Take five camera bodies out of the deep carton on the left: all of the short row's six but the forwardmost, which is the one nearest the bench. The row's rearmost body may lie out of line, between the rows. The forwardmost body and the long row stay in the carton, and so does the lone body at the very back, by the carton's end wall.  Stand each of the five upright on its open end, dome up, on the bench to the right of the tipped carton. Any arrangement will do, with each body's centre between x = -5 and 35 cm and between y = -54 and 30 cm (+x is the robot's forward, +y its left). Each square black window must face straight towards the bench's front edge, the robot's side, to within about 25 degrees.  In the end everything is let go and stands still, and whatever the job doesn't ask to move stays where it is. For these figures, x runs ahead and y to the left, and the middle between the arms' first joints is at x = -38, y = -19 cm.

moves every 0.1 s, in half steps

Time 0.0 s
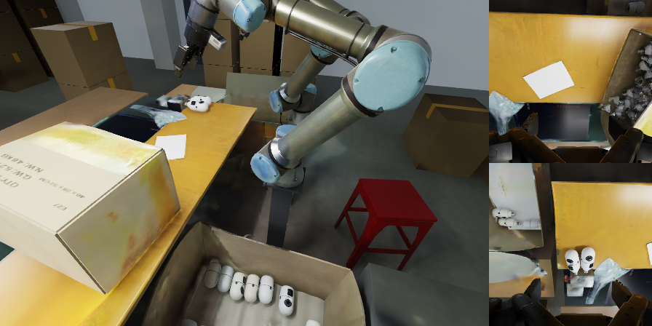C539 R496557590454588515469500405087 L447557445454587515470500405087

L495518495499496496500
L482570476498484488500
L471644446498466474500
L476716409498450462500
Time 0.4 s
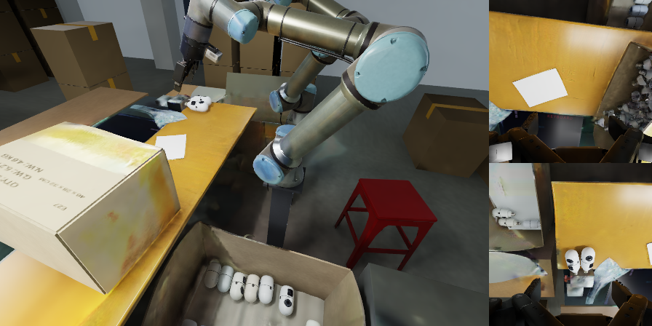C539 R496557590454588515469500405087 L444573440461592508483502402087

L499768373499436454500
L510686407499456468500
L542696394501450465500
L583716380504440459500
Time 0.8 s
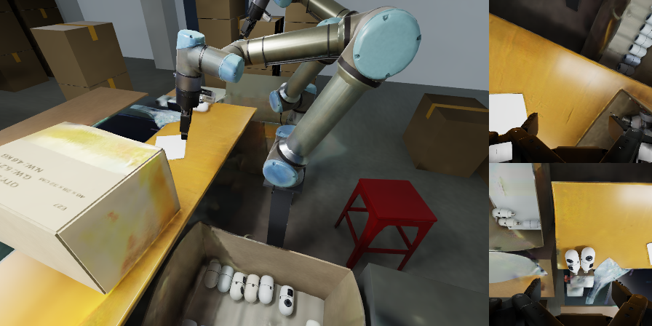C539 R496557590454588515469500405087 L448611420483598499516502401087

L578694391502446463500
L607672405505448465500
L635664415507446467500
L626648424505452469500
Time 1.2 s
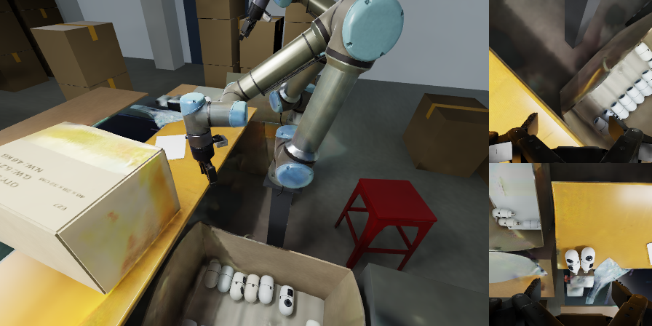C539 R496557590454588515469500405087 L469646401507600500550497413087

L618608451506460475500
L606584467505466479500
L613586469505464477500
L549534490502486490500
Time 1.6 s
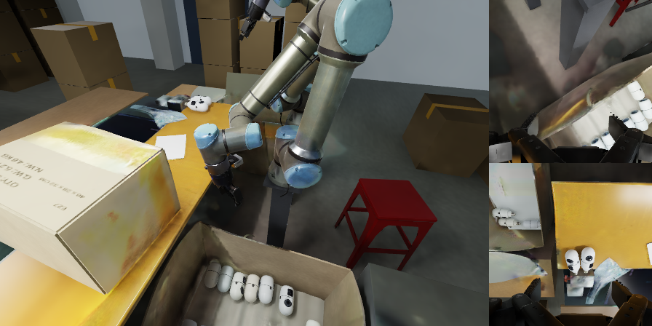C539 R496557590454588515469500405087 L487661396520598506566491425087

L514508498
hold
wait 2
L497502496
L492506489500496500500
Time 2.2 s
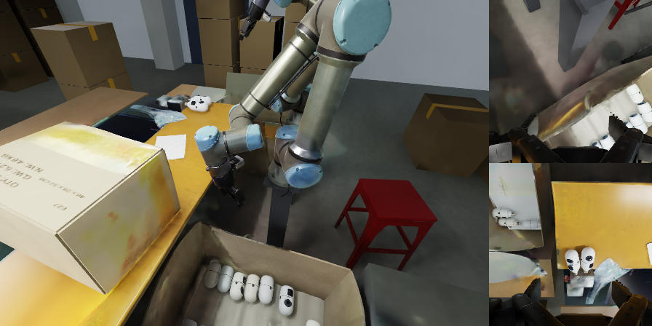C539 R496557590454588515469500405087 L488662395521598507566491425087

L486512476502494500500
L480520463502492498500
L476530449504490497500
L474544435506488497500
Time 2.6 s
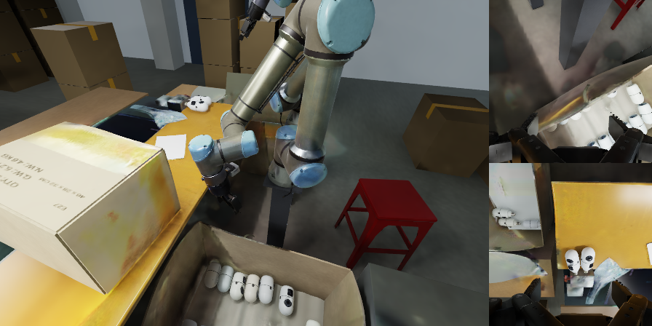C539 R496557590454588515469500405087 L484666388521597509570491429087

L477558418508484497500
L483576405508484497500
L494592394508482497500
L510612383510482497500
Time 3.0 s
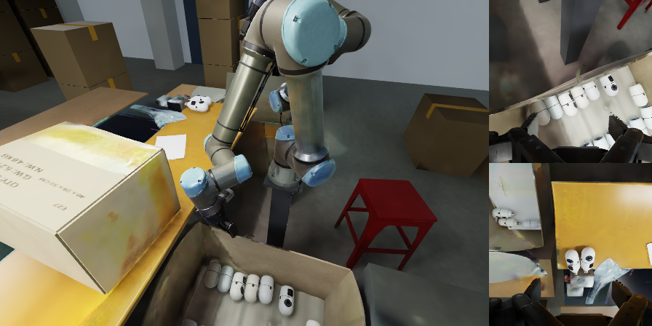C539 R496557590454588515469500405087 L482680371522596516577493436087

L530628378512480496500
L552646379512478498500
L572662388512478500500
L594674399512478500500
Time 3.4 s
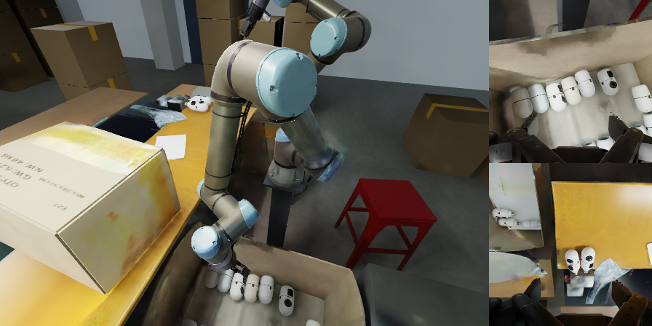C539 R496557590454588515469500405087 L492707349520594526584497447087

L614682416512478500500
L630686436512478502500
L640686460511480504500
L641682484511480504500
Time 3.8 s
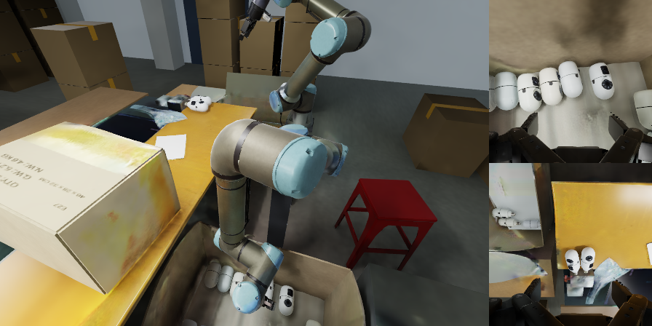C539 R496557590454588515469500405087 L515740338515592535591502458087

L639670507511482504500
L629658525509482507500
L615640539507486507500
L600620545507486505500
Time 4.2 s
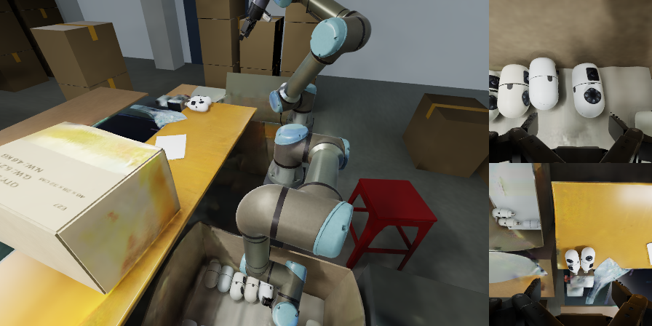C539 R496557590454588515469500405087 L537768343507591542595507468087

L577596543505490503500
L556570536505492503500
L534542525
L516518512
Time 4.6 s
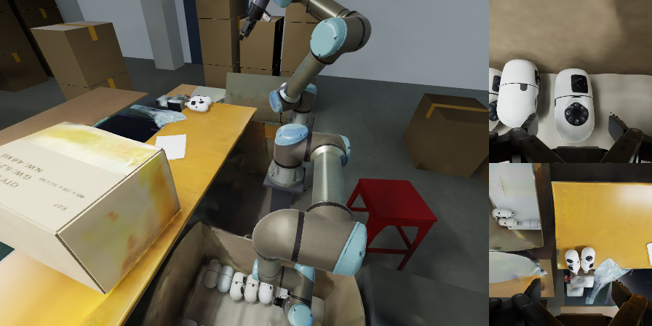C539 R496557590454588515469500405087 L547779349504590544596510473087

L505504503
hold
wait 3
L499510504504498489495
L495520507509496478495
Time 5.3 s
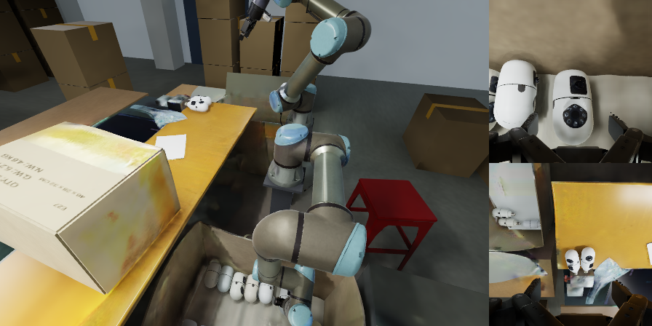C539 R496557590454588515469500405087 L547781349506589546596507473085

L493528509512494470495
L493526509512496470500
L498524510512496470500
L498522510510496472500
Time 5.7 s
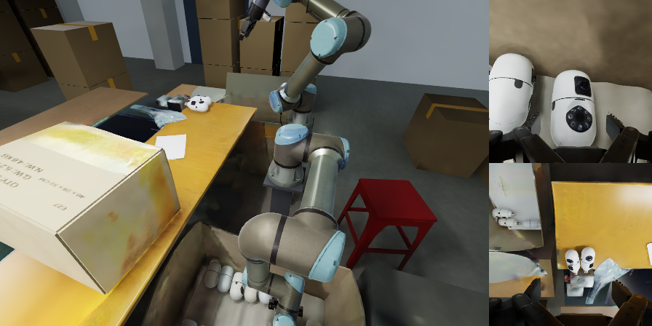C539 R496557590454588515469500405087 L546785351521583552597490476082

L501516508507496481500
L501514508507498483500
L503514508507498483500
L501516508507498481500
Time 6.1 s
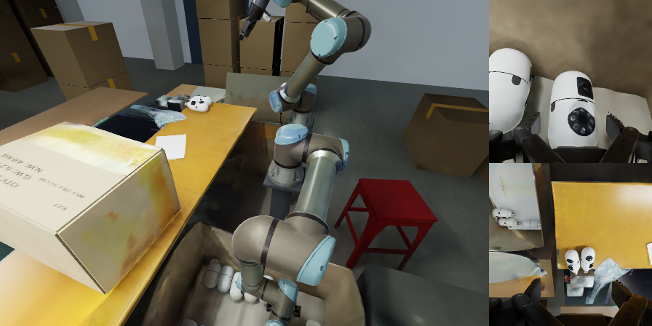C539 R496557590454588515469500405087 L547788352530577556595480477082

L503514508504498489500
L503512508503500493500
L503510510
L503508508
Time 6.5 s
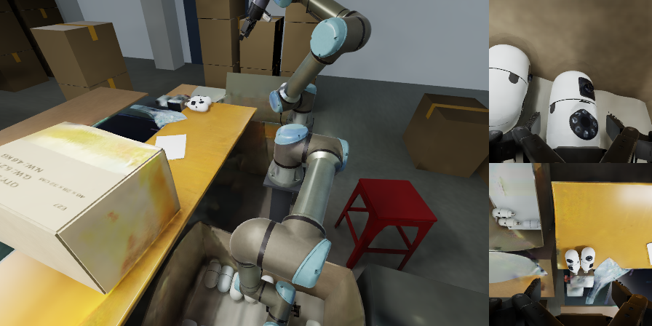C539 R496557590454588515469500405087 L547790354533575558594476477082

L503508508
L503508506
L503508506
L503506504
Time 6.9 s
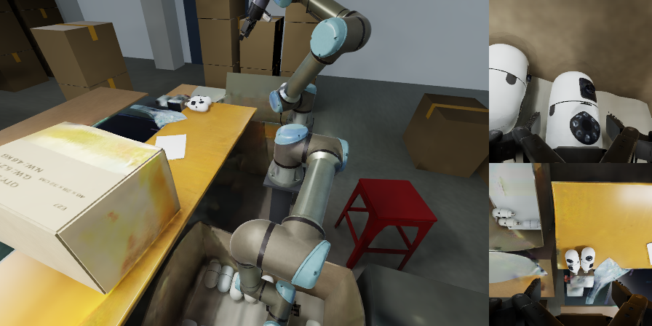C539 R496557590454588515469500405087 L548791355533575558594476477082

L503506504
L503506504
L501506504
L501504504
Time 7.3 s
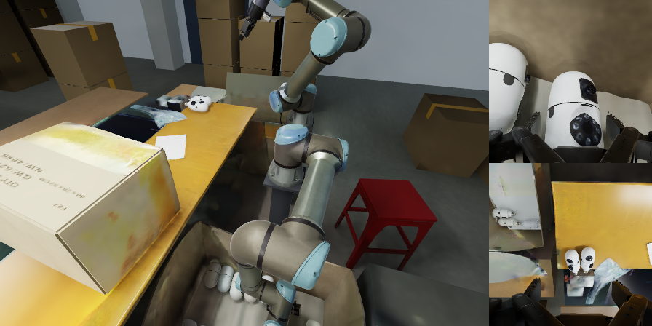C539 R496557590454588515469500405087 L548792355533575558594476477082

L500504502
L500504502
L503504504
L503504504
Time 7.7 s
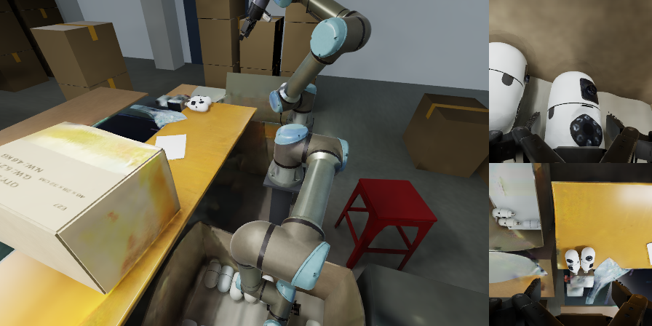C539 R496557590454588515469500405087 L549793356533575558594476477082

L503504504
L501506504
L501506504
L501506504
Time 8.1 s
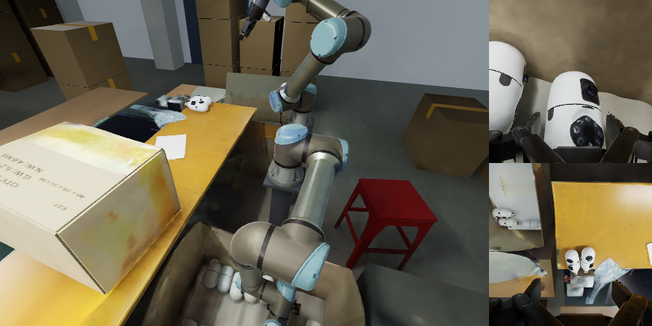C539 R496557590454588515469500405087 L549794357533575558594476477082

hold
hold
hold
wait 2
L500500500500498498460
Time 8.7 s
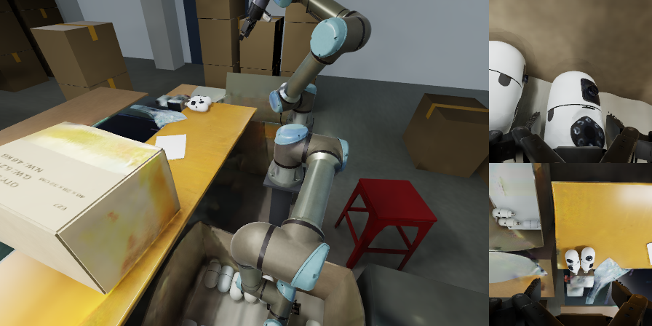C539 R496557590454588515469500405087 L549794357533575558594476477082

L500500500500498498460
L500498498500500500460
L500496498500500500460
L497488496500500500460
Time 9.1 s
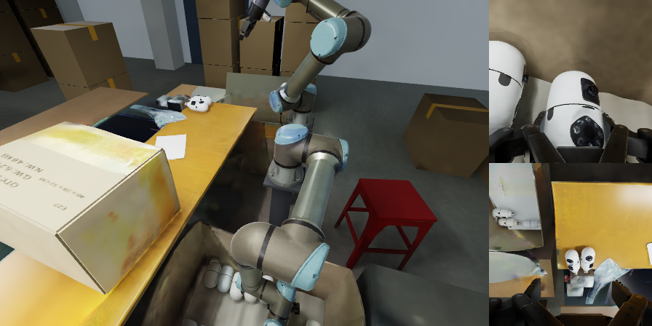C539 R496557590454588515469500405087 L549794357533574558594476477069

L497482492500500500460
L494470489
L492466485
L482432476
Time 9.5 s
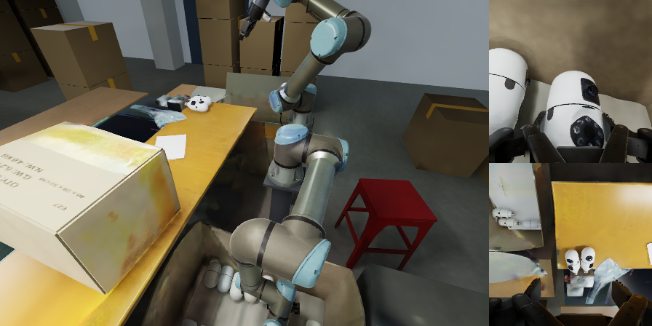C539 R496557590454588515469500405087 L548789355533574558594476477069

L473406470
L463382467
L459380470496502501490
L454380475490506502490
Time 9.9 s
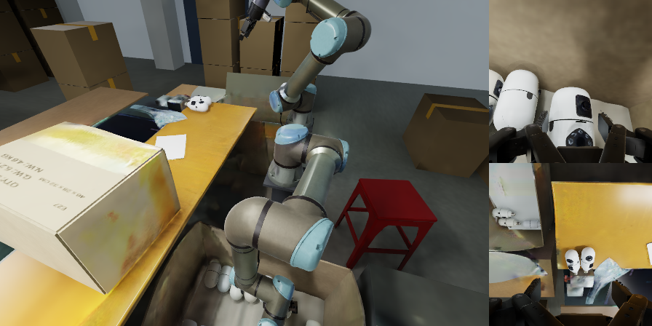C539 R496557590454588515469500405087 L542769350533575557594476477062

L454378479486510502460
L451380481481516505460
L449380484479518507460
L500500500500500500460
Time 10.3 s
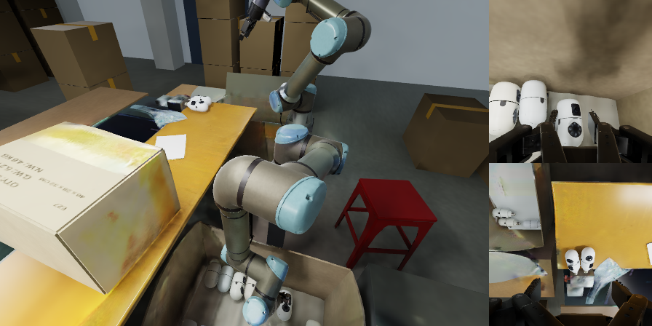C539 R496557590454588515469500405087 L534749347536581546593476471034

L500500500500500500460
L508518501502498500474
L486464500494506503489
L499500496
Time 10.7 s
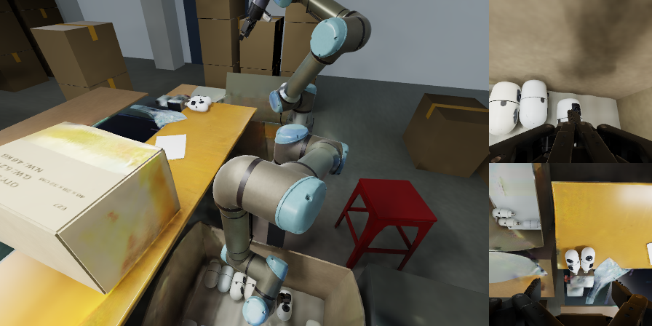C539 R496557590454588515469500405087 L534751347535581546593476471001

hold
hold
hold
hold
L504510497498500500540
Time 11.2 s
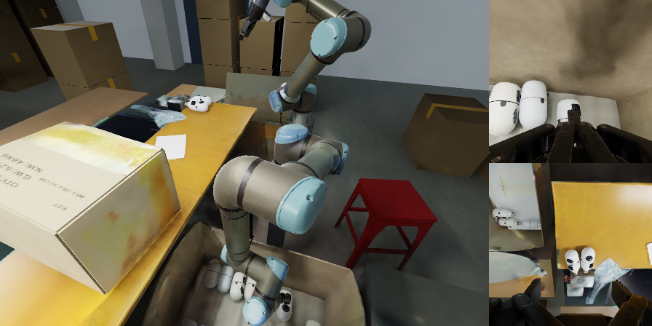C539 R496557590454588515469500405087 L534751347535581547593476471002

L505522495498498500540
L507532493498498500540
L505532493498498500540
L505532493498498502540
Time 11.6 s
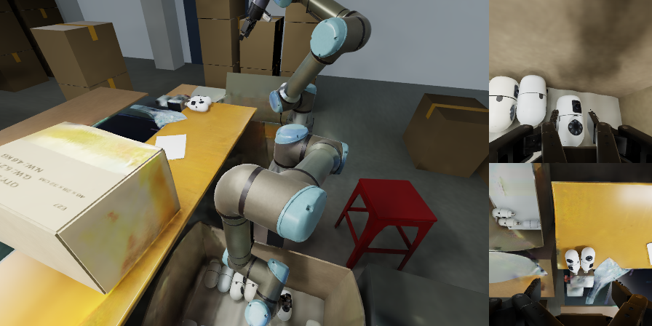C539 R496557590454588515469500405087 L535756346535582546593476472045

L503520495498498502540
L505522495498498502537
L505524495498498500525
L507532495498498500513
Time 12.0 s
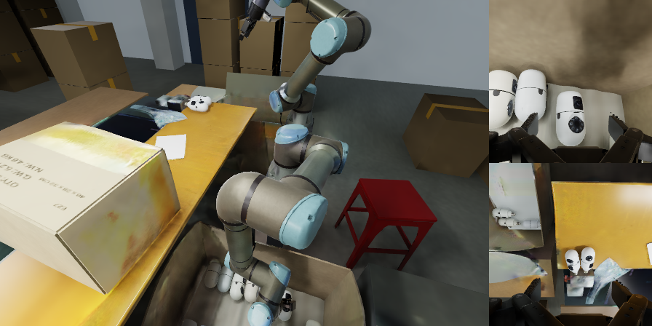C539 R496557590454588515469500405087 L536760346533582546594477474088

L507532493
L507532493498498502500
L505522495
L503520495
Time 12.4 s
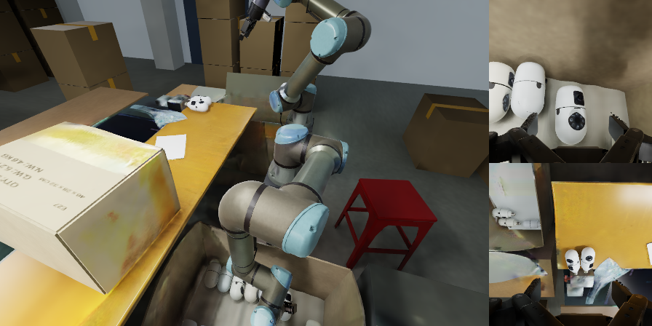C539 R496557590454588515469500405087 L537765345532583545594477475088

L503522495500498500500
L505530495498498502500
L508526497
L506524497
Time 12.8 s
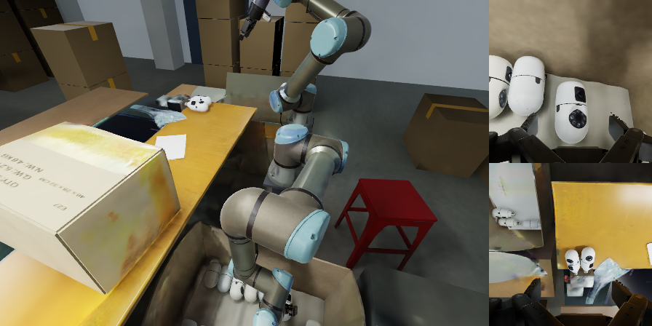C539 R496557590454588515469500405087 L538770344531584545595478476088

L503520495500498500500
L503516495
L503514495
L504514497498498500500
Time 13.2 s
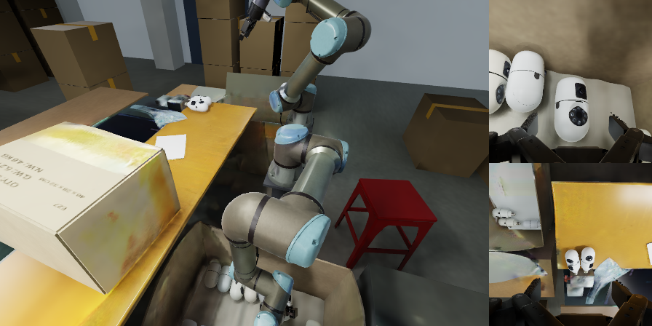C539 R496557590454588515469500405087 L539773343530584545595478477088

L504516497
L504514497
L502512498
L502510498
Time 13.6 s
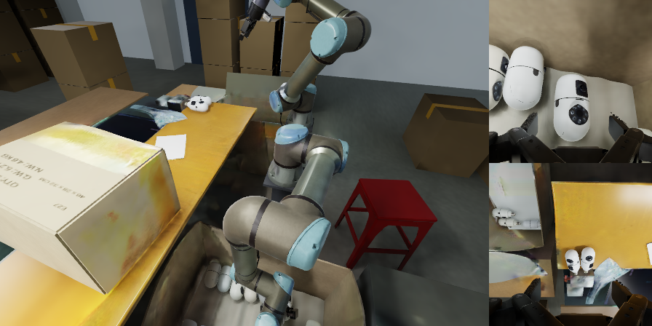C539 R496557590454588515469500405087 L539775343530584545595478478088

L502510498500500502500
L502510498
L502508498
L500506498
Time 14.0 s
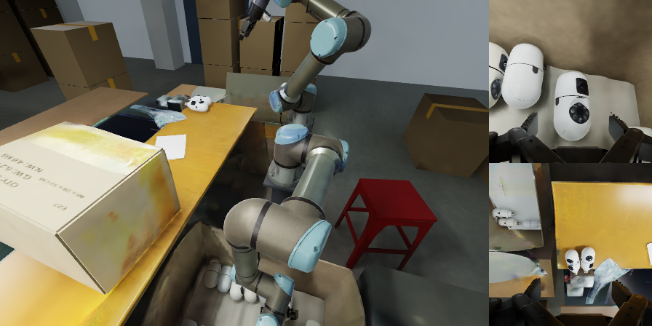C539 R496557590454588515469500405087 L540777342529584545595479478088

L502506498498498500500
L502506500
L502506500
L502506500
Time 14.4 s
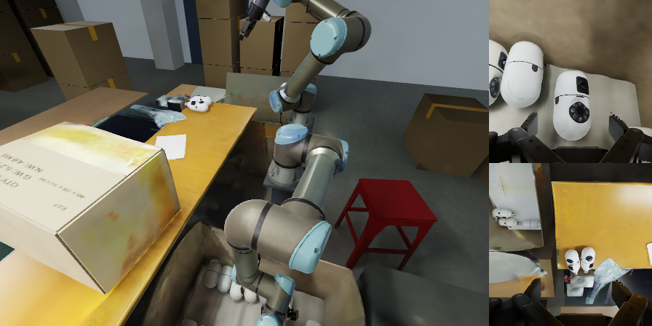C539 R496557590454588515469500405087 L540778342529585545595479479088

L500506498
L500506498
L502504500
L502506500
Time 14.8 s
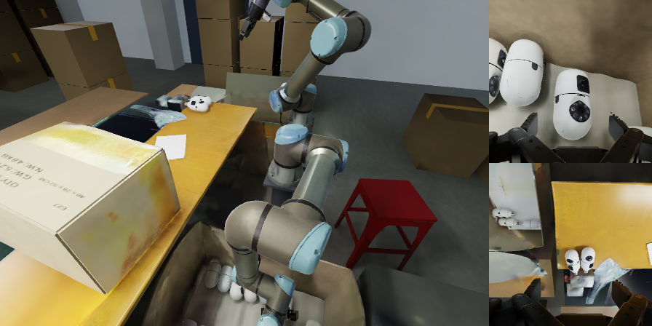C539 R496557590454588515469500405087 L540778342529585545595479479088

L502506498
L500506498
L502504498
hold
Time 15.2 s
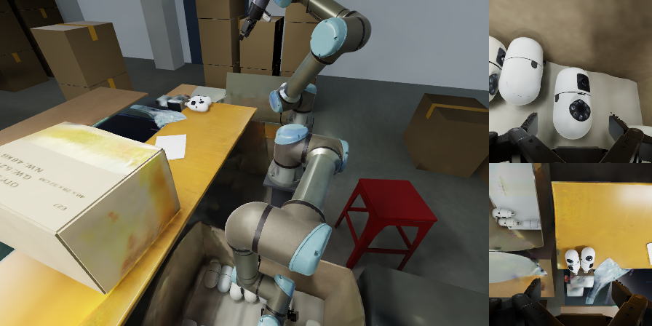C539 R496557590454588515469500405087 L540779342529585545595479479088

hold
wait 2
L503510504504498497494
L503520508507498493494
L506526511511496490495
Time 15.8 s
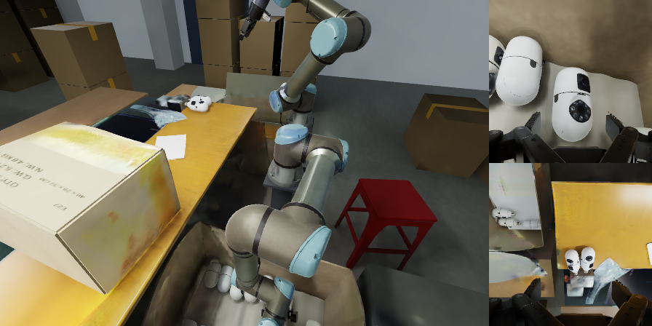C539 R496557590454588515469500405087 L541782343530583547595477479082

L506524513511496490500
L506524513511496490500
L508524513511498490500
L505516507507498493500
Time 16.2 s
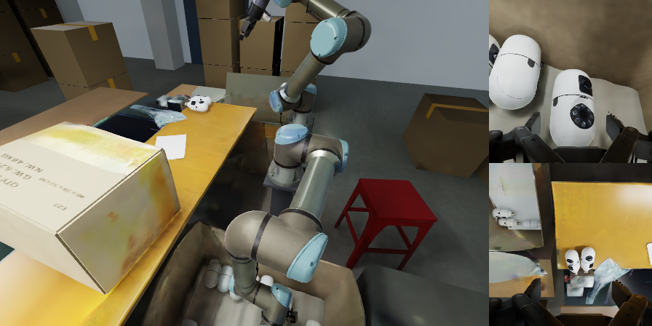C539 R496557590454588515469500405087 L542786345534577553594473479082

L503514508505498493500
L503512510505498493500
L506514511507498493500
L505512509505500495500
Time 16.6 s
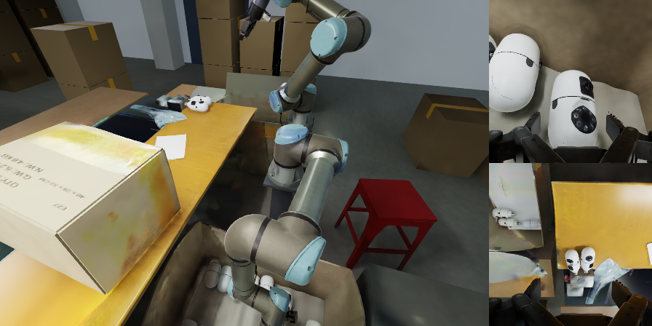C539 R496557590454588515469500405087 L543788347537574557593470479082

L505512507
L505512507
L503510508
L503510508
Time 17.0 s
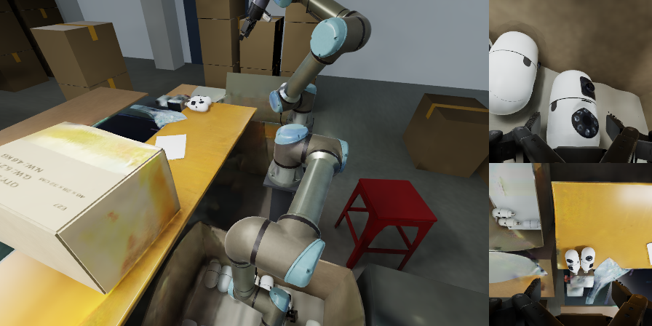C539 R496557590454588515469500405087 L544790348537573557593469479082

L503508506
L503508506
L503506504
L503506504
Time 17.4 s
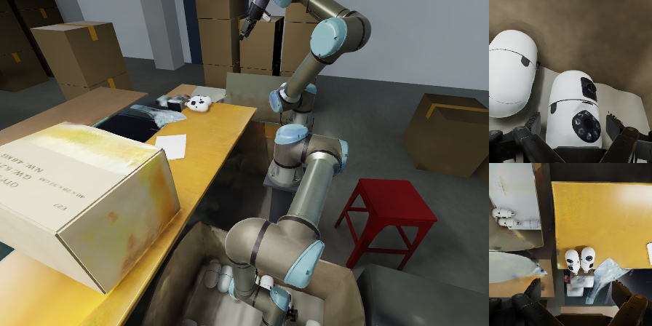C539 R496557590454588515469500405087 L545791349537573557593469479082

L503506504
L503506504
L502506502
L502504502
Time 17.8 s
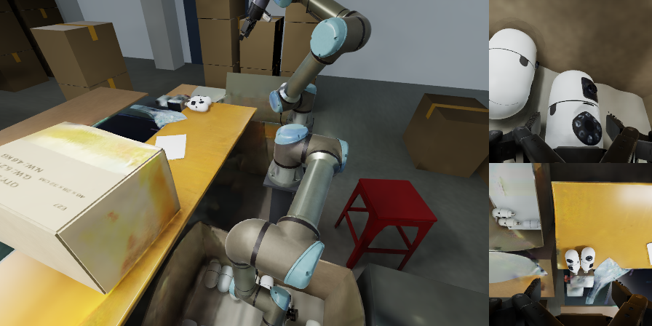C539 R496557590454588515469500405087 L545792350537573557593469479082

L502504502
L500504502
L503504504
L503504504
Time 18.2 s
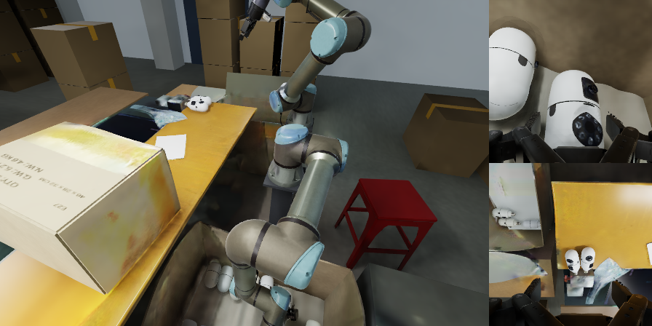C539 R496557590454588515469500405087 L545793350537573557593469479082

L503504504
L503504504
L503504504
L503504504
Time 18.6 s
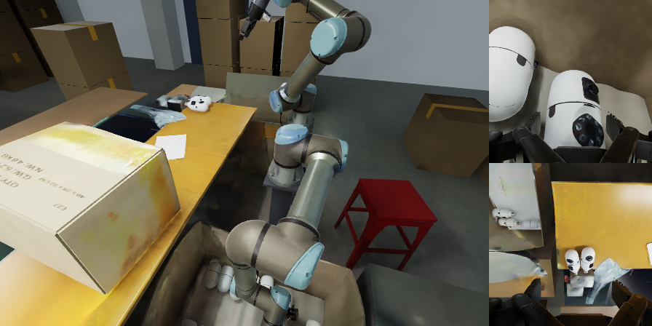C539 R496557590454588515469500405087 L546794351537573557593469479082

L500504502
hold
hold
hold
hold
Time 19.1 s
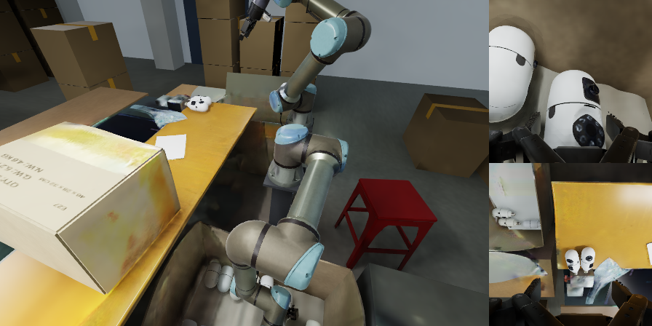C539 R496557590454588515469500405087 L546794351537573557593469479082

L500500500500500500460
L500500500500500500460
L500498498500500500460
L498496498500498500460
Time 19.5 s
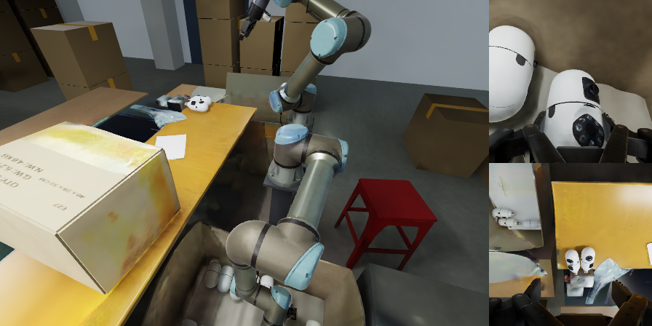C539 R496557590454588515469500405087 L546794351537573557593469479069

L497492496500498500460
L497490494500500500460
L499492496
L500494498
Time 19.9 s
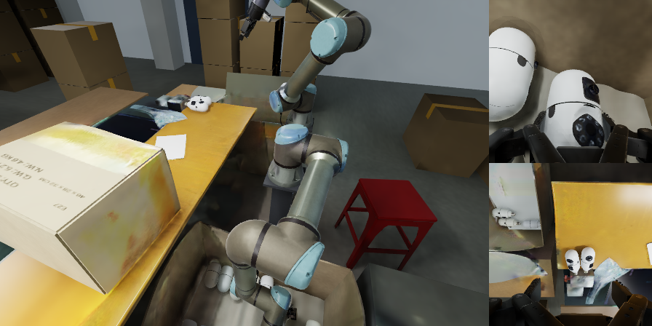C539 R496557590454588515469500405087 L546793351537573557593469479069

hold
hold
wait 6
L498486500
L496472501
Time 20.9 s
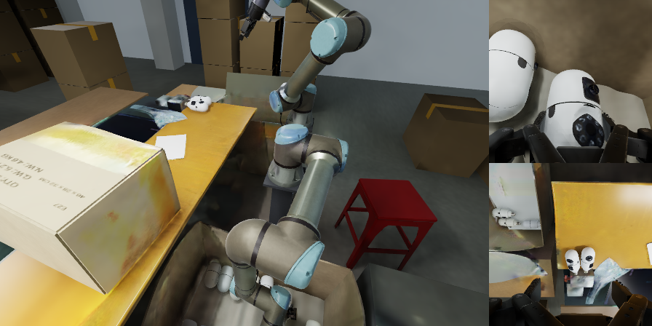C539 R496557590454588515469500405087 L546791350538573557593469479069

L490430500
L486402498
L481376497
L479374495498500500490
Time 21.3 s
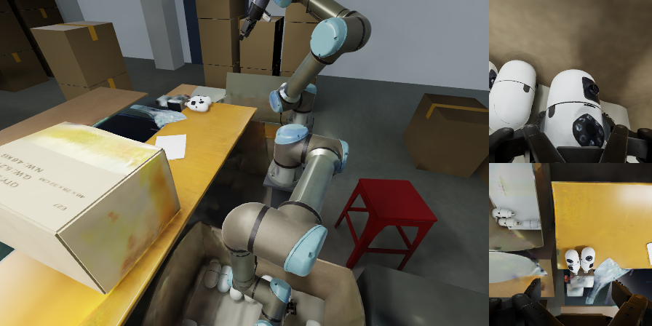C539 R496557590454588515469500405087 L543774350538573557593469479069

L477372493494504501490
L474372490490508502490
L470376488484512504490
L468376487481514505490
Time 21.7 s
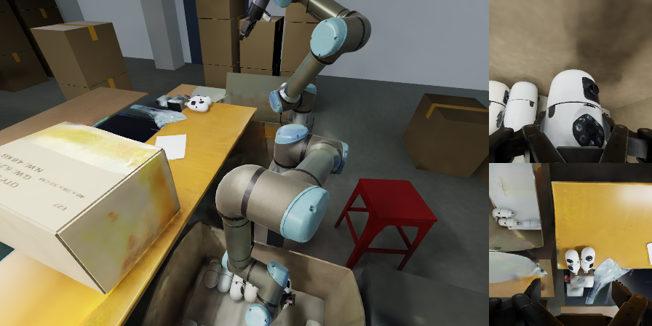C539 R496557590454588515469500405087 L538751349539577550592469476069

L464378487477518508490
L461376486477520508490
L456378489477520510490
L452380491475520510490
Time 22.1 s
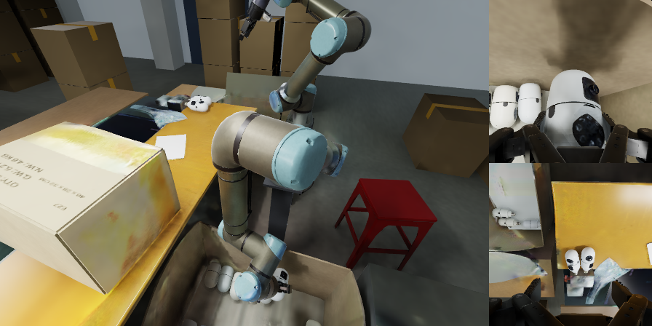C539 R496557590454588515469500405087 L531728347540585533590470469069

L445384496476520512490
L441384501474522512490
L436388508476522514490
L433390514476522514490
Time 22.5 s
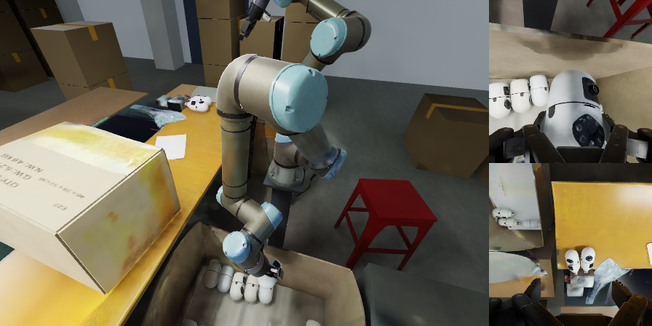C539 R496557590454588515469500405087 L521707347537592514588471461069

L429394523478520516490
L426396530478520516490
L425400538480520515490
L424404544480520515490
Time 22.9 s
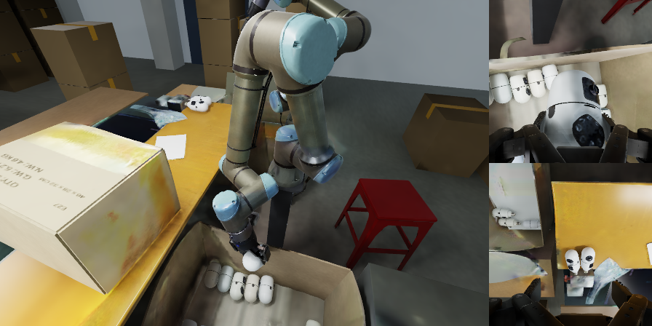C539 R496557590454588515469500405087 L508689353528596497585474454069

L425408554482518515490
L426410558484516515490
L427412564486516514490
L427414566486514514490
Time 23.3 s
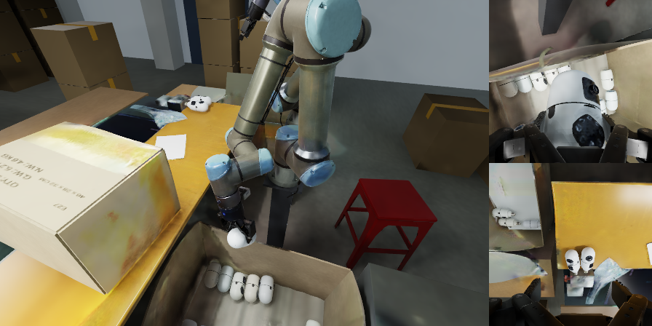C539 R496557590454588515469500405087 L494672364519597485582476447069

L430418571488514512490
L430418573488512512490
L431422577490514512490
L429422580490512514490
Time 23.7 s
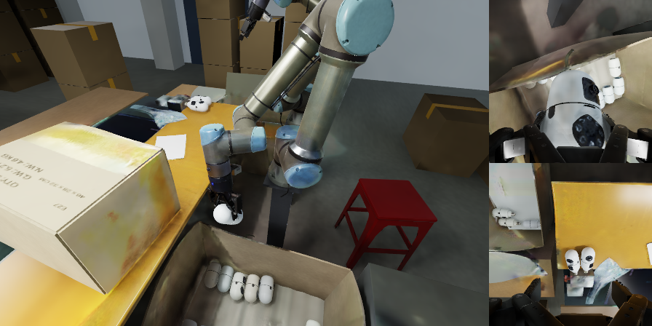C539 R496557590454588515469500405087 L482658377510597477578478442069

L430422582490512512490
L432422583490510512490
L432424585492510511490
L434426587494510511490
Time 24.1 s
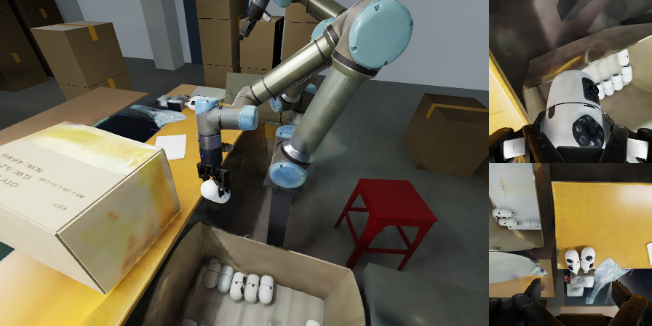C539 R496557590454588515469500405087 L470644393501596471576480438069

L435426589494510511490
L435426591494510511490
L447438577493508509490
L458452559495506507490
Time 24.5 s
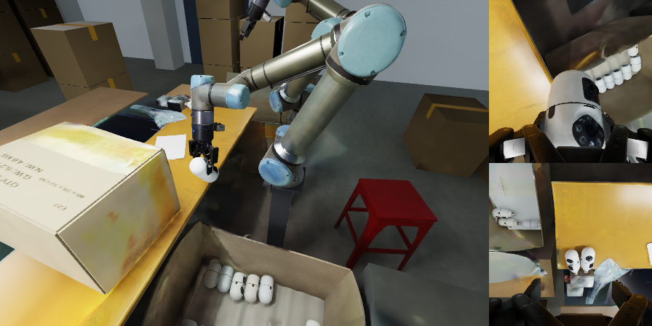C539 R496557590454588515469500405087 L460632407494594467573482434069

L480476529
L490490514
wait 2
L494502501
L483504505501504504490
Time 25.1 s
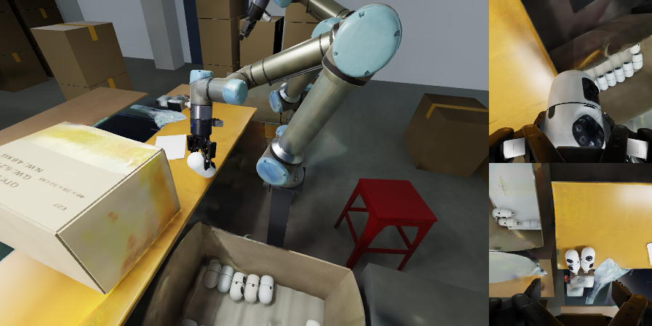C539 R496557590454588515469500405087 L458630410492594466573482434069

L463508512499506506490
L444510517500512510490
L429516523498514512490
L415516527498518516490
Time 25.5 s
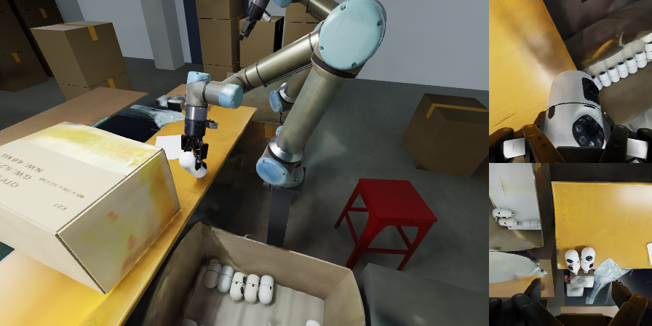C539 R496557590454588515469500405087 L447632413483593467569487428069

L408522532497518519490
L402524533495520521490
L400526536493520523490
L400524536493522523490
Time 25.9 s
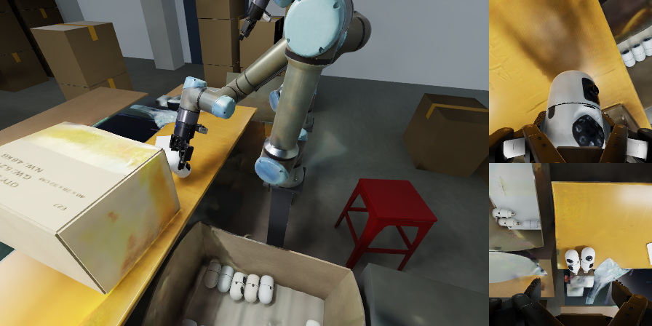C539 R496557590454588515469500405087 L430636420467588467561494421069

L405524537493520523490
L410524534491520524490
L418524533492518526490
L427522527490518524490
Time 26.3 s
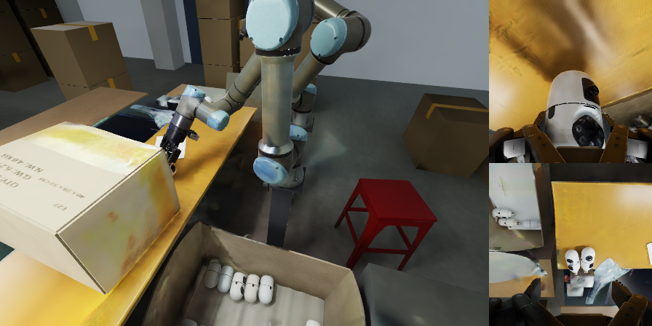C539 R496557590454588515469500405087 L414640426450580468551498414069

L437520524491516524490
L445518521491514522490
L454516517493512519490
L464514514491510518490
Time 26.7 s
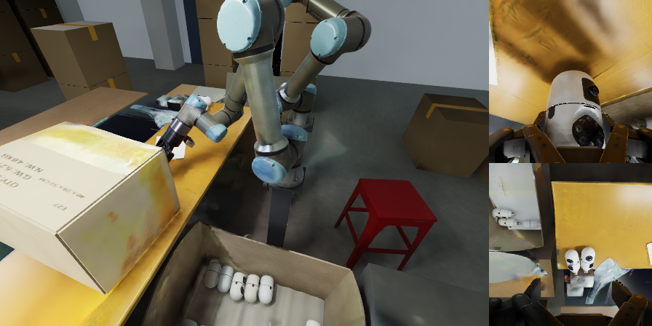C539 R496557590454588515469500405087 L404643429437571469544500410069

L473512510492508515490
L481510507494506513490
L486508504497504509490
L492506503497504505490
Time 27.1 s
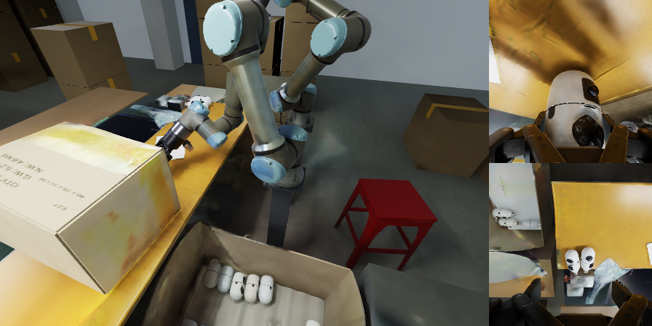C539 R496557590454588515469500405087 L400644431430565470540500408069

L496504501
hold
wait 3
L500502500
L500504500
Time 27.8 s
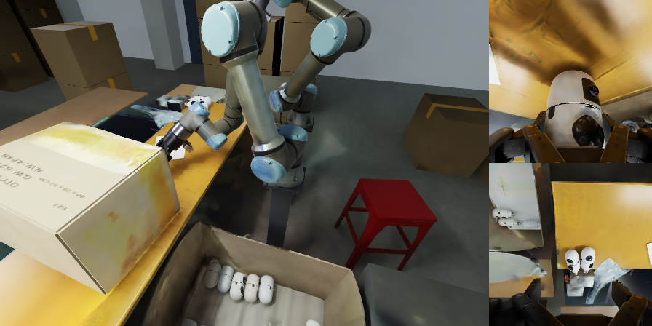C539 R496557590454588515469500405087 L400645431430564470539499408069

L500504500
L500504500
L500504500
L500506500
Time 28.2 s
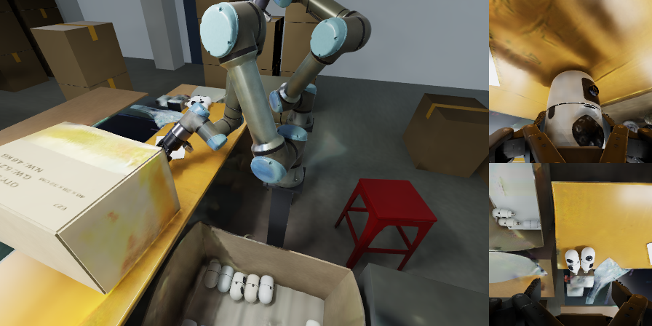C539 R496557590454588515469500405087 L400646431430564470539500408069

L500506500
L500506500
L500506500
L500500500
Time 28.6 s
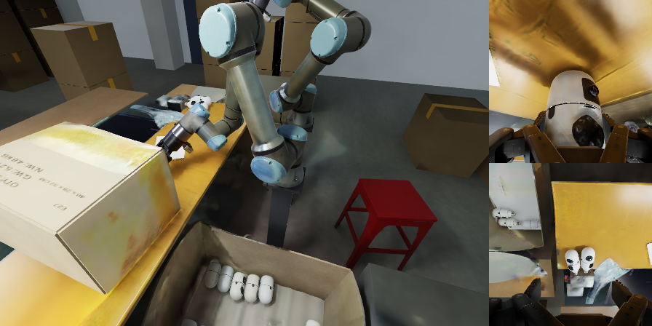C539 R496557590454588515469500405087 L400646431429564470539500408069

hold
L500498500
hold
hold
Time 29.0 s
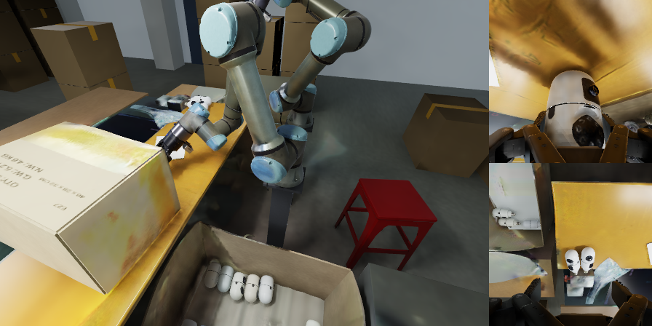C539 R496557590454588515469500405087 L400646431430564470539499408069

hold
hold
L500498500500500502520
L500498500500500502520
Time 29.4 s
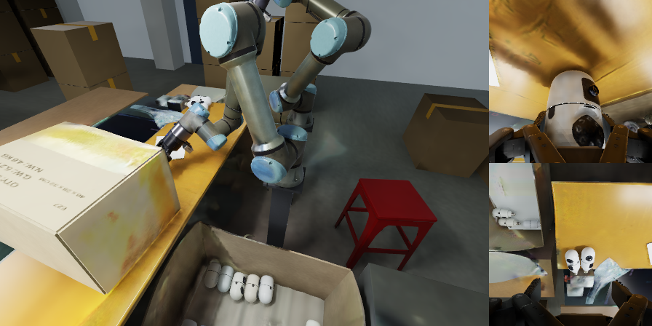C539 R496557590454588515469500405087 L400645431429564470539500408072

L500498500500500502520
L502502502500500500513
L509490503
L515480506
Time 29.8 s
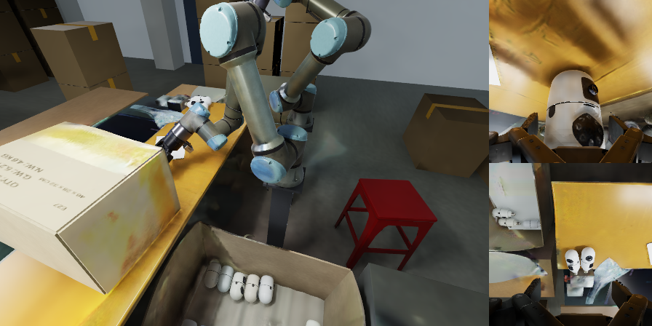C539 R496557590454588515469500405087 L401645431429564470539500408087

L538446508
L556424512
L576406507502498498500
L583410501505498495500
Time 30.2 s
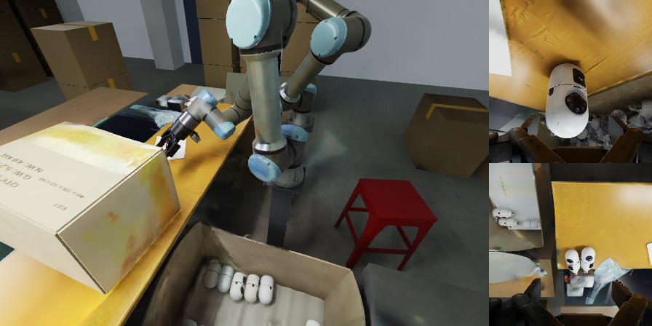C539 R496557590454588515469500405087 L411632432430565469540500408087

L592416490511494490500
L595424483516492487500
L593432474524486482500
L590438468527484478500
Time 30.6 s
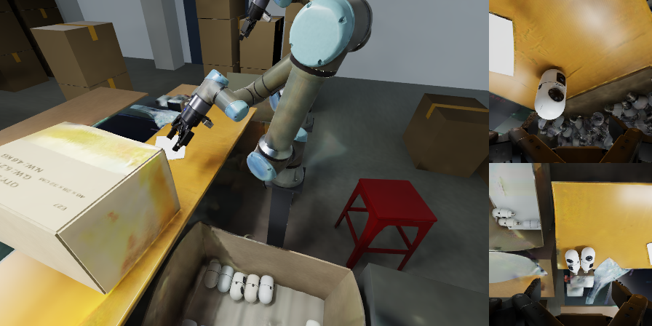C539 R496557590454588515469500405087 L428619429439574473545505411087

L581440461531482477500
L576442458531484477500
L568446453531484479500
L561448452531484477500
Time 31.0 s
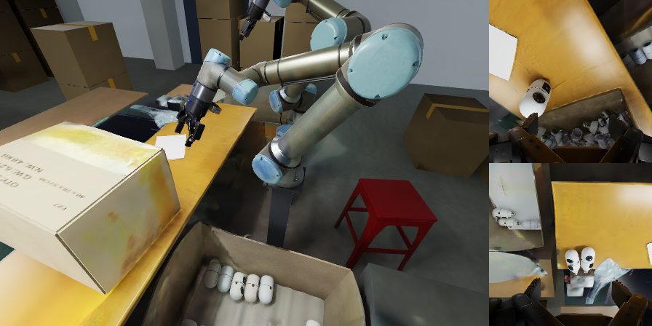C539 R496557590454588515469500405087 L442609421453587483556514418087

L544460459526486482500
L531468467520490487500
L514484484511494494500
L505492491
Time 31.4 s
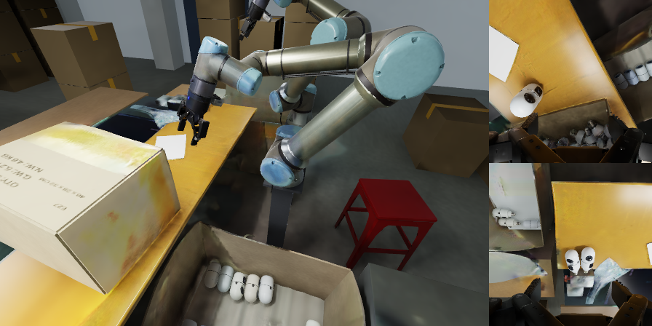C539 R496557590454588515469500405087 L447604416461592490562518423087

hold
hold
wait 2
L501518492499500496500
L514568470497502482500
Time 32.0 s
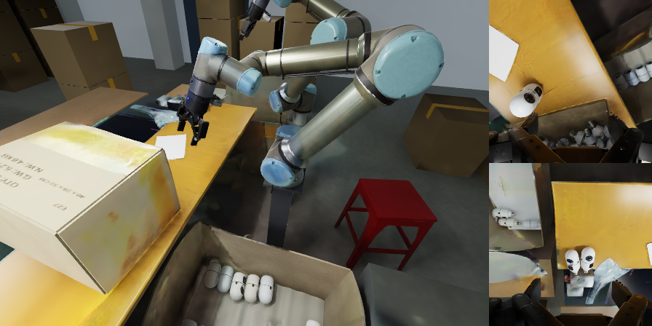C539 R496557590454588515469500405087 L447606415463592490562517424087

L537638438496502462500
L573698410499504443500
L614730398510502434500
L655734405522500434500
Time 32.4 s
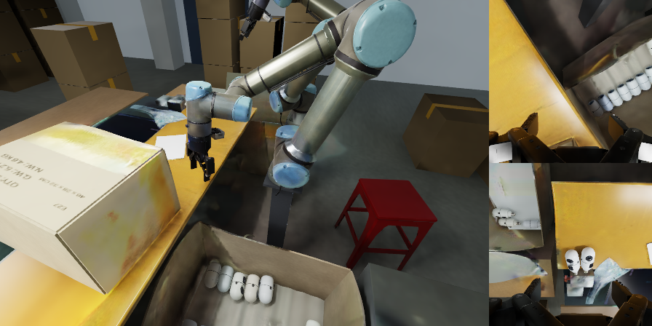C539 R496557590454588515469500405087 L462640400495600493563498422087

L683712427533496440500
L686674459539494450500
L662626485537494462500
L608576502527494478500
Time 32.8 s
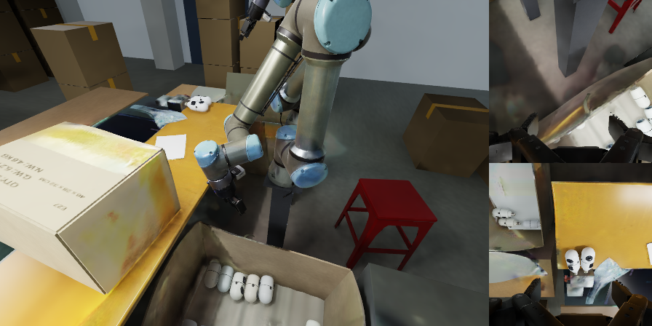C539 R496557590454588515469500405087 L492670392525596515564496424087

L551532502513498492500
L512508502
hold
hold
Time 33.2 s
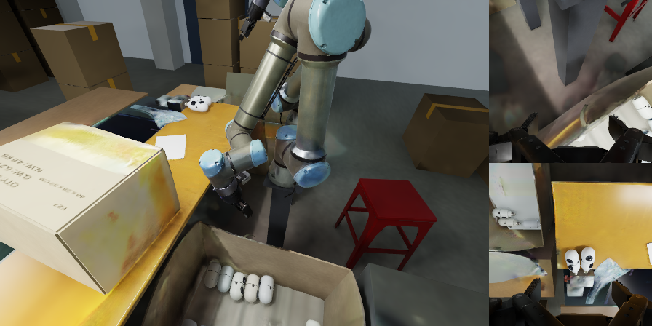C539 R496557590454588515469500405087 L496672393527595519565497424087

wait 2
L497502496
L492508489502496500500
L484516478506492497500
L474528465510488497500
L470542452512488498500
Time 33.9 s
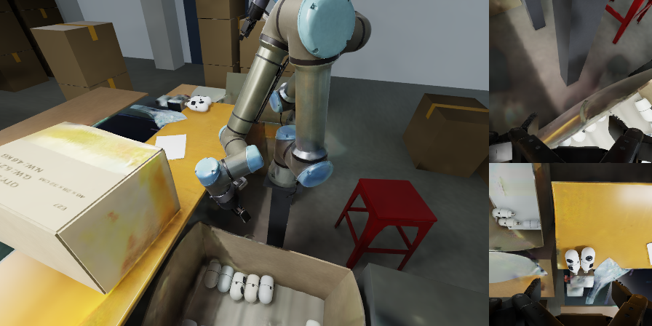C539 R496557590454588515469500405087 L493676388527593524568499427087

L470558438512484500500
L474574425514482500500
L481594414516478500500
L493614404520476501500
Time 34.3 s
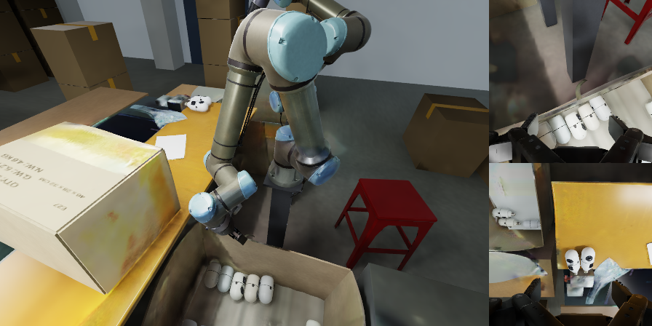C539 R496557590454588515469500405087 L489690375523591535576505436087

L511634399521474505500
L531652400521474507500
L551668409519474507500
L569678421520474509500
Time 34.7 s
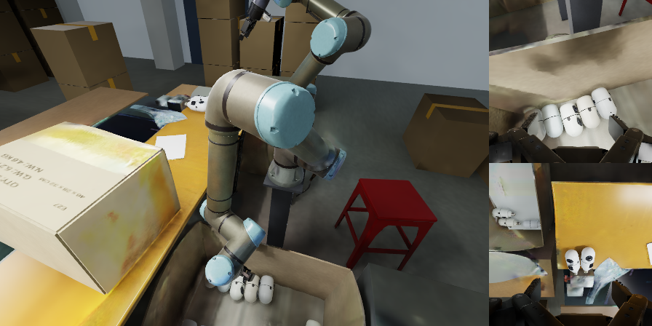C539 R496557590454588515469500405087 L495717357513586549585516450087

L583682437518472511500
L594682455516472514500
L600678477514474512500
L596668495512476512500
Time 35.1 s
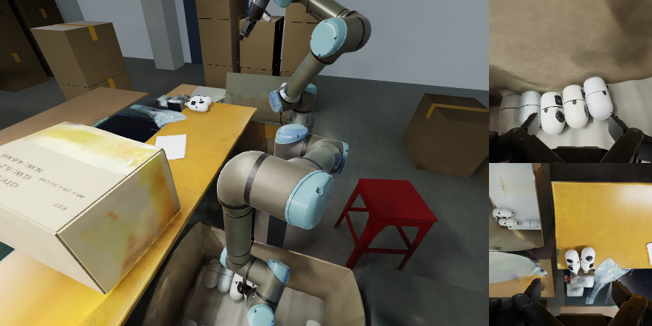C539 R496557590454588515469500405087 L511750350497581559591527467087

L591654512510478513500
L580632522510480511500
L567608528507484509500
L550580525505488507500
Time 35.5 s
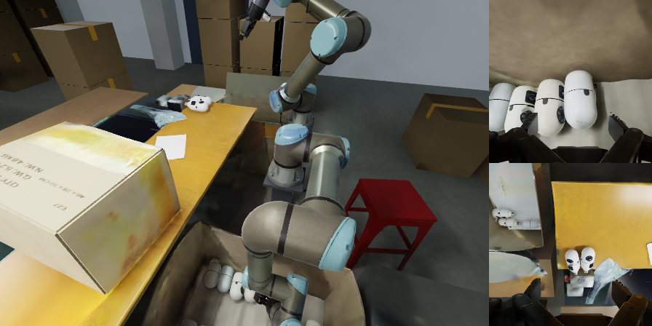C539 R496557590454588515469500405087 L525772353485577562592534480087

L531550517503492506500
L513522508
L502506502
hold
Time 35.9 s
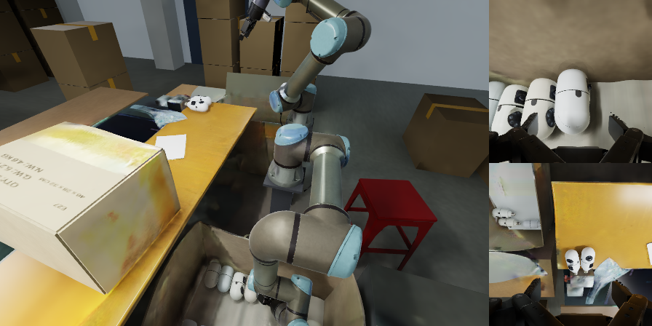C539 R496557590454588515469500405087 L528777355482576562592536482087

hold
hold
L501512508503502506489
L502522514506502511489
L502520512505502509490
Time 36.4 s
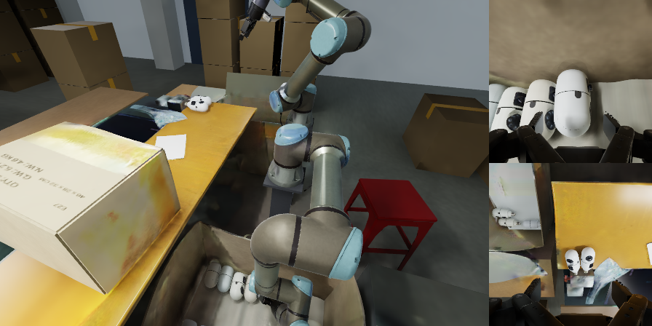C539 R496557590454588515469500405087 L528779356480574564590540482077

L500520512505502509500
L500522514508502511500
L500520514506502511500
L500518514506502511500
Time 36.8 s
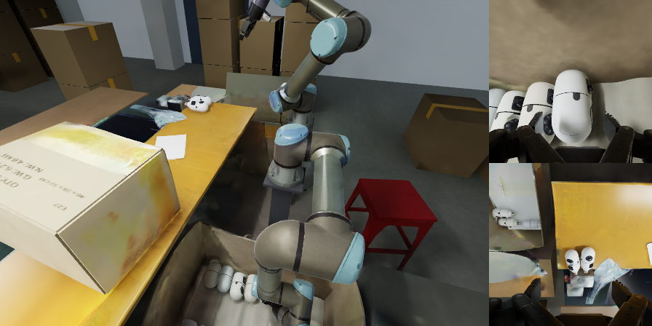C539 R496557590454588515469500405087 L528782358476571567587546483077

L498518516506502511500
L498518514505502509500
L498514512505502509500
L498514512505502509500
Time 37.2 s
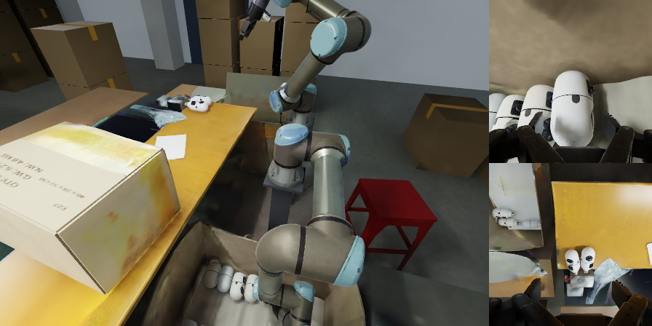C539 R496557590454588515469500405087 L527785361473567569584552483077

L496516515506502511500
L496516515505500505500
L496514513
L496512513502500502500
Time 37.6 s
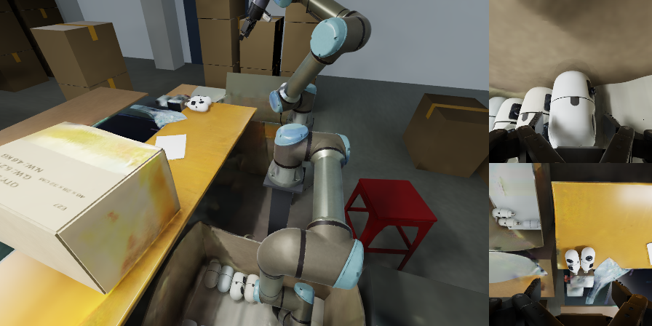C539 R496557590454588515469500405087 L527788363471564571582555485077

L496510511
L496510511
L495510509
L495508509
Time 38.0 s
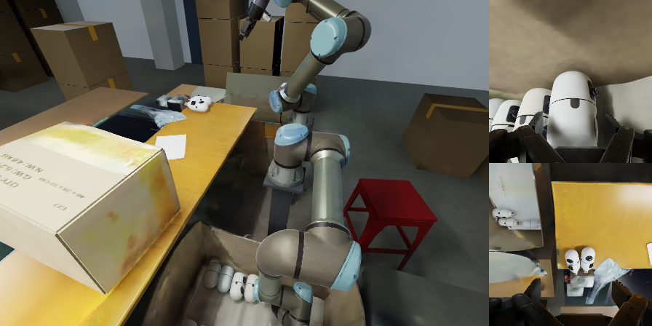C539 R496557590454588515469500405087 L526789365470563571581556484077

L497508509
L497506507
L497506509
L497504505
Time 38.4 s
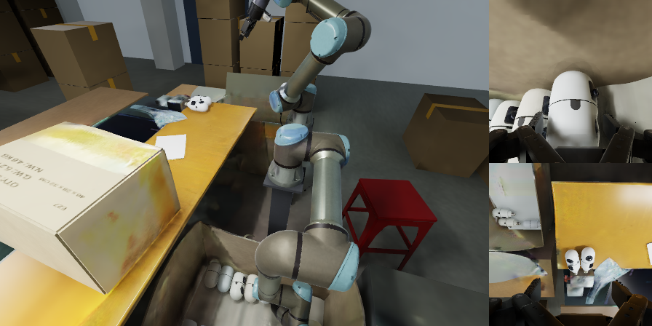C539 R496557590454588515469500405087 L525790366470563571581556484077

L499506506
L499504506
L499506506
L497504505
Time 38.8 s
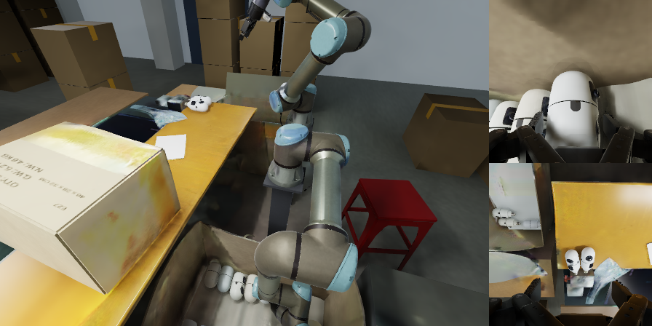C539 R496557590454588515469500405087 L525791367470563571581556484077

L499504504
L496504503
L499504504
L497504505
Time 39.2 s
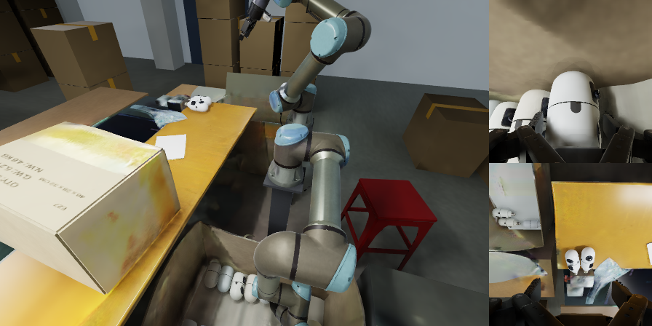C539 R496557590454588515469500405087 L525792367470563571581556484077

L499504504
L499504506
L499504506
L497504505
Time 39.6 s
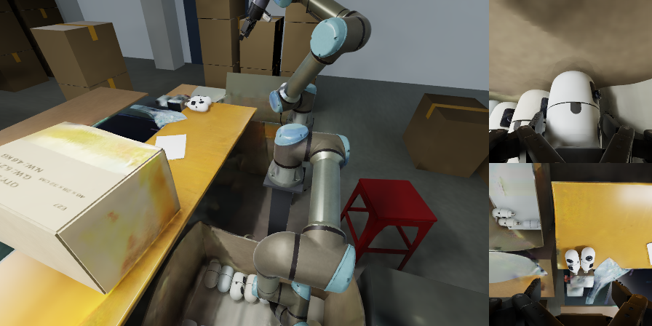C539 R496557590454588515469500405087 L525792368470563571581556484077

L499504504
hold
hold
hold
hold
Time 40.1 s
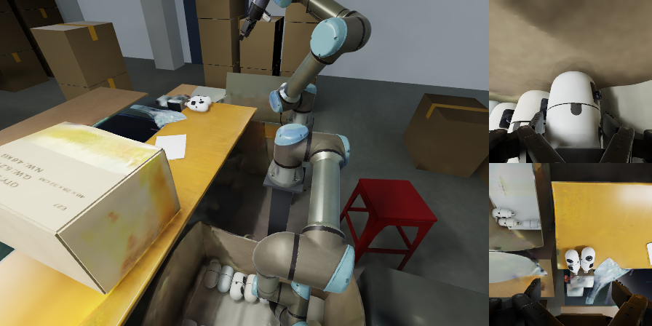C539 R496557590454588515469500405087 L524793368470563571581556484077

L500500500500500500460
L500500500500500500460
L500498498500500500460
L502496498500500500460
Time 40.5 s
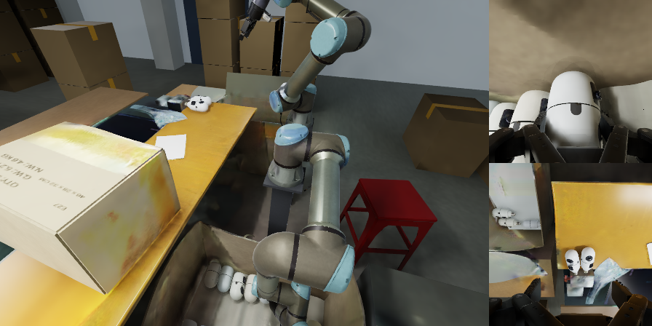C539 R496557590454588515469500405087 L525793368470563571581556485068

L501488494500500500460
L503482491500500500460
L504472485
L507466481
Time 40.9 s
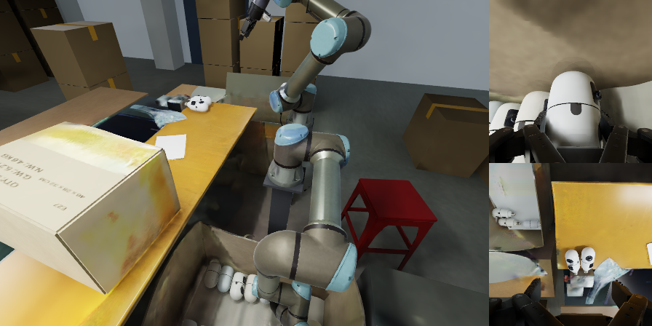C539 R496557590454588515469500405087 L525790367470563571581556485068

L507432467
L509404454
L504378449
L498374450
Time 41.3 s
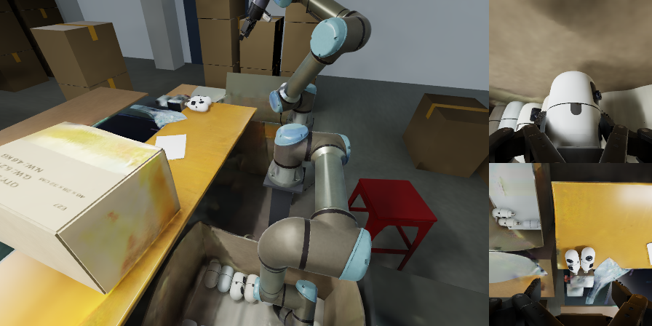C539 R496557590454588515469500405087 L526773360470563572582556485068

L487370457
L482370462
L473368470
L468368475
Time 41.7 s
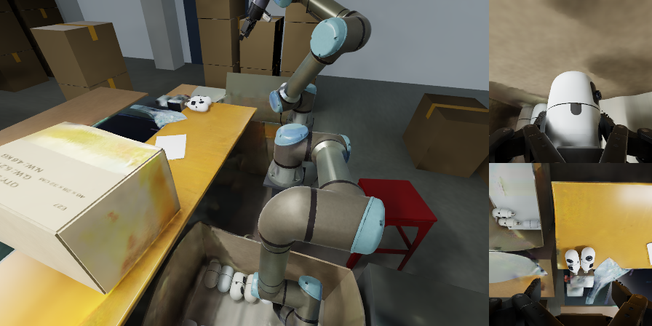C539 R496557590454588515469500405087 L523750353470563571581556485068

L459368484
L456370491
L451370497
L447372500
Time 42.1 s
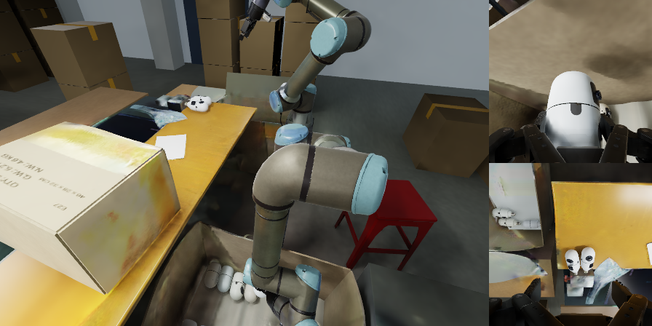C539 R496557590454588515469500405087 L515727352470563571581556485068

L445374509
L441376513
L441378521
L437380526
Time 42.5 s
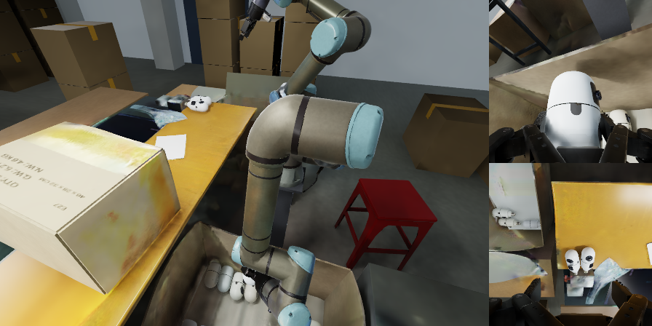C539 R496557590454588515469500405087 L505705354470563571582556485068

L436384534
L437384538
L436386544494500501490
L436388546490500502490
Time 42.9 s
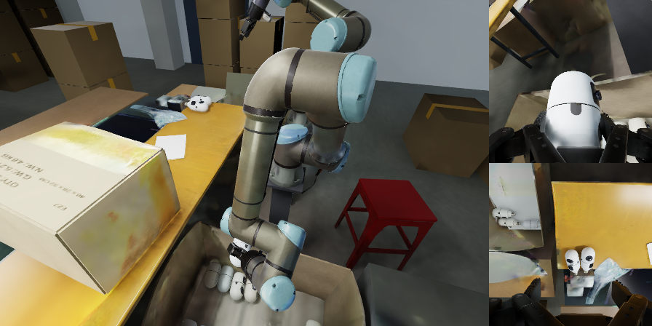C539 R496557590454588515469500405087 L493684361470564570581556484068

L437392552484498502490
L438394554481496505490
L439396562475494506490
L439398566471496507490
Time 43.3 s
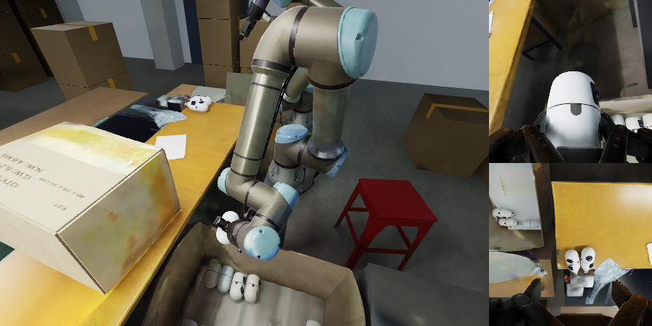C539 R496557590454588515469500405087 L482665371467572561580555478068

L442402572470496505490
L445404573470496505490
L445406579470494505490
L448408583470494505490
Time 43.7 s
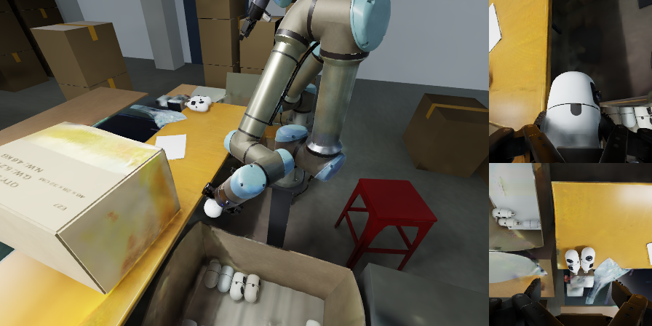C539 R496557590454588515469500405087 L472648385463581545580553470068

L451412589472496504490
L455412590472496504490
L458416594472496504490
L460418597472494502490
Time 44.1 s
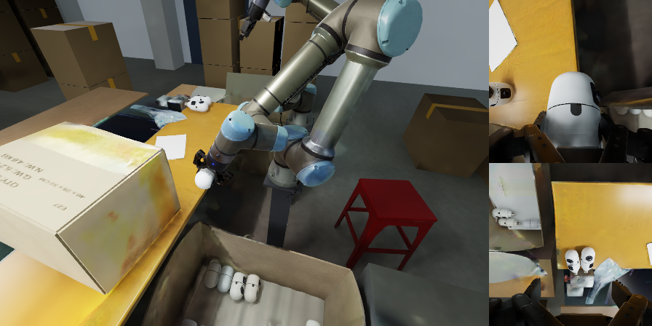C539 R496557590454588515469500405087 L463633401460587529579549463068

L465422602472496502490
L467422604472496502490
L472424606472496504490
L474424607474494504490
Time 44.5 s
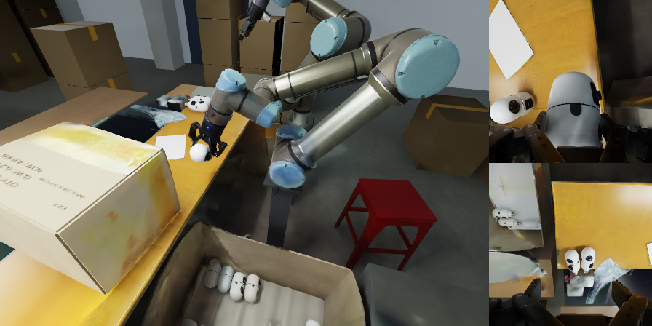C539 R496557590454588515469500405087 L458619420458590512580542458068

L481426610474496504490
L483426612476496502490
L488438591480498501490
L491452572486498500490
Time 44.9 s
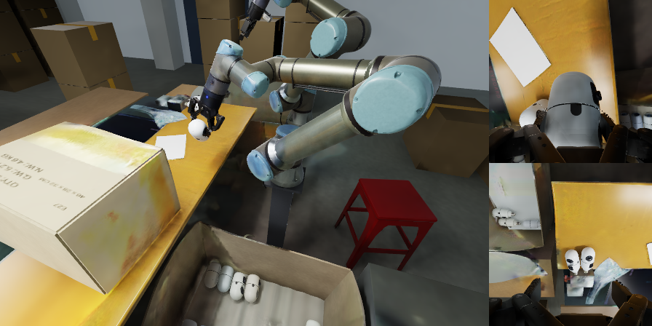C539 R496557590454588515469500405087 L455607438457590498581537454068

L497476535492498501490
L498490516
hold
hold
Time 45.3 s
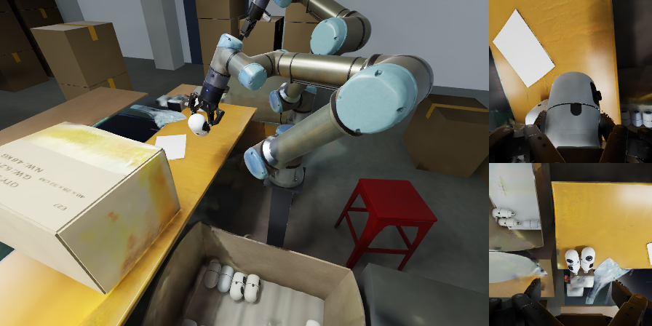C539 R496557590454588515469500405087 L454605441457590495581536453068

hold
L493508497496500501490
L477528493488502502490
L451556487476502504490
L434584476464502505490
L425602463455502507490
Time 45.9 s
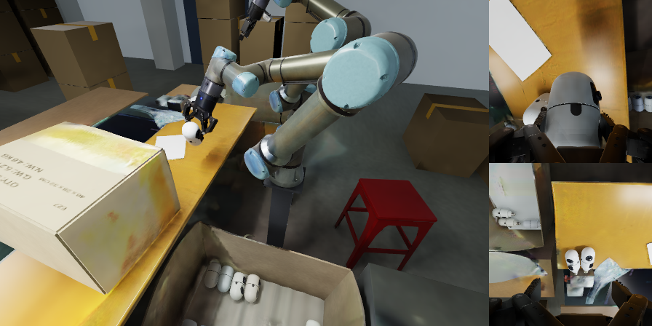C539 R496557590454588515469500405087 L445615439454587482579531447068

L427612446448504506490
L437614435446506504490
L452608424446508502490
L468592424448508502490
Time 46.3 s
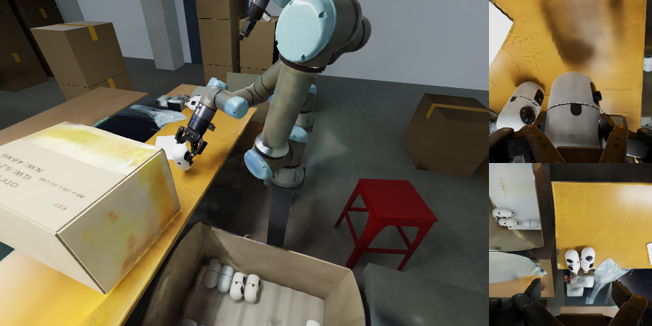C539 R496557590454588515469500405087 L435635427451575456576513437068

L479572428454508501490
L489552443464506502490
L496532460478504499490
L499514482490500500490
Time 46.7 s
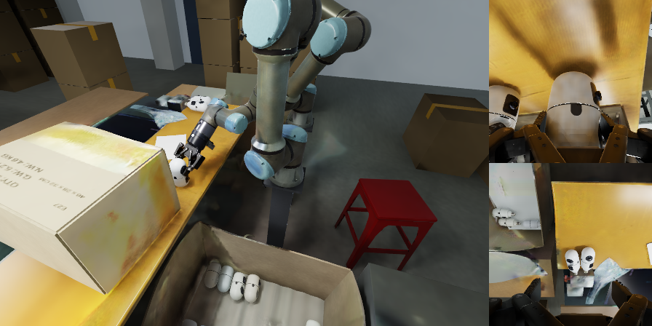C539 R496557590454588515469500405087 L433644418449565444574500433068

L499502494
hold
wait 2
L500500502
L500502500
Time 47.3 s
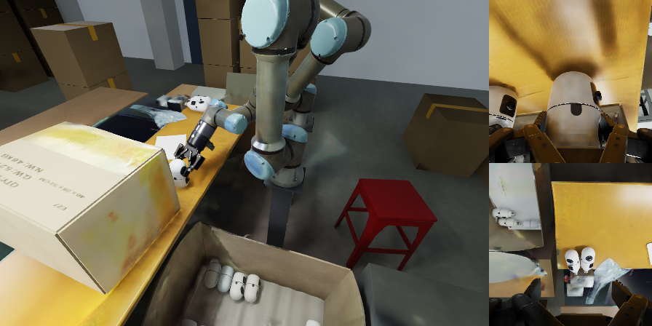C539 R496557590454588515469500405087 L433644417449564443574499433068

L500504500
L500506500
L502506500
L502506500
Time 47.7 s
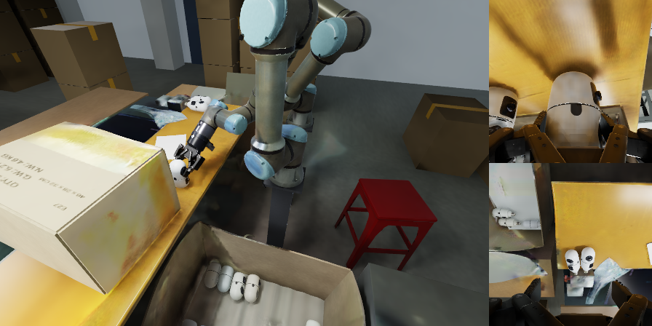C539 R496557590454588515469500405087 L433645417449564443574500433068

L500506500
L500506500
L500506498
L502506498
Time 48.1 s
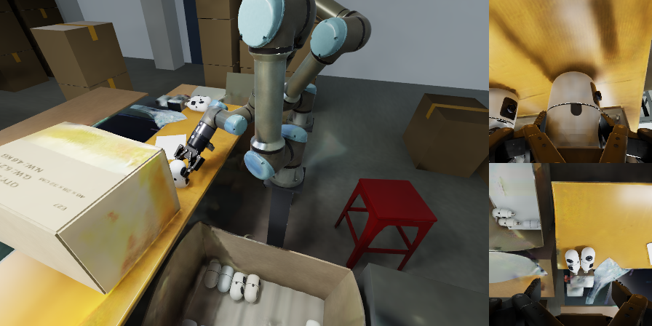C539 R496557590454588515469500405087 L432646417449564443574500433068

L502508498
L500500500
hold
L500496500
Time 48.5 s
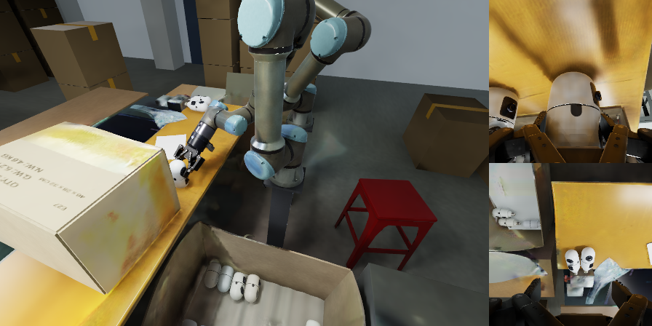C539 R496557590454588515469500405087 L432645417448564443574500433068

hold
hold
hold
hold
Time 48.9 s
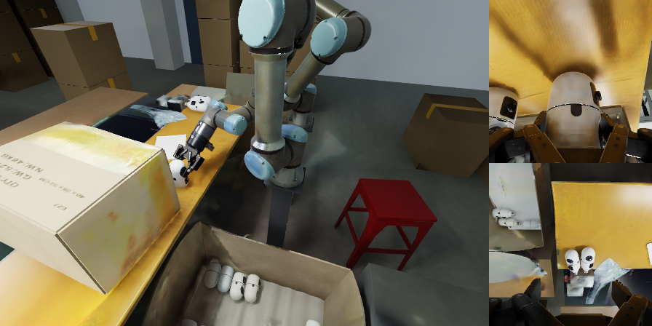C539 R496557590454588515469500405087 L432645417449564443574500433068

L502500500500500502520
L500500500500500502520
L500500500500500502520
L500500500500500500513
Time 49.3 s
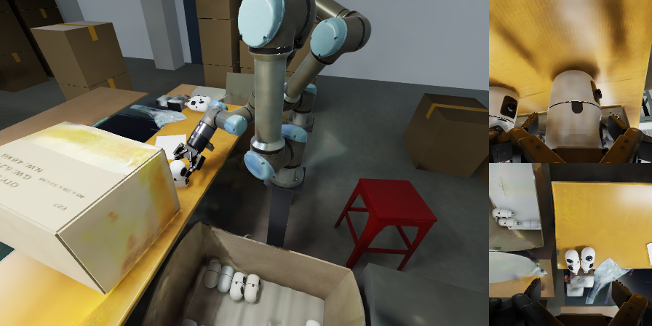C539 R496557590454588515469500405087 L432645417448564443574500433087

L505488507
L510478513
L517442532
L521418545
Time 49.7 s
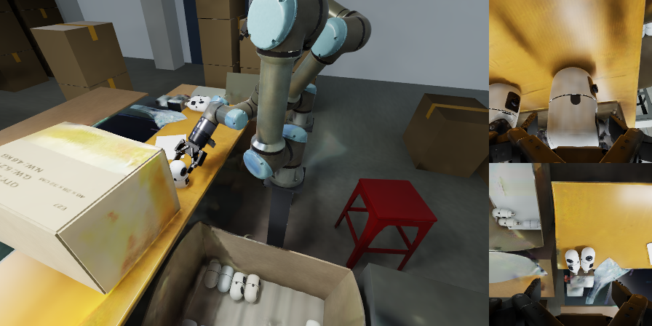C539 R496557590454588515469500405087 L434639420449564443574500433088

L533406533513498494500
L544420507523494488500
L554436469534492483500
L555442453536490482500
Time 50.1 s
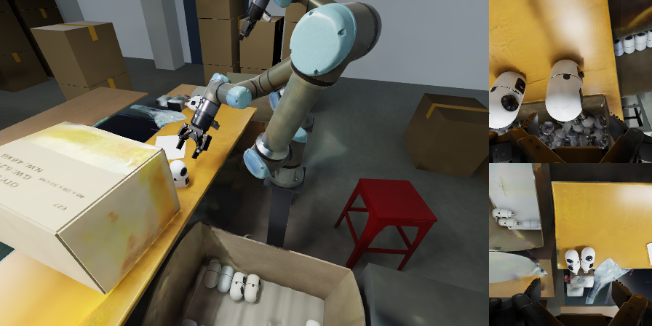C539 R496557590454588515469500405087 L442625420456575451577503436088

L556448441538490482500
L556448443538490482500
L556450443538492482500
L556450443538492482500
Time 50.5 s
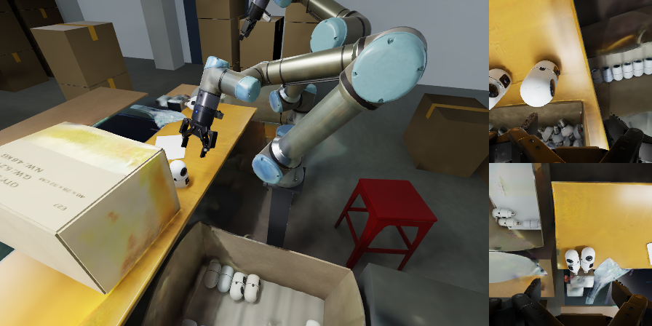C539 R496557590454588515469500405087 L453616410468589469581509442088

L545458451530492487500
L536464460523494490500
L519482479512496496500
L509490491
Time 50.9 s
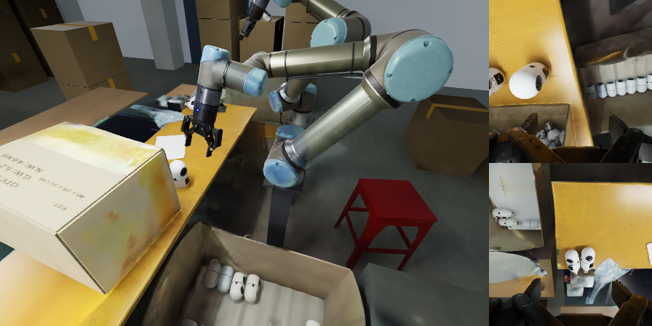C539 R496557590454588515469500405087 L459610404474594480584511446088

hold
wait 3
L501512496499500496500
L506540487502502488500
L516582471506504473500
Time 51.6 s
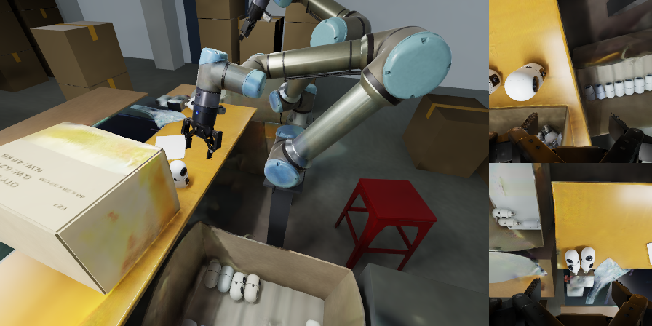C539 R496557590454588515469500405087 L459614402478596481584508446088

L531622455512504462500
L552652443519502455500
L574672440529502453500
L595678445540500455500
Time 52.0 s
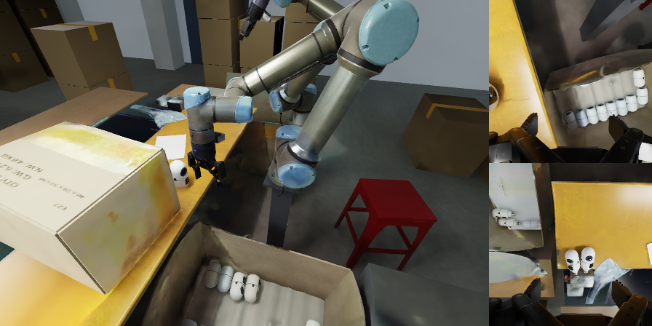C539 R496557590454588515469500405087 L469641393505600494583493445088

L610674455547498462500
L619660470550494472500
L616638488552492482500
L604612502547492491500
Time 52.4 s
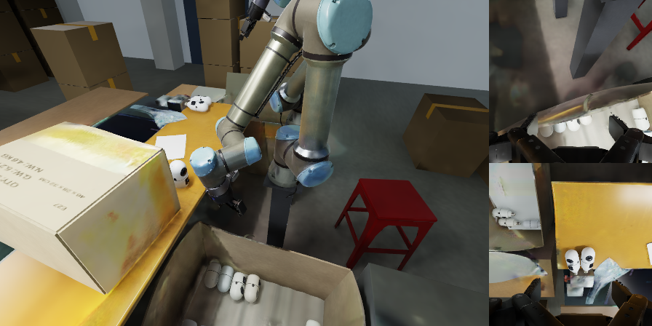C539 R496557590454588515469500405087 L489669388521595525584496445088

L580580510538492496500
L552548510522494501500
L523520507510496500500
L507506503
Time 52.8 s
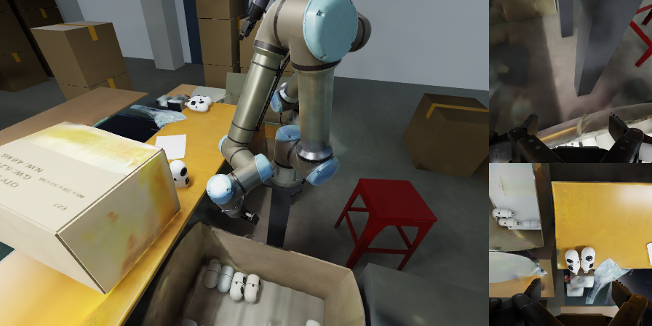C539 R496557590454588515469500405087 L498677389520590538586503448088

hold
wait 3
L497504496
L488512486502498500500
L475528471504496501500
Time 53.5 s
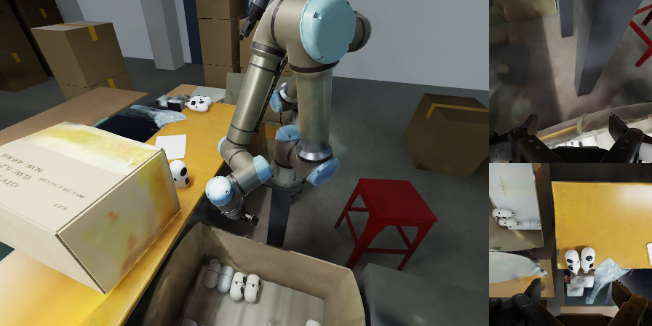C539 R496557590454588515469500405087 L497678388520590539586503449088

L465548457506494501500
L461568443506490501500
L459590431508488501500
L464612423509486503500
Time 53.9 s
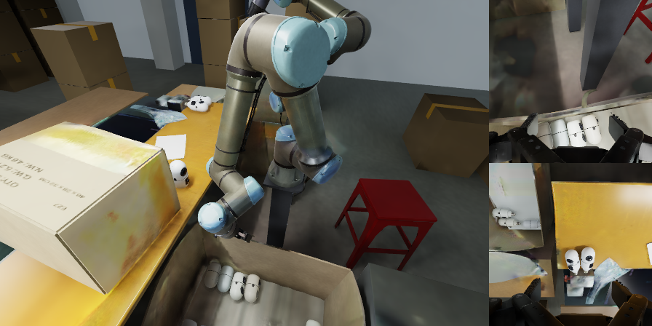C539 R496557590454588515469500405087 L489691377517588544589506454088

L475638419511486504500
L490658419509486505500
L504676422511486504500
L522688434509484505500
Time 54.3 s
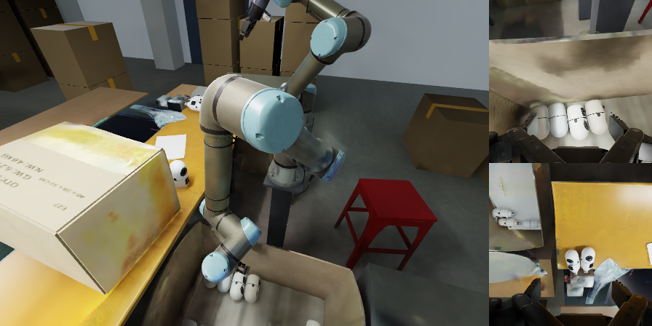C539 R496557590454588515469500405087 L487720362510586551592511463088

L538696448511484506500
L553696465509484507500
L562690480509486507500
L566676496507486505500
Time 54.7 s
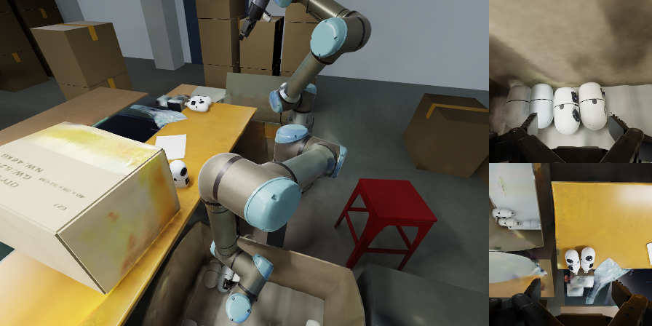C539 R496557590454588515469500405087 L497755356501583556595517473088

L564654508507488505500
L559628517505490505500
L545594517505492503500
L530560514
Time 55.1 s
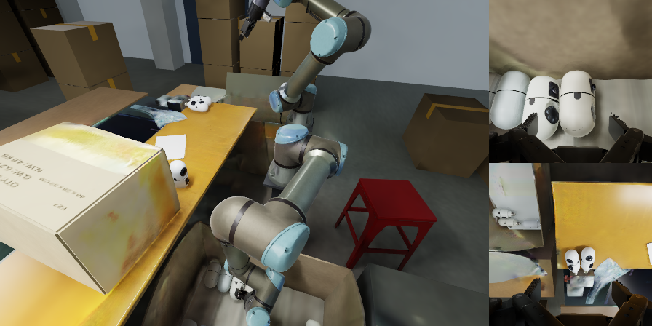C539 R496557590454588515469500405087 L506777358495581558596520479088

L513526506
L505506503
hold
hold
hold
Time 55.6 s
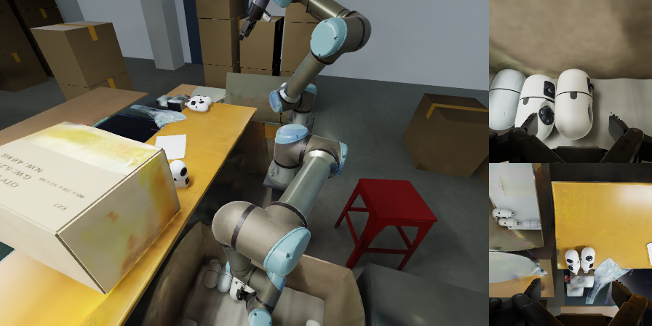C539 R496557590454588515469500405087 L507779359495581559596520480088

L505508505504502512488
L507518509509504521488
L510526515514504528490
L508526515514504526500
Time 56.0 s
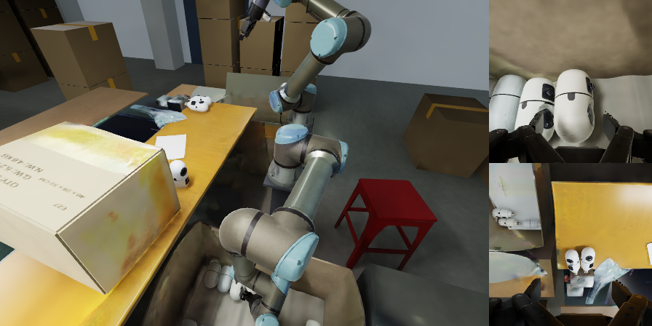C539 R496557590454588515469500405087 L508782360487576563592533479076

L506526515514504526500
L504524516512506524500
L504516512509504517500
L504512512508502515500
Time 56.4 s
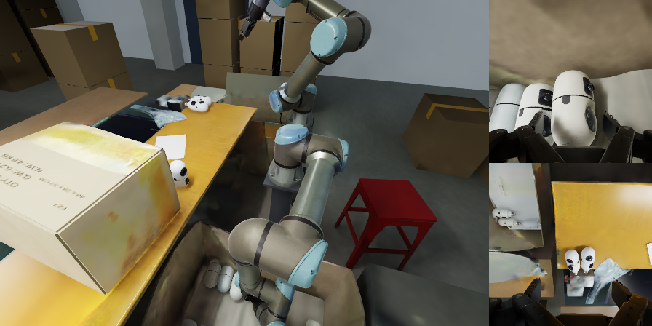C539 R496557590454588515469500405087 L509785363479570569586547480077

L502512512508502515500
L500516514509502517500
L500514514506502511500
L500512512503502506500
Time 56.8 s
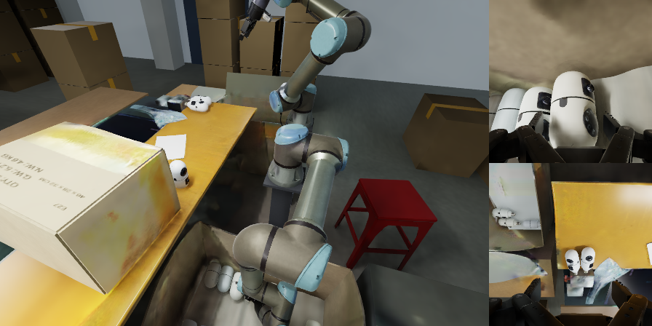C539 R496557590454588515469500405087 L509788365474565572582555481077

L498510512503502504500
L498508510
L495508509
L497506509
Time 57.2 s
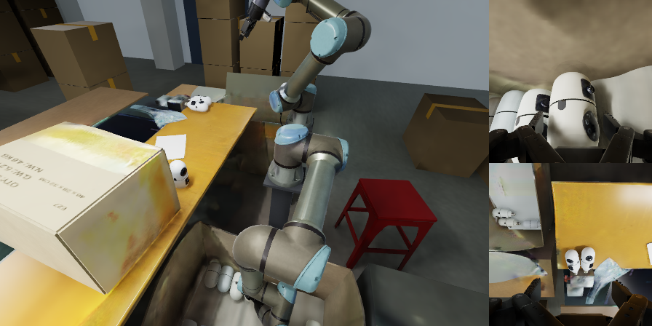C539 R496557590454588515469500405087 L509789366473564572581556481077

L497508509
L497506509
L497506509
L497506507
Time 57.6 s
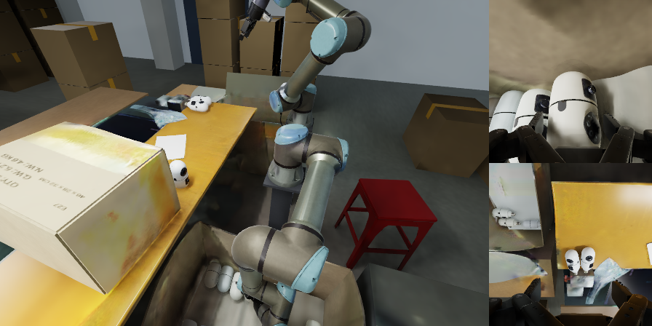C539 R496557590454588515469500405087 L508790367473564572581556481077

L499504506
L499504504
L499504504
L499504506
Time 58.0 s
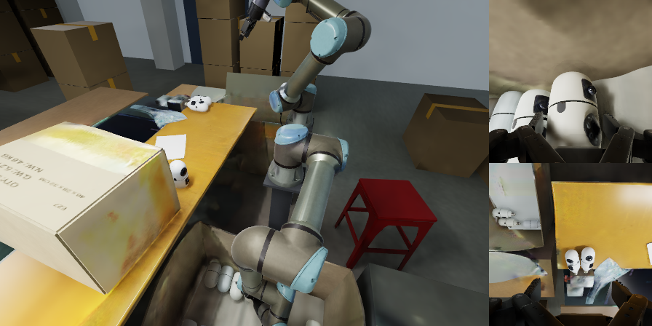C539 R496557590454588515469500405087 L508791368473564572581556481077

L497504507
L497504507
L499504506
L499504506
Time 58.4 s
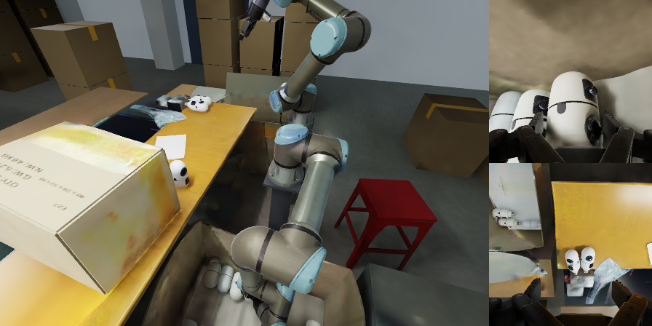C539 R496557590454588515469500405087 L508791369473564572581556481077

L499504506
L497504507
L499504506
L499504504
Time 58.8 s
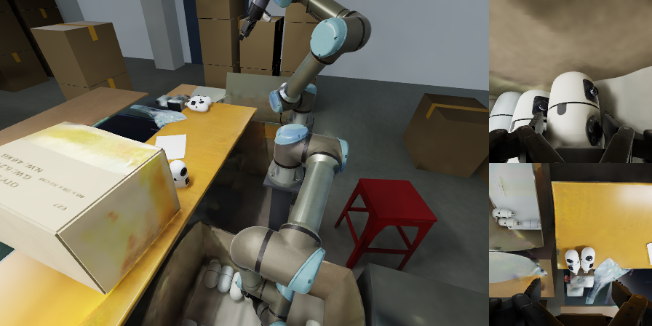C539 R496557590454588515469500405087 L507792369473564572581556481077

hold
hold
hold
hold
L500500500500500500460
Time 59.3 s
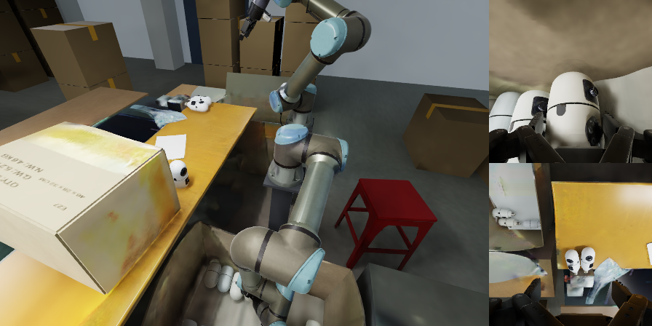C539 R496557590454588515469500405087 L507792370473564573581556481076

L500498500500500500460
L500498500500500500460
L502496498500500500460
L501490494500500500460
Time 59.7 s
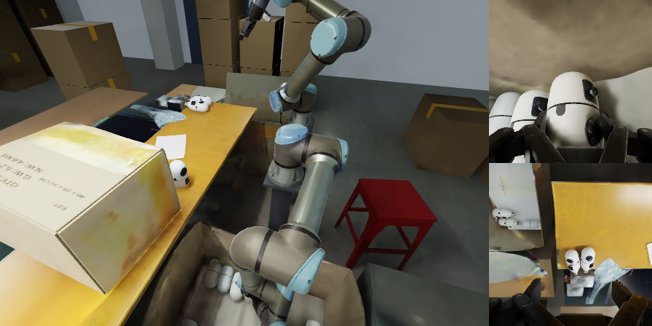C539 R496557590454588515469500405087 L507792370473563573581556481068

L503482491500500500460
L506472487
L508464485
L512432474
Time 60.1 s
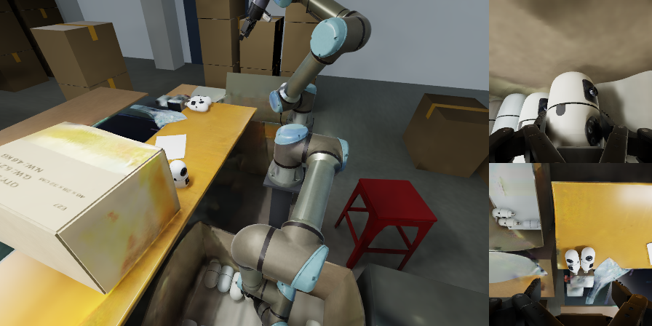C539 R496557590454588515469500405087 L508787368474563573581556481068

L517402467
L518378461
L514374461
L509370464
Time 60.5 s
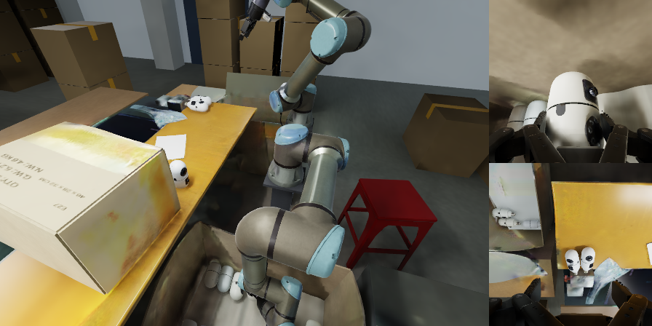C539 R496557590454588515469500405087 L511766361474563573581556481068

L507368467
L502368473
L496368474
L489368481
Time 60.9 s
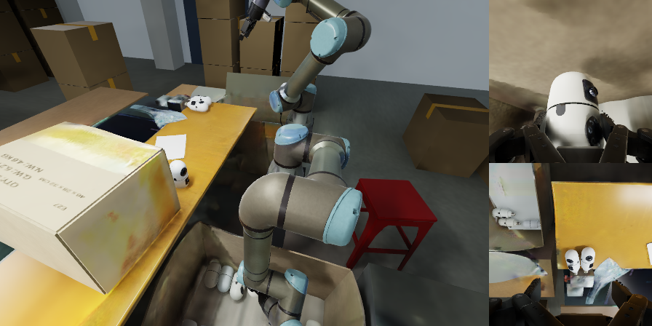C539 R496557590454588515469500405087 L511743357473563573581556481068

L485368484
L480368491
L477368495
L472368502
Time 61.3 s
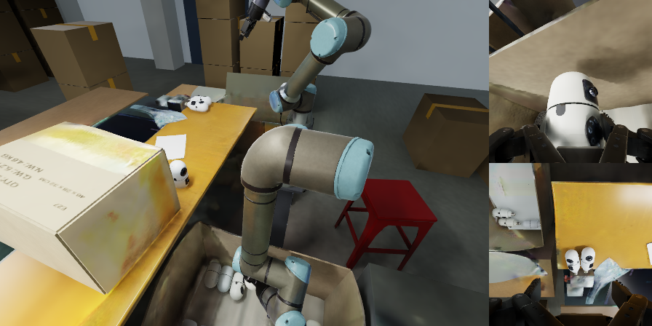C539 R496557590454588515469500405087 L507719355473563573581556481068

L469370507
L464372514
L460374518
L455376525
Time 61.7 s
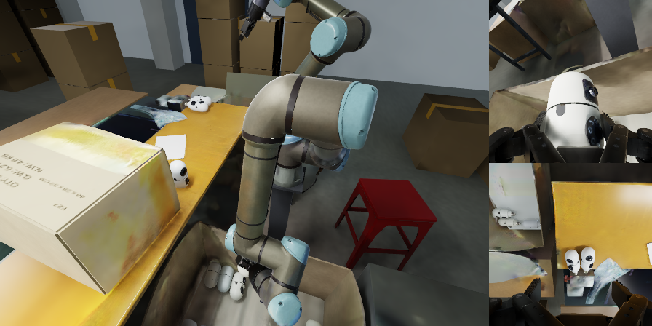C539 R496557590454588515469500405087 L501696358473563573581556481068

L454378529496500501490
L451382536492500503490
L450384542486502504490
L445390549481504505490
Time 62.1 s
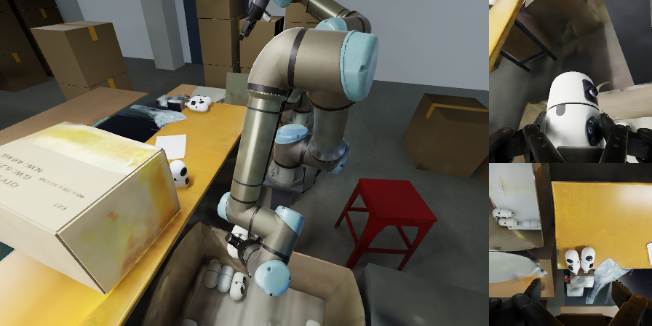C539 R496557590454588515469500405087 L492675364473567569580556477068

L443392553475504506490
L443400561471504509490
L444404567471504509490
L441410576469506509490
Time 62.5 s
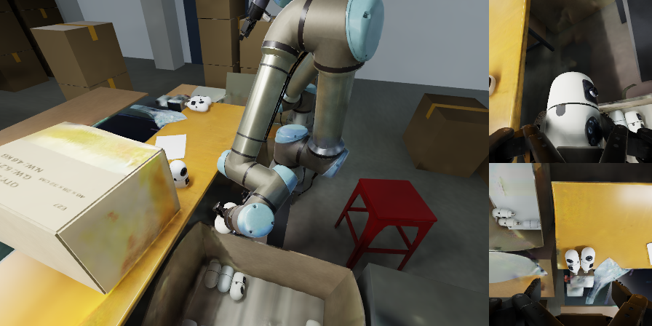C539 R496557590454588515469500405087 L482657375471577557576554465068

L441412580469506509490
L444420585469506509490
L445424589471504509490
L448428595471504509490
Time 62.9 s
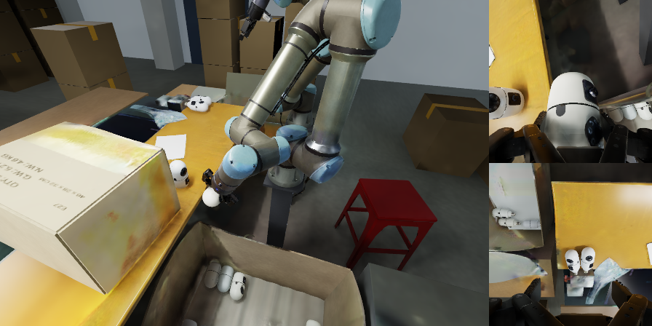C539 R496557590454588515469500405087 L471643391469585543572550453068

L448428597471504510490
L453430600473506510490
L455430600475506510490
L459430601475504508490
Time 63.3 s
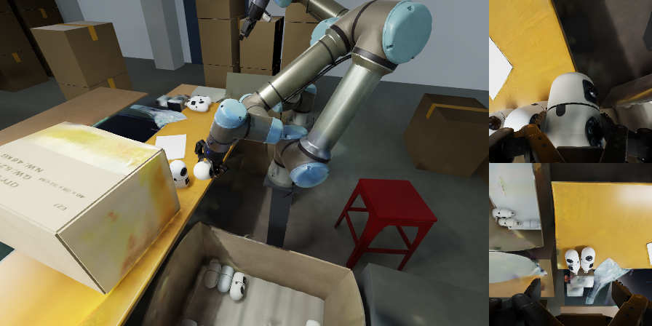C539 R496557590454588515469500405087 L462630409465589529568546442068

L463428603475504508490
L465428604477504508490
L465426604479504509490
L468428606479504509490
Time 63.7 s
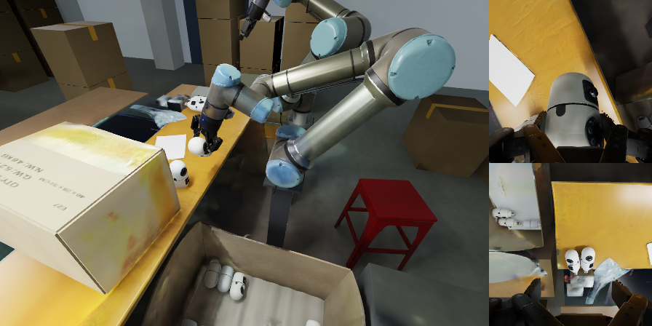C539 R496557590454588515469500405087 L456617428461591517564540434068

L472428608479504509490
L479440588483502507490
L484452567487502506490
L493476531494500503490
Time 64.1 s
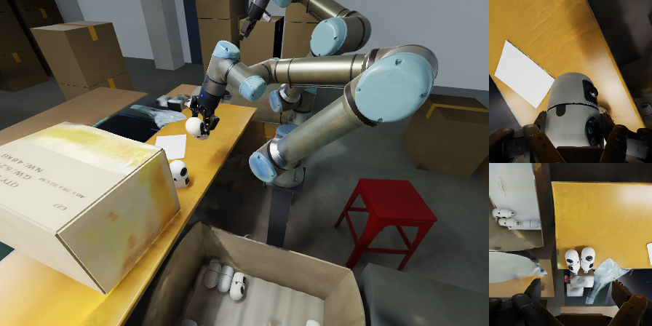C539 R496557590454588515469500405087 L453607443458590508561535429068

L496488515
hold
hold
hold
L492510503496500501490
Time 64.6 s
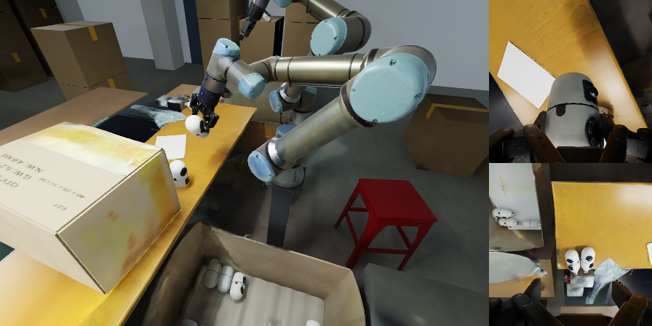C539 R496557590454588515469500405087 L452607444457590508561535429068

L478544516484500500490
L460588530468500501490
L452626544452502505490
L451638552441504513490
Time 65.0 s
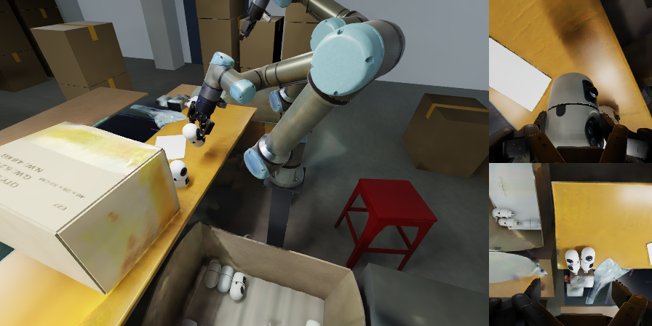C539 R496557590454588515469500405087 L445622450455589489560521423068

L458632557439510522490
L468614557442516529490
L478588554451520534490
L487562547462520532490
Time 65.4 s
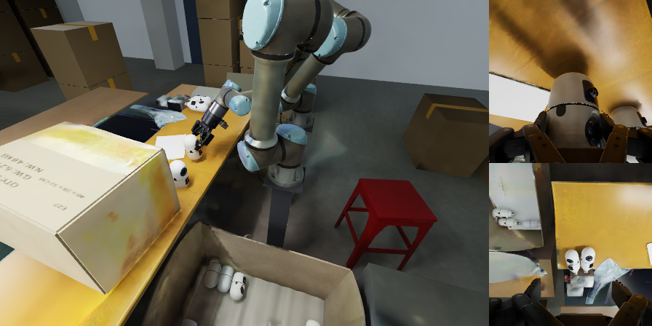C539 R496557590454588515469500405087 L440642460438571466551503414068

L493534531477514522490
L498514512489508510490
hold
hold
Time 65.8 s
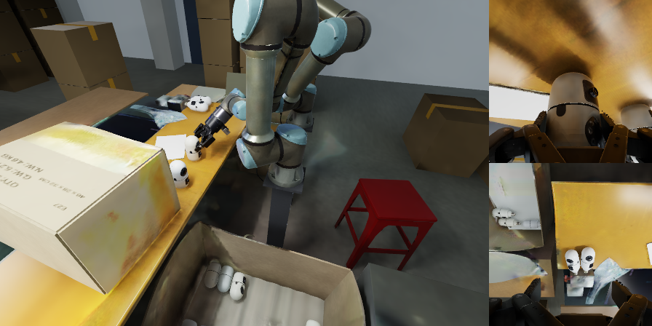C539 R496557590454588515469500405087 L439645463432564465546500411068

hold
hold
L502500500500500500520
L500500500500500500520
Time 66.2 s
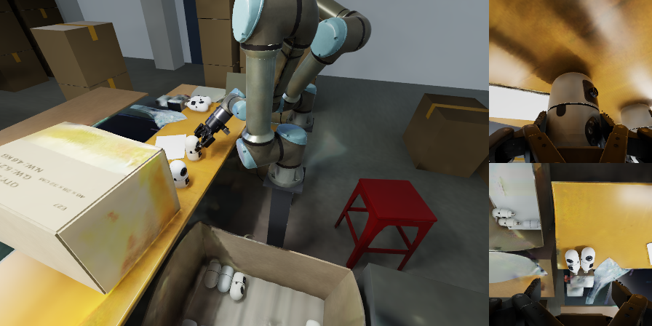C539 R496557590454588515469500405087 L439645463432564465546500411072

L500500500500500500520
L500500500500500500513
L509488503
L515476506
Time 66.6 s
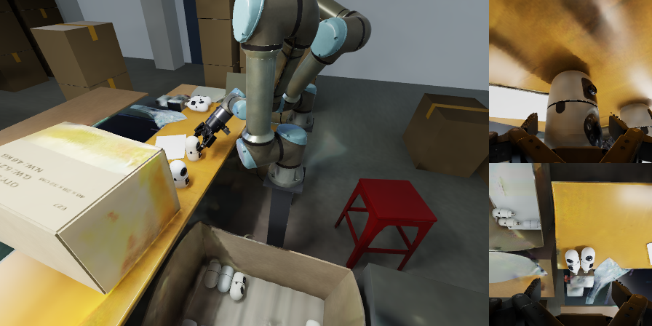C539 R496557590454588515469500405087 L440644463432564464546500411088

L533436507
L546408507
L554388484504498497500
L552394460507496493500
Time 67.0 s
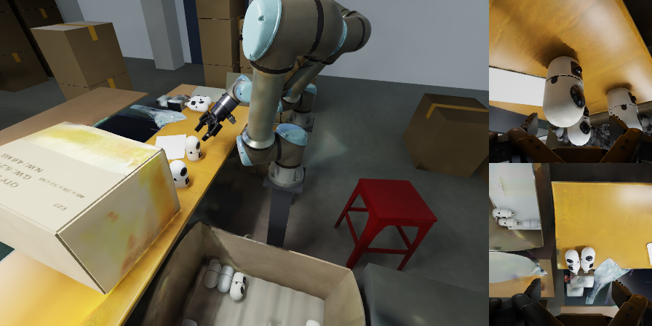C539 R496557590454588515469500405087 L448628461433565464547500412088

L545408424514490486500
L539418409519488481500
L528428394525484476500
L526428393526482474500
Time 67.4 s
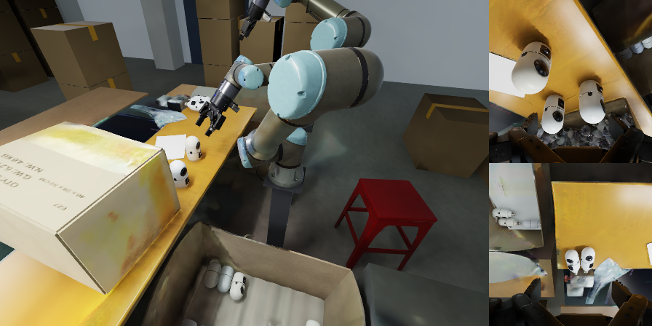C539 R496557590454588515469500405087 L454613445444577468554504416088

L524430391528480473500
L526428393529482475500
L526428393529482477500
L528426394529484479500
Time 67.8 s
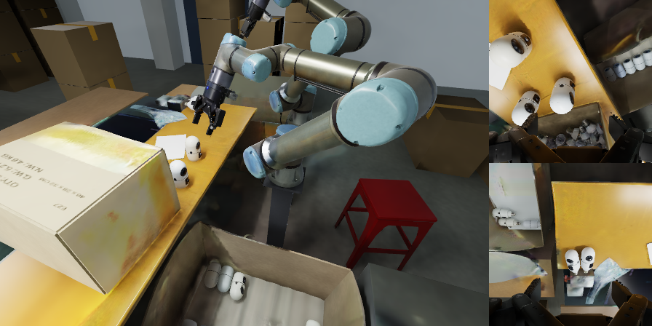C539 R496557590454588515469500405087 L459601425461589477564509424088

L530428394529484481500
L535428396528484482500
L529440415522486484500
L524454436518490487500
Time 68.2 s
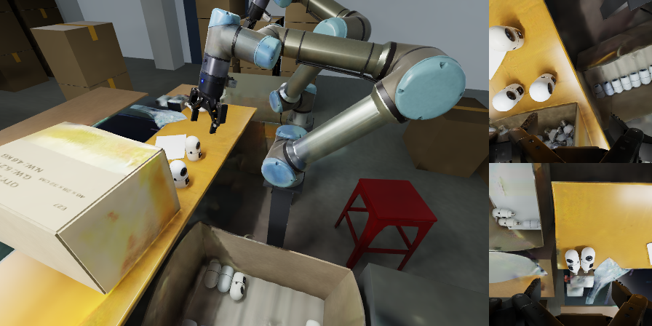C539 R496557590454588515469500405087 L465589408472595489572513432088

L514478470509496495500
L506490487
hold
hold
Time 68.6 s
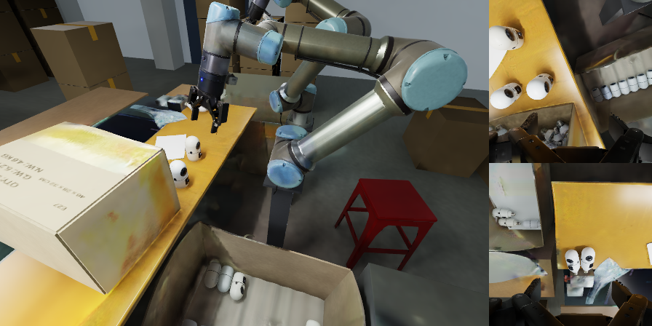C539 R496557590454588515469500405087 L466587405474596491573514434088

hold
L500508498502500498500
L497534492502500490500
L493570483505500479500
L495610470510502470500
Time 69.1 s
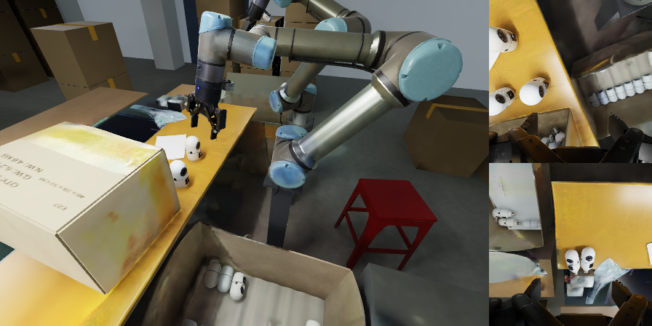C539 R496557590454588515469500405087 L465595403482598493574509434088

L503640457519502465500
L516664449526502462500
L534678444535500462500
L554686445543496467500
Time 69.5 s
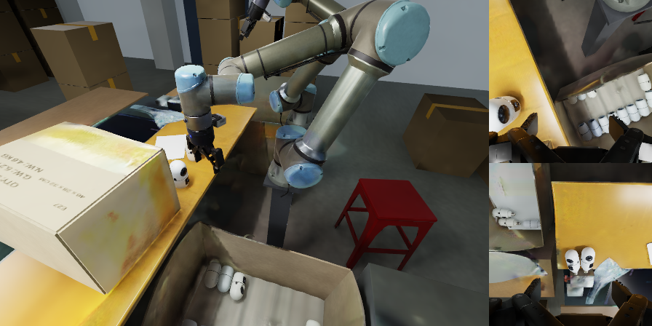C539 R496557590454588515469500405087 L469624394505599511575503434088

L573682450551492476500
L585670463552490484500
L591650476552488494500
L588628491546486499500
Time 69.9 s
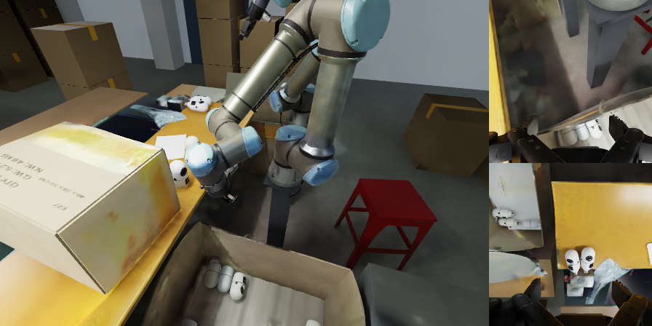C539 R496557590454588515469500405087 L484654388512590542580516442088

L577602500541484504500
L558574507531488505500
L535544505519492505500
L515518504509496503500
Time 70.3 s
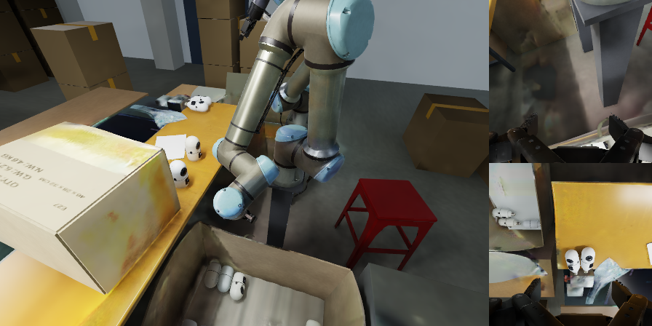C539 R496557590454588515469500405087 L494666389506581558583528452088

L504504499
hold
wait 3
L497504496
L488512488
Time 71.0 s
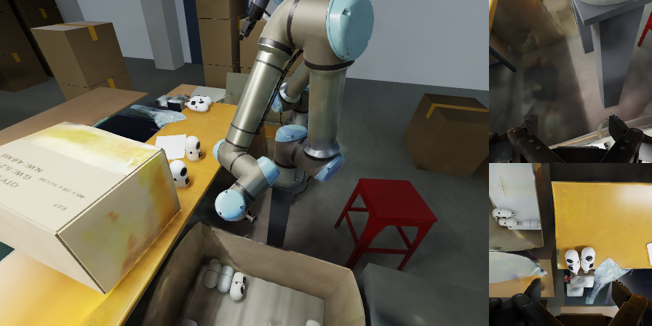C539 R496557590454588515469500405087 L494667388506580559583528453088

L476528473498496500500
L463546457498494500500
L455566446498490498500
L450586437498490498500
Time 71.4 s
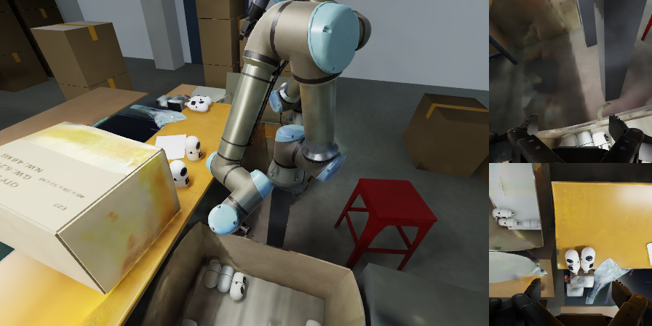C539 R496557590454588515469500405087 L488676381504581559585528456088

L451608431498488498500
L454628426500488498500
L460646427500486498500
L467662432498486498500
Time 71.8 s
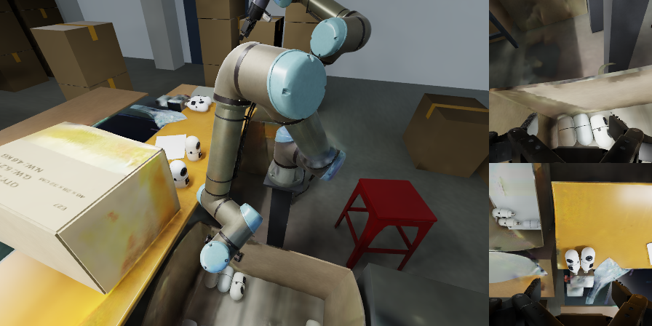C539 R496557590454588515469500405087 L480700368500581558589526462088

L480678438498484498500
L494688448498486498500
L508694460500484498500
L518692475500486498500
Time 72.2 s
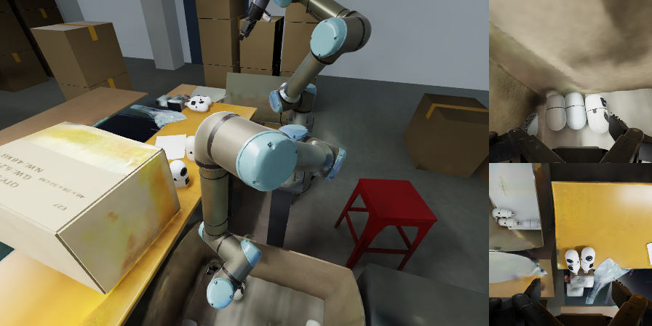C539 R496557590454588515469500405087 L479733359496582557592525471088

L530688487500486498500
L536676498498488498500
L542660510498488498500
L541636514500490498500
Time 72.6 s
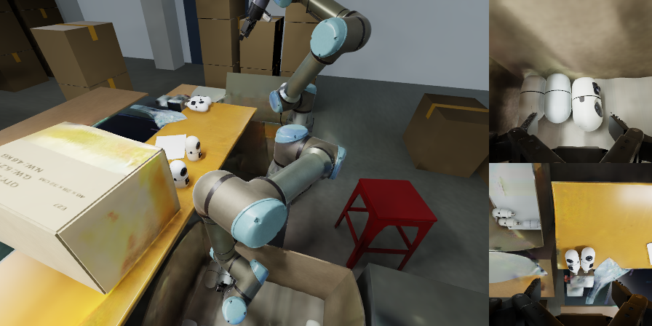C539 R496557590454588515469500405087 L486764359492583556595524478088

L539610516500492498500
L531582516500494498500
L520550511
L507522505
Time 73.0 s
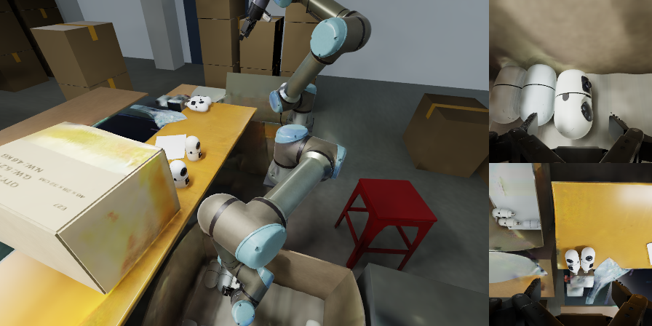C539 R496557590454588515469500405087 L491778362491583556595523481088

L502506500
hold
hold
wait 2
L503510504505502509488
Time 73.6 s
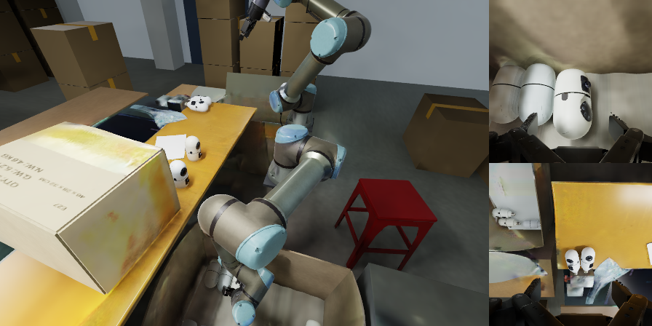C539 R496557590454588515469500405087 L491778362491582556595523481088

L505520507511504519488
L506526513516504526490
L504526514516504524500
L502524514516504524500
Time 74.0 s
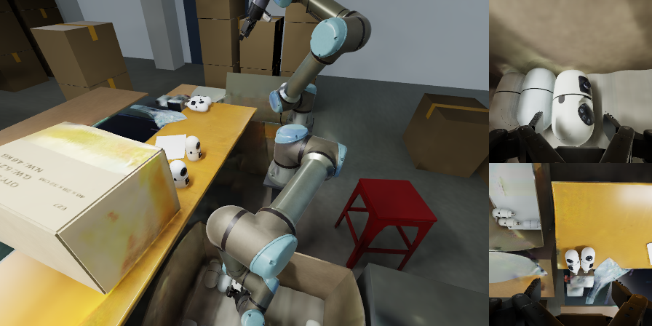C539 R496557590454588515469500405087 L492783364481575563590538481077

L502524514514504522500
L502516510509502517500
L500512510508502515500
L500512510508504515500
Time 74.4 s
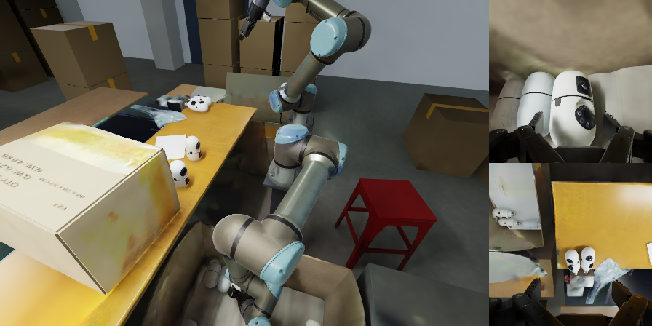C539 R496557590454588515469500405087 L492786366475569568585549482077

L498514512511504517500
L498512512508502511500
L496510511505500505500
L496508511
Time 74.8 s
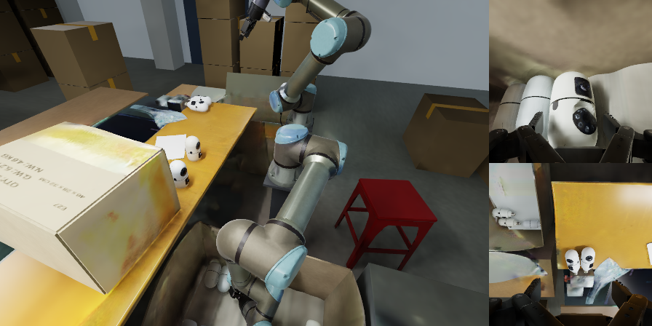C539 R496557590454588515469500405087 L492788368471564571582555484077

L495508509
L495506509
L497508509
L495506509
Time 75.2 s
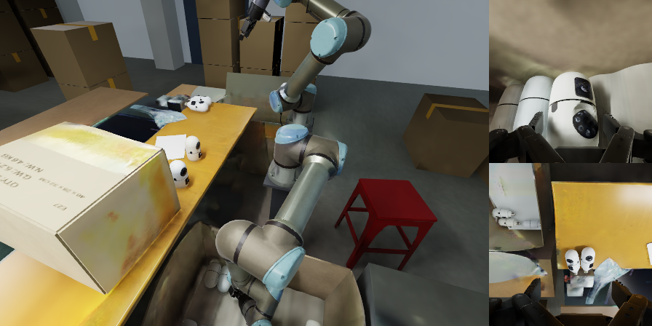C539 R496557590454588515469500405087 L491789369471564571582555484077

L497506507
L495504507
L497504507
L497504505
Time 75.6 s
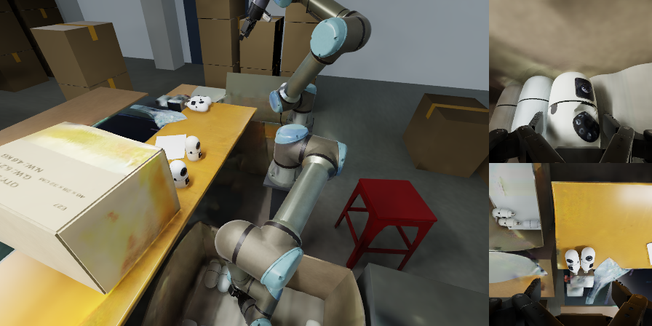C539 R496557590454588515469500405087 L491790370471564571582555484077

L499502504
L496502503
L497502505
L497504507
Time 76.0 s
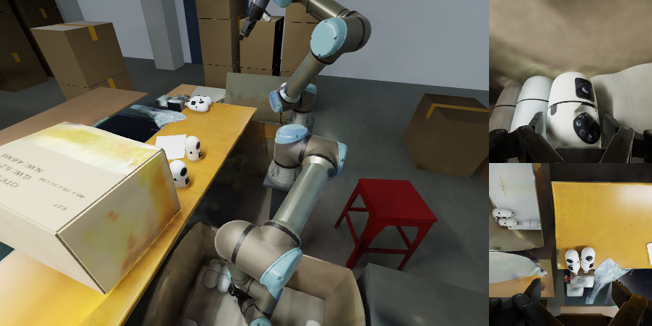C539 R496557590454588515469500405087 L490791371471564571582555484077

L497504505
L497504505
L497504505
L497504505
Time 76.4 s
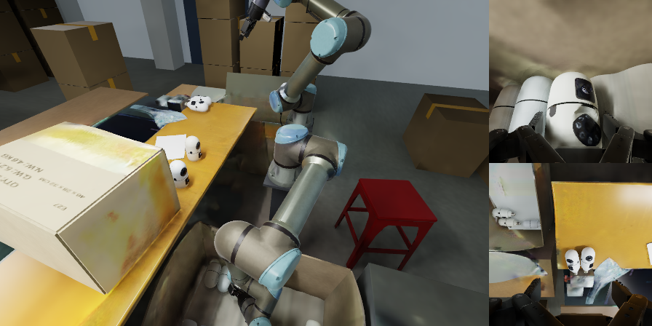C539 R496557590454588515469500405087 L490792372471564571582555484077

L497502505
L497502505
hold
hold
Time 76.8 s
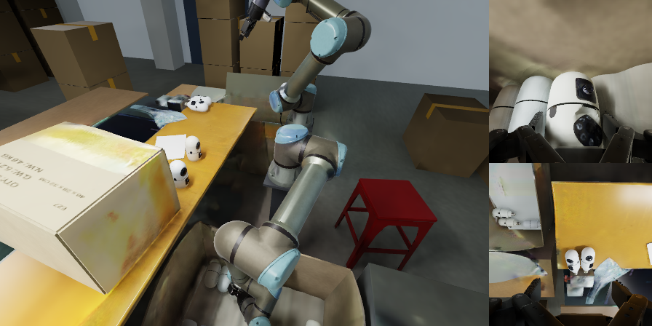C539 R496557590454588515469500405087 L490792372471564571582555483077

hold
hold
L500500500500500502460
L500500500500500502460
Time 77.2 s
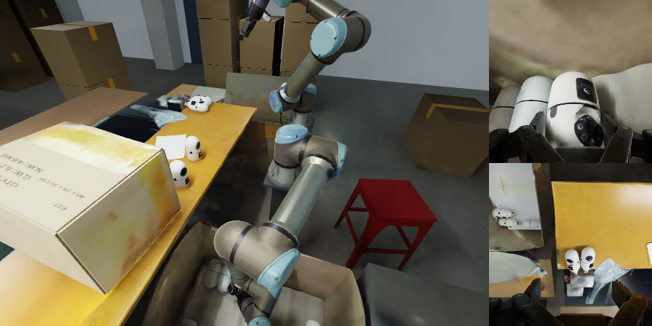C539 R496557590454588515469500405087 L490792372471564571581556483072

L502498498500500502460
L502496498500500500460
L501490494500500500460
L502484490500500500460
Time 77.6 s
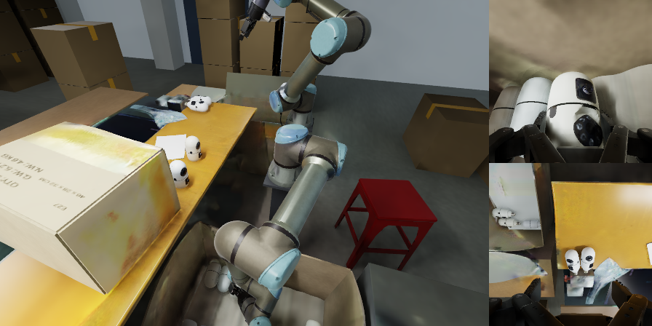C539 R496557590454588515469500405087 L490791372471563572581556484068

L504472487
L508464487
L513428478
L516400471
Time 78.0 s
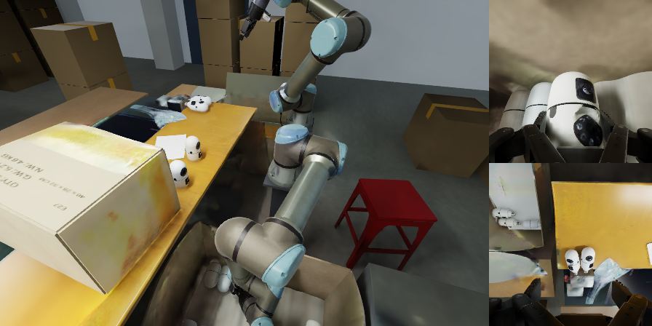C539 R496557590454588515469500405087 L492783370471563572581556484068

L515372465
L511370466
L505366469
L502368471
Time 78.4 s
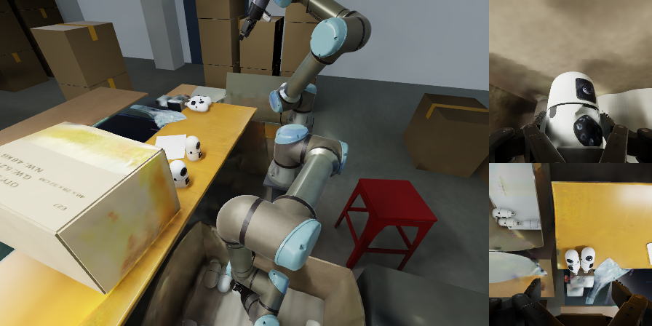C539 R496557590454588515469500405087 L494759364471563572581556484068

L494366477
L493366479
L487366484
L486366486
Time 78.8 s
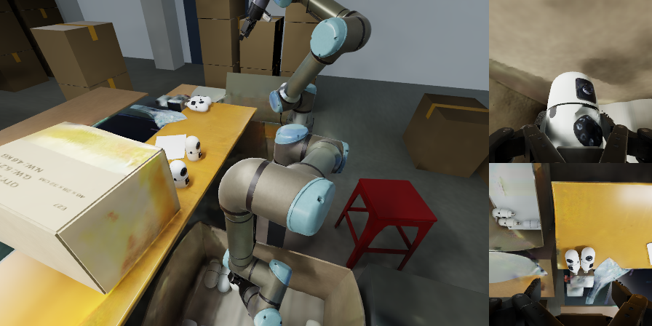C539 R496557590454588515469500405087 L492736361471563572581556484068

L483366493
L481364497
L476366504
L475366506
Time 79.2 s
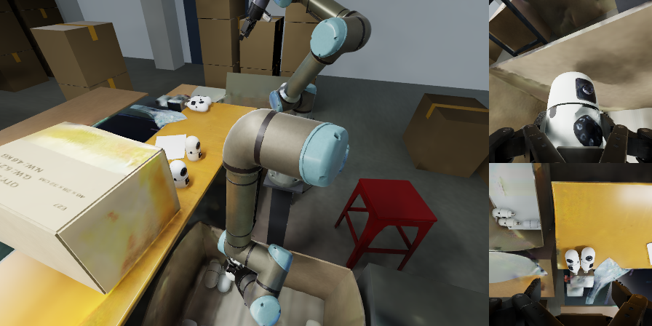C539 R496557590454588515469500405087 L489712361471563572581556484068

L472368514
L471368521
L468370529
L469374533498502500490
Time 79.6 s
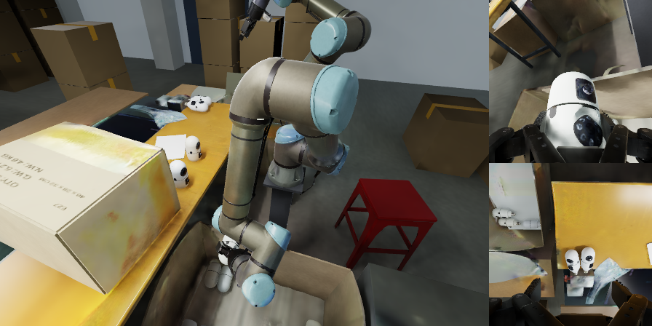C539 R496557590454588515469500405087 L484688365471563572581556484068

L466376544492504501490
L465380550486506504490
L465384560479508505490
L465390564475510508490
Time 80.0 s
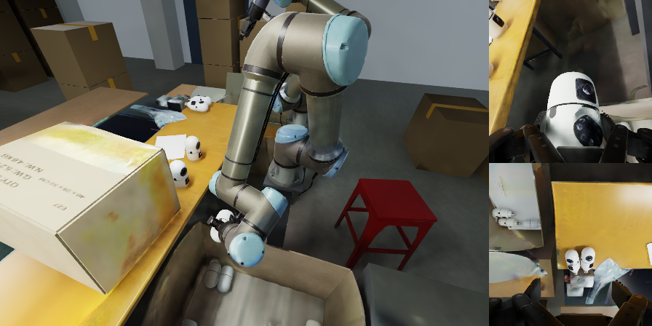C539 R496557590454588515469500405087 L477667375472569567579555475068

L467396574469512509490
L465400578467512511490
L467406586465512511490
L466412592467512511490
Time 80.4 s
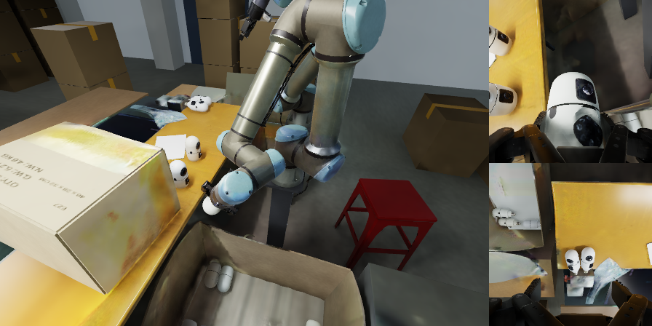C539 R496557590454588515469500405087 L471649389472580554574553459068

L469420600469512511490
L467424602471512510490
L472426606471512510490
L472426606473512510490
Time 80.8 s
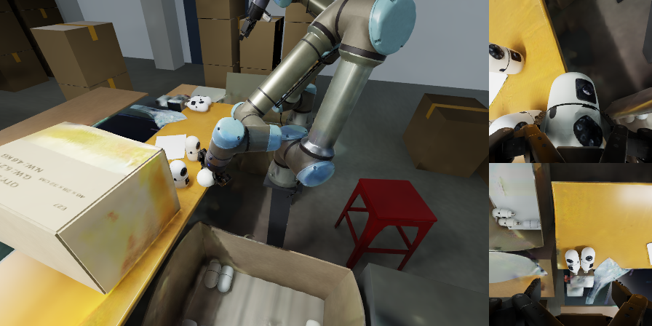C539 R496557590454588515469500405087 L466636408471587540567549444068

L474426609476510512490
L476428609477510512490
L479430611477510512490
L478428609479510509490
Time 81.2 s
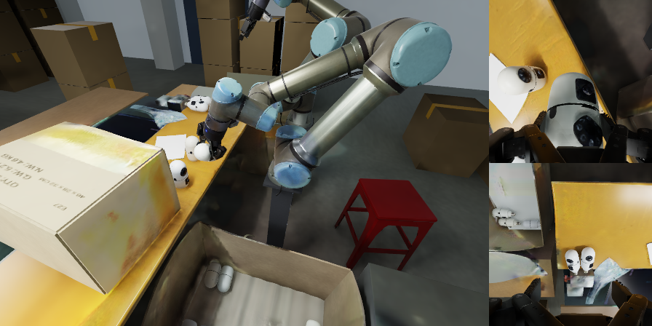C539 R496557590454588515469500405087 L462623428467590529560544433068

L479426611481508511490
L480424608481508511490
L483426610481508511490
L481424610481508511490
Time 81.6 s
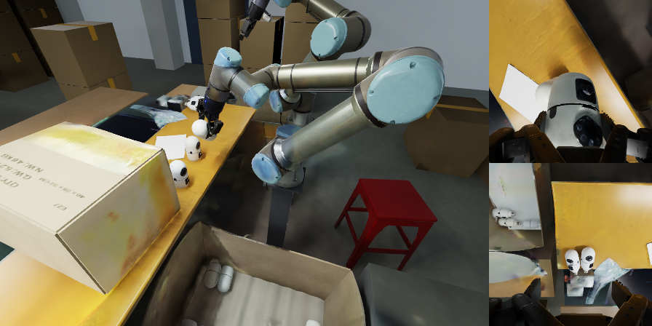C539 R496557590454588515469500405087 L458610447463591520553539425068

L483426612483506511490
L485424612485506510490
L487426611485506508490
L487426611485508508490
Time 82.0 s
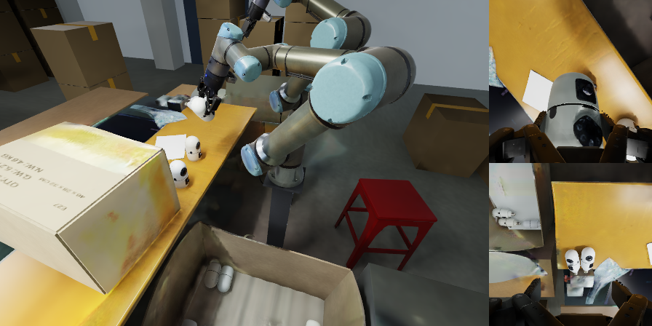C539 R496557590454588515469500405087 L455597468458590513548534419068

L488440591487506508490
L491452570491504505490
L495476535
L498488516
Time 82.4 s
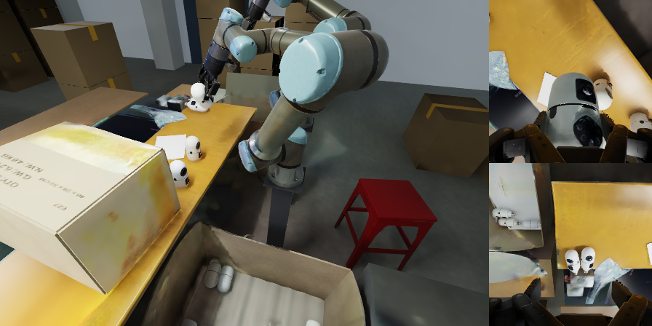C539 R496557590454588515469500405087 L454589479456589509545531416068

hold
hold
L495508505498502502490
L481530521493504505490
L462564542485506510490
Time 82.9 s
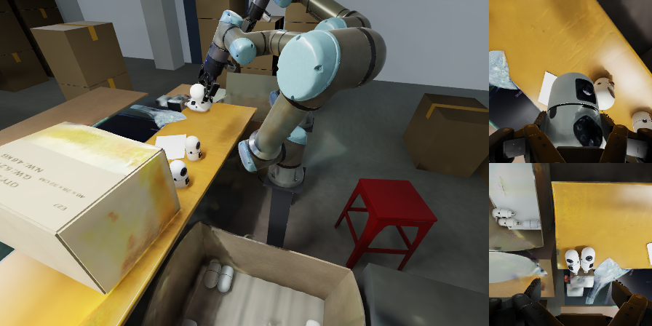C539 R496557590454588515469500405087 L452592481454588508544530415068

L449598561478508516490
L445624565473512520490
L449642562469514523490
L455650551465516526490
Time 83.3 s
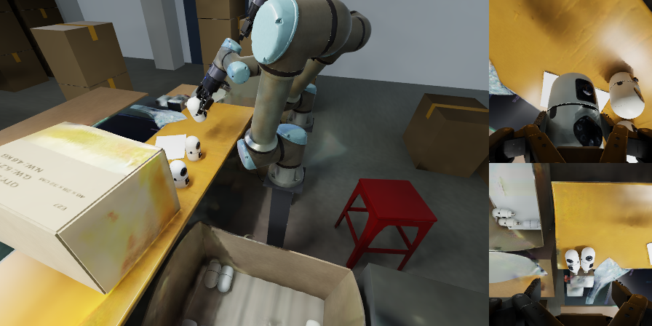C539 R496557590454588515469500405087 L442614492443582497534520408068

L465648538466516528490
L475636520468518527490
L485618506471516525490
L489594496473514522490
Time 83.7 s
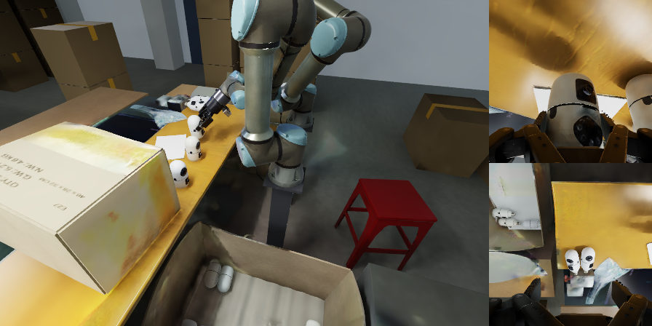C539 R496557590454588515469500405087 L438638496430570488522506403068

L495568493478510517490
L497540492487508510490
L501518496495504505490
L500504498
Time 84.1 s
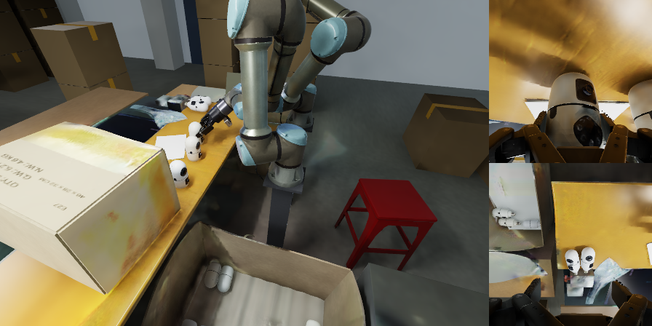C539 R496557590454588515469500405087 L437645495425564486518500402068

hold
hold
hold
L500500500500500498520
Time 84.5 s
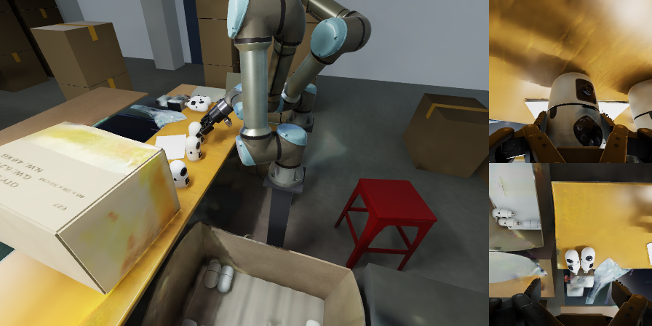C539 R496557590454588515469500405087 L437645495424564486518500402068

L500500500500500498520
L500498500500500500520
L500498500500500500513
L508486501
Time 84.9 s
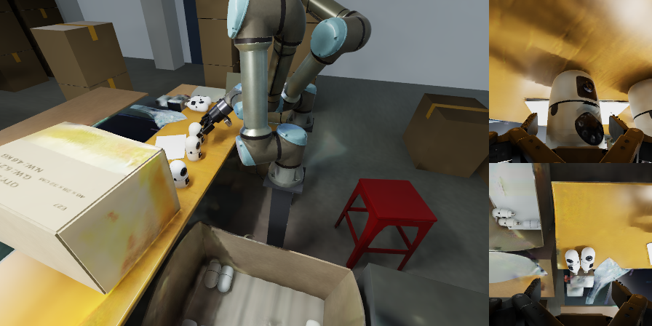C539 R496557590454588515469500405087 L437645495425564486518500402088

L516476502
L536438497
L549412486
L554394459504498499500
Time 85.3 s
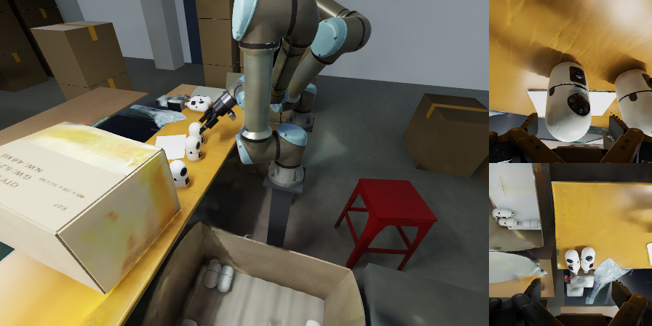C539 R496557590454588515469500405087 L444633493425565486518499402088

L549402436503496495500
L541414409510490486500
L535424399515486477500
L525434399522480472500
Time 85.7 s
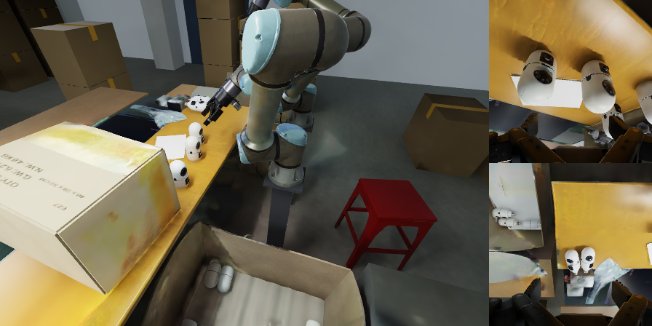C539 R496557590454588515469500405087 L451618477432572486525504403088

L522438406524478470500
L519444410526476470500
L519444412528478471500
L519442410528478473500
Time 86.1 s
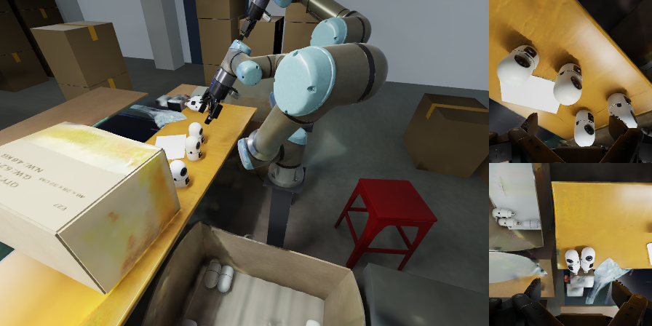C539 R496557590454588515469500405087 L455608461449585490540513409088

L520438408528478473500
L524436403528478473500
L525434399531478475500
L528430394531478477500
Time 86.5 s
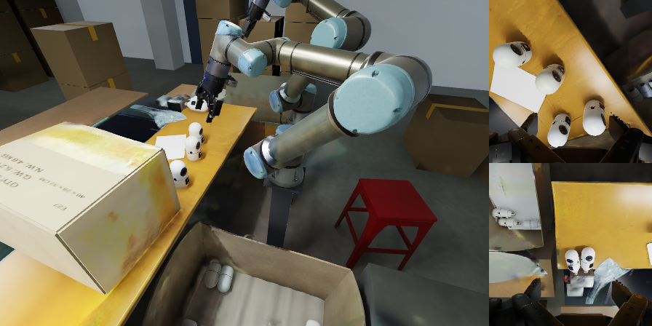C539 R496557590454588515469500405087 L459596443464593501555522419088

L530428394531478477500
L534428394531478479500
L535430396531478479500
L529442415526482486500
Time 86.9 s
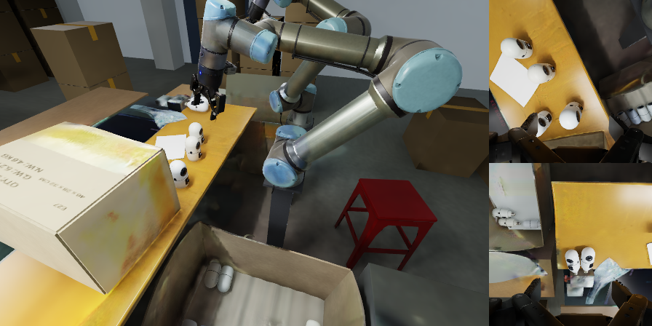C539 R496557590454588515469500405087 L465583424475596515568528432088

L522454434519488489500
L513476468509494495500
L506488485
hold
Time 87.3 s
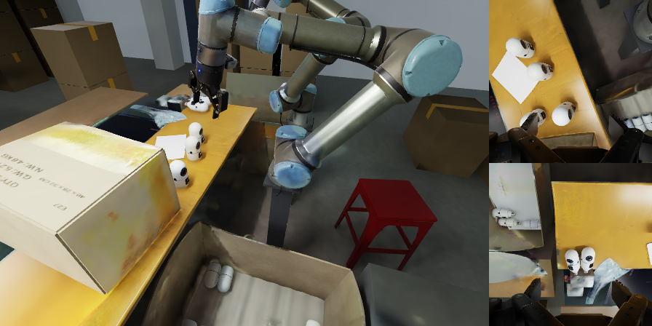C539 R496557590454588515469500405087 L467579418478595520572530437088

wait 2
L495514495
L482552476499500494500
L472612450500500486500
L475670419500498476500
L500718395504496473500
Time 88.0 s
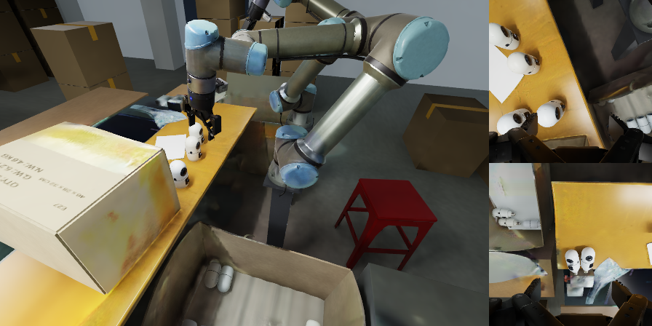C539 R496557590454588515469500405087 L463600408487597520575523438088

L536746381510496470500
L584760386518496471500
L627752406524494474500
L660732437527492480500
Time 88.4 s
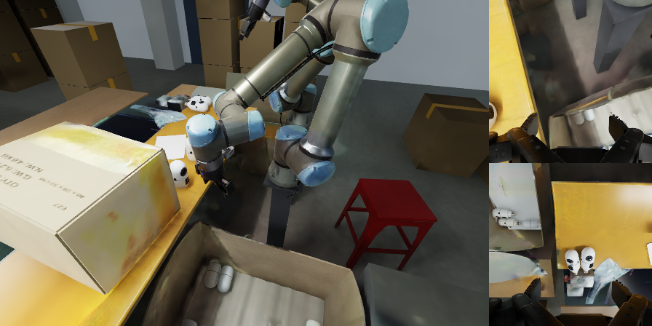C539 R496557590454588515469500405087 L478645389503595531580516442088

L672696472528492486500
L660652502527492490500
L630606518523494494500
L584562519516496498500
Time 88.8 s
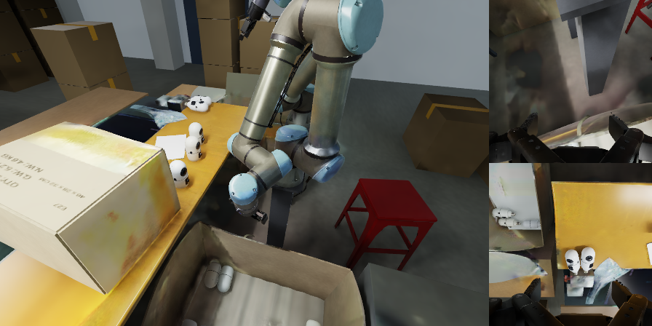C539 R496557590454588515469500405087 L505672388507589546583520449088

L538526510506498499500
L510506502
hold
hold
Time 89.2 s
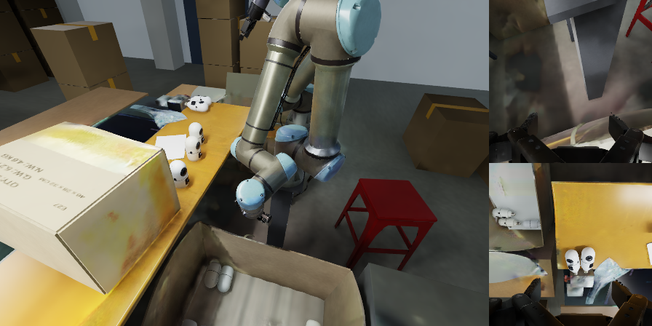C539 R496557590454588515469500405087 L508674389507588547584520450088

hold
L498502498
L484508490502498500500
L469516481502496502500
L448528467504494501500
L437542457505494503500
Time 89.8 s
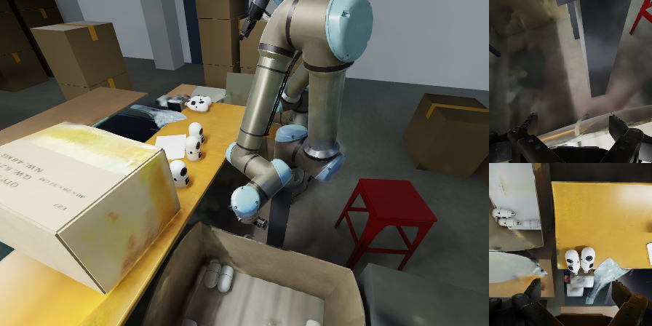C539 R496557590454588515469500405087 L502677385505587548585522452088

L425560449507492503500
L420576443507490505500
L418594440507488503500
L420614439507488503500
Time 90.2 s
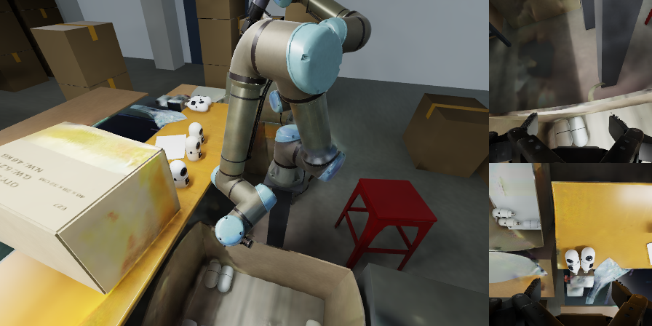C539 R496557590454588515469500405087 L487691375500585552587526458088

L424634441509486505500
L433650448509486505500
L444662454509486505500
L458672464509488505500
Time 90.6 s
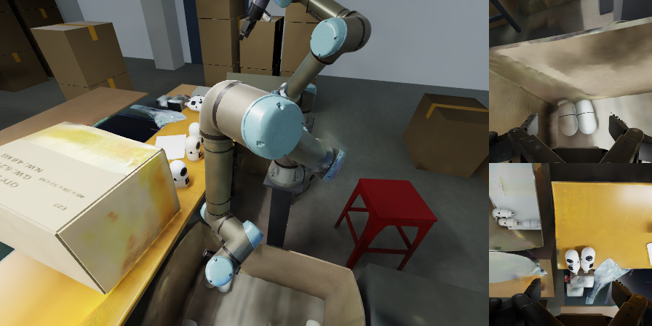C539 R496557590454588515469500405087 L475718365493583556589530467088

L472678474509488505500
L486680488509488505500
L498674498509488503500
L507664507507488505500
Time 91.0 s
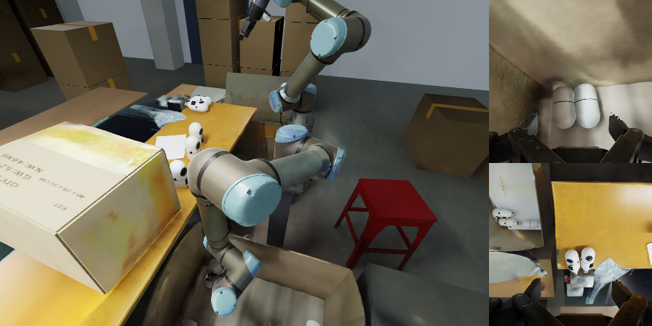C539 R496557590454588515469500405087 L473750363486579559591534475088

L512646514507490503500
L519628521505490503500
L519604521504492501500
L517578518504494501500
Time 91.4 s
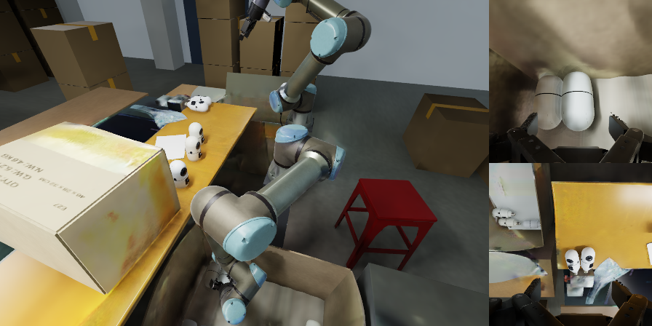C539 R496557590454588515469500405087 L476772366481577561591537481088

L510548513
L505520505
L505506503
hold
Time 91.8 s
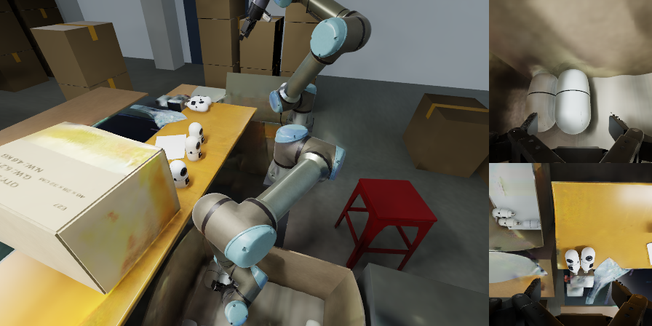C539 R496557590454588515469500405087 L477776367481577561591537482088

hold
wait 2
L501512506503502506488
L500522512506504511488
L500520512505502509490
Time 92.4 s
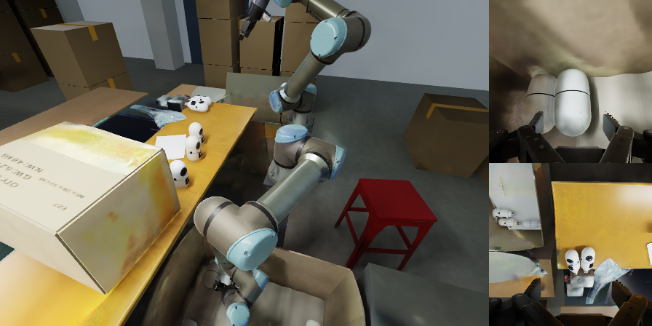C539 R496557590454588515469500405087 L477778369479575563589541482076

L500518512507502509500
L500520514507504509500
L500518512507504509500
L500518514505504509500
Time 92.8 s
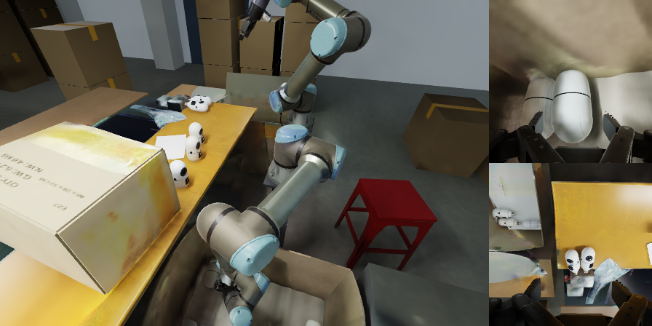C539 R496557590454588515469500405087 L476782371476571567587546482077

L498518514508502511500
L498518514505504509500
L498516514507502507500
L498516514505504507500
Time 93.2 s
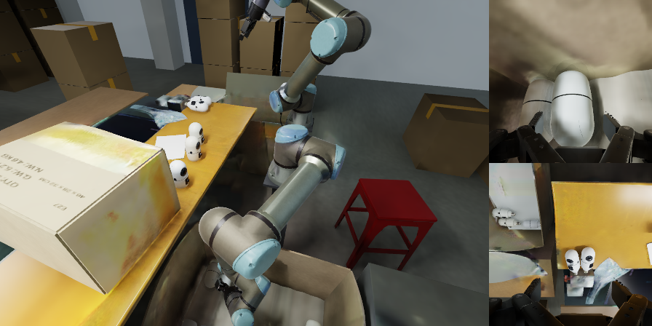C539 R496557590454588515469500405087 L476785373474567570584552482077

L497518517507504509500
L496514515505502505500
L496512513
L496512513500500502500
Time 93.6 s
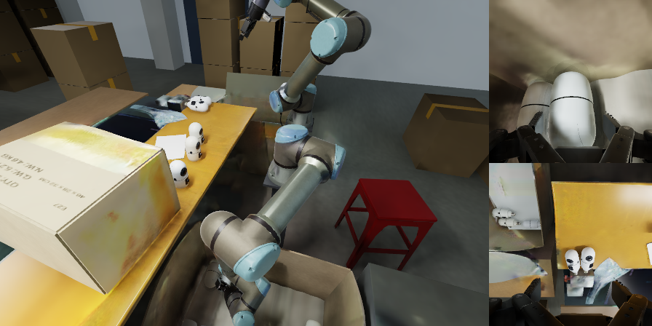C539 R496557590454588515469500405087 L476787376472564572582555483077

L496510511
L496508513
L496508511
L496508511
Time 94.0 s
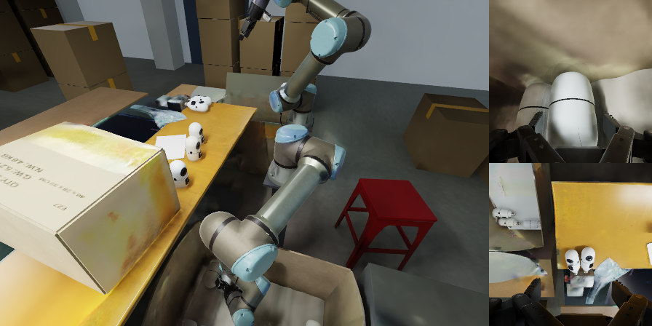C539 R496557590454588515469500405087 L475789377472564572581556482077

L495508509
L497506509
L497506507
L497504507
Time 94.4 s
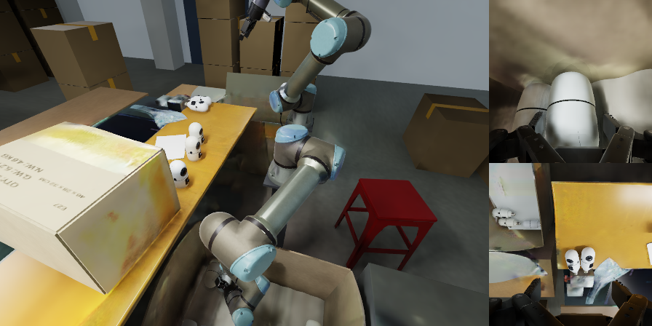C539 R496557590454588515469500405087 L475790379472564572581556482077

L497504505
L497504505
L499504504
L497504507
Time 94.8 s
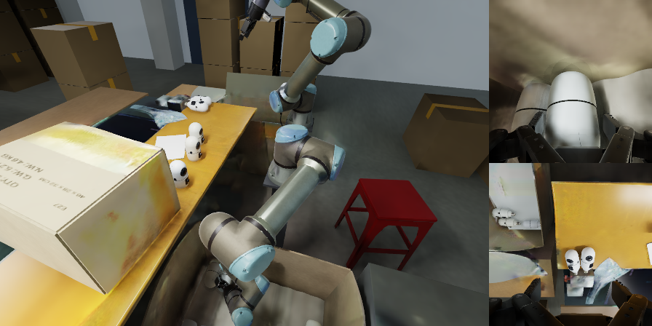C539 R496557590454588515469500405087 L474791379472564572581556482077

L499502506
L497504507
L499504504
L499504506
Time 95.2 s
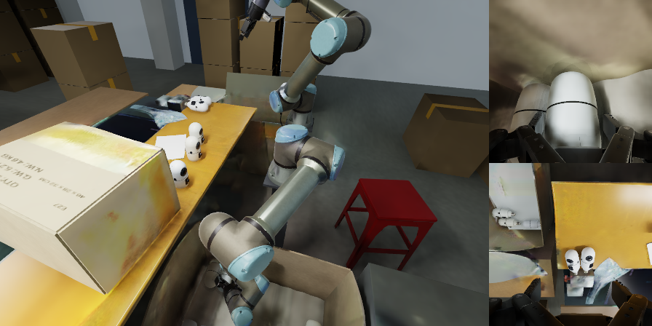C539 R496557590454588515469500405087 L474791380472564572581556482077

L499502504
L497502505
L497504505
L497504505
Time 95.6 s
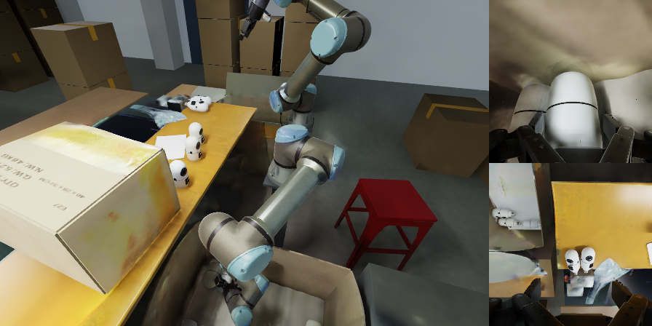C539 R496557590454588515469500405087 L474792381472564572581556482077

L499502504
hold
hold
hold
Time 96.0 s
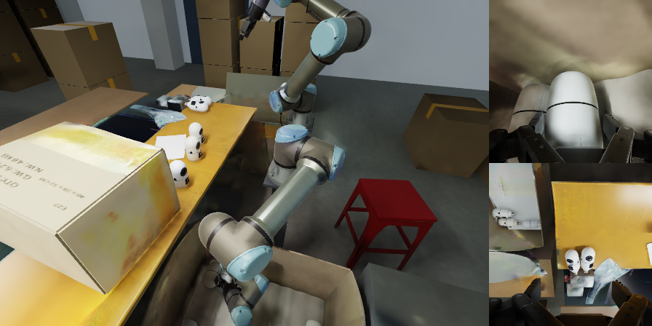C539 R496557590454588515469500405087 L473792381472564572581556482077

L500500502502500500460
L500500502502500500460
L500498500502500500460
L502496498500500500460
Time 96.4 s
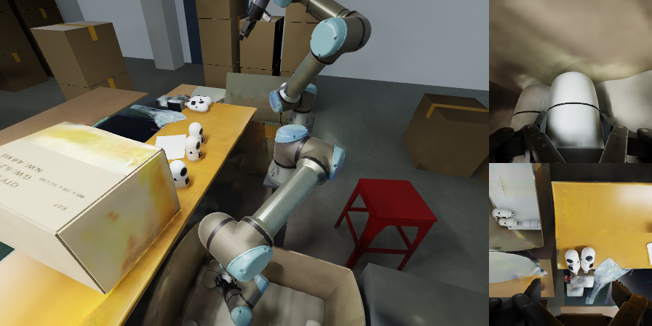C539 R496557590454588515469500405087 L473792381472563572581556483068

L503490493500500500460
L502484490500500500460
L502472484
L503466481
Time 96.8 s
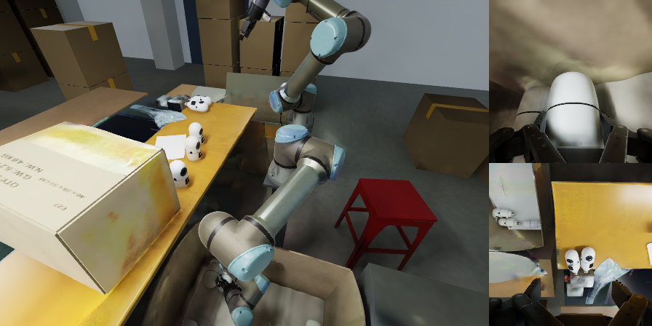C539 R496557590454588515469500405087 L474789380472563572581556483068

L507434467
L509406452
L507380442498498500490
L504376445
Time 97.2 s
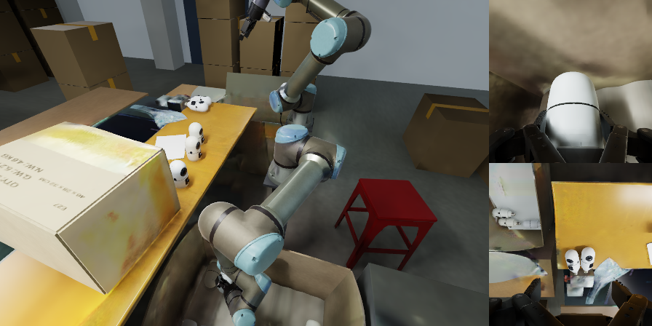C539 R496557590454588515469500405087 L476773372472564572581556483068

L500374449492494501490
L498372450490492503490
L495372452484486504490
L493370453482482503490
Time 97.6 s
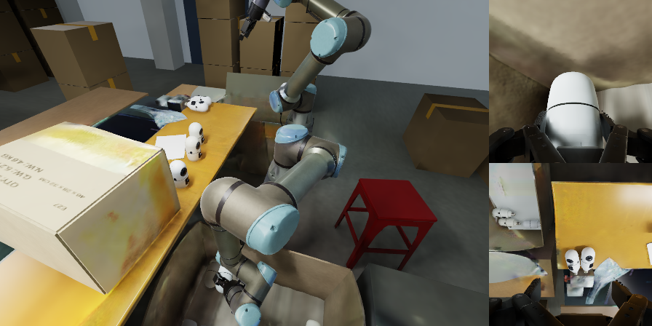C539 R496557590454588515469500405087 L476750364467568566581556484068

L492370459480480501490
L490368461480480501490
L487368466478480503490
L487366470478478501490
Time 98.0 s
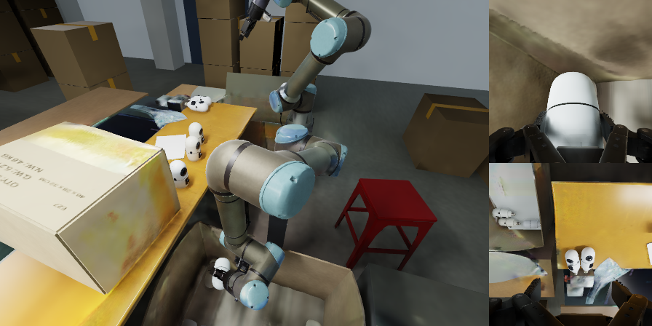C539 R496557590454588515469500405087 L474727358458575551583555487068

L486366474480478501490
L484366478480480499490
L483368482480480499490
L486366486477480497490
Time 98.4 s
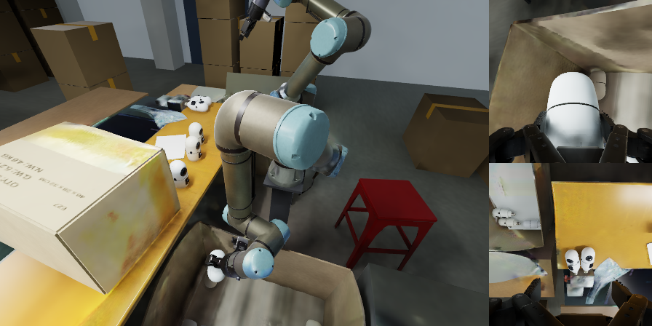C539 R496557590454588515469500405087 L472703354453581535585553491068

L484364490479480497490
L485364494477480497490
L486366502479480497490
L487366506477478495490
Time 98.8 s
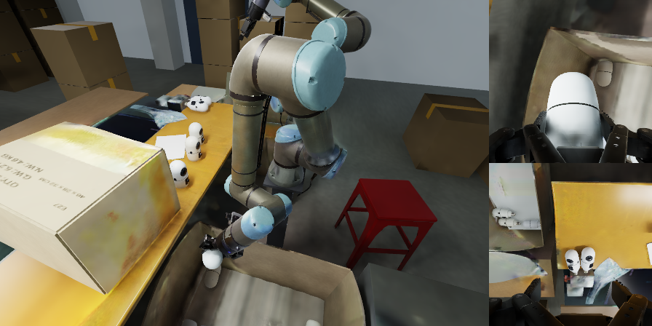C539 R496557590454588515469500405087 L469679353452586518587550496068

L488366514479478495490
L489366520479478493490
L494370529479478493490
L495370535478478491490
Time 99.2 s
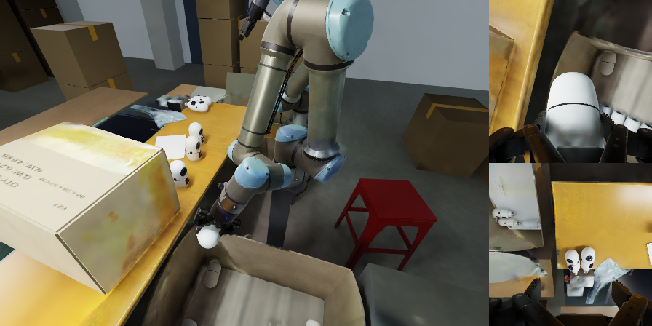C539 R496557590454588515469500405087 L468655357455589499589545502068

L499374547478478491490
L500376555478478491490
L506384566478478489490
L509388571478476489490
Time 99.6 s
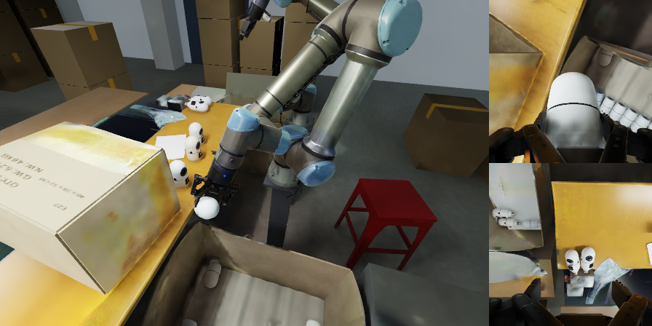C539 R496557590454588515469500405087 L469634367462591481591540509068

L515396583480476489490
L516400589480476489490
L523410600482478489490
L526418603482480489490
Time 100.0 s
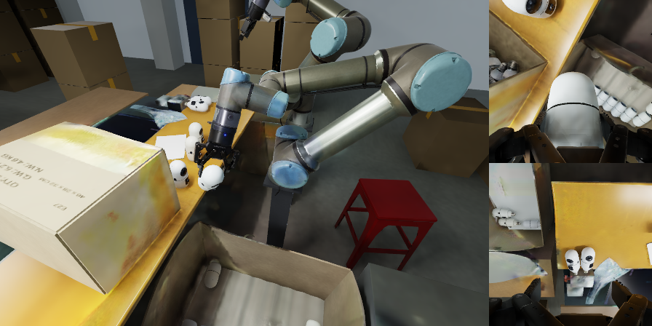C539 R496557590454588515469500405087 L472617384474590465592534518068

L531424607484482488490
L533424606486482488490
L535424606488482488490
L537424606488482490490
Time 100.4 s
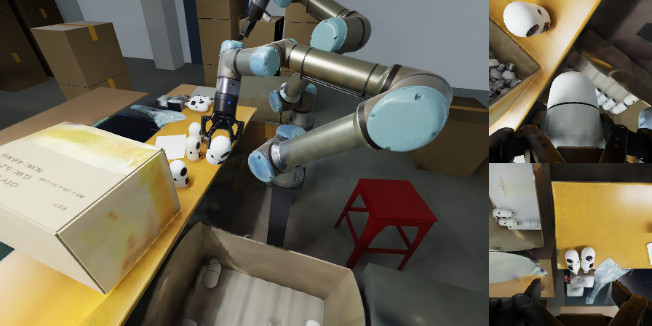C539 R496557590454588515469500405087 L478604403485588455592529526068

L538426605490484487490
L540426605490486489490
L542428605490486489490
L542426605490486489490
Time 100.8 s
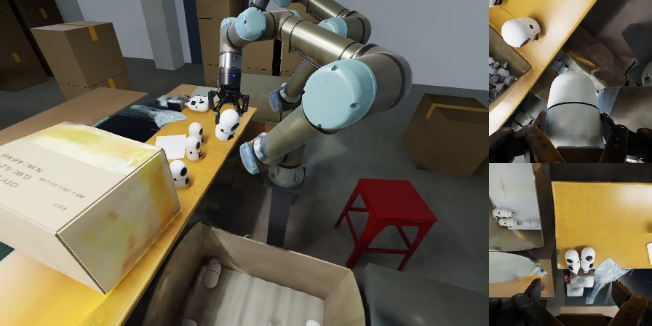C539 R496557590454588515469500405087 L486590422496585448591524532068

L544426602492486489490
L544426602492488489490
L537440585495490493490
L530454566495494493490
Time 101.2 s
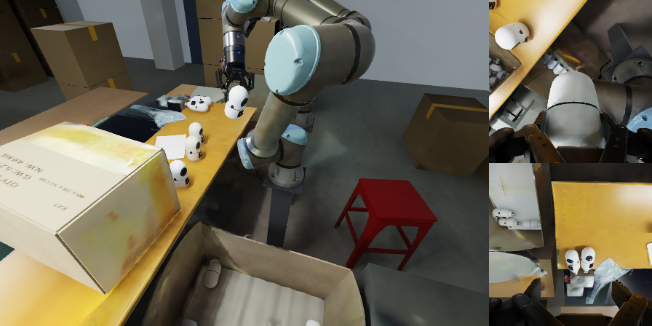C539 R496557590454588515469500405087 L493579439504583445590521538068

L515476532
L506488513
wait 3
L501498504
L496500525500496498490
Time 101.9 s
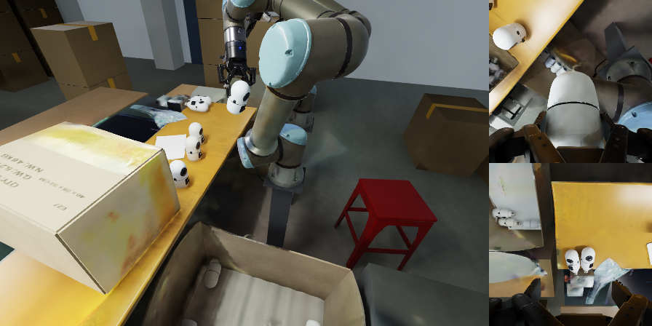C539 R496557590454588515469500405087 L494576443506583444590519539068

L490504554497494494490
L481510586495490491490
L472520609494490489490
L463536629494486487490
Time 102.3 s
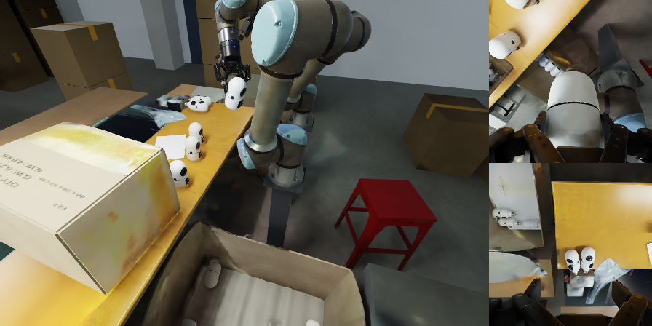C539 R496557590454588515469500405087 L490579458514580442589516543068

L455554644492484485490
L447576654491482483490
L439598657491482483490
L434620652493482483490
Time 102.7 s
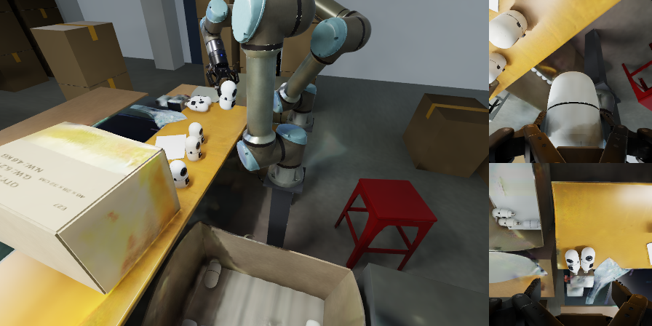C539 R496557590454588515469500405087 L480593486528575440585509552068

L433640644493482483490
L435654627493482483490
L438662611494482485490
L445660591494484485490
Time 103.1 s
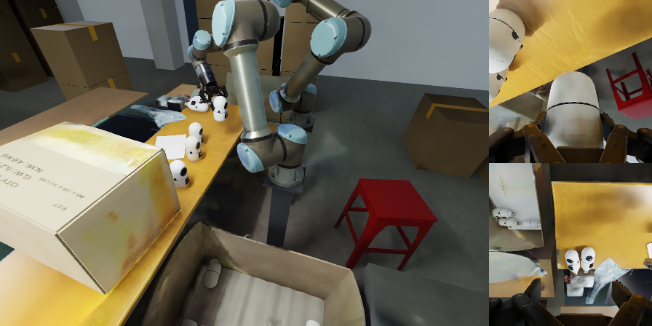C539 R496557590454588515469500405087 L469620508542569441579503561068

L454652572494486487490
L464632552494488489490
L473602535497490492490
L483566521499494496490
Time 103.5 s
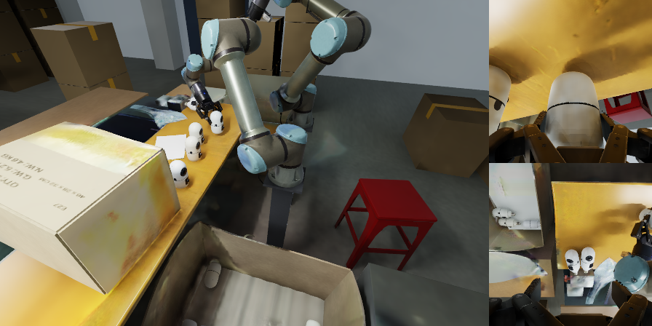C539 R496557590454588515469500405087 L463642517551564443575500566068

L493530509
L498508502
hold
hold
hold
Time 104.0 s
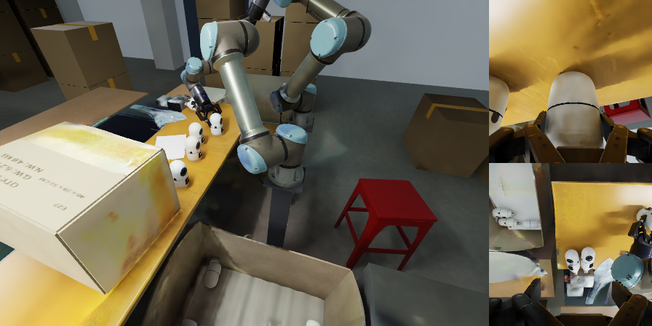C539 R496557590454588515469500405087 L462645518551564443574500567068

L500500500500500500520
L500500500500500500520
L500500500500500500520
L500498500500500500513
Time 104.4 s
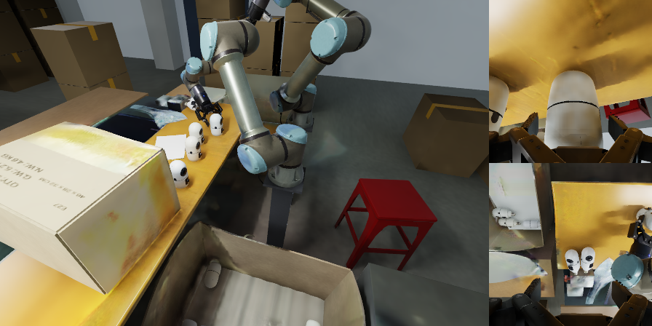C539 R496557590454588515469500405087 L462645518551564443574500567087

L495486507
L490474512
L477438522
L469412525
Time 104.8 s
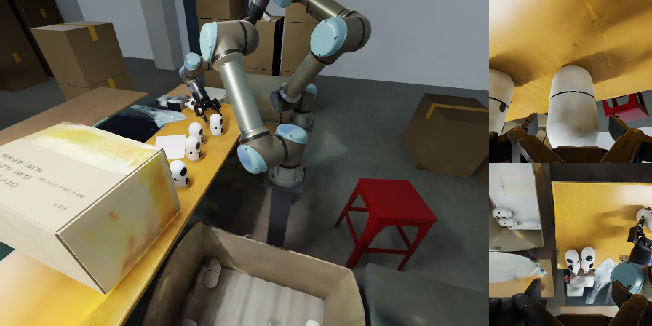C539 R496557590454588515469500405087 L459638521551565443574500567088

L468384517
L474378504
L486376476509500509500
L494378460517500516500
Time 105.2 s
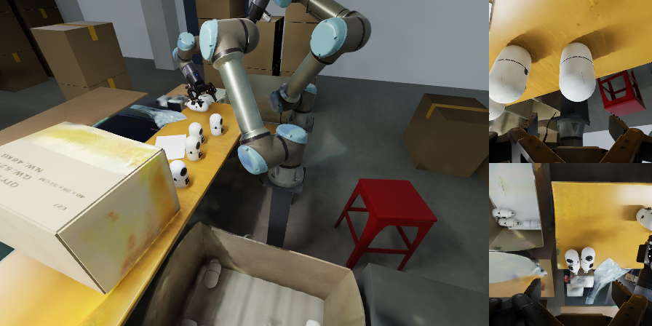C539 R496557590454588515469500405087 L455616520550567445574500567088

L507396438526500524500
L510410434531500528500
L517430429533500529500
L518440431533500529500
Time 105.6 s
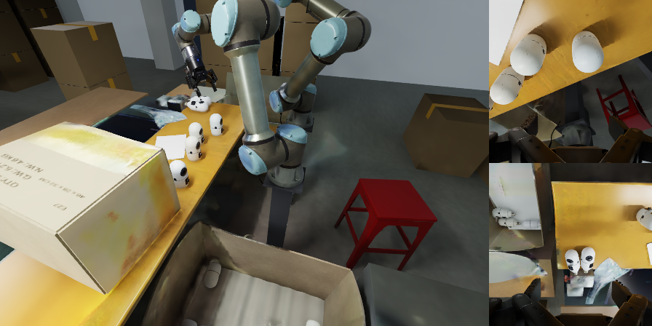C539 R496557590454588515469500405087 L457601509537584459574500567088

L522448430533500529500
L521448428533500531500
L525448423533500529500
L524446421533500529500
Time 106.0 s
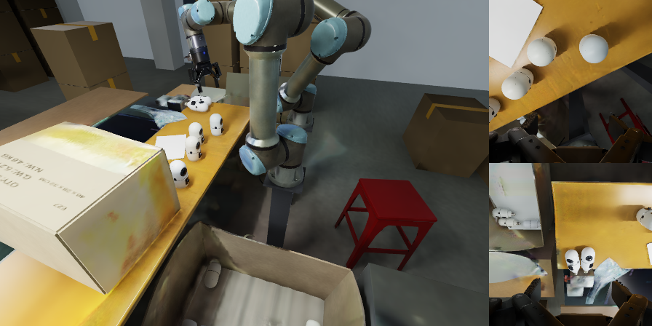C539 R496557590454588515469500405087 L461591496520595478574500567088

L528444417533500529500
L528442417533500531500
L524452430526498526500
L518462445521500519500
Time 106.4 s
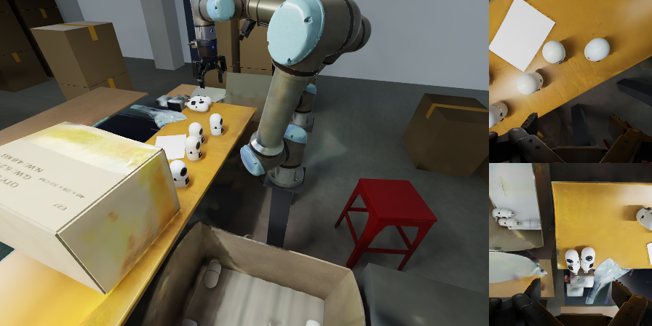C539 R496557590454588515469500405087 L466582482503600497574500567088

L508482472509500509500
L504494487505500503500
hold
hold
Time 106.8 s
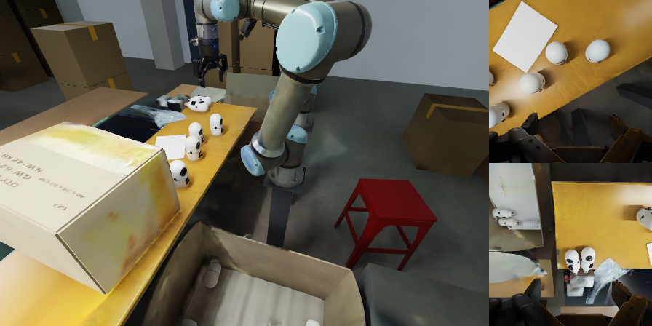C539 R496557590454588515469500405087 L467580480500600500574500567088

hold
hold
hold
hold
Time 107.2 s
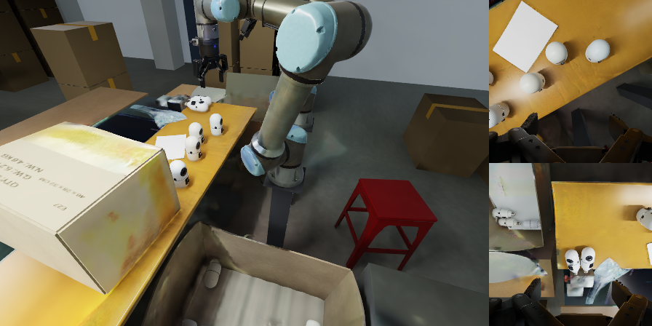C539 R496557590454588515469500405087 L467580480500600500574500567088

hold
hold
hold
hold
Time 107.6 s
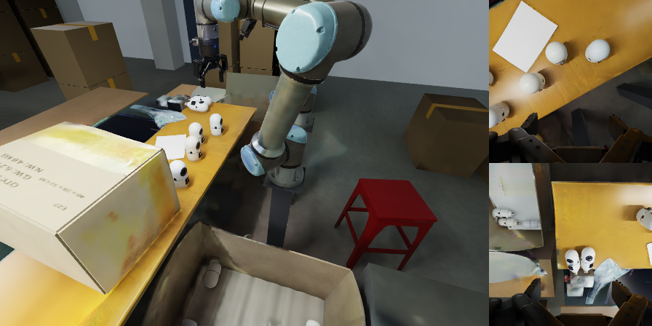C539 R496557590454588515469500405087 L467580480500600500574500567088

hold
hold
hold
hold
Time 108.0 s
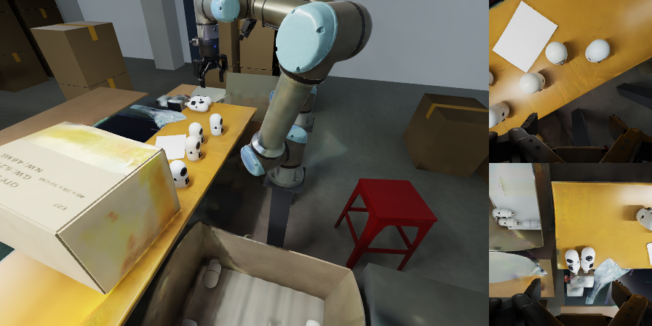C539 R496557590454588515469500405087 L467580480500600500574500567088

done
